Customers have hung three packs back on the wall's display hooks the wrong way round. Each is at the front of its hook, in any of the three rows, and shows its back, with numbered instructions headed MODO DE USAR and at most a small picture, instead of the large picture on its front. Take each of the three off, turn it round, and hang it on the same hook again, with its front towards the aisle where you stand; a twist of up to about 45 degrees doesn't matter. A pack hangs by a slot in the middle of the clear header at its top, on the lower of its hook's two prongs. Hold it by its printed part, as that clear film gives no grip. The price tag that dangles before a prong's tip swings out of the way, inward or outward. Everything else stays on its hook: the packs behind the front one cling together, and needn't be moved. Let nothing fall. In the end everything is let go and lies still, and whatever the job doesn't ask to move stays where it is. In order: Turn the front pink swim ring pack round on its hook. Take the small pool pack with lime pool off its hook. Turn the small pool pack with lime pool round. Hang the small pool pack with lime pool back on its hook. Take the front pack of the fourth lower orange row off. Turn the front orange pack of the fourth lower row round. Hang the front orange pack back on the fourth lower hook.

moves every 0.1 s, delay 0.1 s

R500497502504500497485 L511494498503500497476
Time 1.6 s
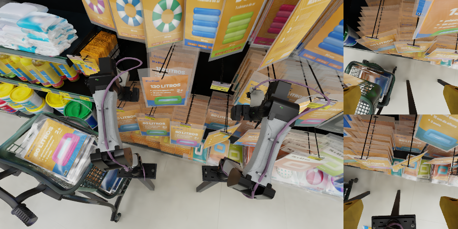C559 R577648344501588547600502494094 L442648367501588548600502495094

R499494503508501495485 L523487495506501493476
R499491505512501492492 L534480491509501489487
R499487506515502491500 L539474488511501486500
R501485508516503491500 L541473487511501485500
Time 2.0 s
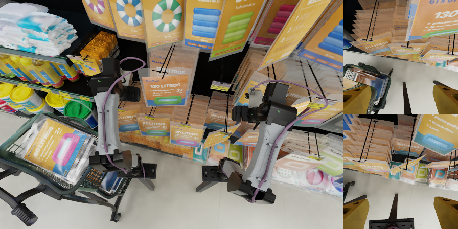C559 R576646344506584554600496495079 L449645365508585552600496492071

R503484510516504491500 L540472487510501484500
R504483511517504491500 L540472487510501483500
R505483513517504491500 L538469487511500483500
R506481512518504491500 L538466486511500483500
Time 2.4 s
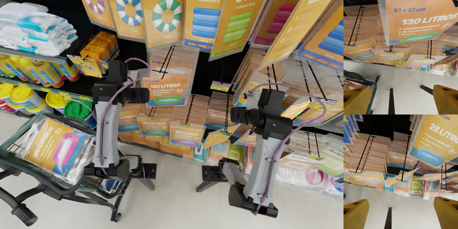C559 R575643345513574566599488494079 L462639360521579558598483488071

R506478512519505491500 L537464486511500482500
R506477512519505491500 L535464487511500482500
R505475512520505491500 L533463487510500481500
R506474512521505492500 L532461487510500481500
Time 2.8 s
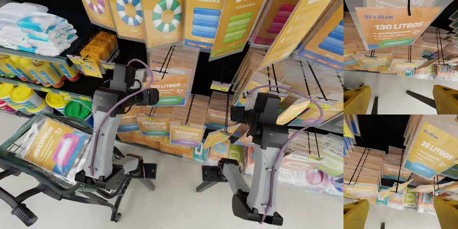C559 R575639347520560577597480491079 L476630353537569562592467481071

R506473511521505492500 L529461489510499482500
R506470511521506492500 L528460489510499482500
R505468511522505492500 L527458490510498481500
R505468510521505493500 L524458493510498482500
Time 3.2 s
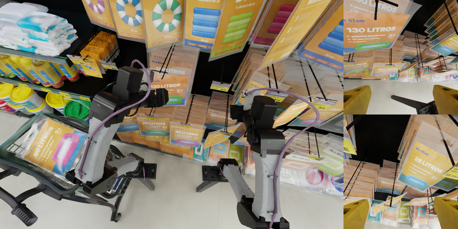C559 R575635349524547585596474487079 L486623348549560563586456475071

R506466508522506493500 L523456494511497481500
R504463508522505492500 L523454494511497480500
R503465506521505492500 L521455494510497480500
R503459505524506491500 L523448492511497477500
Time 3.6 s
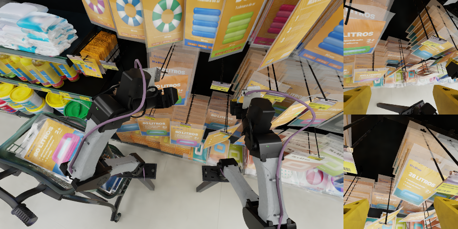C559 R574628352529529591593470480079 L496613343561547564577444468071

R501454504526506490500 L527442491512497475500
R500446501529507489500 L531438486512498473500
R499440498530508489500 L530435486511496471500
R499433492531508489500 L527434483510495470500
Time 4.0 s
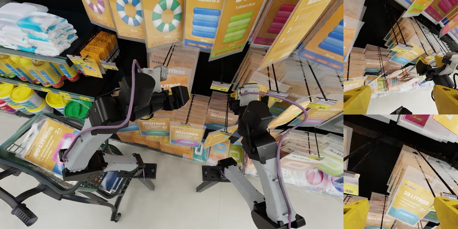C559 R571619354530508595590464474079 L506600335573528562562434457071

R499427487531509490500 L527436481509494469500
R502428482528508492500 L514451491506493476500
R504432478526508493500 L500465502503491483500
R505441479521508494500 L493479511501491490500
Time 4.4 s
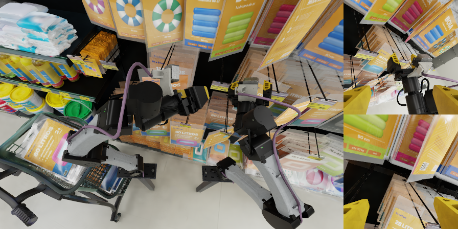C559 R568599350533477592584463461079 L516589329577510563549426453071

R504457484515506496500 L490484507501494492500
R505465486512505497500 L492486504501496493500
R506469486511505498500 L493487503501497494500
R505469485511503498500 L494490502500498495500
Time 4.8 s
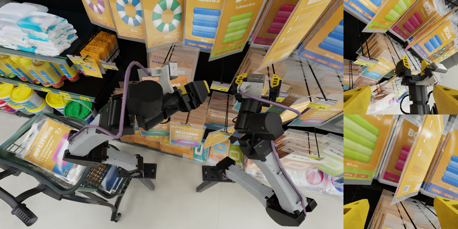C559 R568591348535467588581464454079 L515586330575507566547425454071

R504472485510502499500 L496494501
R504475487508502499500 L497496500
R503477488507502500500 L498498500
R503480490506502500500
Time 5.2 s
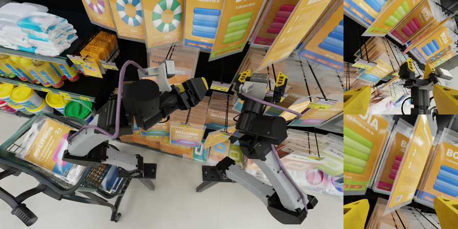C559 R568586345535460584580465450079 L514585330574505567545423455071

R503482491505501500500
R504483491505501500500
R503483491505501500500
R502486493504500500500
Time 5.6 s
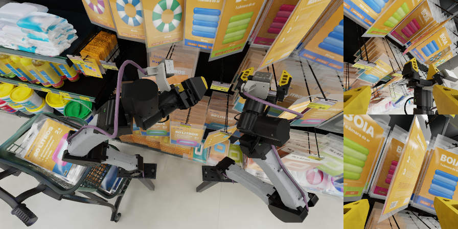C559 R568583343536456582579467448079 L514584331574504567545423455071

R501490495
R501492496
R501493497
R501493497
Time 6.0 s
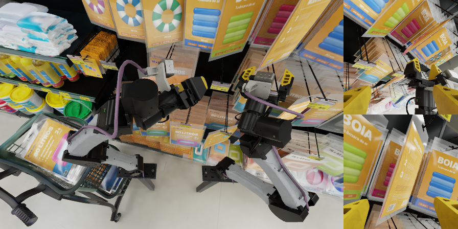C559 R568582343536455582578467447079 L514584331574504567545423455071

R501493497
R500494498
R499497499
R498499501
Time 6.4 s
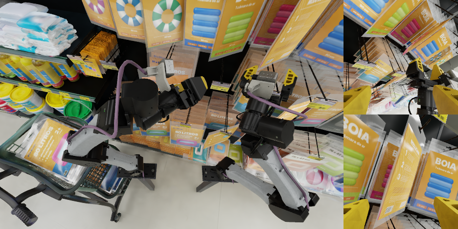C559 R569580342537455581579468447079 L514584331574504567545423455071

hold
hold
hold
hold
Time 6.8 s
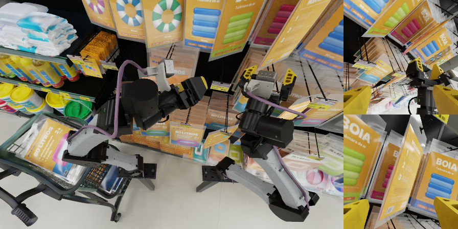C559 R569580342536455581579468447079 L514584331574504567545423455071

hold
R499490506502502502478
R498481513504504505478
R496468523507507510488
R497463530509510514500
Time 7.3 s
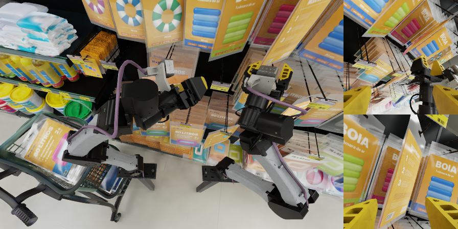C559 R567574346539453579578471444058 L514585331574505567546423455070

R500462530511511517500
R504464526512511520500
R511469519513511521500
R516472515513512521500
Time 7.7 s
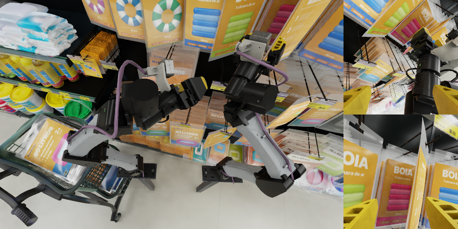C559 R562561362554453569574489434057 L514585331574505567546423455070

R517485505509510516500
R516494495506506511500
R513502491502504506500
R511502492501503504500
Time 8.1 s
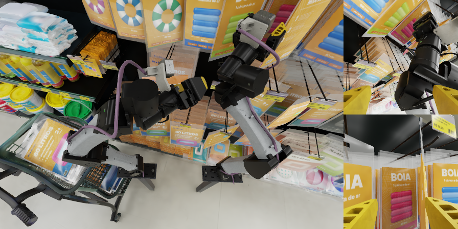C559 R564557363562453563572502430057 L514585331574505567546423455070

R509502494499502503500
R508503496498502502500
R506503497
R503503499
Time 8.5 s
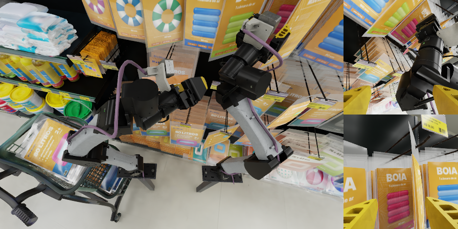C559 R567557361564454561570504429057 L514585331574505567546423455070

R499503503
R497504505
R496503506
R497503505
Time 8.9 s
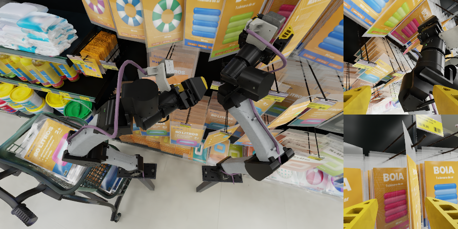C559 R567557361565455561570504429057 L514585331574505567546423455070

R497502503
R498501503
R498501502
hold
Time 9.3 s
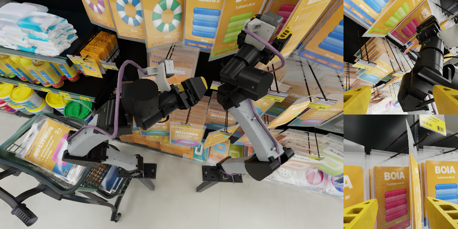C559 R566558362565455562570502429057 L514585331574505567546423455070

hold
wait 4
R511499503501505500500
R522499507500510500500
R528498509500513500500
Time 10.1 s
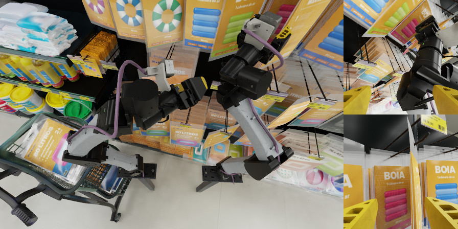C559 R569559363568456559566501425057 L514585331574505567546423455070

R526496507501512500500
R522494503502509501500
R518493501503507501486
R515492500503505501486
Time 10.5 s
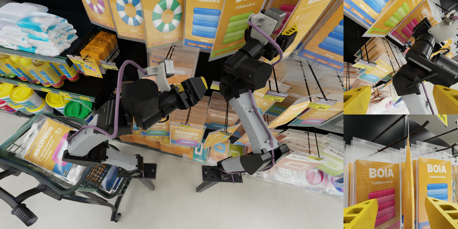C559 R577559368575456550555499417051 L514585331574505567546423455070

R512493500503504501492
R510493499503503501500
R509494499503503501500
R509493499503503501500
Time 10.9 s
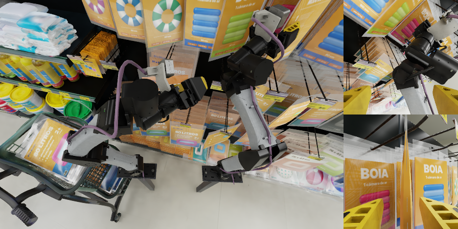C559 R580559369577456546550499414043 L514585331574505567546423455070

R509494500503503501500
R507493498503502501500
R505494496503501501494
R503493494503500501494
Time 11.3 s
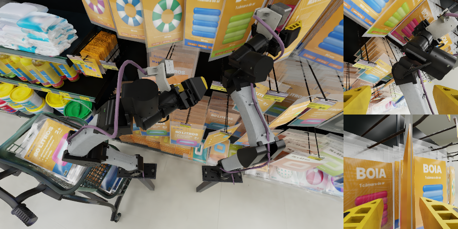C559 R582559370579456544548498412041 L514585331574505567546423455070

R502493494503500501500
R502493494503500501500
R502494494503500501500
R502496495
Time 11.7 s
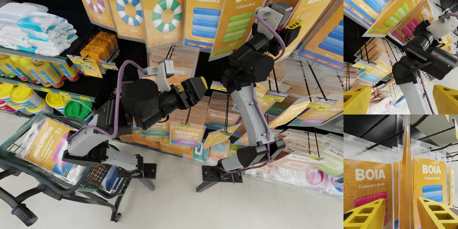C559 R582558369579456543548500412038 L514585331574505567546423455070

R501498498502500500461
R501498498501500500461
R501498498501499500485
R500499499501499500490
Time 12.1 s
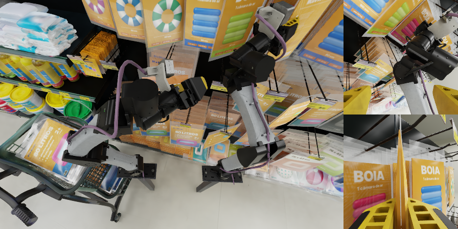C559 R583558369579456543548500412009 L514585331574505567546423455070

R500499499501499500490
R500498498501500500491
R500499499
R500499499
R500499498
R500499499
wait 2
R500494499
R499490498
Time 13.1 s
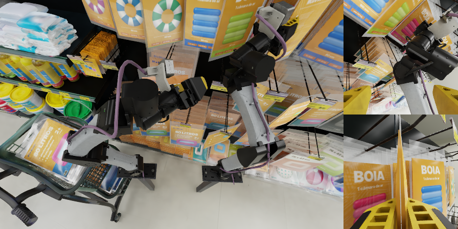C559 R583557369579456542548502412008 L514585331574505567546423455070

R498491494
R496496493
R494499489497500498491
R493499482
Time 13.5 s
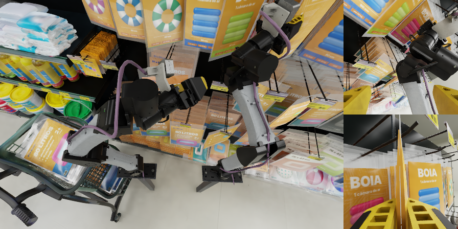C559 R583555367580456541547502412008 L514585331574505567546423455070

R493496477
R495494473
R495493472
R494492471
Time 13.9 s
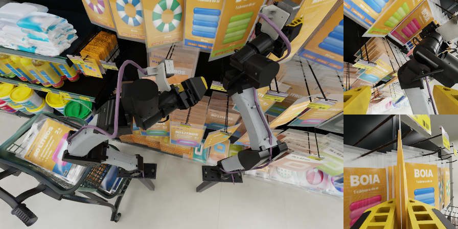C559 R581555362580457543548501412009 L514585331574505567546423455070

R493489463
R492489456
R494492466
R500487464502504497491
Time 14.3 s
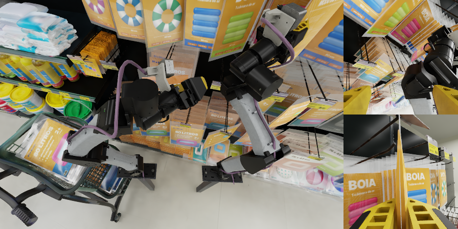C559 R577551350579456543550504413009 L514585331574505567546423455070

R504482462504507495491
R502479461505507493490
R503474461509511489490
R503470462513514485490
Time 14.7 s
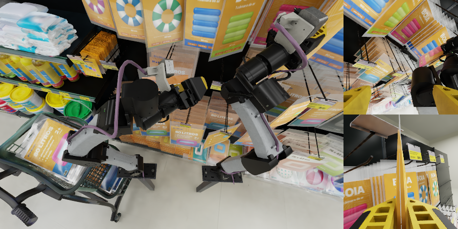C559 R581547339581454536546512412009 L514585331574505567546423455070

R501468463516515482491
R499467465517514480491
R495472473514511481491
R493477480511507484491
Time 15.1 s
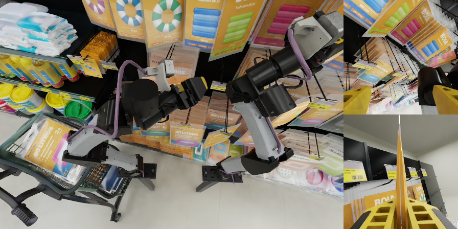C559 R584540327579440515535523409008 L514585331574505567546423455070

R491482488508504487491
R490485494505502488491
R489487498503502489491
R489488500502502490491
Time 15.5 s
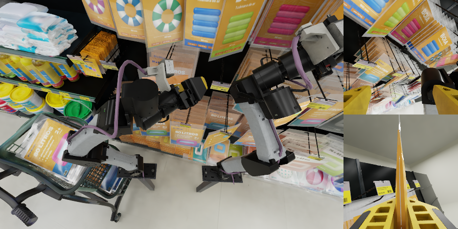C559 R584537321575434505533531411009 L514585331574505567546423455070

R490488500502502490491
R491489502501502491491
R490491505499501492491
R490492508497500493491
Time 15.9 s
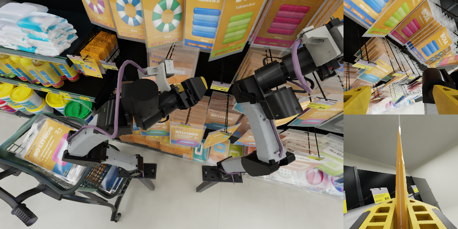C559 R584535318573432500533535412009 L514585331574505567546423455070

R490493509496500493491
R491494509496500494491
R491494510496500494491
R491495511495500495491
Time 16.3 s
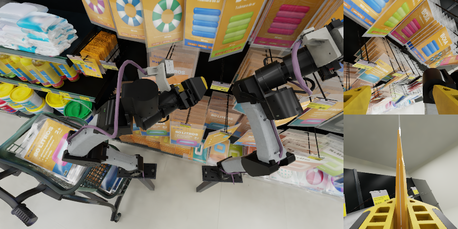C559 R584535317572430499533535413009 L514585331574505567546423455070

R492496512495500496491
R494498511495500497491
R496499508497500498491
R498500505
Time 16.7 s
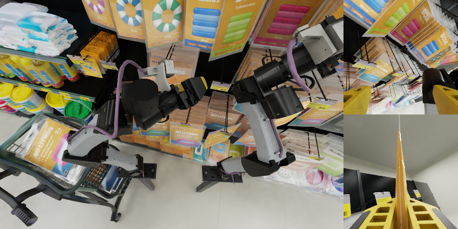C559 R581534321569427503534529411009 L514585331574505567546423455070

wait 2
R501501498
R501501498
R501501498
R501501498
R501501498
R501501498
R501501498
hold
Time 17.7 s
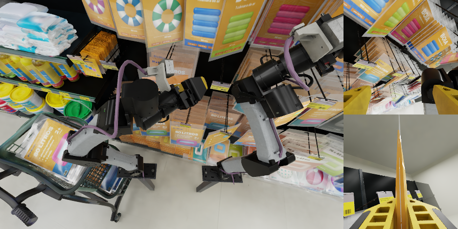C559 R581534321569427503535530411009 L514585331574505567546423455070

hold
hold
hold
R500494490506501495491
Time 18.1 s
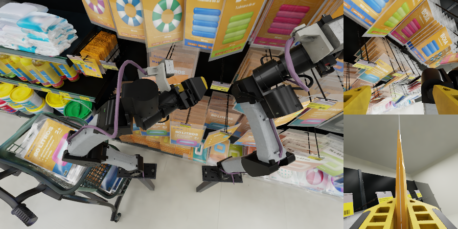C559 R582534320569427502535531411009 L514585331574505567546423455070

R499489479512502490491
R496485471518501486491
R493483468520498483491
R490484469520495480491
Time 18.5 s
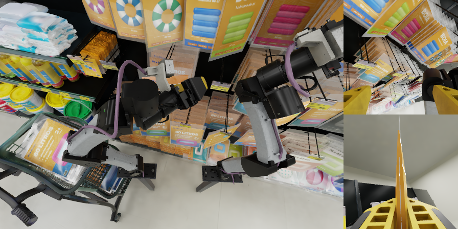C559 R582531314561422489535539415008 L514585331574505567546423455070

R488485471519493479491
R486486475517490477491
R484487481515488477491
R483489489512486476491
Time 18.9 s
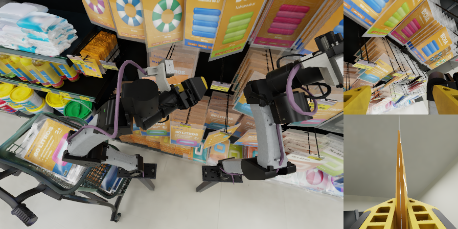C559 R579528302545415473547549426009 L514585331574505567546423455070

R483490492510484476491
R484492496507482476491
R484493501505481476491
R486494503503479477491
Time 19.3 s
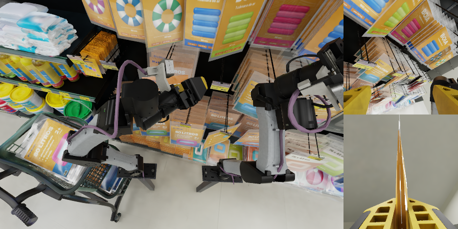C559 R574527295527411464566544439009 L514585331574505567546423455070

R487494502502478478491
R488496503500477479491
R489496503499477479491
R490497505497476480491
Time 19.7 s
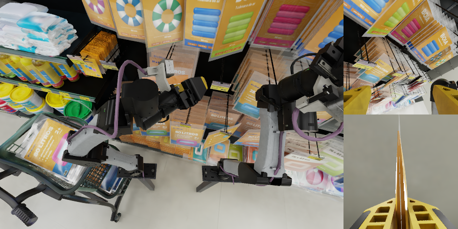C559 R570527293511408463584529454009 L514585331574505567546423455070

R492498507496475481491
R493498509494474482491
R494499510493474483491
R495499510492474483491
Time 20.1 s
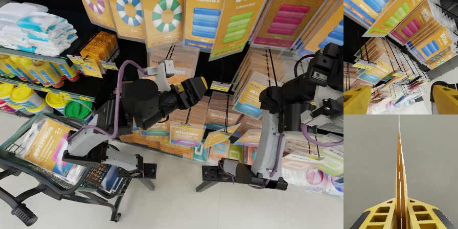C559 R566527293496406466596505473009 L514585331574505567546423455070

R496499510491474484491
R497500511490474485491
R498500512489473486491
R499501513487473487491
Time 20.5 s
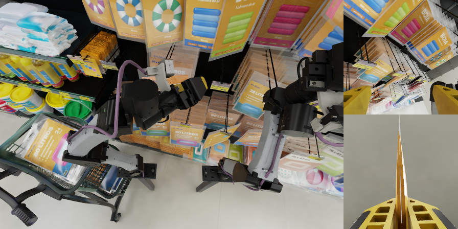C559 R563528295484406471599485494009 L514585331574505567546423455070

R500501513487473488491
R501501513486474488491
R501501513485474489491
R502502515484474490491
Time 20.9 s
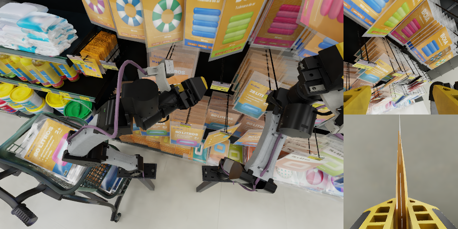C559 R561529298472406480594469516009 L514585331574505567546423455070

R502503516483474490491
R503504517482475491491
R504505518481477491491
R506506521480478492491
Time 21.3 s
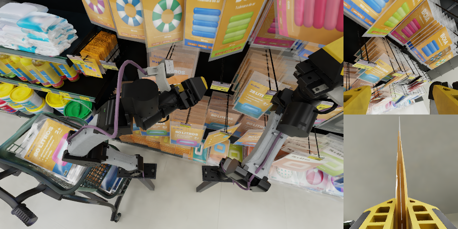C559 R560530304463408492584463539009 L514585331574505567546423455070

R507507522479479493491
R510509525477482494491
R512510528476484495491
R514511530475488496491
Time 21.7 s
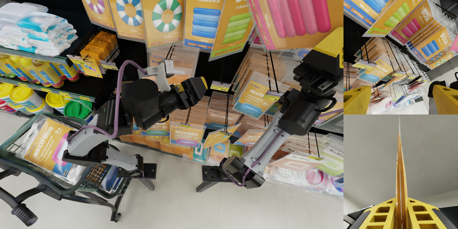C559 R562533311454411508576466555009 L514585331574505567546423455070

R516513530474491497491
R519514530474496498491
R520516529475498499491
R522517527476501500491
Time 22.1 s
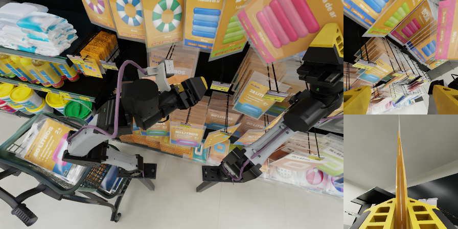C559 R567537322450420533575479563009 L514585331574505567546423455070

R524517525478504500491
R526518522479507499491
R527518520480509499491
R524517515483510498491
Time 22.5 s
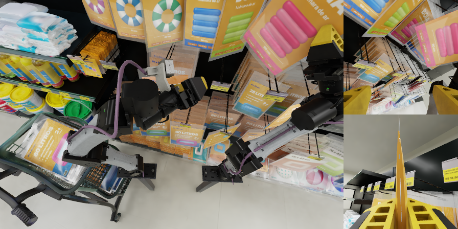C559 R578544333454433559581495558009 L514585331574505567546423455070

R521514511486509499491
R512510505491507497491
R501502499497504497491
R501500497499503498491
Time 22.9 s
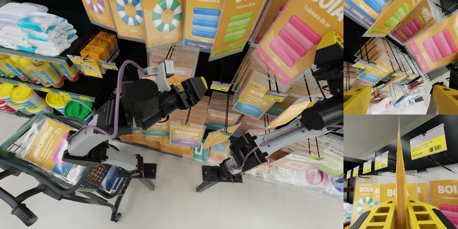C559 R586551338461446575587504548009 L514585331574505567546423455070

R503498496500503499491
R505497495501503499491
R505496495501502499491
R504495495502502500491
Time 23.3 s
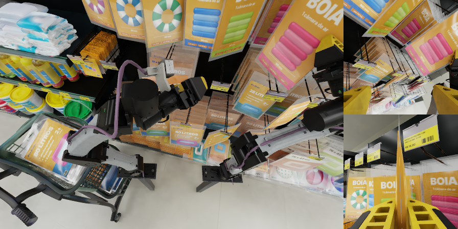C559 R589553339464453580590505543009 L514585331574505567546423455070

R502495495503501500491
R501494495503501500491
R502494495503501500491
R500492494505500500491
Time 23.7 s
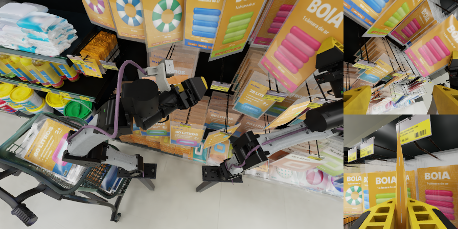C559 R591555340467457584592506539009 L514585331574505567546423455070

R498490494506499500491
R495489493507498500491
R495488493508498500491
R495487492508498500491
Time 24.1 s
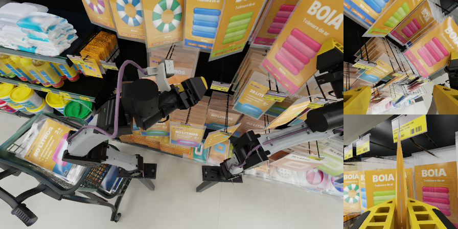C559 R592556340468458585592507538009 L514585331574505567546423455070

R495487492508498500491
R495488493508498500491
R497489493507498501491
R498490494507498502491
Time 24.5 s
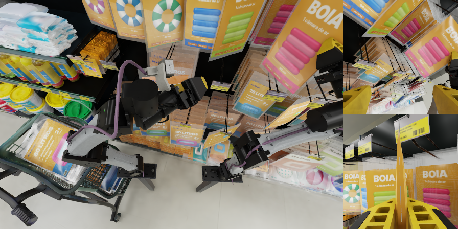C559 R591555339467457584592505539009 L514585331574505567546423455070

R498492495505498502491
R499495497504499501491
R499497498
hold
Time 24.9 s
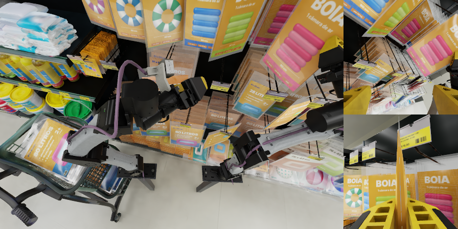C559 R591553338466452581591504540009 L514585331574505567546423455070

hold
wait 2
R501501504499499500491
R502502506499497501491
R504502508499497501491
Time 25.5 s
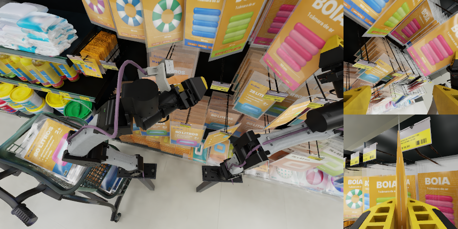C559 R590552338466452581591504541009 L514585331574505567546423455070

R506502510499496501491
R508502511498496501491
R508502512498496502491
R507502512498496502491
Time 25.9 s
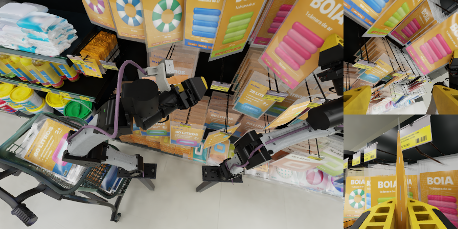C559 R592553341462452579589505545009 L514585331574505567546423455070

R506502512498496501491
R507502511498496501491
R508502512498496501491
R507503512498495502491
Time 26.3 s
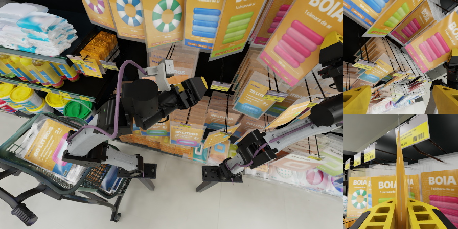C559 R593553344459452577586506550009 L514585331574505567546423455070

R506503512498495501491
R505502511498495501491
R504502511498495501491
R504503511498495501491
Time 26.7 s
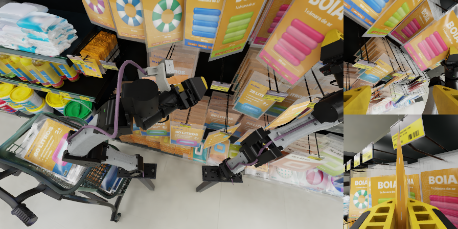C559 R595553347456451575584507554009 L514585331574505567546423455070

R503503511498495501491
R503503511498495501491
R503503511498495501491
R503503510498496501491
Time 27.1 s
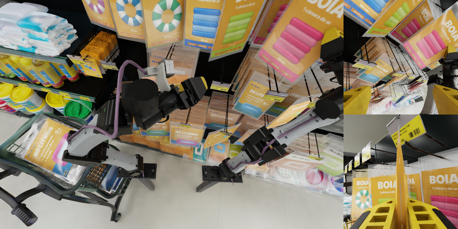C559 R596554349453451574581508558009 L514585331574505567546423455070

R502503507498497501491
R501503505
R500502503
R500502503
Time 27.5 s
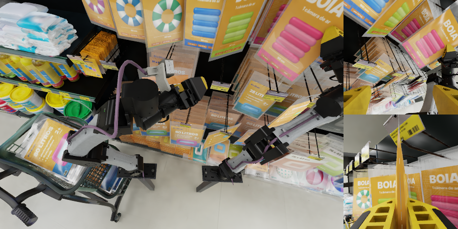C559 R596554350452451573581509558009 L514585331574505567546423455070

R500502503
R500502503
R500502503
R500502503
R500502502
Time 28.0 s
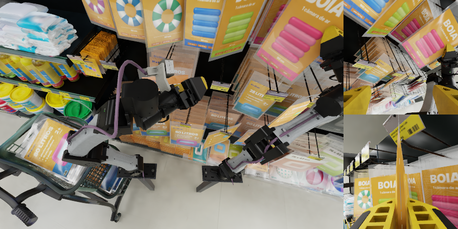C559 R596554351452451573580510560009 L514585331574505567546423455070

R500502501
hold
hold
hold
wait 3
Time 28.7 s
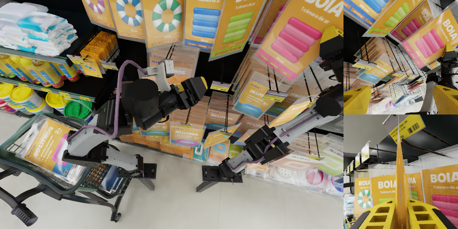C559 R596554351452452573580510560009 L514585331574505567546423455070

hold
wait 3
R502499502
R504498503501500499491
R504499505501499499491
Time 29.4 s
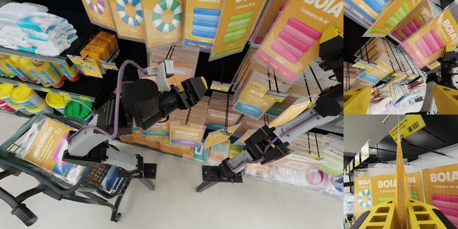C559 R596554351451452573580509560009 L514585331574505567546423455070

R504500507501498500491
R504501509500497501491
R504501509500497501491
R503501509500497501490
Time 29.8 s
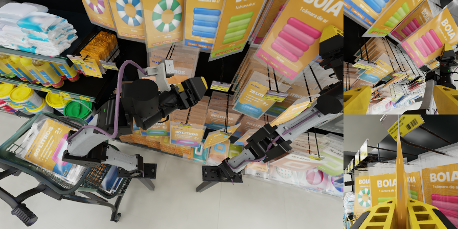C559 R597555354449452571578509562009 L514585331574505567546423455070

R502501507
R503501506
R504501506500499499490
R505501508
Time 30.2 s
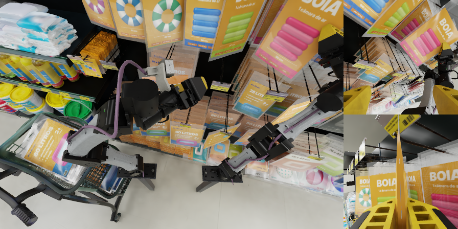C559 R598556355448452571577510563009 L514585331574505567546423455070

R505502509
R505502509500499499491
R505501509500499498491
R506500510
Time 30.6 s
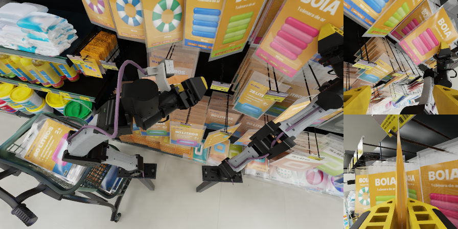C559 R599556358446453570576508565009 L514585331574505567546423455070

R505500509500500498490
R505499509500500498491
R505499509
R505498509500500498490
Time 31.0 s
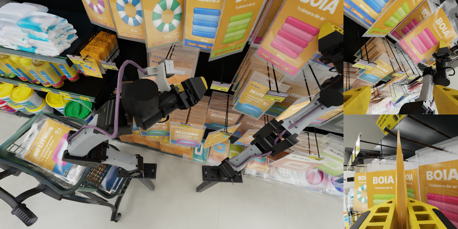C559 R600556360444455569575506565009 L514585331574505567546423455070

R505498509
R505498509500499499491
R506498510500499499491
R506498510
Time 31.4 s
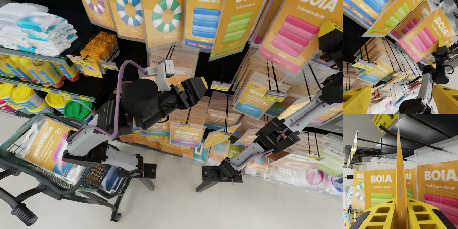C559 R601556363441456568575503566009 L514585331574505567546423455070

R506498510500500500490
R505501507
R503504504
R502504503
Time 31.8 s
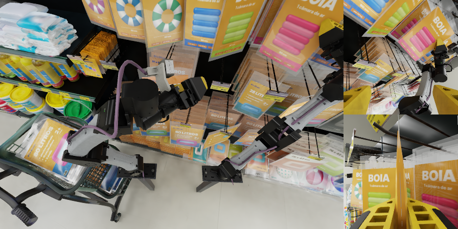C559 R602557364441457568574503567009 L514585331574505567546423455070

R501503502
hold
hold
hold
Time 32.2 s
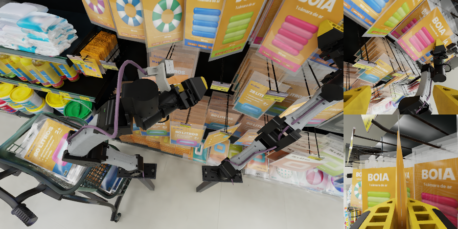C559 R602558365441456568574503567009 L514585331574505567546423455070

hold
hold
hold
hold
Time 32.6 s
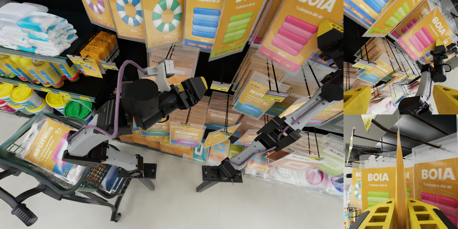C559 R602558365441456568574503567010 L514585331574505567546423455070

hold
R501500501499500500517 L509501488501502501500
R501500501499500500517 L518501477502504502500
R505503497498502502531 L524502467502504502500
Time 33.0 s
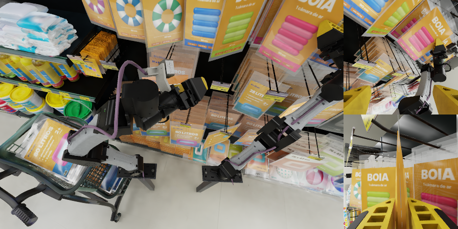C559 R603558365441456568575503566026 L516585327577505564544424453070

R508506493497504504517 L522501467503502501500
R508508489497505505509 L522501469503500501500
R501503487499504501500 L513499481502497500500
R499503482500506501500 L511500481502497500500
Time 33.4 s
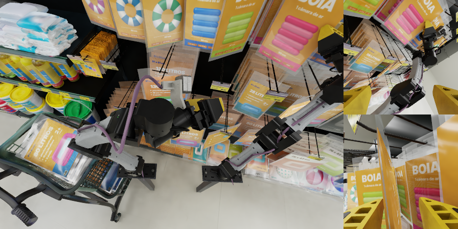C559 R608561364448455573577513563043 L526588314581507558543427447070

R502507479499507503500 L510499477502497499500
R507511476498510505500 L514500469502499499500
R502506479500507502500 L512501476
R501506480499507502500 L511503477502497499500
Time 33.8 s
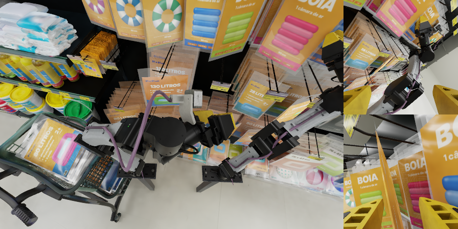C559 R612565358461455580581523553043 L532589303582506556543428445070

R504508481498508503500 L510503475501497499500
R508512479497509505500 L513506468501499499500
R505507483498507503500 L513508476
R503513490498508503500 L513510476
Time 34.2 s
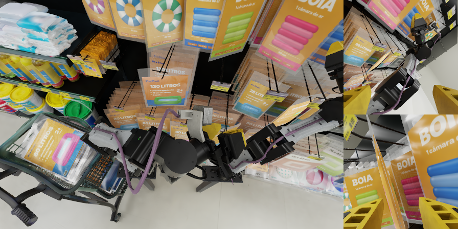C559 R616568353471455584584530545043 L536591294583505555542429443070

R505522495496509503500 L512511473501498499500
R507530496495512503500 L515514466
R504521496497510499500 L514514473
R503524496497511499500 L514517474
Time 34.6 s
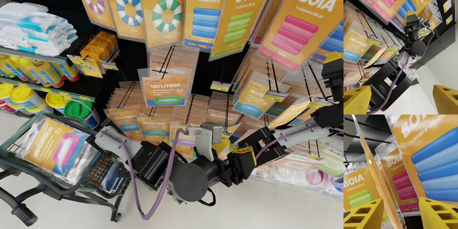C559 R619577351483457588585540536043 L541594284584504554541429442070

R503529496496512499500 L513518473501498500500
R505537494496514501500 L515520467
R502525495497511498500 L513518474
R502525494498512497500 L514521475
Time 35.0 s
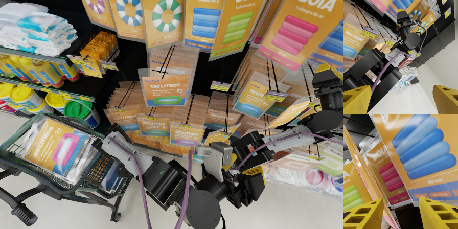C559 R620588350496461592585547524043 L545599275584504554541430441070

R504528493498513498500 L514523475
R505536490498515500500 L515525470500498500500
R504523491499513498500 L513522475
R504522491499513497500 L514526476
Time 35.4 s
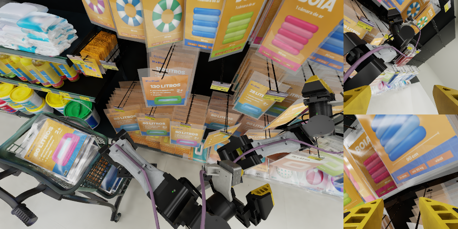C559 R622601349508467594584554511043 L550606267584504554542431441070

R505525490499514498500 L513527477
R506534488498516499500 L516531473
R504523490499513498500 L513527477
R505521489498513497500 L514530478
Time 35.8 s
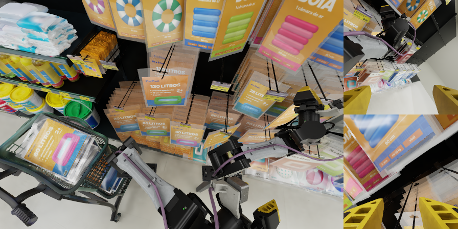C559 R623613346523472593581559498043 L556615259584504555542431441070

R506524488498514497500 L514531480500498500500
R507532487497515499500 L516535478
R504522490498512497500 L513530481
R505520489497512497500 L513534482
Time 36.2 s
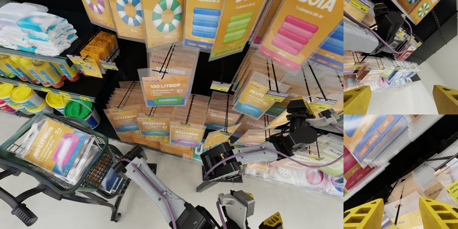C559 R625625344534478591576563487043 L560623254583504555543432441070

R506522487496514497500 L513534484500498501500
R506529485495515498500 L516539483
R505520488497512497500 L513534485
R506521488496512497505 L513535487
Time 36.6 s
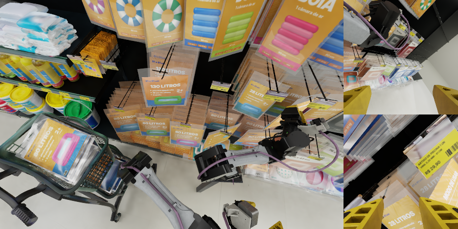C559 R626636340546485587571566474043 L565633249583505556544432441070

R506522487496513497505 L513535490
R506528485495514498500 L516541489500498500500
R505517487496511496500 L513537490
R506517487495511496532 L513539491501498502500
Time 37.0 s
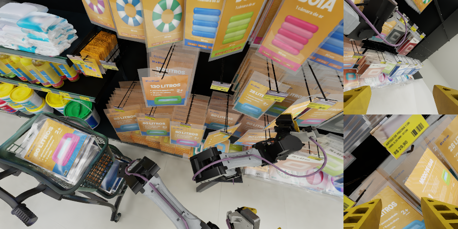C559 R627648337557493582563568462047 L570642245583505556544432441070

R506519486495512496532 L514540494
R505525485494512498516 L515542496
R505518487495510497500 L513538498500498501500
R505511488496509496500 L511535499
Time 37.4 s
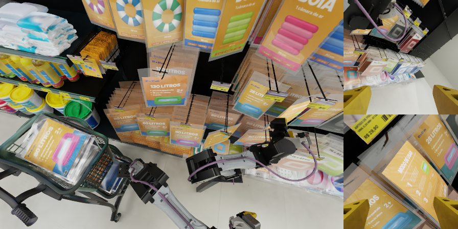C559 R628659333565502576555568451079 L574653243582506557546433441070

R504507489496508495500 L510530499499498501500
R503505490497507494500 L509528499
R503502491497506494500 L508528500
R503498493498505493500 L507523500
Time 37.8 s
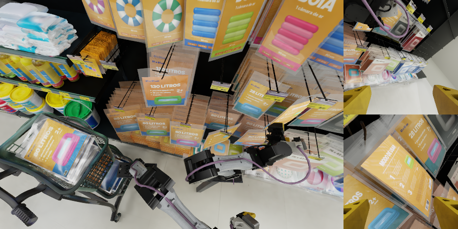C559 R629667330571509570548567444079 L576661243581507558547433443070

R503494494498504493500 L505519500
R503492495499503492500 L505518500
R503492496499503492500 L505520500
R502492496499503492500 L505522500502500503500
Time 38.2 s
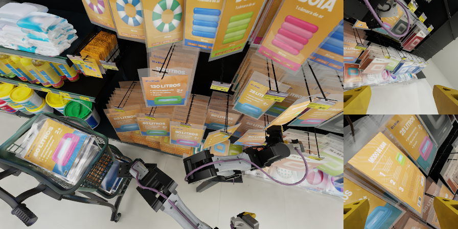C559 R629670328573512568545567440079 L577662243581507558546431444070

R502491496500503492500 L504523500502500503500
R502487497500502492500 L503521500502500503500
R502485499501501492500 L502518500502499503500
R502483500501500491500 L502515500502499503500
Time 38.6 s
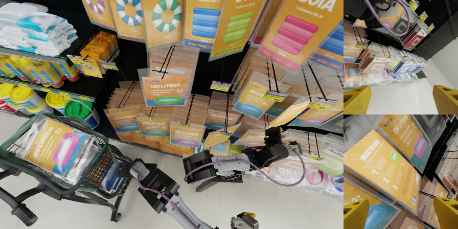C559 R629673327574514565542566438079 L578665243581507558546432444070

R502481500501500490500 L501513501502499503500
R501481500501500490500 L501511501502499503500
R501481501501499491500 L501510501502499502500
R501481501502499491500 L501509501
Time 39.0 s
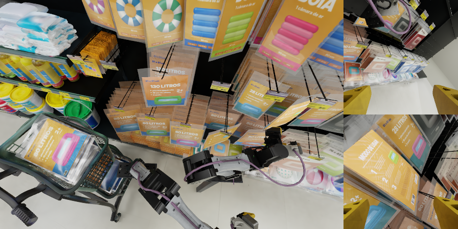C559 R630672327575513565543566438079 L578667243581508558547433443070

R501483501502499492500 L501506501
R501485501501499493500 L500502501
R501489501501499495500
R500493501501500497500
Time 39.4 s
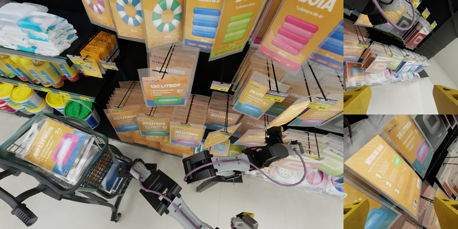C559 R630669327575509565546564438079 L579668243581508558548433443070

R500496501
hold
hold
hold
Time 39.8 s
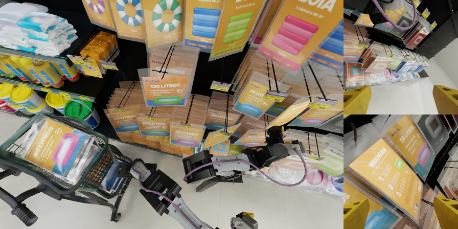C559 R630668327576507565547563438079 L579668243581508559548433443070

hold
R502499507497501497478
R503496514495502493478
R506491526491504487489
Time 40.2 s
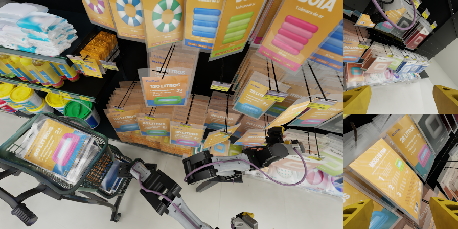C559 R629668331574507567550560438057 L579668243581507559548434443070

R510485531488507482500
R512485519490509484500
R514479516491513481500
R513473517491514477500
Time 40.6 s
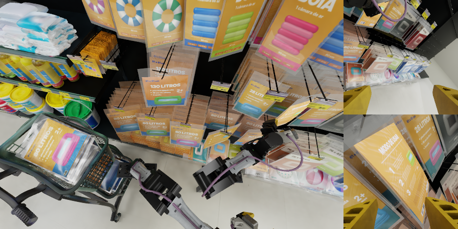C559 R631670340576509565554548431057 L579668243581507559548433443070

R509473516494511480500
R507474514494513479500
R505478511494514480500
R501478512495512481500
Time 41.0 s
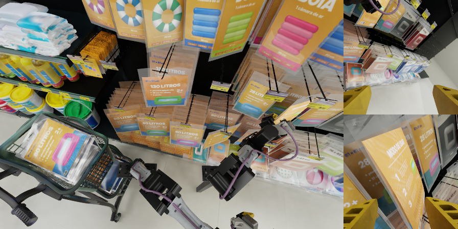C559 R631668349580502561557531424057 L579668243581507559548433443070

R500481507495513483500
R500483503496514484500
R498485502496513485500
R498489500496511487500
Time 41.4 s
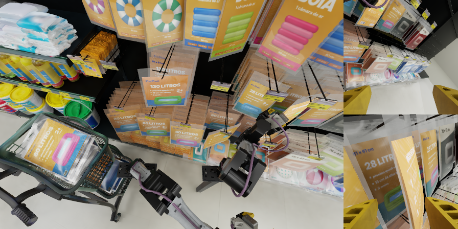C559 R629666354584494554554516417057 L579668243581507559548433443070

R499490497498509490500
R498494496497510491500
R496499497496511492500
R494504498494512492500
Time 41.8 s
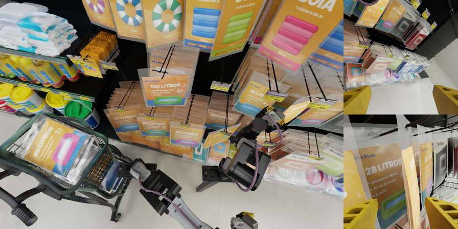C559 R628664355586488549550510414057 L579668243581507559548433443070

R495504496494511492500
R498500493496509494500
R500497492499507496500
R499497494500504498500
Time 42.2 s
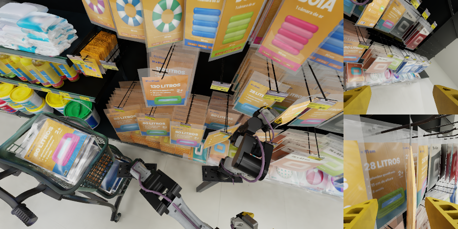C559 R627665355589484542543502410057 L579668243581507559548434443070

R499501497
R499504499
R499504499
R499504500
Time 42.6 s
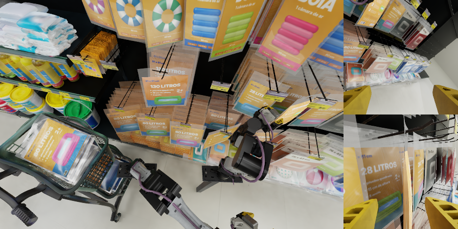C559 R627664354590483541542502409057 L579668243581507559548434443070

R499503501
R500502501
R500502501
hold
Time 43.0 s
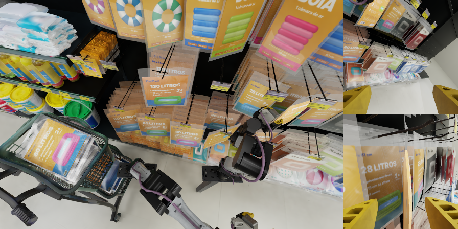C559 R626664354590484541542502409057 L579668243581507559548434443070

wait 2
R515501504499503500500
R527501507498506500500
R533497510499507500500
R531488508502507498500
R523486505503505498500
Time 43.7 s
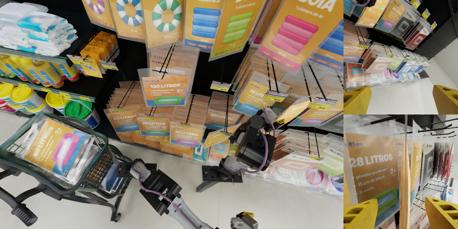C559 R634667357593487535535499407057 L579668243581507559548434443070

R520490504502504498486
R518491503502503498486
R516492504502503499492
R514491504502503498500
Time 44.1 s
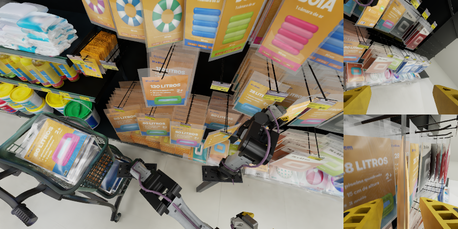C559 R640667358594488532532499405044 L579668243581507559548434443070

R512490504502502498500
R513492503502502499500
R513492502502502499500
R512492502502502499500
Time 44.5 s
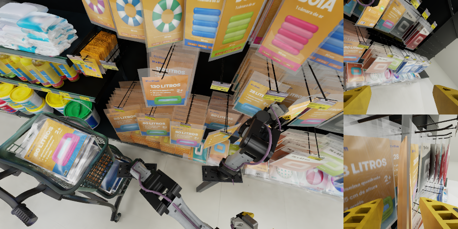C559 R643666359595487530530499405044 L579668243581507559548434443070

R509494502501502499494
R506495501501501499494
R505494501
R505493501
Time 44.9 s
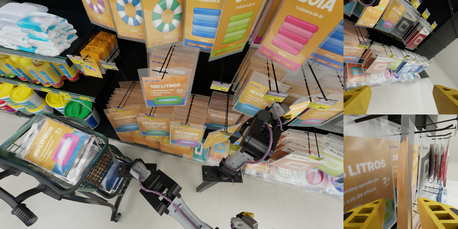C559 R643666359595487529529499404038 L579668243581507559548434443070

R505493500
R504495500
R502498500500500500461
R501499501500500500461
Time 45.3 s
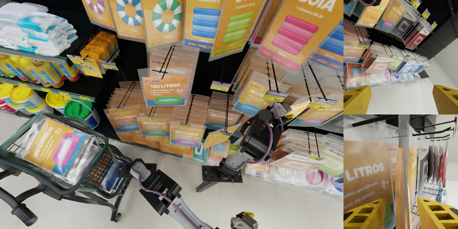C559 R644665359595486528528500404014 L579668243581507559548434443070

R501500501500500500484
R500500501500500500488
R500500501500500500488
R500500501500500500488
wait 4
R499495499 L501503500
R497490499 L502505500
R496490494 L503510501
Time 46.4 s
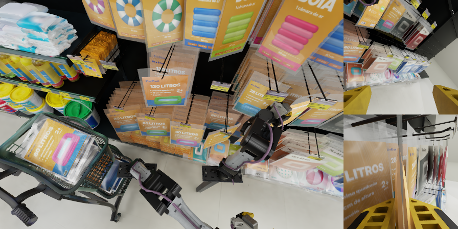C559 R645665359595487528528499404012 L579668243581507559548433443070

R496491489500499500490 L504514501499500501500
R495491482502498499490 L506518501
R492491478503497498490 L507520501
R491491474504497498490 L508520501
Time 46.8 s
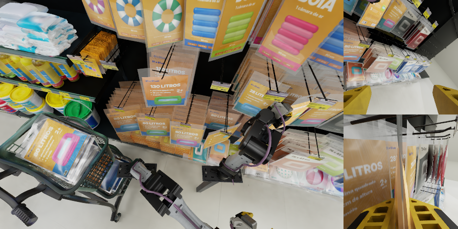C559 R644665356595489529529496404012 L579671243580508559549434443070

R490490475504496498490 L508519501
R490488477505495498490 L508519501
R490485478505495498490 L507518501
R490484478505495498490 L507519501498500500500
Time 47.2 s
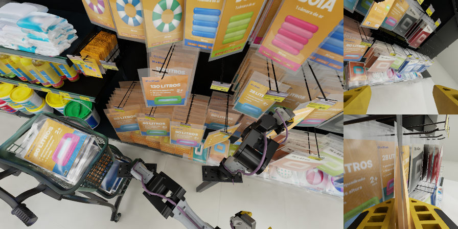C559 R643663348595490530530496405012 L581677244580508560550434443070

R489485478505496497490 L508518500
R487484471505496497490 L508518500
R485483466505496498490 L508516500
R487484471505496498490 L507510500
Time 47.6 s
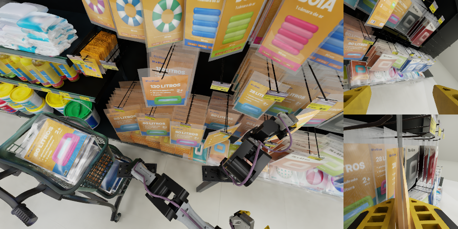C559 R641660337595489530529497405012 L582683245579509560551436443070

R490495478500498501490 L507510500
R495513484493499506490 L508512500
R498530487486501510490 L508516501498501500500
R499536487483503512490 L508518501
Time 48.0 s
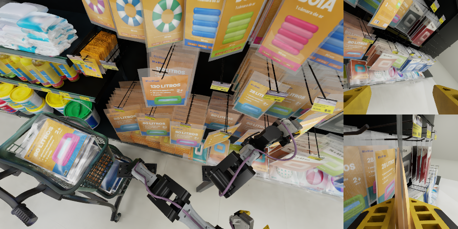C559 R640662331596495529528493404012 L583685245579509560551435444070

R499538489481504512490 L508518501
R499537488480505512490 L508517500
R499533484479506510490 L508517500
R499530481479507509490 L508517500498500499500
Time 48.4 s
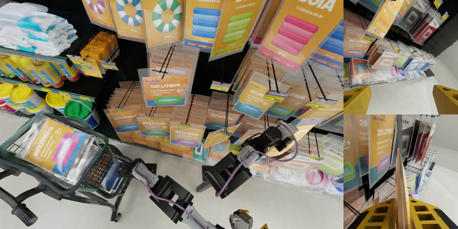C559 R640678329595521524529474408012 L584691245579510560552436443070

R499526479479508509490 L509516501
R499525478479508509490 L509516501
R499522477479508509490 L510513501497500498500
R500518477479508508490 L510511500496500498500
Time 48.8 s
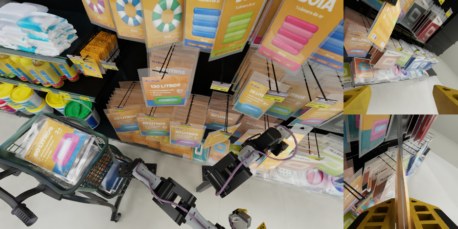C559 R639689324591538514530459414012 L585696246578511561553437443070

R500513477479507508490 L510510499496501498500
R500512476478507508490 L510511499496501498500
R498511474478507508490 L510512500497501498500
R497512473478507508490 L511513500497500498500
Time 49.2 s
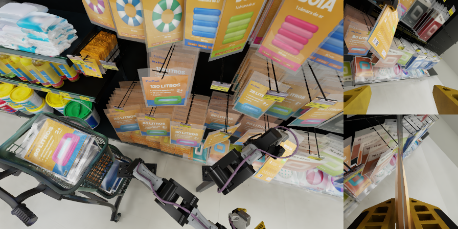C559 R637698318585552501534445424012 L586701247578512561553437444070

R496512472477508509490 L511512500497500498500
R496511471477508509490 L511511499496500498500
R495509471476507509490 L510511499496501498500
R494509470476507509490 L511512500496501498500
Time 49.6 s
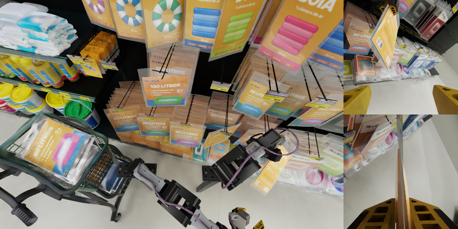C559 R634706311575564483542434437012 L588706248578513561554437444070

R497502476482506505490 L509509500497501498500
R497501477483506505490 L509508500497500498500
R497499478484506504490 L509505499497500497500
R497500479484505504490 L509505498497500497500
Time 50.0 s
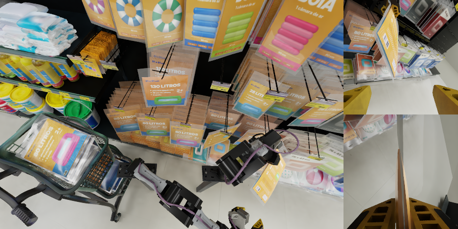C559 R633709307569567473546430446012 L589709248578513561554437445070

R498498482487505502490 L507504499497501498500
R498496483488504501490 L507504500498501498500
R499495484489504500490 L507502500497500498500
R499495484489504500490 L507504500
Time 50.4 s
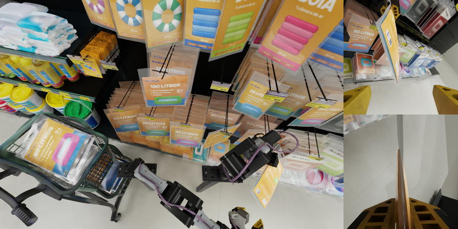C559 R631712304564569466550429451012 L589710248578513561554436445070

R498496484489504501490 L506505499
R498496484489504501490 L506506499
R498495484488504501490 L506506500
R499494485490503500490 L506505500
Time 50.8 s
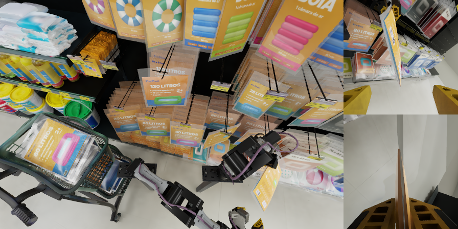C559 R630714302560569461553428455012 L590711248578513562554436446070

R500492487491503499490 L506503500
R501491489493503497490 L506501499
R501491491494503497490 L506500498
R501491491494502497490 L506500498
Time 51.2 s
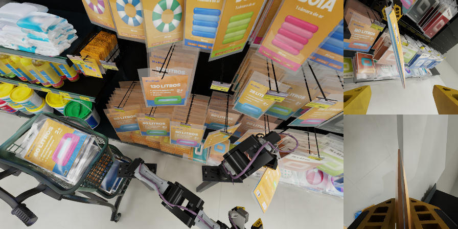C559 R630714301559569459554428457012 L590712249578513562554436446070

R502491492494502497490 L504500499
R502492493495502497490 L502501500
R501493495496502497490
R501496497498501498490
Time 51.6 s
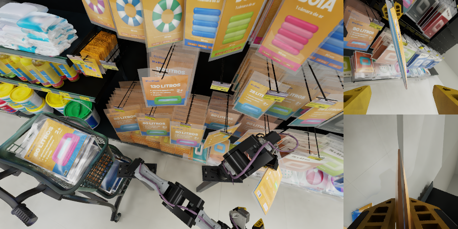C559 R630713299560566455552425459012 L591712248578513561553434446070

R500498498
hold
hold
hold
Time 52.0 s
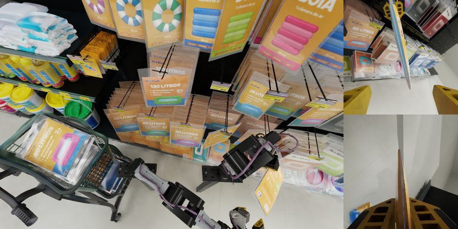C559 R630712299560565454551424460012 L591712248578513561553434447070

hold
hold
L511500511499498498500
L521500521497495495500
L528501529496493494500
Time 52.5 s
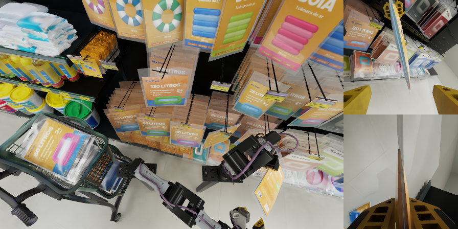C559 R630712299560565454551424460012 L594712250577513562552432449070

L523501526498494496500
L518501520498495496500
L515500513498497497500
L514499510498497497500
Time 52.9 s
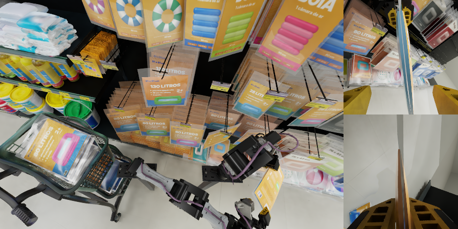C559 R630712299560565454551424460012 L602712260572511568552427456070

L511500508499498497500
L509501509499498498500
L507503510
L507502509500498500500
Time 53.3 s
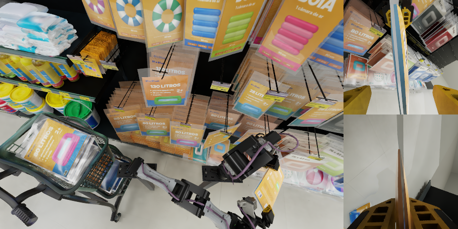C559 R630712299561565454551424460012 L605713262571510569551425458070

L507501507500498500500
L507501505500499500500
L505503506500499500500
L503504505
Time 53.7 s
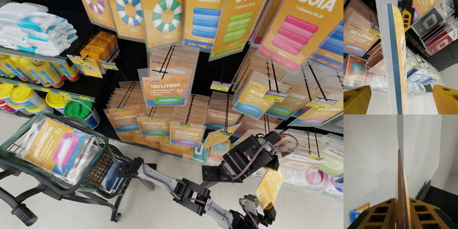C559 R630712299560565454551424460012 L607712264570509570550423460070

L502504503500499501460
L501502501500500501460
L500501500500500501460
L499502500501500501469
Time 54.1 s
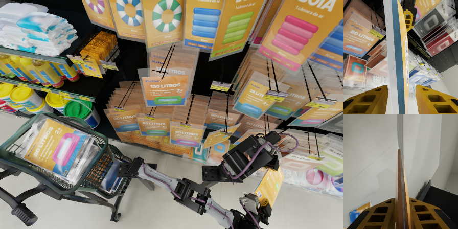C559 R630712299560565454551424460011 L608712265570509571550423460017

L499502500501500501479
R500500501500500500489 L500501500500500501490
R500500501500500500490 L500501500500500501491
R500500501500500500490 L500501500500500501491
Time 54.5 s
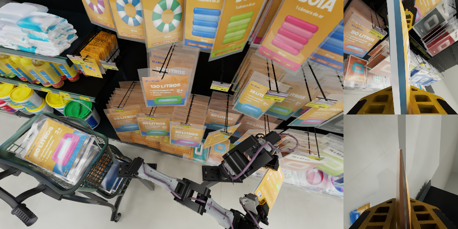C559 R630712299561565454551424459010 L608713265570510571551424460010

L500501500500500500491
L500500499
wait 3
R500500499500500501518
R500500499500500501518
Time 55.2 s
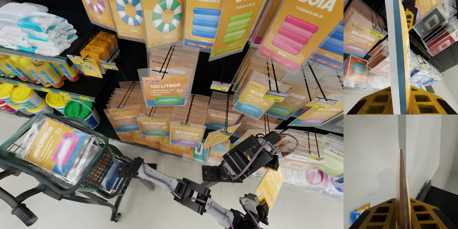C559 R630712299561565454551424459012 L608713265570510571551424460010

R500500500500500501514
L500495500
L500492500
L500492500
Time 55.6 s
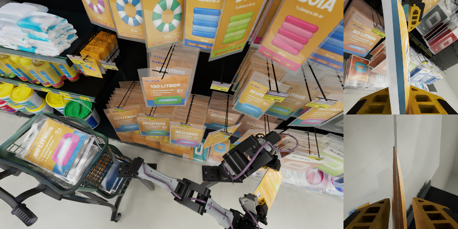C559 R630712299560565454552424460027 L608715265570511571553425459011

R493490509500500500540 L500492500
R486481517500500499540 L500493500
R479474523501501499533 L500493500
R474471522501503499513 L500493500
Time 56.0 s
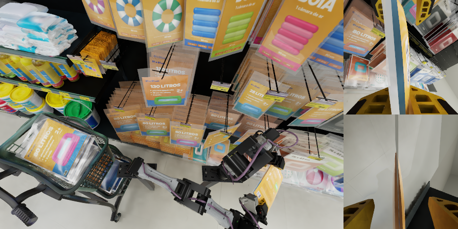C559 R628707305562565457552424461072 L608715265570511571552425459011

R470473517499505501507 L500494500
R474481507498506502500 L500494501
R485478494499511504500 L500495501506500505490
R496472485500515506500 L500496501511501511490
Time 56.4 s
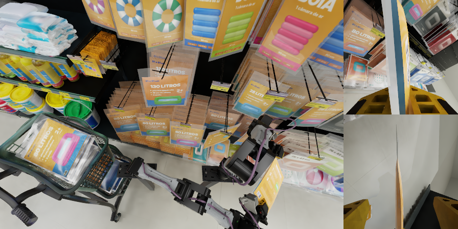C559 R624696312561566456551425458079 L608714265570510571553426458011

R503463487501516507500 L499496500516502516490
R501474490502512507500 L499496500514501514490
R497477489502511511500 L499496500521502521490
R495478486502512513500 L499497501527503528490
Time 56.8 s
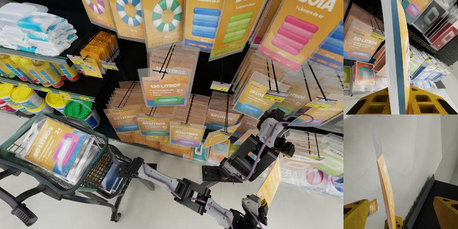C559 R627685310555568451546427450079 L608714264570510571560439449011

R498473488504513513500 L499497501531503532490
R496480491504510511500 L499497501527503528490
R492486492503509512500 L499497501525503526490
R490490493502508512500 L500497501522502524490
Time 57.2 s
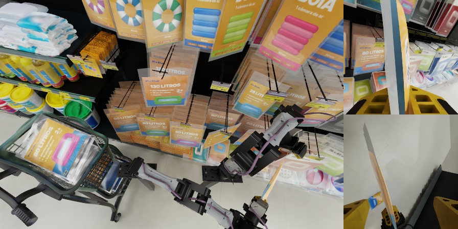C559 R630674307544573448544432441079 L608714264570510570570476433011

R492490494503508510500 L499497501520502521490
R493492495503507509500 L499497500518502519490
R492494495503506508500 L500497500515502516490
R493497497502505508500 L500497501513501513490
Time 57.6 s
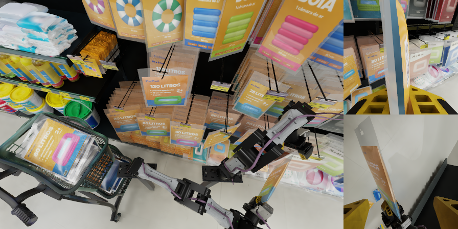C559 R631670306538576448543435437079 L608714264570510570571497430011

R493498498502505507500 L500496501511501512490
R494498498502505507500 L500496500510501511490
R494497498503505506500 L500497500510501510490
R494498499502504506500 L500496500509501509490
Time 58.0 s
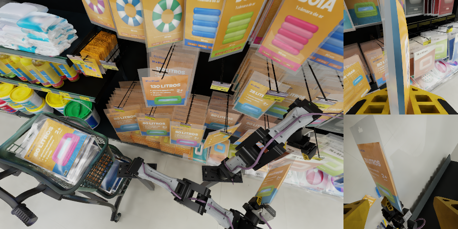C559 R631667305534578447543437435079 L608714264570510570569513429011

R494501500502503505500 L500496500523503523490
R493504500501502505500 L500496500536504538490
R494505500501502504500 L500496500548506550490
R494505500501502504500 L500496500554507556490
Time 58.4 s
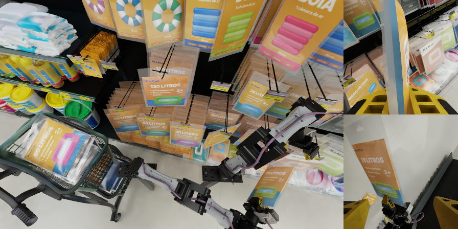C559 R631666305532578447543438435079 L608715264570510570558549435011

R495505500502502504500 L500496500557507560490
R496504500501502503500 L500497500558507561490
R497503501 L500496500559507562490
R498501501 L501496500559508562490
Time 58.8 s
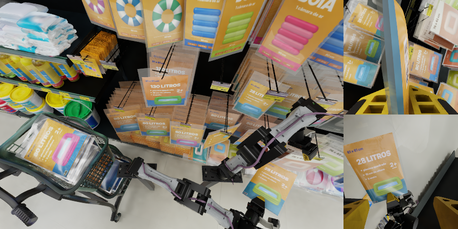C559 R630668304529580447544440433079 L608715264570511570503598482011

L501496500559508562490
L501496500559508562490
L501496500543506544490
L501496500527503527490
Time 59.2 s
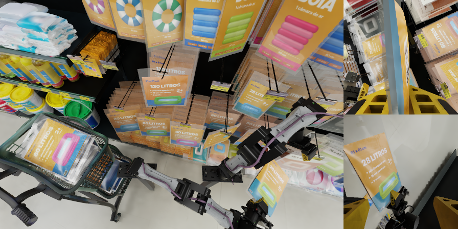C559 R630668304528580447544440433079 L608715265570511571456585530011

L501496499513502513490
L501496499506501506490
L501496500503500502490
L501496500
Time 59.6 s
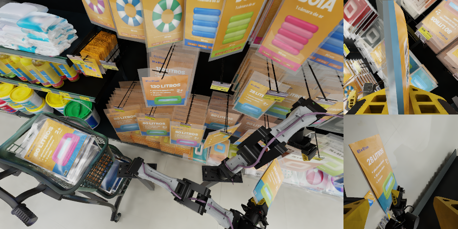C559 R630668304528580447543440433079 L608715265570511571447575540011

L501496499
L501496500
L500497500
hold
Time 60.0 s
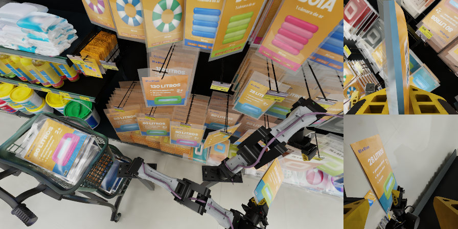C559 R630668304528580447543440433079 L608715265570511571447574541011

hold
hold
hold
hold
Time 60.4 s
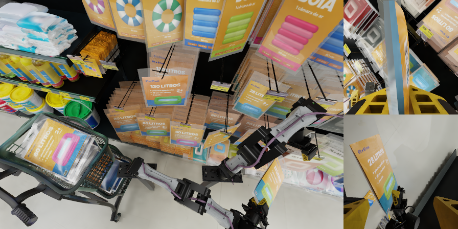C559 R630668304528580447543440433079 L608714265570511571448575540011

R500512502499496499500
R500525504498492499500
R499538507496488497500
R501541512495485494500
R505537514495485491500
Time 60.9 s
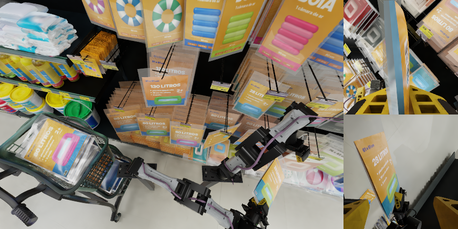C559 R627678305531579447550439439079 L608714265570511571448575540011

R505536516496485488500
R504535516495485486500
R502532515496487487500
R503532511497488487500
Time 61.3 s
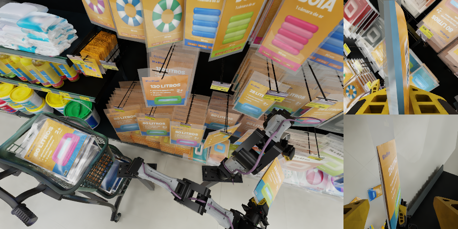C559 R625693310545573448555432452079 L608714265570511571448575540011

R503534506497489486500
R503525503498492488500
R511519494500494490500
R519514487501497492500
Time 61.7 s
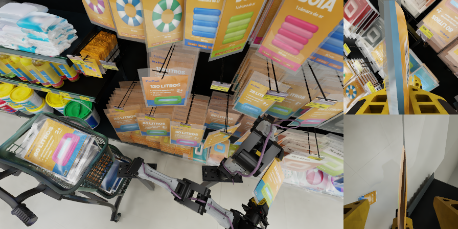C559 R624703309553568450554427457079 L608714265570511571448575540011

R516512485501498494500
R515511486499497495500
R514510489500496496500
R512510489500497497500
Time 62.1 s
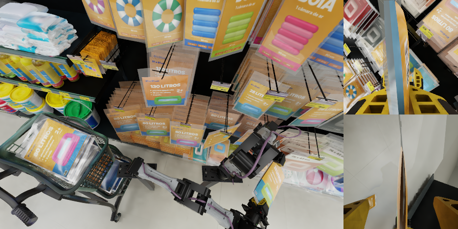C559 R627707304555567450552426457079 L608714265570511571448575540011

R510508491500497497500
R509508495500497498468
R507508496500497498468
R506507496501497498483
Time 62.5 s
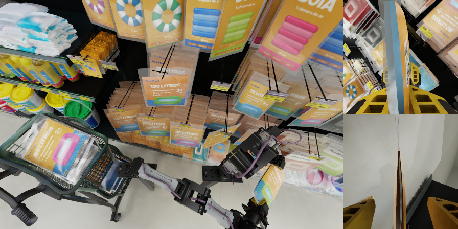C559 R630709300556566450551425458047 L608714265570511571448575540011

R504509496501497499500
R504509496
R504508496
R503506499
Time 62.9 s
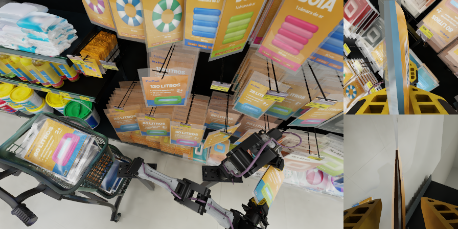C559 R631710298556566450551425458047 L608714265570511571448575540011

R502505500
R501504502
R500504501
R499504501
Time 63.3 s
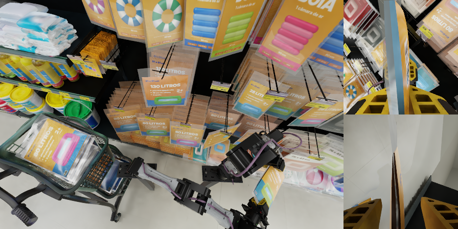C559 R631711298557566450551425459047 L608715265570511571448575540011

R499505501
R499503501
hold
hold
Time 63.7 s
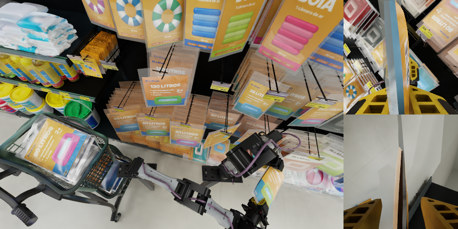C559 R631712299557566452552425459047 L608715265570511571448575540011

hold
hold
hold
hold
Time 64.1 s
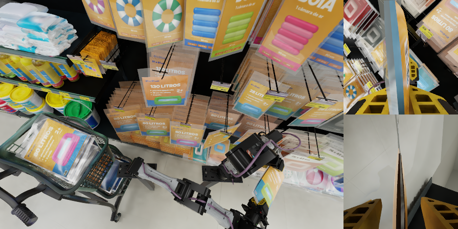C559 R631711299558566452551425458047 L608715265570511571448575540011

R500501499500500500460
R500501499500500500460
R500500499500500500472
R500499500499500500488
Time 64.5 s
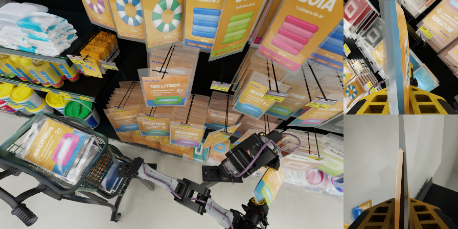C559 R631712299557567452552425458010 L608715264570511571448575540011

R501498500499500500490
R501499500499500500490
R501498499499500500490
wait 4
L500500500500500500521
L500500500500500500521
L500500500500500500516
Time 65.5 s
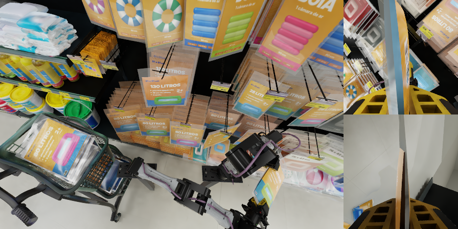C559 R631712299557567452552426458011 L608714265570510571448576540030

hold
L501502499
R501498500
R501498500 L491501488501504503540
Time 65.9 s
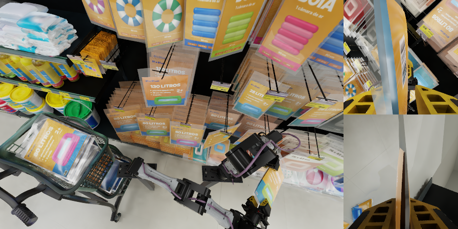C559 R630712299557567452553426459011 L608714265569510571448576540030

R501498501 L482500476502506505540
R501498500 L474498468503508506531
R501499500 L481493469501508503511
R502498503502501497490 L480492467501508503506
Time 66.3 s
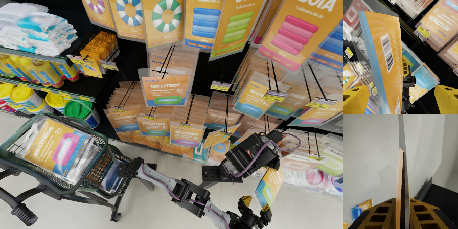C559 R631712299557567452553426459011 L600715256574512567447571546080

R503496506505500495490 L479494470502508504500
R504494508507500493490 L475497469503508506500
R504494507507500494490 L481498478502506505500
R506493511509499492490 L498487492498503499500
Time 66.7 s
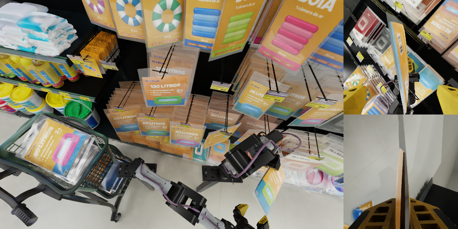C559 R632710299560566454549425456011 L594713249577514562447568551080

R506493515512498491490 L512478507495500493500
R507491519514498489490 L520472516493498490500
R507490522516497488490 L527465523491496487500
R507491522516497489490 L530460524490496485500
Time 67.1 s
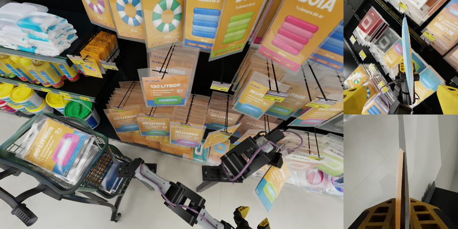C559 R634705303566563460542424450011 L597708251577512563451574546080

R507492522517496489490 L530460523490497484500
R505496517513497492490 L521475514494499489500
R505494519514496491490 L520479514495499489500
R506491522515496490490 L521481515495499489500
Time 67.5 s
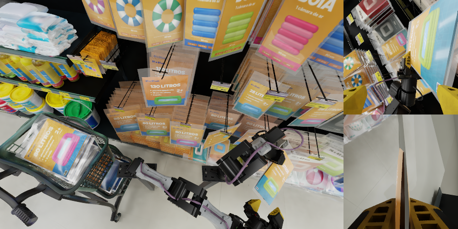C559 R636702306572561468536427442011 L604695258574506567461585536080

R507488524517496489490 L523480517495499488500
R509482528520495487490 L525483522493498485500
R510478531522494485490 L526491524493497484500
R511474534525494483490 L520505515496499490500
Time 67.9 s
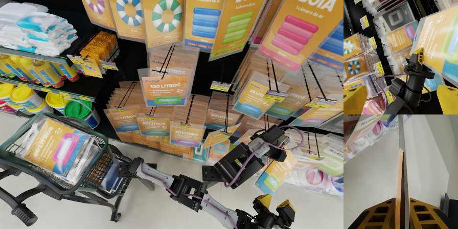C559 R638697312579557477531431434011 L611681265571498570478594525080

R511471535526493482490 L513514506499501497500
R510470534527493482490 L507520498502503502500
R509468534527493482490 L506520496502503502500
R508465534528492482490 L506520496502503502500
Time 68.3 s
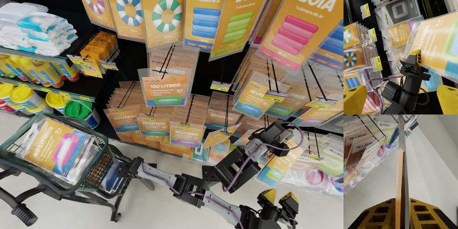C559 R640689318588547491524441423011 L613680269569496572482596522080

R507464534529492481490 L506520495502503503500
R506462532530492481490 L506519496503503503500
R504461531530491481490 L504512497502502502500
R503460529530491480490 L502502499
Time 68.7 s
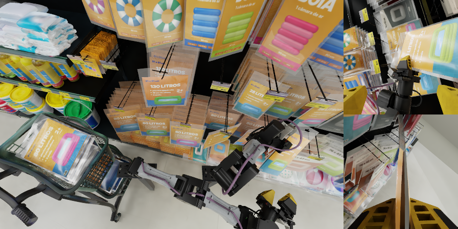C559 R642681325593536502519455413011 L614687268571497570480595525080

R501458528531490479490 L501495499
R498458526531490479490 L500493500
R497457523531490479490 L500495500
R496462519526491482490
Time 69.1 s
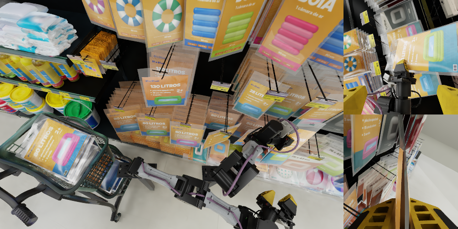C559 R642674329597519512517472405011 L614685267572496570481595525080

R495463517525491483490
R493466515524490484490
R492468515523490484490
R492473513519491487490
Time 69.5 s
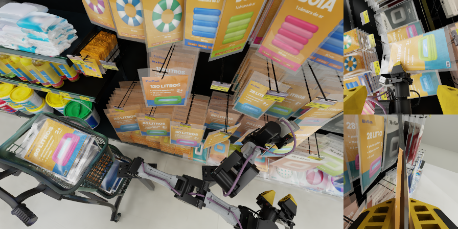C559 R641669330598507516517485403011 L614685267572496570481595525080

R492473514518491487490
R492474513517491487490
R491475513517490487490
R490475513518490487490
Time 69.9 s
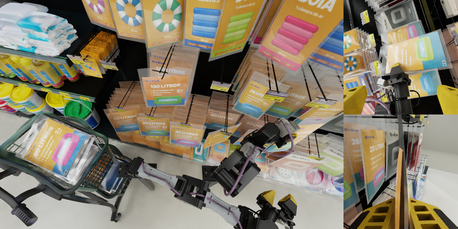C559 R641667331598501518518491402011 L614685267572496570481595525080

R489474513517490487490
R490476512514490489490
R491479510512491490490
R492481509510492492490
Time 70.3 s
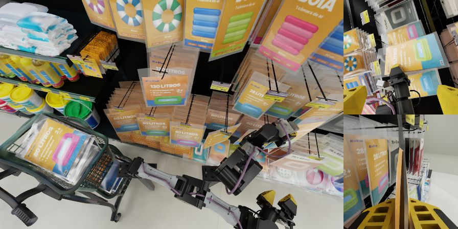C559 R640665332598495520520497402011 L614685267572496570481595525080

R492484508509492493490
R492485508508492493490
R493486508507493493490
R495485505506495494490
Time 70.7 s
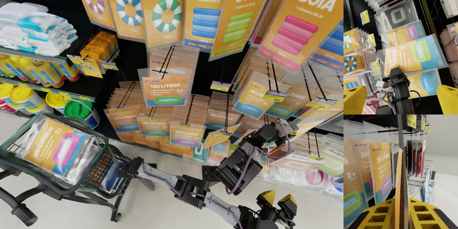C559 R639664333597492524524500403011 L614685267572496570481595525080

R497486503505497495490
R498490501503499496490
R499494500502500498490
R500497499
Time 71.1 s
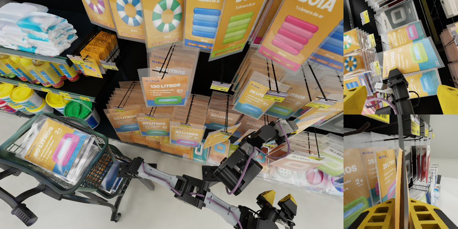C559 R638661334596487526527503404011 L614685267572496570481595525080

hold
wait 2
R500501502
R500501505499499501490
R499501508
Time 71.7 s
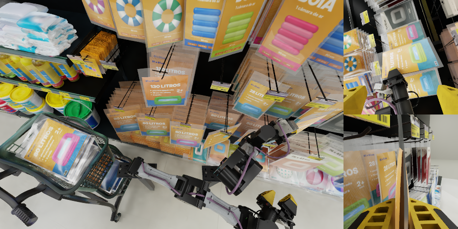C559 R638660335595486527528504404011 L614685267572496570481595525080

R500501509499498501490
R501501510
R501499509499499501490
R501497510500499500490
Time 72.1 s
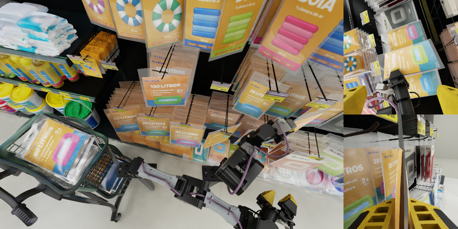C559 R637662338595489530531502405011 L614685267572496570481595525080

R501494510500498500490
R502493510
R502492508
R503494508500499500490
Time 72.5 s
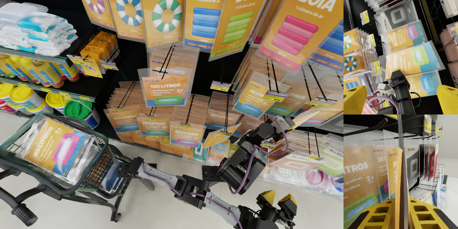C559 R637662341594489533533502406011 L614685267572496570481595525080

R504497509
R504496507
R504495508
R504492508500500499490
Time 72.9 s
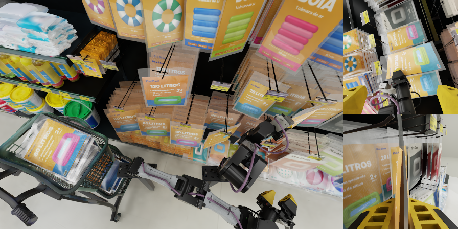C559 R637663342594491534534501406011 L614685267572496570481595525080

R504491507
R504492508500500499490
R504494509500499500490
R504496512
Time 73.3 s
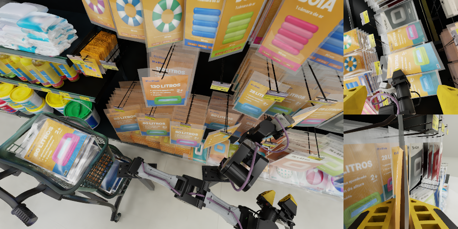C559 R638663343594491534534502406011 L614685267572496570481595525080

R504497514
R503498515
R503500516
R502501516497498500490
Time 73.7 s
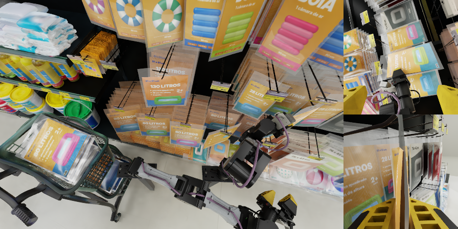C559 R639662345594490532533504406011 L614685267572496570481595525080

R501502514496498500490
R502502513496499500490
R504500511497500500490
R505499512
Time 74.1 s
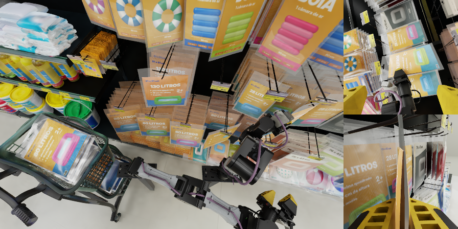C559 R639664349593491535535503407011 L614685267572496570481595525080

R505498511498502499490
R504497508498502499490
R504496508498502499490
R504496508498503499490
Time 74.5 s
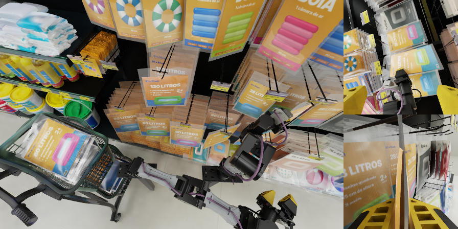C559 R639664352593492536536503407011 L614685267572496570481595525080

R505496509499503499490
R505497509499503499490
R505497506499503499490
R505496506499503499490
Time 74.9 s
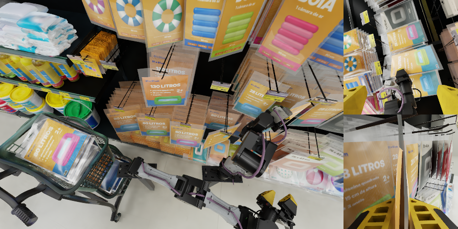C559 R640664355593491535536503407011 L614685267572496570481595525080

R505497507499503499490
R505497509499503499490
R505497510499503498490
R504497507498503499490
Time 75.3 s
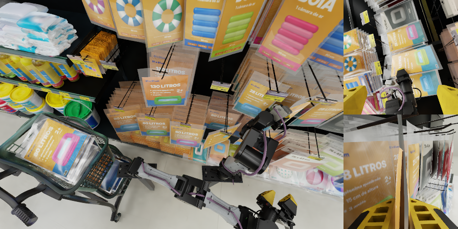C559 R640664357593491535535503406011 L614685267572496570481595525080

R504500504498503499490
R503503501498503499490
R503503501498503499490
R503503500498502499490
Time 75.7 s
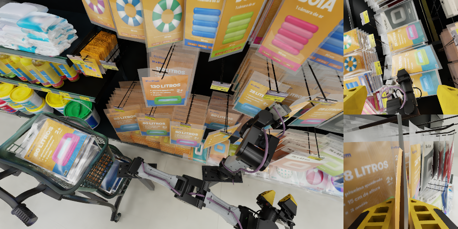C559 R641664358593490534535503406011 L614685267572496570481595525080

R503502500498502500490
R502503500498502500490
R502502500498502500490
R502502500498502500490
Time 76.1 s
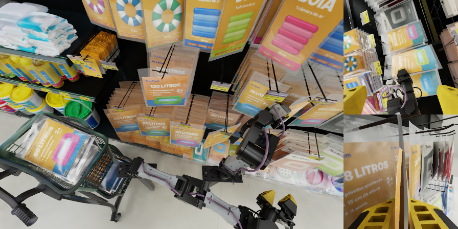C559 R641664358593490534535503406011 L614685267572496570481595525080

R502502500498502500490
R502502500
R502502500
R502502500
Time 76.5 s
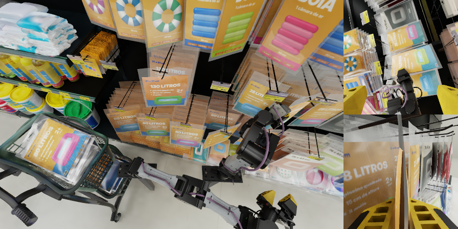C559 R641664358594489533533502406011 L614685267572496570481595525080

R501502500
R501502500
R501502500
R500502500
R500502500
R500502500
R500502500
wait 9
R500502500499500501516 L494511492499501500500
R500502500499500501516 L488522484497501500500
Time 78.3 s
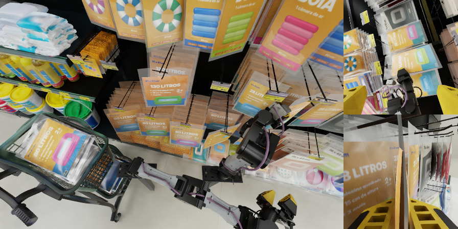C559 R641664358594490533533502406014 L614685267572496570481595525080

R492500497500498500529 L482533479496502499500
R484496494502497499517 L478537475496503499500
R476494491503495498509 L476535475495503497500
R478498493502495498500 L482523483495501496500
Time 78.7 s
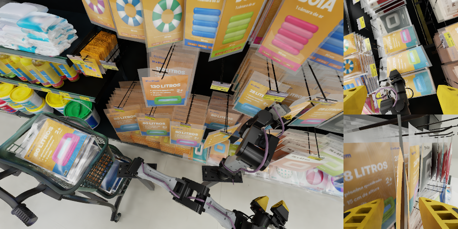C559 R638663357593488535535502406042 L609698260574499567479595524080

R473499491502494498500 L481520488494501495500
R467498489503493498500 L478525490493500495500
R458494486505491497500 L473535490494501497500
R468494488504493497500 L478524490495501496500
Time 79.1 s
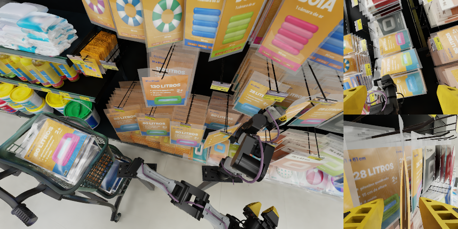C559 R628660354590484541542506410043 L602707256575501566481596520080

R470499497501493501500 L477521490494501495500
R468504506498491504500 L476522492493501494500
R462506512497489505500 L471531494494501496500
R471509508496492505500 L476524496495500496500
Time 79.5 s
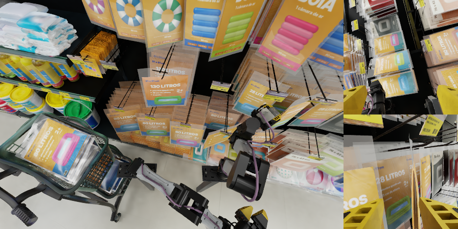C559 R616654355584480550552510415043 L595715253576502564483597517080

R473514511494492507500 L475524497494500496500
R472515514493492509500 L472527500494500495500
R465509518493489509500 L467536503494500497500
R474505514495492507500 L473528502495500497500
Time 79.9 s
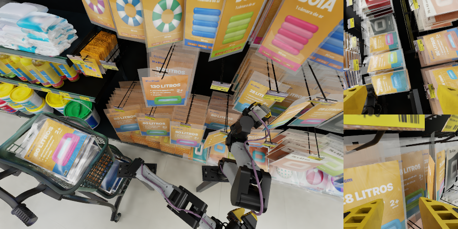C559 R604655361578488562563510423043 L587724252577504563485598512080

R473504511495493507500 L473527505495500496500
R470506511493492508500 L471530508494500496500
R462503512493489508500 L466537512495500497500
R472502507495493507500 L471532511496500498500
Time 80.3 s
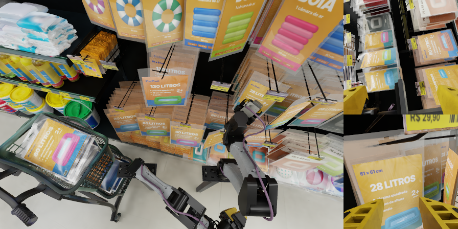C559 R593654365570496571571511430043 L579732254578505562488599508080

R472505504493493506500 L471531513495500498500
R469507502492492506500 L470531517495500498500
R461504502492490506500 L467534520494500498500
R471502500494493505500 L473528516495500498500
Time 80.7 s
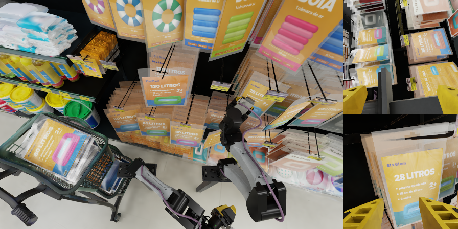C559 R583653367562503578577511438043 L572739258578506562489599504080

R472504497493493504500 L473528519495500498500
R469505494492492503500 L472528522494500498500
R461503493492490503500 L469531527494500498500
R472502493493493503500 L475527523495500499500
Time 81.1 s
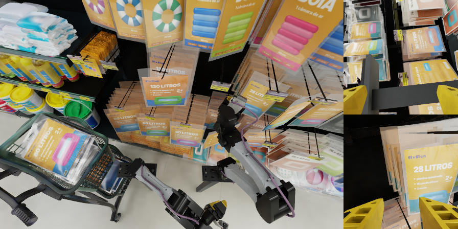C559 R570652366552510585585510448043 L564746263578508562490600499080

R475502490493494502500 L477525525494500499500
R472503487493493501500 L477524528493500498500
R464502485493490500500 L475526535492499498500
R475502487494493500500 L479523530494499499500
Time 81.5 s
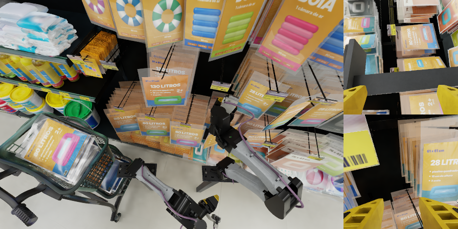C559 R557650363538516591591509460043 L557753272578511562491599493080

R478501485495494499500 L480523531493498500500
R476502484495493498500 L481521532491498499500
R468501482494490497500 L478524537490498500500
R477501486495493497500 L480522532492499501500
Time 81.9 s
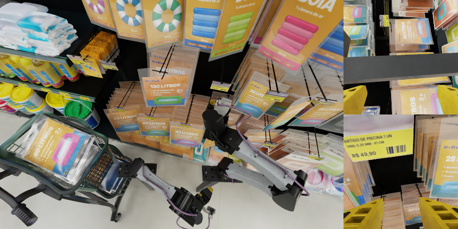C559 R548649359528520594595508470043 L553758280576515563492599486080

R479502485496494496500 L480523532492498501500
R478502482497493496500 L482522532490498500500
R472500479497490495500 L480524537488497500500
R481499484498493496500 L482521531491497501500
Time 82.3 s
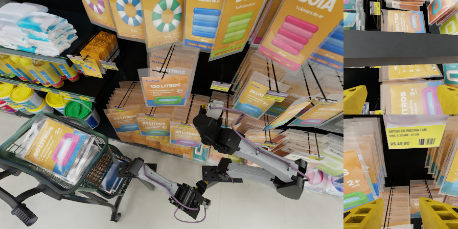C559 R538648353515523596599504484043 L548764290573521564492597477080

R482500483498494495500 L482522531489497501500
R480500480499493495500 L483523530487497500500
R472498476499490495500 L481525535485496501500
R482500483500494495500 L483521529488496501500
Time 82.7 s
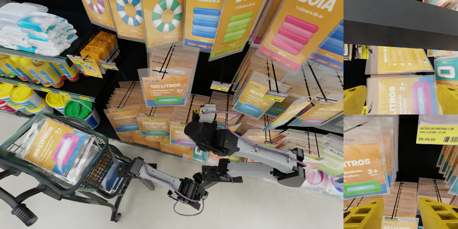C559 R526648346501526597600499499043 L545771302569530566494593464080

R484501482501494495500 L485521526487497501500
R481501479502493495500 L487521523486497500500
R474499474502489495500 L485523526484496500500
R483498482503494496500 L486519522487497500500
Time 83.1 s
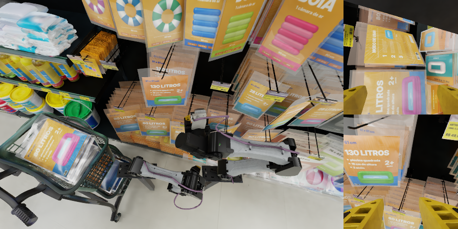C559 R518648340492528596599495510043 L543775309566537565497588453080

R484500481503494495500 L487518520487497500500
R482500478503493495500 L489518517486497499500
R475500473503490495500 L490518519484496498500
R484501481503494496500 L490516516488497499500
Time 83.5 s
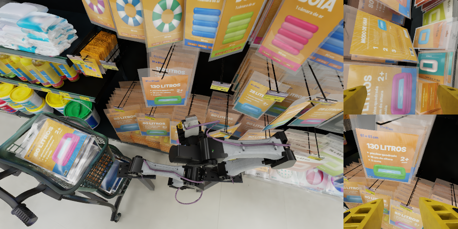C559 R509649331481529594597490522043 L542779316564543564502581442080

R486502480504494496500 L491515514487498499500
R484503476504493495500 L494515513486498498500
R477505470505491494500 L497514515484498497500
R484504479505494495500 L496512512488498498500
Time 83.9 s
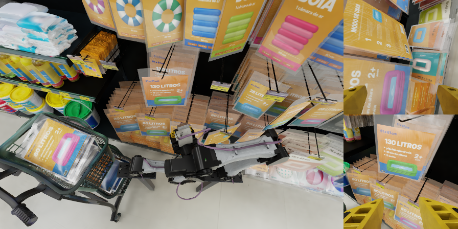C559 R500651321472530591593486534043 L542782323562549560510572431080

R487506479505495496500 L499510510488499497500
R487506476504494496500 L502508509487499496500
R481508469505492495500 L505508511485499495500
R487507477505494496500 L501507510488499497500
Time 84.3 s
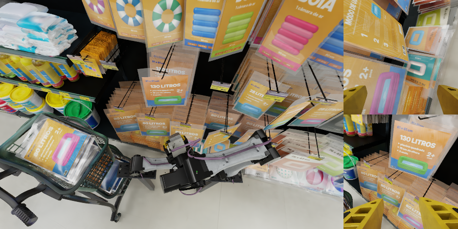C559 R495654313466530589590483541043 L545783327564552557516563424080

R489509477505495495500 L506501509488500495500
R490510475504494495500 L512496508488501493500
R486514468504492494500 L518492510487501491500
R491513477504495494500 L516490509490501492500
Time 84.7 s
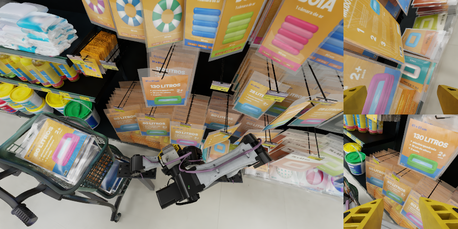C559 R490658304459530586585479548043 L547785331566554552521553418080

R492515477504496494500 L522482508490502490500
R493518474504496493500 L526477506490504488500
R492522469504494492500 L529474508490504487500
R496520476503496493500 L524476508492503489500
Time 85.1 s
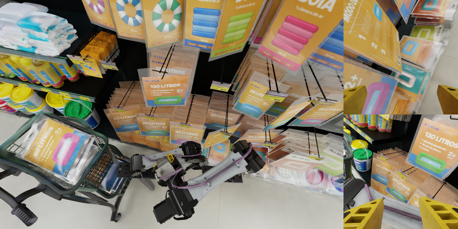C559 R485664293455530584580473553043 L554780335573551546527541413080

R499518482503497493500 L522476504493504490500
R501516486502498494500 L519477501494504492500
R501516486503498493500 L518477501495504493500
R502515488503499493500 L516478503496504493500
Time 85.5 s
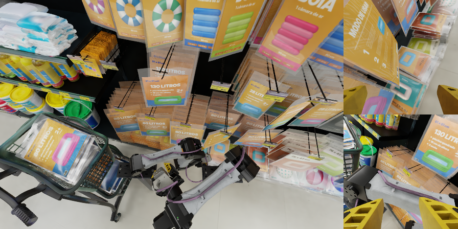C559 R483668287453531582578471556043 L560775336577547542528534410080

R502513490503499494500 L514480503497503494500
R503511493503499494500 L511483502498503495500
R503510494503499494500 L510484501498503495500
R503509495504500494500 L510483502499503495500
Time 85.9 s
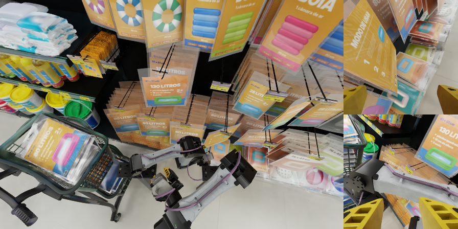C559 R483671285452532582577470557043 L562773336580546540528531409080

R503509494504499494500 L510482503499502495500
R503509494504499494500 L511481503499502495500
R504507497504500494500 L510482503499502495500
R504506499504500495500 L508484502500501496500
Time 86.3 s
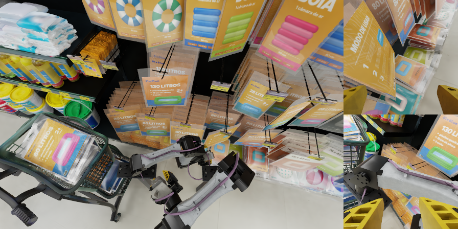C559 R482673282452533581576469557043 L564770337581544538528529408080

R504505501504500495500 L505488502
R505504502504500495500 L504489502
R505504502504500495500 L504489502
R505504502504500495500 L503489502
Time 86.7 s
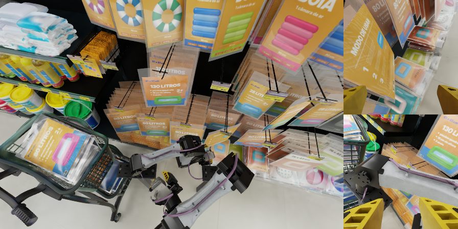C559 R482673282452533582576468557043 L564770337582543538528528408080

R504504502504500496500 L503490501
R503503501503500497500 L501493501
R503502501 L498498500
R502501501 L497501499
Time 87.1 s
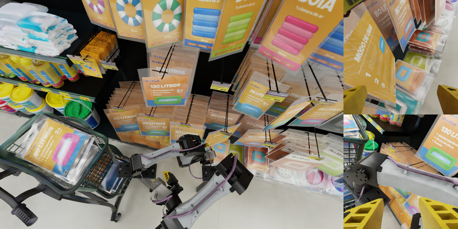C559 R483673282453532582575465556043 L566767337583541538528528408080

R501501501 L498501499
hold
hold
hold
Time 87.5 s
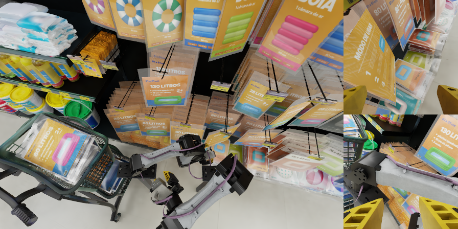C559 R483674283454532583575464556043 L565767337582542538528528408080

hold
hold
L496502512496500498486
L492504525492499495486
L487506538488498492492
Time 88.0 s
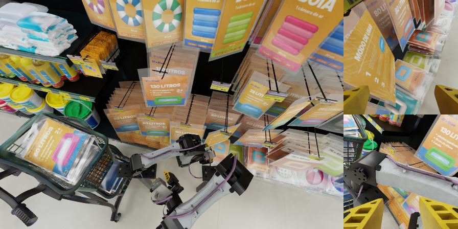C559 R484674283454532583575464556043 L565767340583541537528525408067

L485508541486497491500
L487511533485499491500
L490515518487501494500
L492517510487502495500
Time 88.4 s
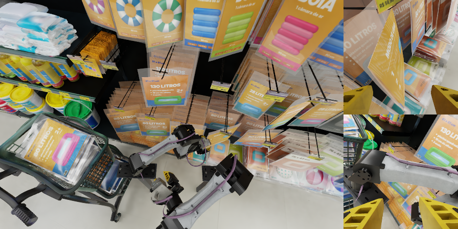C559 R484674283454532583575464556043 L560766356585537538537512408067

L492516508488502495500
L492516508489502496500
L491516508491501497500
L492515506492500497500
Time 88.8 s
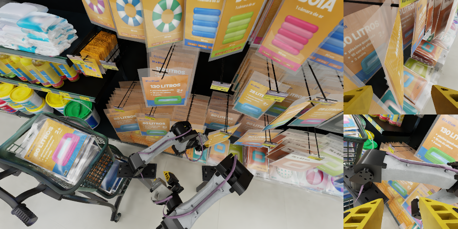C559 R484674283454532583575464556043 L559766362587534535537502407067

L494515502493501498500
L494515501493501498500
L494515502493501499500
L493515504493500499500
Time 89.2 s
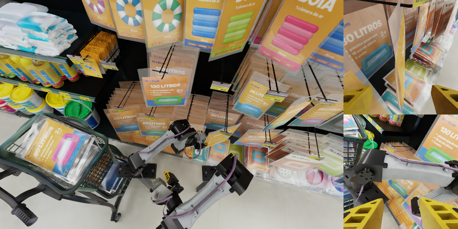C559 R483674283453532583575464556043 L558766364588533534537497407067

L494515502494500499500
L494516499495500500500
L495516496495500501500
L496516495496501502500
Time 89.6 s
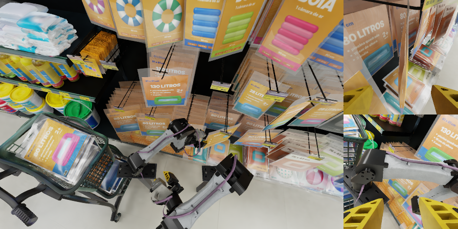C559 R483674283453532583575464556043 L558767365589532533537494407067

L496515495497500502500
L496515496497500502500
L495513496497500502500
L497509497
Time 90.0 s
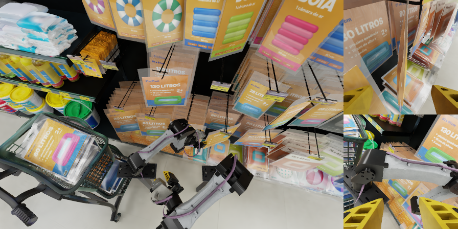C559 R483674283453532583575464556043 L557769364588534533537493407067

L499504499
hold
hold
L499502500
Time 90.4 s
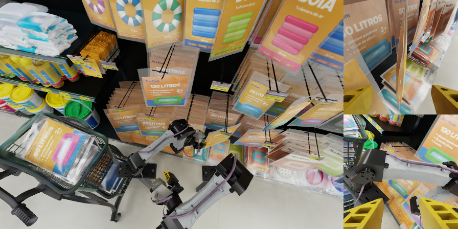C559 R483674283453532583575464556043 L557770364588534532537492407067

L499502500
hold
hold
hold
hold
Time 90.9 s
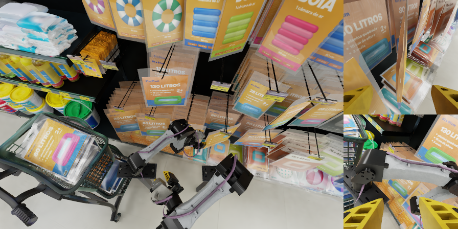C559 R483674283453532583575464556043 L557770364588534532537492407065

hold
L514499505503501496491
L524499508506501492491
L530498510507502491495
L527497506506502492500
L522494503505502493500
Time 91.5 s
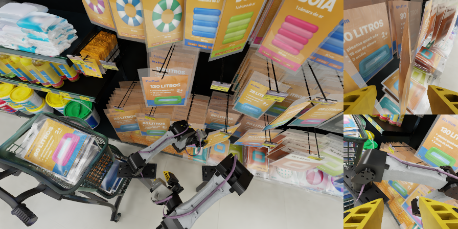C559 R483674283453532583575464556043 L564771369591525533536495407058

L520493502505502493484
L516494501504501494484
L514495501504501495491
L513494500503501496500
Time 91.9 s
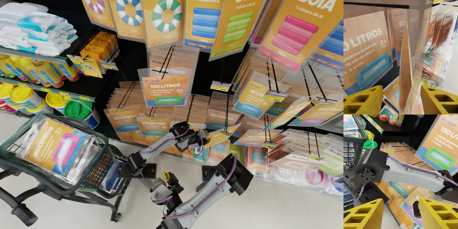C559 R483674283453532583575464556043 L568772370592521533534496406042

L513493500504501496500
L513494500503501496500
L513495500503501496500
L510497499503501497500
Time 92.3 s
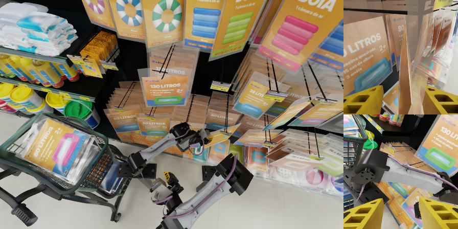C559 R483674283453532583575464556043 L572770371593516533533497406042

L507497498502500498494
L504497498501500499494
L504497497
L504497497
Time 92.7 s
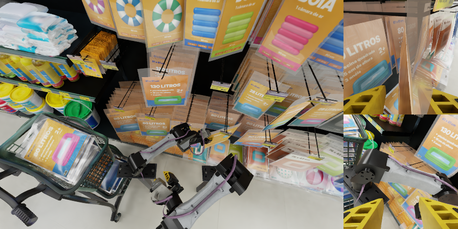C559 R483674283453532583575464556043 L572771371593515532533498406036

L504497497
L503497498
L502497499501500499464
L501497501501500499464
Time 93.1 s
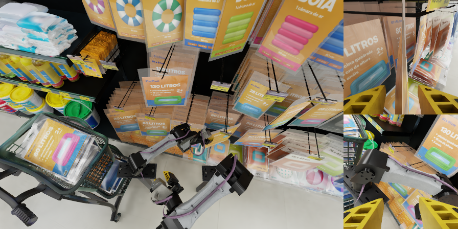C559 R483674283453532583575464556043 L573771370594515531532498405014

L500497502501500499486
L500497502501499499489
L501497502501500499490
L500498502501500499490
L500498502
L501497501
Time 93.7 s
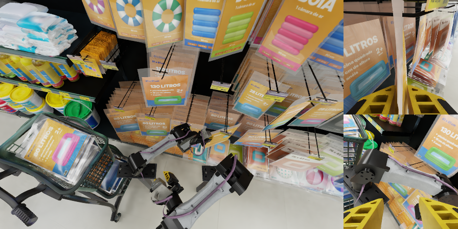C559 R483674283453532583575464556043 L573771370594515531532498405011

L501497500
L501498500
L501498501
L501498501
L501498501
L501498500
L500498500
L501498500
L500498501
L500498500
L500498500
L501498500
L500498500
L500498501
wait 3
L501498500
L501498500
hold
L500498501
hold
hold
R500502498499501499526 L500494499
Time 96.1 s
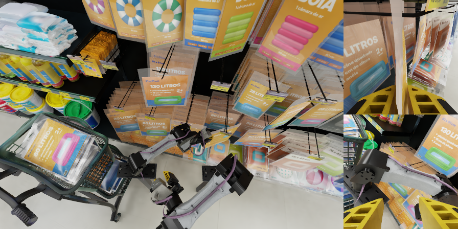C559 R483674283453532583575464556043 L573771370594515531532498405011

R500505496497501499526 L499490499
R499509493495502498514 L497489495500500502490
R499511490493503498500 L496488492499500503490
R499513487491505498500 L496487488499501505490
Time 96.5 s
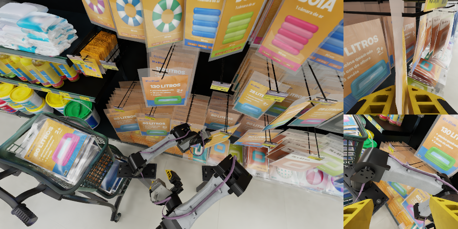C559 R483676282455533583574462555069 L571770369593517532533497406011

R500515485490505498500 L496486484499502506490
R501515485489506498500 L497483481499503506490
R503515485489506497500 L498481479499503506490
R503515484489506497500 L499481478500503505490
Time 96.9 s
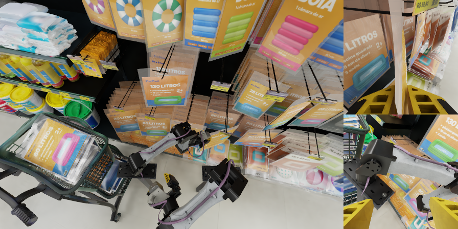C559 R481681278459539582576465555069 L567768364592525532533497406011

R504515484489506497500 L500480477500503503490
R504515484490506496500 L499479472501503503490
R504515484490506496500 L498478466501503503490
R505515484490506496500 L492477458499505505490
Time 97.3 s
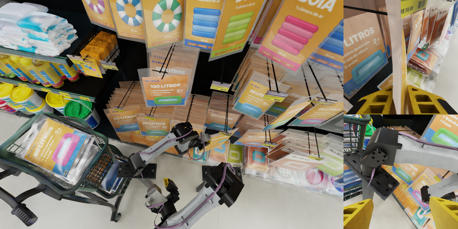C559 R480685275462545581577467554069 L566764358590530533535498406011

R505514485491506496500 L488478453496506506490
R506511487492505497500 L489481458496506506490
R505512486492505497500 L488486474492504506490
R505513485491506497500 L487486491489501505490
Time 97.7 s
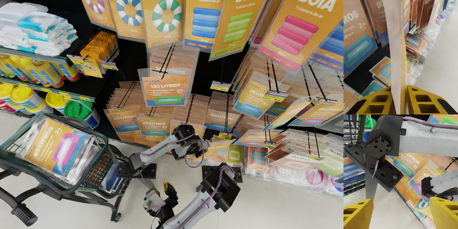C559 R480689271467551579578468553069 L557767341585548522528494404012

R504515482491506497500 L483489498485499506490
R505516482491506496500 L478496498482499507490
R506516481491506496500 L474505493479500509490
R506516481490507496500 L471511487476501510490
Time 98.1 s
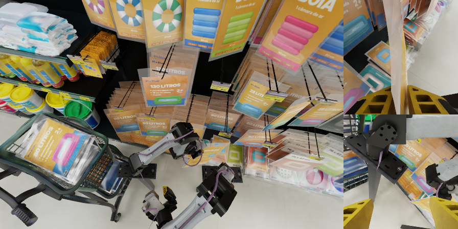C559 R480693268470555578580469552069 L549769342579558518533484407012

R506516481490507496500 L470513481474501511490
R506516481490507495500 L469512478473501510490
R507516481491507495500 L469509476472501510490
R507516481491507495500 L468508474471501510490
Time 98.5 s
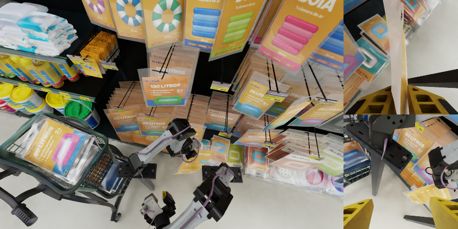C559 R479699263476562574582471550069 L537776338568573504540468414012

R507516481491506495500 L468507471470500510490
R507516481491506495500 L466507468469499510490
R507516480491507496500 L465506463467499510490
R507517479491507496500 L463505459465498511490
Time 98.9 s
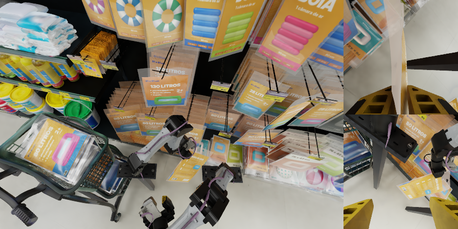C559 R479703259480567572583472549069 L529780335562578493546457422012

R507517479491507496500 L462503457464498511490
R507517479491507495500 L462502454462497511490
R507516479490507495500 L461500451461496511490
R507516479490507495500 L461498448459496511490
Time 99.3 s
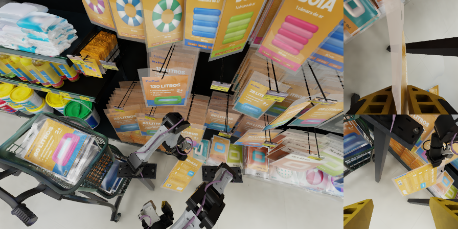C559 R478709254485572568584473547069 L520783330555581479554447434012

R508517479491506495500 L461497445457495511490
R507517478491506496500 L460496441456494512490
R507518478491506496500 L458495437454494513490
R506517477490507496500 L457492433452494513490
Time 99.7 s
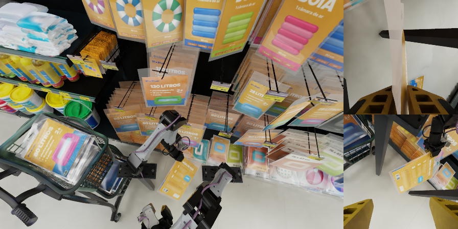C559 R479714250490576565585473545069 L514784327551579466561439449012

R506517477490507496500 L457489431450493513490
R505512481491506497500 L465485438457494510490
R506513482492506497500 L468480438457493510490
R506514480491506497500 L468477436455492511490
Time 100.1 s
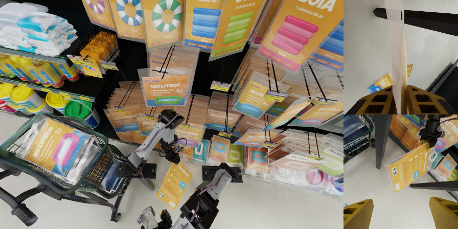C559 R479718247495579561586473543069 L507787321546575453567436463011

R505516478490506497500 L465476434450490512490
R506513482492505497500 L469474439455491511490
R506512481492505497500 L468470436453490512490
R505513479491506497500 L470466435451489513490
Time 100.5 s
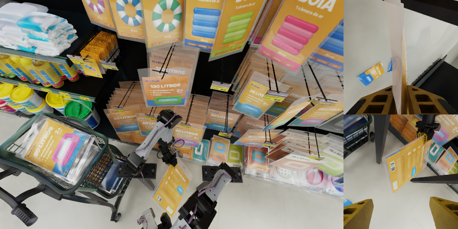C559 R479722243498583556587474541069 L501790315544568441572434478011

R505511481492505498500 L475466441455489512490
R505512482492505497500 L473463440454488513490
R506511482493505497500 L475459441454488513490
R505511482493505497500 L476459443454488513490
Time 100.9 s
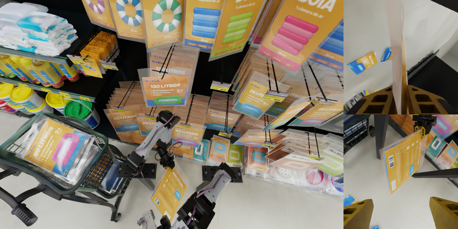C559 R479724241500585553588475540069 L497792310543562434575435489011

R505508485494504497500 L480457447457489512490
R506507486494504497500 L482455448458489512490
R506505487494504498500 L484453451459489512490
R506505487494504498500 L484453452459488513490
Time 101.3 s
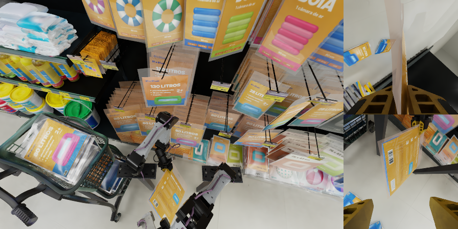C559 R479727239502586550588475539069 L494792307542556429577437496011

R505506487495504498500 L483453452459488514490
R505507487495504498500 L484452452459488514490
R505507486495504498500 L484451452459488514490
R506506488495503497500 L486451455460489513490
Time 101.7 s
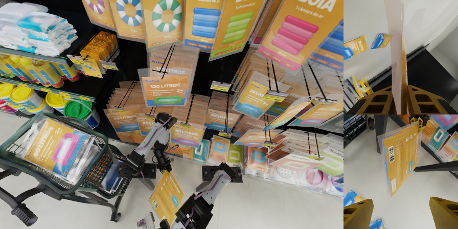C559 R479728238504587549589475538069 L492793304543552426579439503011

R505504489495503498500 L489450458462489512490
R505502490496502498500 L491450461464490512490
R505502491496502498500 L492450463465490512490
R505502491497502498500 L492450463466490512490
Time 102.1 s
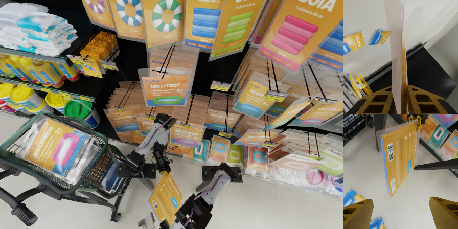C559 R479728237504588548589475538069 L491793302543550425580440505011

R505502491497502498500 L492451463466490512490
R504501492497502499500 L491452464467491512490
R505501496 L491455466468492512490
R504500499 L491459472472494512490
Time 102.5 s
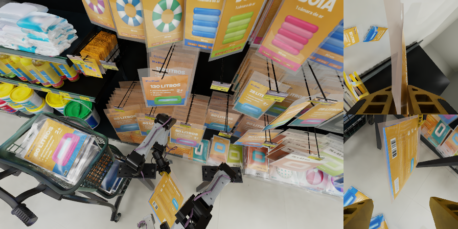C559 R479729235506589545589475538069 L490789298545543422580441514011

R502500501 L493465480477495510490
L494471485481497509490
L494477489485499508490
L494481490487500507490
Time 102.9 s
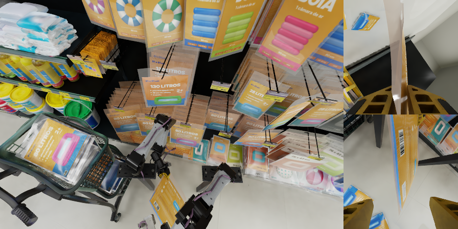C559 R480729235507589545589475537069 L490785295548536420580446524011

L494484491489501507490
R499498500 L495487492491501506490
R498497499 L496490494493501505490
R498497499 L496492496495501503490
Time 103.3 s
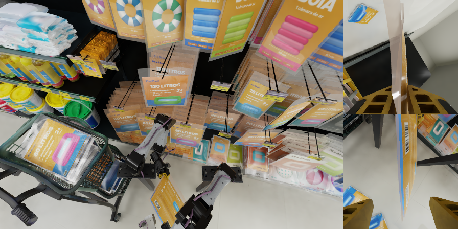C559 R480730235507589545589474537069 L489782294547532418583451528011

R498497499 L497494497496502502490
R498497499 L498497498
R498497499
R498498499 L499502501
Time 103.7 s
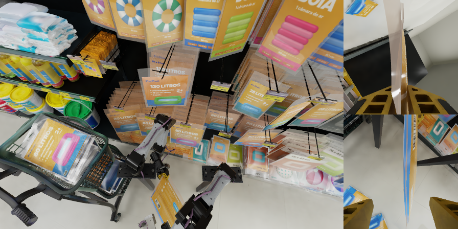C559 R480730235507589545589474537069 L489780293546530417584454530011

R498498499 L500503501
R498498499 L499502501
R498498499
R498498500
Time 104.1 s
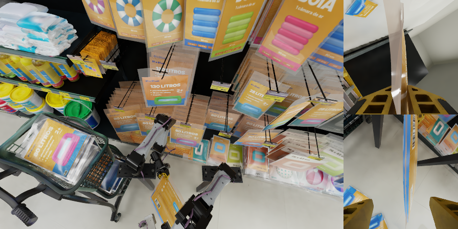C559 R480730235507589545589474537069 L489780293546530417583453529011

R499498500 L498501499
L498501499
hold
hold
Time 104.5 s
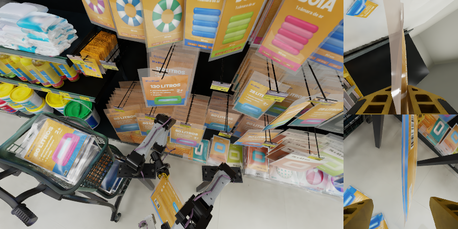C559 R480730235507589545589474537069 L489781293546530416583453528011

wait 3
R502511508503501497500
R505523516506502493500
R507532521509503491500
R509534520509503490500
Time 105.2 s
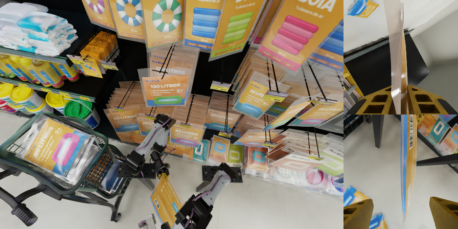C559 R480732236509588546589472536069 L489781293545531416584453528011

R511537522510503489500
R511532522510503490500
R511527520509503490500
R510525519508503491500
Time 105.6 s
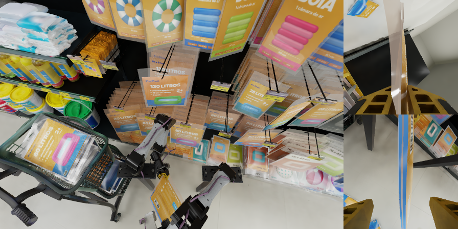C559 R481738239514585550588466533069 L489781293545531416584453528011

R511523518508503491500
R511521517508502492500
R511520516508502492500
R511519516507502492500
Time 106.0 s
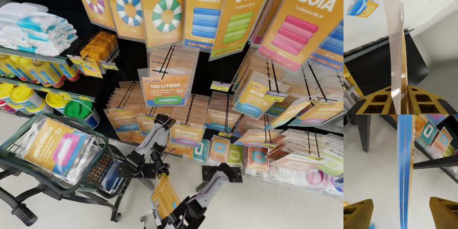C559 R482742241517583552588463531069 L489781293545531416584453528011

R511519516507502492500
R511518517507502492500
R511516515507502492460
R511514513507502493460
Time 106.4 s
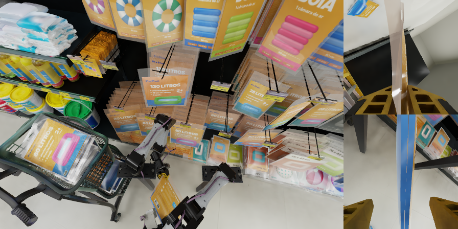C559 R482744243520582554587460529040 L489781293545530416584453528012

R510512512506501494460
R510511512506501494469
R510511512505501494479
R509512511505501494487 L502499500
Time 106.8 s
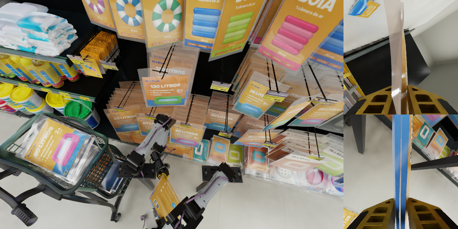C559 R482745243520581554587459528012 L488781293545531416584453527012

R509511511505501494488
R509509510504501495488 L501498499
R508506509504501495490 L500497497
R507504509503501496490 L499496497
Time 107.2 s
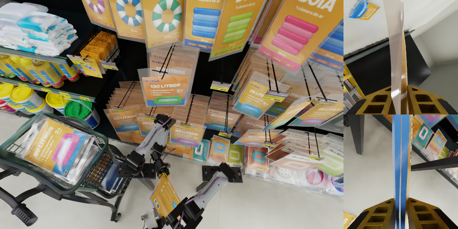C559 R483746243521580556586458528012 L489782294545532417583451527012

R507504509503501496490 L499496497
R507503509503501496490 L499495496
R507503509503501496490 L499495496
R507503508503501496490 L499495496
R507503509503501496490 L499495497
R507503509503501496490 L499495497
R506503508503501496490 L499495497498499502517
R506502508503502496490 L498495496498499502517
R505502508503501496490 L498496496498500501514
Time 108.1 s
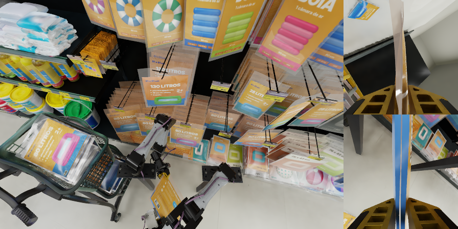C559 R484749245523580556586457527012 L488778291547527416584458534027

R505494504502500497490 L501511507507503497500
R503484499 L505522515514504493500
R502482498 L503521513513504494500
R503482498 L495513519512504494540
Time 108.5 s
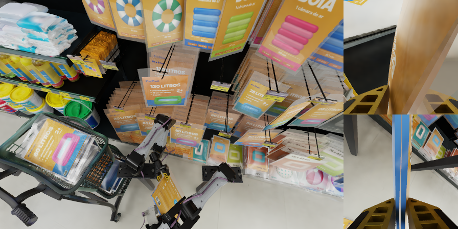C559 R484752247525579556586455525012 L489777291547525415585460536028

R503482498 L488505527510503495540
R503482499 L481495534508503496533
R503483501 L477486537506504497513
R503485503 L476482533504506498507
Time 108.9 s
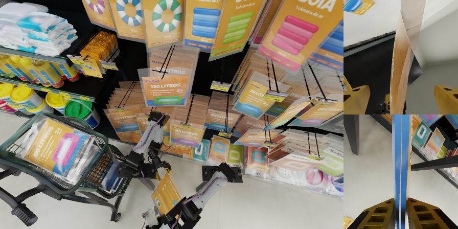C559 R483750245523580555586457526012 L485777301550529419582456535079

R505489506501492491490 L490476527504512497500
R506493507499483484490 L504471520504516496500
R508495508499481482490 L511472514504516496500
R508495508497472475490 L519471510505515495500
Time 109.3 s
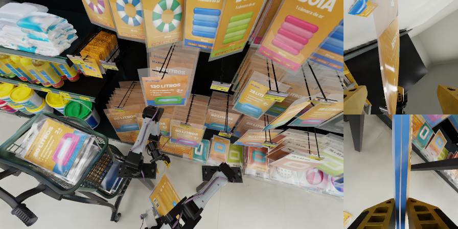C559 R483749244522581555581453536012 L485770308542531415585452524080

R507495508494464470490 L525471506504513494500
R507495508493460467490 L528470505504512493500
R508495509492455463490 L529466508504510491500
R508495508492455463490 L527466512505508490500
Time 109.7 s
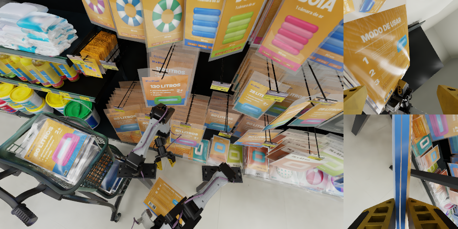C559 R482749244522581555550442564011 L492761309529532410585448508080

R508495508493457465490 L523467514505506489500
R508495508496467472490 L517475511503504491500
R508495509497471475490 L513479511503503492500
R508495509498475477490 L510482509503503493500
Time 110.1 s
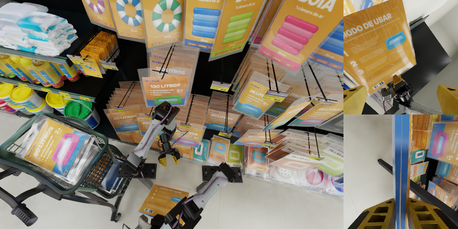C559 R482750243523581555506443582011 L497753312526532409581442503080

R508496509498477478490 L510482510504503493500
R509496509499479480490 L510484512504503493500
R509496509500482482490 L510487511504503493500
R509496509501485484490 L508489509504503494500
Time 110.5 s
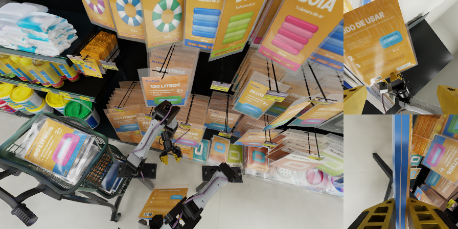C559 R482750243522580555485447584012 L499749314526532409580440501080

R509496509501486485490 L507489508504503494500
R509496509501487486490 L507489508505503494500
R509496509502488486490 L508490509505503494500
R509496509497472475490 L506493508505502494500
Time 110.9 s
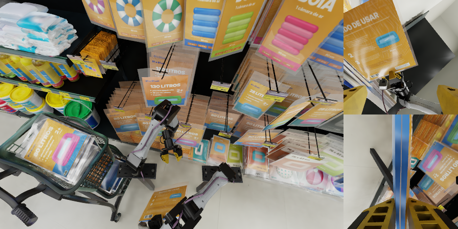C559 R482750243522580555471452582012 L500746315525532409578438500080

R509496509493456464490 L505496506504502495500
R509496509489443454490 L504497505504502496500
R509496509488436450490 L504498505504502496500
R509496509487433448490 L504498505504501496500
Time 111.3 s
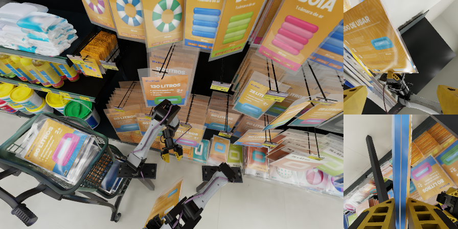C559 R482750242522580556425477563011 L500746315525532409578437499080

R509496509486431446490 L504498505504501496500
R509496509486430446490 L504499505504501496500
R509496509486430445490 L503500504503501497500
R510496509491449459490 L502501502
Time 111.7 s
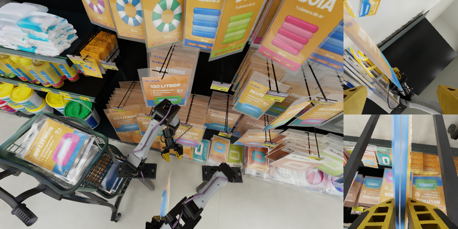C559 R483750242521580556403524503011 L501745317525534409576435497080

R510496509496467472490
R510496509500483483490
R510496508502490488490
R509496508503494491490
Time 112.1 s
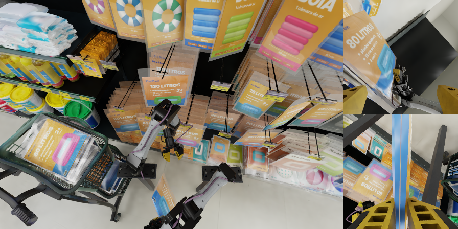C559 R484750242521580556411540477012 L502745317525534409576435496080

R509496508504496492490
R509496508504498494490
R509496508504499494490
R509496508505500495490
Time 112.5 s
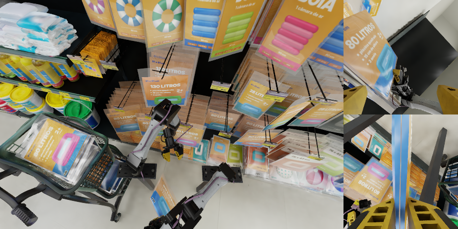C559 R484750242521580556413542473012 L502745317525534409576435496080

R509496508505500495490
R509495508505501496490
R509495508505501496490
R509495508505501495490
R509495508505501495490
R509495508505501495490
R509495508505501495490
R510495508505501495490
R510496509505500495490
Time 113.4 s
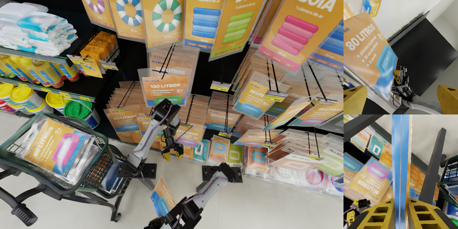C559 R484750242520580556413541473012 L502745317525534409575434496080

R511496509505500494490
R511496509505500494490
R511496509505500494490
R511495509505500494490
R510494508504500495490
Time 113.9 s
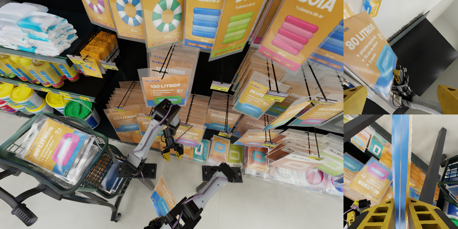C559 R484750242521580557413541474012 L502745317525534409575434496080

R509492508504500495490
R509492508504500495490
R509492507504500495490
R509492507504500495490
R509492507504500495490 L494509493498499502500
R509492507504500495490 L488519487497497504500
R509492507504500495490 L485531482494498507500
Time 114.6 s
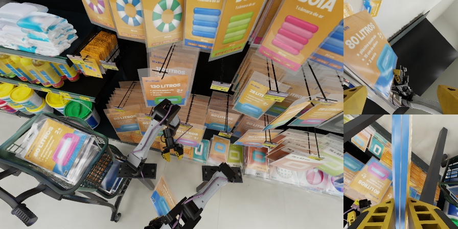C559 R484751242521580557413542474012 L500747315525534409576435496080

R508492507504500495490 L485542480492499510500
R508492507504500495490 L485547480491500512500
R508492507504500495490 L481547487492498511500
R508492507504500495490 L477544494493495511500
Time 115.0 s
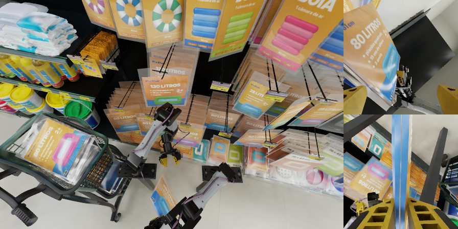C559 R484751242521579557413542474012 L496759310523529407582443502080

R508492507504500495490 L472543497493493512500
R508492507504500495490 L477530498494495509500
R508492507504500495490 L475529495494495509500
R508492507504500495490 L472529494493494509500
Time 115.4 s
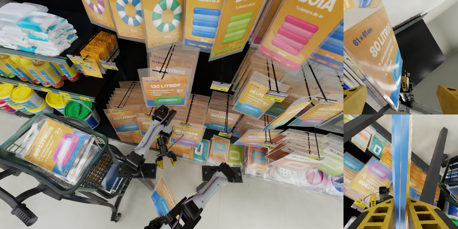C559 R484751242521579557413542474012 L490769312528527408585449511080

R508492507504500495490 L468533491492492509500
R508492507504500495490 L465535486491490509500
R509492507504500495490 L465533481491490509500
R510492508504500495490 L470529480492492508500
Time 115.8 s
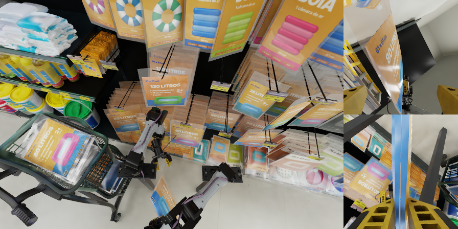C559 R484750242521580557413541474012 L482778311537524410586455524080

R510492508504500495490 L485526472494495506500
R510493508504500495490 L499524466495499504500
R510493508504500495490 L505519468496501503500
R509492508504500495490 L509516469496499502500
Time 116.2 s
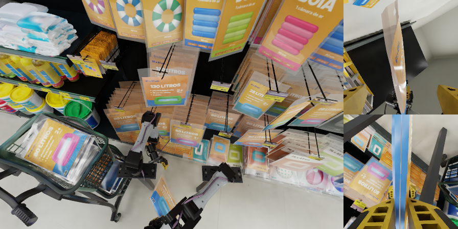C559 R484751242521579557413542474012 L479786303538523410587459526080

R508492507504500495490 L510513475497497502500
R507492506503500496490 L510512476497496502500
R507492506503500496490 L508509477496496502500
R507492506503500496490 L506507477495496502476
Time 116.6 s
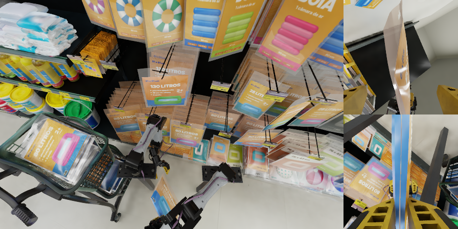C559 R485751243522579557413542474012 L482789300538524411587458526080

R507491506503500496490 L504505479495496502476
R507491505503500496490 L503504479495496502488
R507491505503500496490 L503503480495497503500
R506491505503500496490 L502503480495497503500
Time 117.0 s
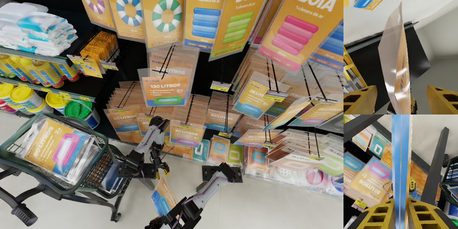C559 R485751243522579557413543474012 L484791297539525411587458526056

R506491505503500496490 L502503480495497503500
R507491505503500496490 L500503481495497503500
R507491505503500496490 L498501483494497503500
R507492505503500496490 L497500485494497503500
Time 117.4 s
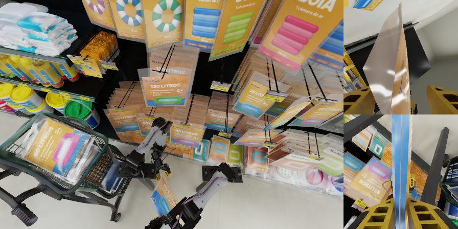C559 R485751243522579557413543474012 L485792295539525411587458526056

R507492505503500496490 L496499486494497503500
R507492505503500496490 L496499487495497502500
R507492505503500496490 L496500487495498502500
R507492505503500496490 L496500489496498502500
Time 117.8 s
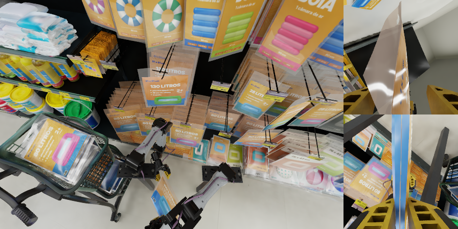C559 R485751243522579557413543474012 L485792293540523411587459529056

R507492505503500496490 L498499493497499502500
R507492505503500496490
R507492506503500496490
R507492505503500496490
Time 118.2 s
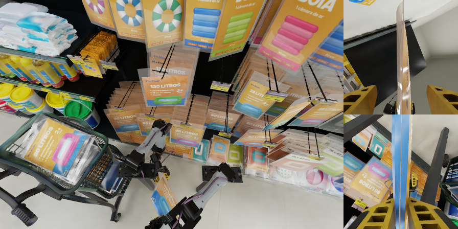C559 R485751243522579557413543474012 L485792292541521411587461531056

R507492506503500496490
R507492506503500496490
R507492506503500496490
R507492506503500496490
R507493506504500496490
R508494507504500496490
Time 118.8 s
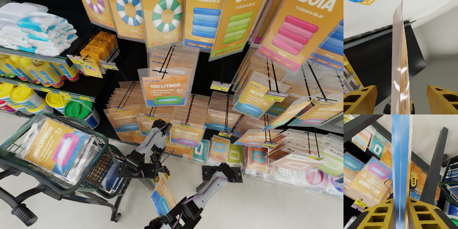C559 R484750242521579557413542474012 L485792292541521411587461531057

R508495507504500495490
R508495507504500495490
R508495507504500495490
R508495507504500495490
R508495507504500495490
R508495507504500495490
R508495507504500495490
R508495507504500495490
R509495507504500495490
R509495508504500495490
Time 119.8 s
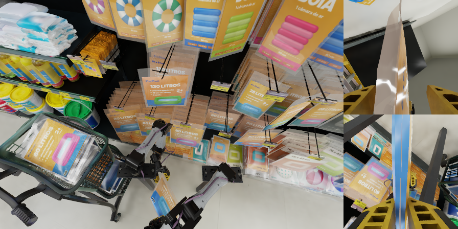C559 R484750242521580557413541474012 L485792292541521411587461531057

R510495508504500495490
R509495508504500495490 L500500500500500500460
R509495508504500495490 L500500500500500500460
R509495508504500495490 L500500501500500500463
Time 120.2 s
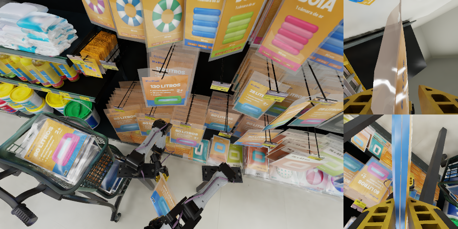C559 R484750242521580557413541474012 L485792292541521411587461530017

R509495508504500495490 L500500501500500500483
R509495507504500495490 L500500501500500500488
R509495507504500495490 L500500501500500500489
R509495507504500495490 L500500500500500500490
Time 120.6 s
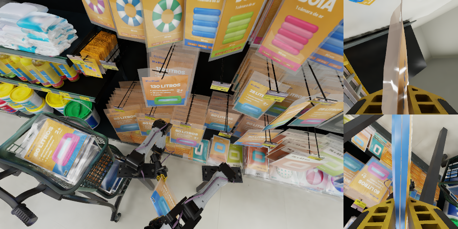C559 R484750242521580557413542474012 L485792292541521411587461531011

R509495507504500495490
R509495507504500495490
R509495507504500495490
R508495507504500496490
R508495507504500496490
R508495507504500496490
R508494507504500496490
R508494507504500496490
R508494507504500496490
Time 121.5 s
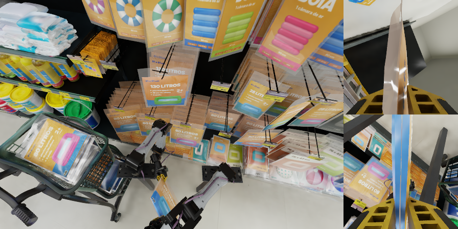C559 R485750242521579557413542473012 L485792292541522411587461531011

R507494507504501496490
R507493507504501496490
R507493507504501496490
R507493507504500496490
R507493507504500496490
R507493506504500496490
R507493506504500496490
R507493506504500496490
R507493507504500496490
R507493507504500496490
R507493507504500496490
R507493507504500496490
R507493507504500496490
R507493506504500495490
R507493506504500495490
R508493507504500495490
R509494507504500495490
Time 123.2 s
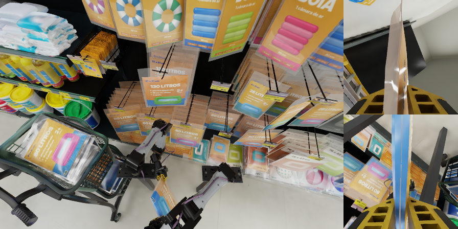C559 R484750242521580557413542474012 L485792292541522411587462530011

R509494507504500495490
R509494507504500495490
R509494508504500495518
R509494507504500495518
R509494507504500495515
R508495505502500496500
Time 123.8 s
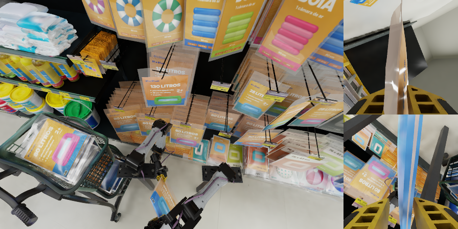C559 R484750243521579558413542474028 L484792292540522411587461530011

R508495505502500496500
R508496505502500496500
R504484494499499499540 L500498500
R500473484496497503540 L499498499
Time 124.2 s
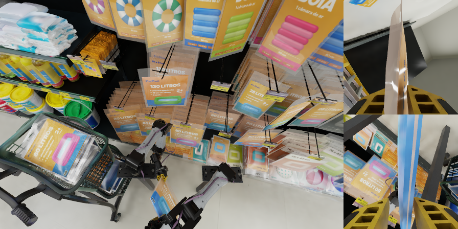C559 R485749244522578559414544475048 L485793292540523411587460529011

R494463473492496507531 L499497499
R492465473491496508511 L501495499497498502490
R489460469489496510506 L503494502500499501490
R487460467488496511500 L505493504503500500490
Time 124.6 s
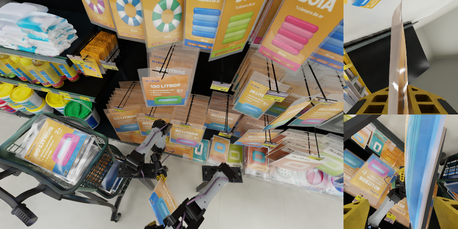C559 R485741238516581556413538469079 L484793292539524411587458527011

R485458463487496512500 L506493506505501499490
R488465469489497510500 L505494505504501499490
R495475483492497505500 L508496509509502497490
R502484498496498500500 L510495511514503495490
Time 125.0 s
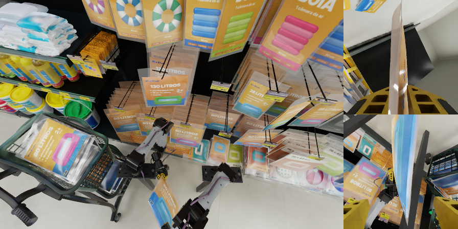C559 R482735231508586551411529464079 L486792295538528412586454522011

R507495511499498495500 L513493516519505494490
R508503517500498493500 L516496521522505492490
R509507519500498492500 L519501525524504490490
R507509520499498492500 L520503526525503489490
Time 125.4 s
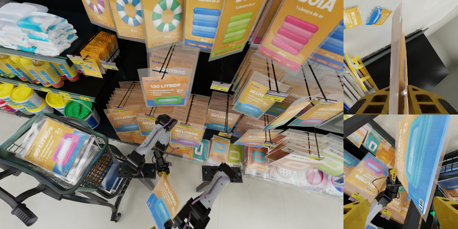C559 R488736239516580558416542465079 L489788299533543416583445504012

R505509517497498494500 L522503527524503489490
R505510514495498494500 L523501528524503489490
R504512512494498496500 L526501530524502488490
R502515510492498497500 L528499532525502486490
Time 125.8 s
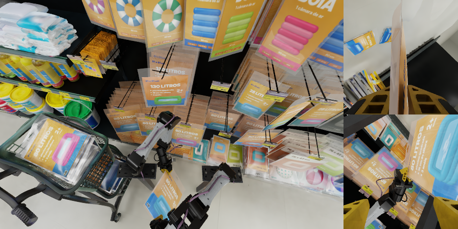C559 R495738250528571565425558469079 L493788306531559425577438484012

R502518509492498497500 L531498534525502485490
R500521507490499499500 L534497536526502484490
R499524506489499500500 L537496539526501483490
R500526506489499500500 L540494541527501482490
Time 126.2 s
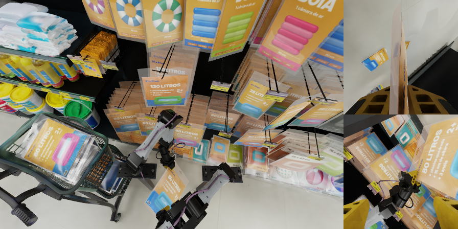C559 R504740261539560570437573472079 L499786313533572440568437463012

R500526506488499500500 L543492542527501481490
R501527506488499500500 L546489544528501480490
R502527507488499500500 L549486546528501479490
R502528507488499501500 L552483548529501478490
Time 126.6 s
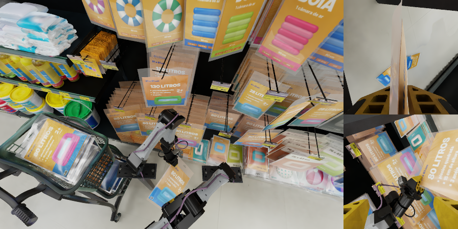C559 R511743269546553571448581473079 L505784320538581454560441446012

R503529508488498501500 L556480549530501476490
R503530509488498500500 L559477550531501475490
R503530510488498500500 L562473551531502474490
R496528501488499504500 L555475545525500476490
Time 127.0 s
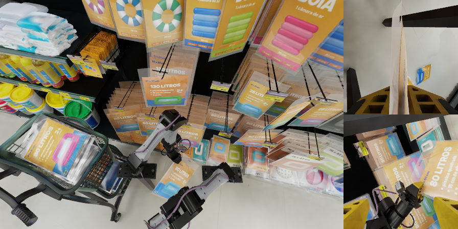C559 R517744276551547572458587473079 L512783326543584468553447434012

R498530504489499504500 L558471547526501475490
R501532507489498503500 L562466547528501473490
R499530505490498504500 L556467541524501475490
R500532508491498503500 L562461544527501473490
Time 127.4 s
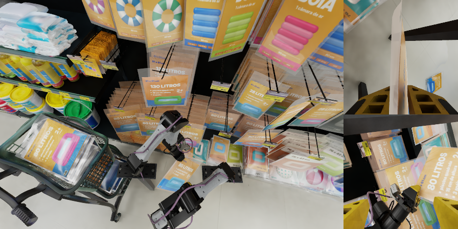C559 R522745281555543571466590472079 L518781330548585478547454425012

R494531501491498506500 L556464541523500475490
R501533508492497503500 L563458544527500472490
R498532505492497504500 L558460541523500474490
R496530502492498505500 L554461539520500475490
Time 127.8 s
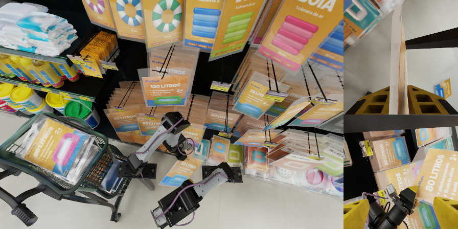C559 R524746284556541572471591470079 L522779332552584486544459420012

R499532506492498504500 L560454542524501472490
R497531504493498505500 L558456540522500473490
R496530502493499506500 L556456538521500474490
R492529497493499508500 L551458536518500475490
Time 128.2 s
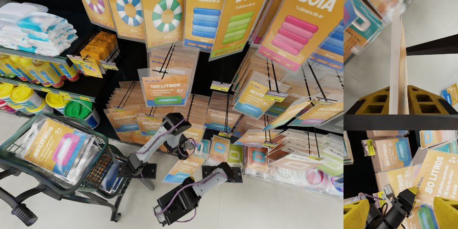C559 R526748287557538572476592470079 L525778334555583490542463417012

R498530504493498506500 L561451538523501471490
R498530504493498506500 L560451538523501472490
R497529502493499506500 L558452537522501472490
R493528498493499508500 L553454536519500474490
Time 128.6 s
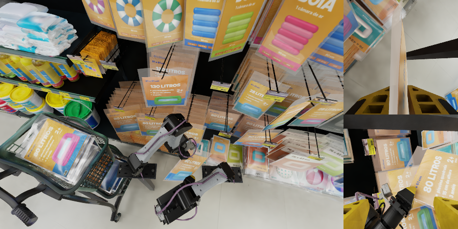C559 R528748289558536573479593470079 L528777335557582494539466415012

R490528496493499509500 L550455535517499475490
R490528495493499510500 L549456534517500475490
R490527495493500510500 L549456534516500475490
R498528504494499505500 L560449537523501471490
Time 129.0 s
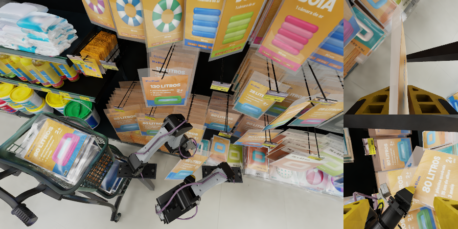C559 R528750289557538573479593469079 L529776336559581496540467414012

R499525505494499504500 L556451534522501472490
R500520504496499504500 L547457529520501475490
R505518509497498501500 L548457525522500475490
R511518516497497498500 L553456524526500474490
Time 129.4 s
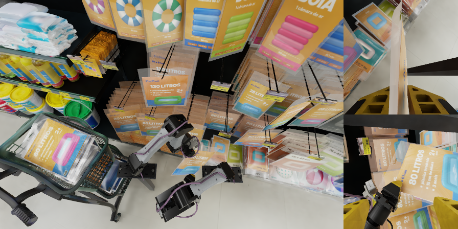C559 R530753292557538573481592466079 L539771339568574503534472410012

R515520521498496496500 L561454522529500471490
R515519522498496496500 L563454522530500469490
R510519517498496498500 L555458523528499470490
R503517509497497501500 L539464522522497475490
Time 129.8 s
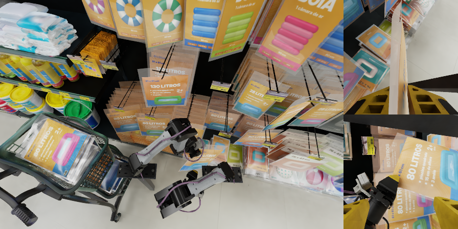C559 R535755298559531574491594467079 L551767340576564510528482406012

R502515507497498502500 L533467522520496476490
R502514507497498502500 L531468522519496477490
R504513508498498502500 L533467521520497476490
R505513508498498502500 L533464520519497476490
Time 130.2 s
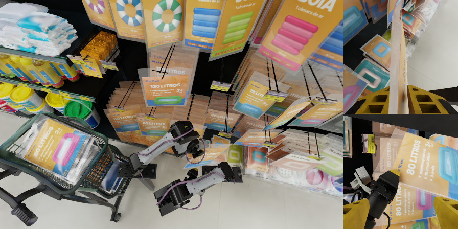C559 R537756301559530575495594467079 L554769341578561515529486405012

R504512506498498502500 L533461520519497475490
R503512505498499503500 L532460520519497475490
R502512505498499503500 L531460520519497475490
R503512506498499503500 L529460519519497475490
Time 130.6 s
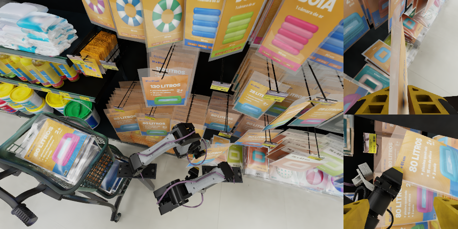C559 R539756303559528576498594467079 L558770342580557518529490405012

R502512504498499503500 L526459518518497476490
R501511503498499504500 L523458517517498477490
R500511501498500504500 L521457516516498478490
R499511500498500505500 L520457516515498478490
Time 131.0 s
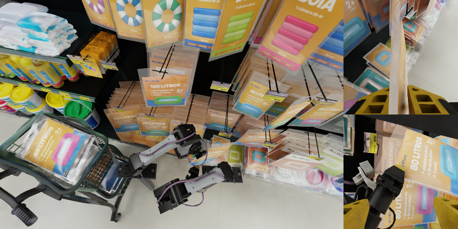C559 R539756304559527576500594467079 L560771342581556519529491405012

R499510500498500505500 L520457516515498478490
R499510500498500505500 L520457516515498478490
R499509500498500504500 L520457515515498478490
R499506500499500503500 L520456514514499479490
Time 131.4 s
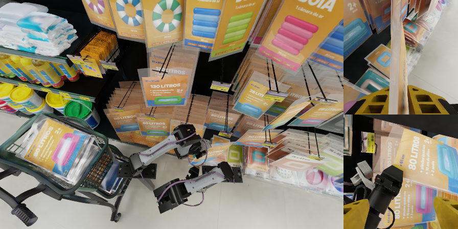C559 R539758304558529576497594466079 L560771343581554522530493405012

R499504500 L520456512512500480490
L519457510511500481490
L517460509509500482490
L515463508508500484490
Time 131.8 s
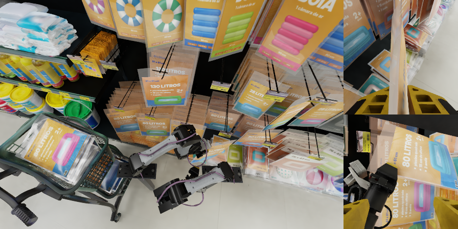C559 R539759304557531576495594465079 L562768345584548525530496405012

L513467506507500485490
L511472505506500487490
L510475505505500489490
L507480504504500491490
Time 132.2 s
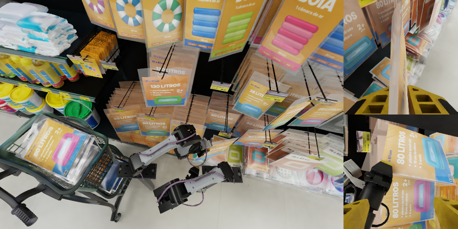C559 R539759304557531576495594465079 L563764346587542526530497405012

L506485502503500493490
L504488502502500495490
L504490501502500496490
L503491501502500496490
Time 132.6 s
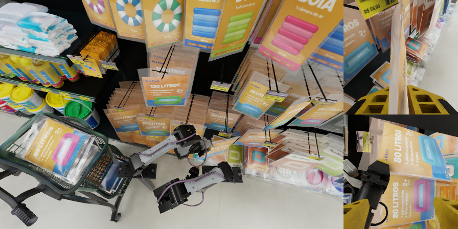C559 R539759304557531576495594465079 L564762346588540526530498405012

L503491502502500496490
L503491501502500496490
L503491501502500496490
L503491501502500496490
L503491502502500496490
L503491501502500496490
L505490504502500495490
L506490507502499495490
L507490509503499494490
L507490511503499494490
L506492512503499494490
L505493511502499495490
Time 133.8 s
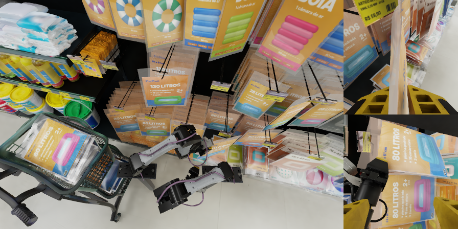C559 R539759304557531576496594465079 L566761347589537527530498405012

L504493513502498495490
L504492514502498495490
L504493514503498495490
L504493514503498495490
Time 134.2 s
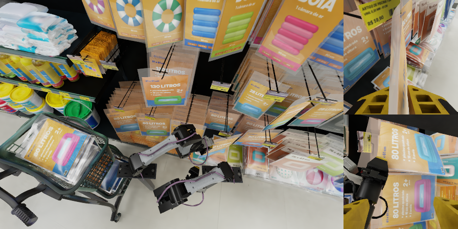C559 R539759304557531576496594465079 L568761350589535528531498405012

L504494514502498495490
L504494514502498495490
L504493514503498495490
L503493512502498495490
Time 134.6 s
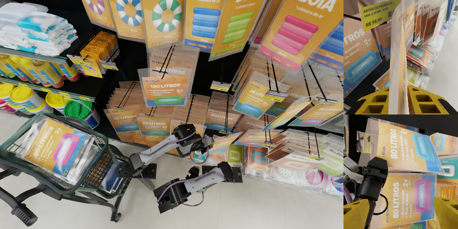C559 R539759304557531576496594465079 L569761352590533530532499405012

L502494512502498495490
L502496512502498495490
L502495511502498496490
L502494513502498495490
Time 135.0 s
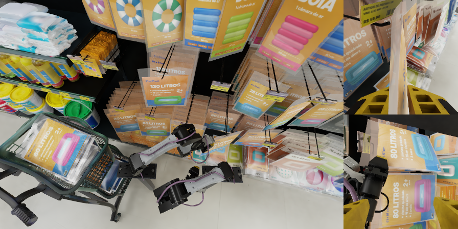C559 R539759304557531576496594465079 L570762354590532531533499406012

L503493514503498495490
L502493513503498495490
L502494513503498495490
L502495512502498495490
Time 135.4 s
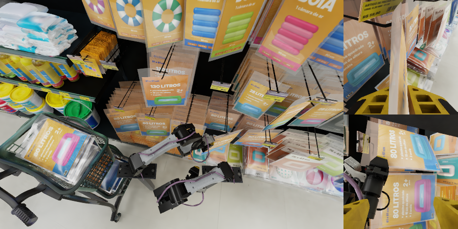C559 R539759304557531576496594465079 L571762356590530532534499406012

L502494511502498495490
L502494512502498495490
L502494513503498495490
L503495515503498495490
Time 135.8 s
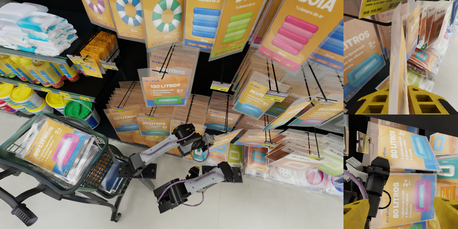C559 R539759304557531576496594465079 L571763357590529533534499406012

L503495515502498495490
L502495515502499496490
L502495515502499497490
L502496514
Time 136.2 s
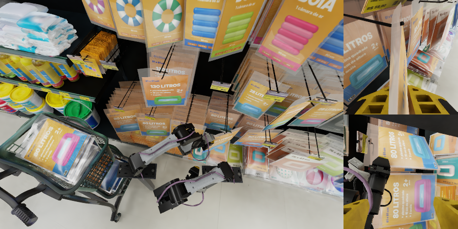C559 R539759304557531576496594465079 L572763360590527534536500407012

L502498513
L502498515500500499490
L502497517
L502497518
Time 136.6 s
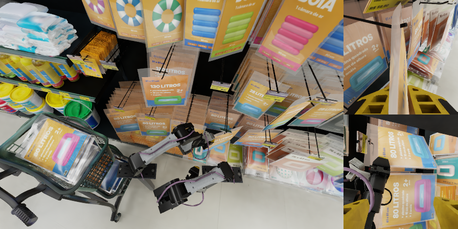C559 R539759304557531576496594465079 L572764361591527532534499406012

L503497519
L503497521500498501490
L503496523
L504496524500497502490
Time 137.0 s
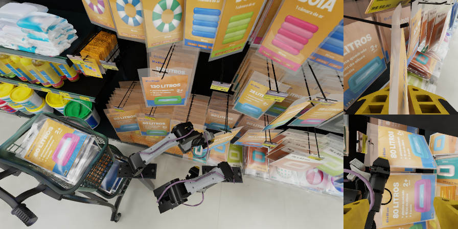C559 R539759304557531576496594465079 L573764363591527530532499405012

L500500500500500500490
L500500500
hold
L498499503
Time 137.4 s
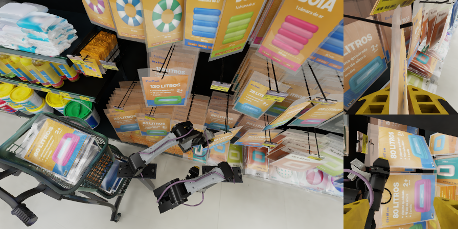C559 R539759304557531576496594465079 L573764364591527530532499405012

L497500505
L496501508
L495502509
L496502509
L496502512
L497502514
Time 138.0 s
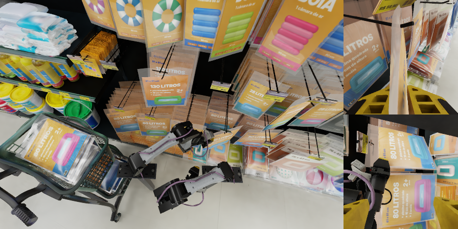C559 R539759304557531576496594465079 L572764365591526531532499405012

L499502515
L500502515
L501503515
L502503515
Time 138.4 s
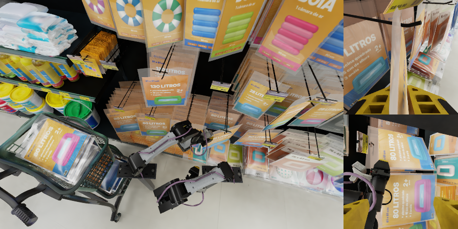C559 R539759304557531576496594465079 L572765367592525531532499405012

L502503515
L501506513
L501509510
L500509508
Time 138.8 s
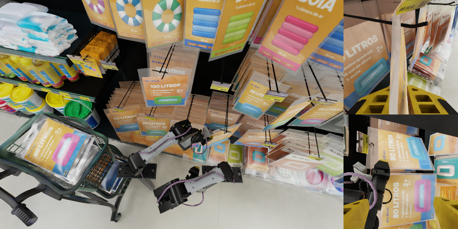C559 R539759304557531576496594465079 L572765369592524531532499405011

L499508506498500503490
L499508504498500503490
L499508504498500503490
L499508504498500503490
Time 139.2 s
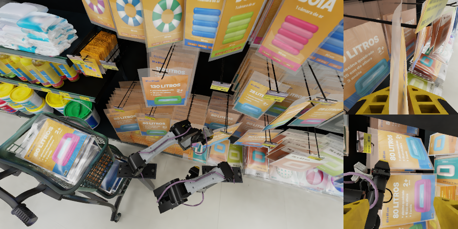C559 R539759304557531576496594465079 L572765370592524531533499405011

L499508503498500503490
L498508503498500503490
L498507502498500503490
L498507500498501503490
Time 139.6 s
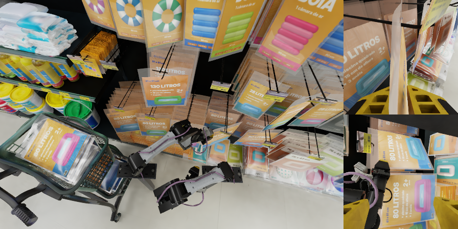C559 R539759304557531576496594465079 L572766371592524532533499406011

L499507498498501503490
L500505497
L501502497
L501500498
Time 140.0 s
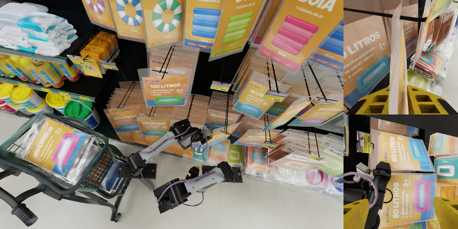C559 R539759304557531576496594465079 L572767371591527532533498406011

L501500498
L501500498
L501500498
L500500499500501500518
L500500499500500500518
L500500499500500500514
L495512497497499505500
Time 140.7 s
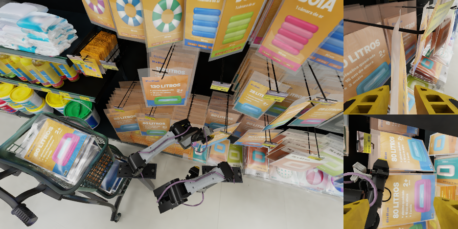C559 R539759304557531576496594465079 L574762372593520531532501405028

L493517498495499507500
L493518498495499507500
L480517492493498510500
L468514488491497512500
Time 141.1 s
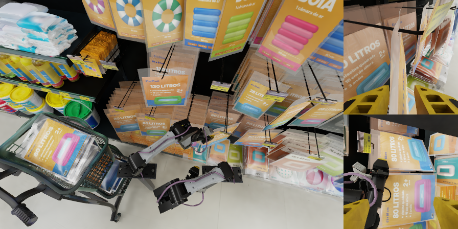C559 R539759304557531576496594465079 L570766369591527530532498405028

L463508487492497512500
L475499496495497507500
L480496501497497505500
L481497500497497505500
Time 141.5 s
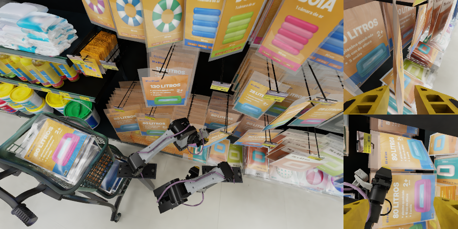C559 R539759304557531576496594465079 L562767366588536530533496406028

L480500498497498506500
L482500498497498505500
L486500500498498504500
L488500500498498503500
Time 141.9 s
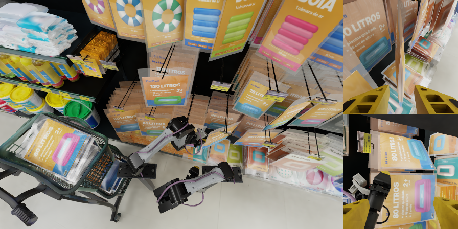C559 R539759304557531576496594465079 L556767364586542530535494406028

L489500500498498503500
L489500500498498503500
L489500501498498503500
L490500502498498503500
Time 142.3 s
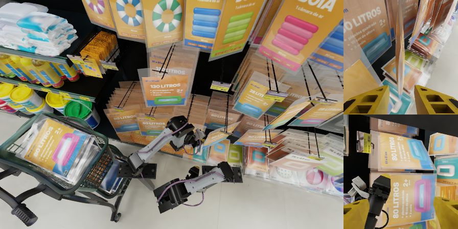C559 R539759304557531576496594465079 L553767363585545529536494407028

L493500502
L496500502
L497500503
L497500503
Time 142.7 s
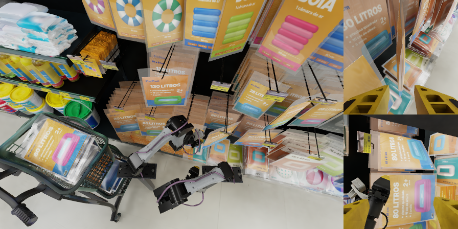C559 R539759304557531576496594465079 L552767363584546529536493407028

L498500503
L498500503
L498500502
L498500502
L498501501
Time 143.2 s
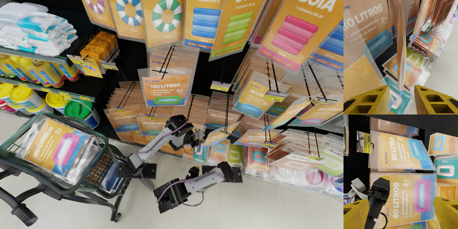C559 R539759304557531576496594465079 L552767363584546530537493407028

hold
hold
hold
hold
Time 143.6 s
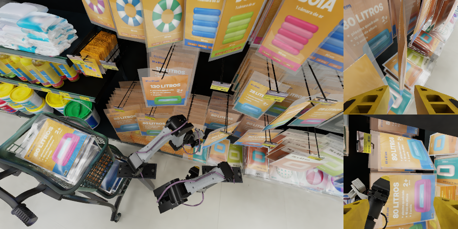C559 R539759304557531576496594465079 L552767364583547530537493407028

hold
hold
hold
hold
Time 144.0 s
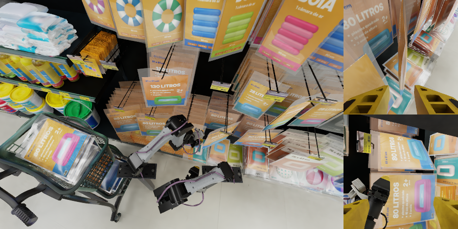C559 R539759304557531576496594465079 L552767364583547530537493407028

hold
hold
hold
hold
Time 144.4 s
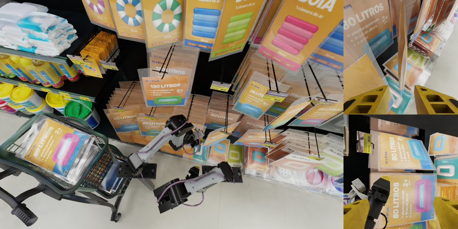C559 R539759304557531576496594465079 L552767364583547530537493407028

hold
hold
hold
hold
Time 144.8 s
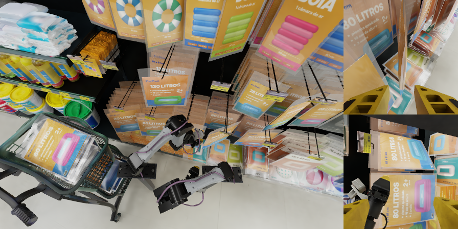C559 R539759304557531576496594465079 L552767364583547530537493407028

done
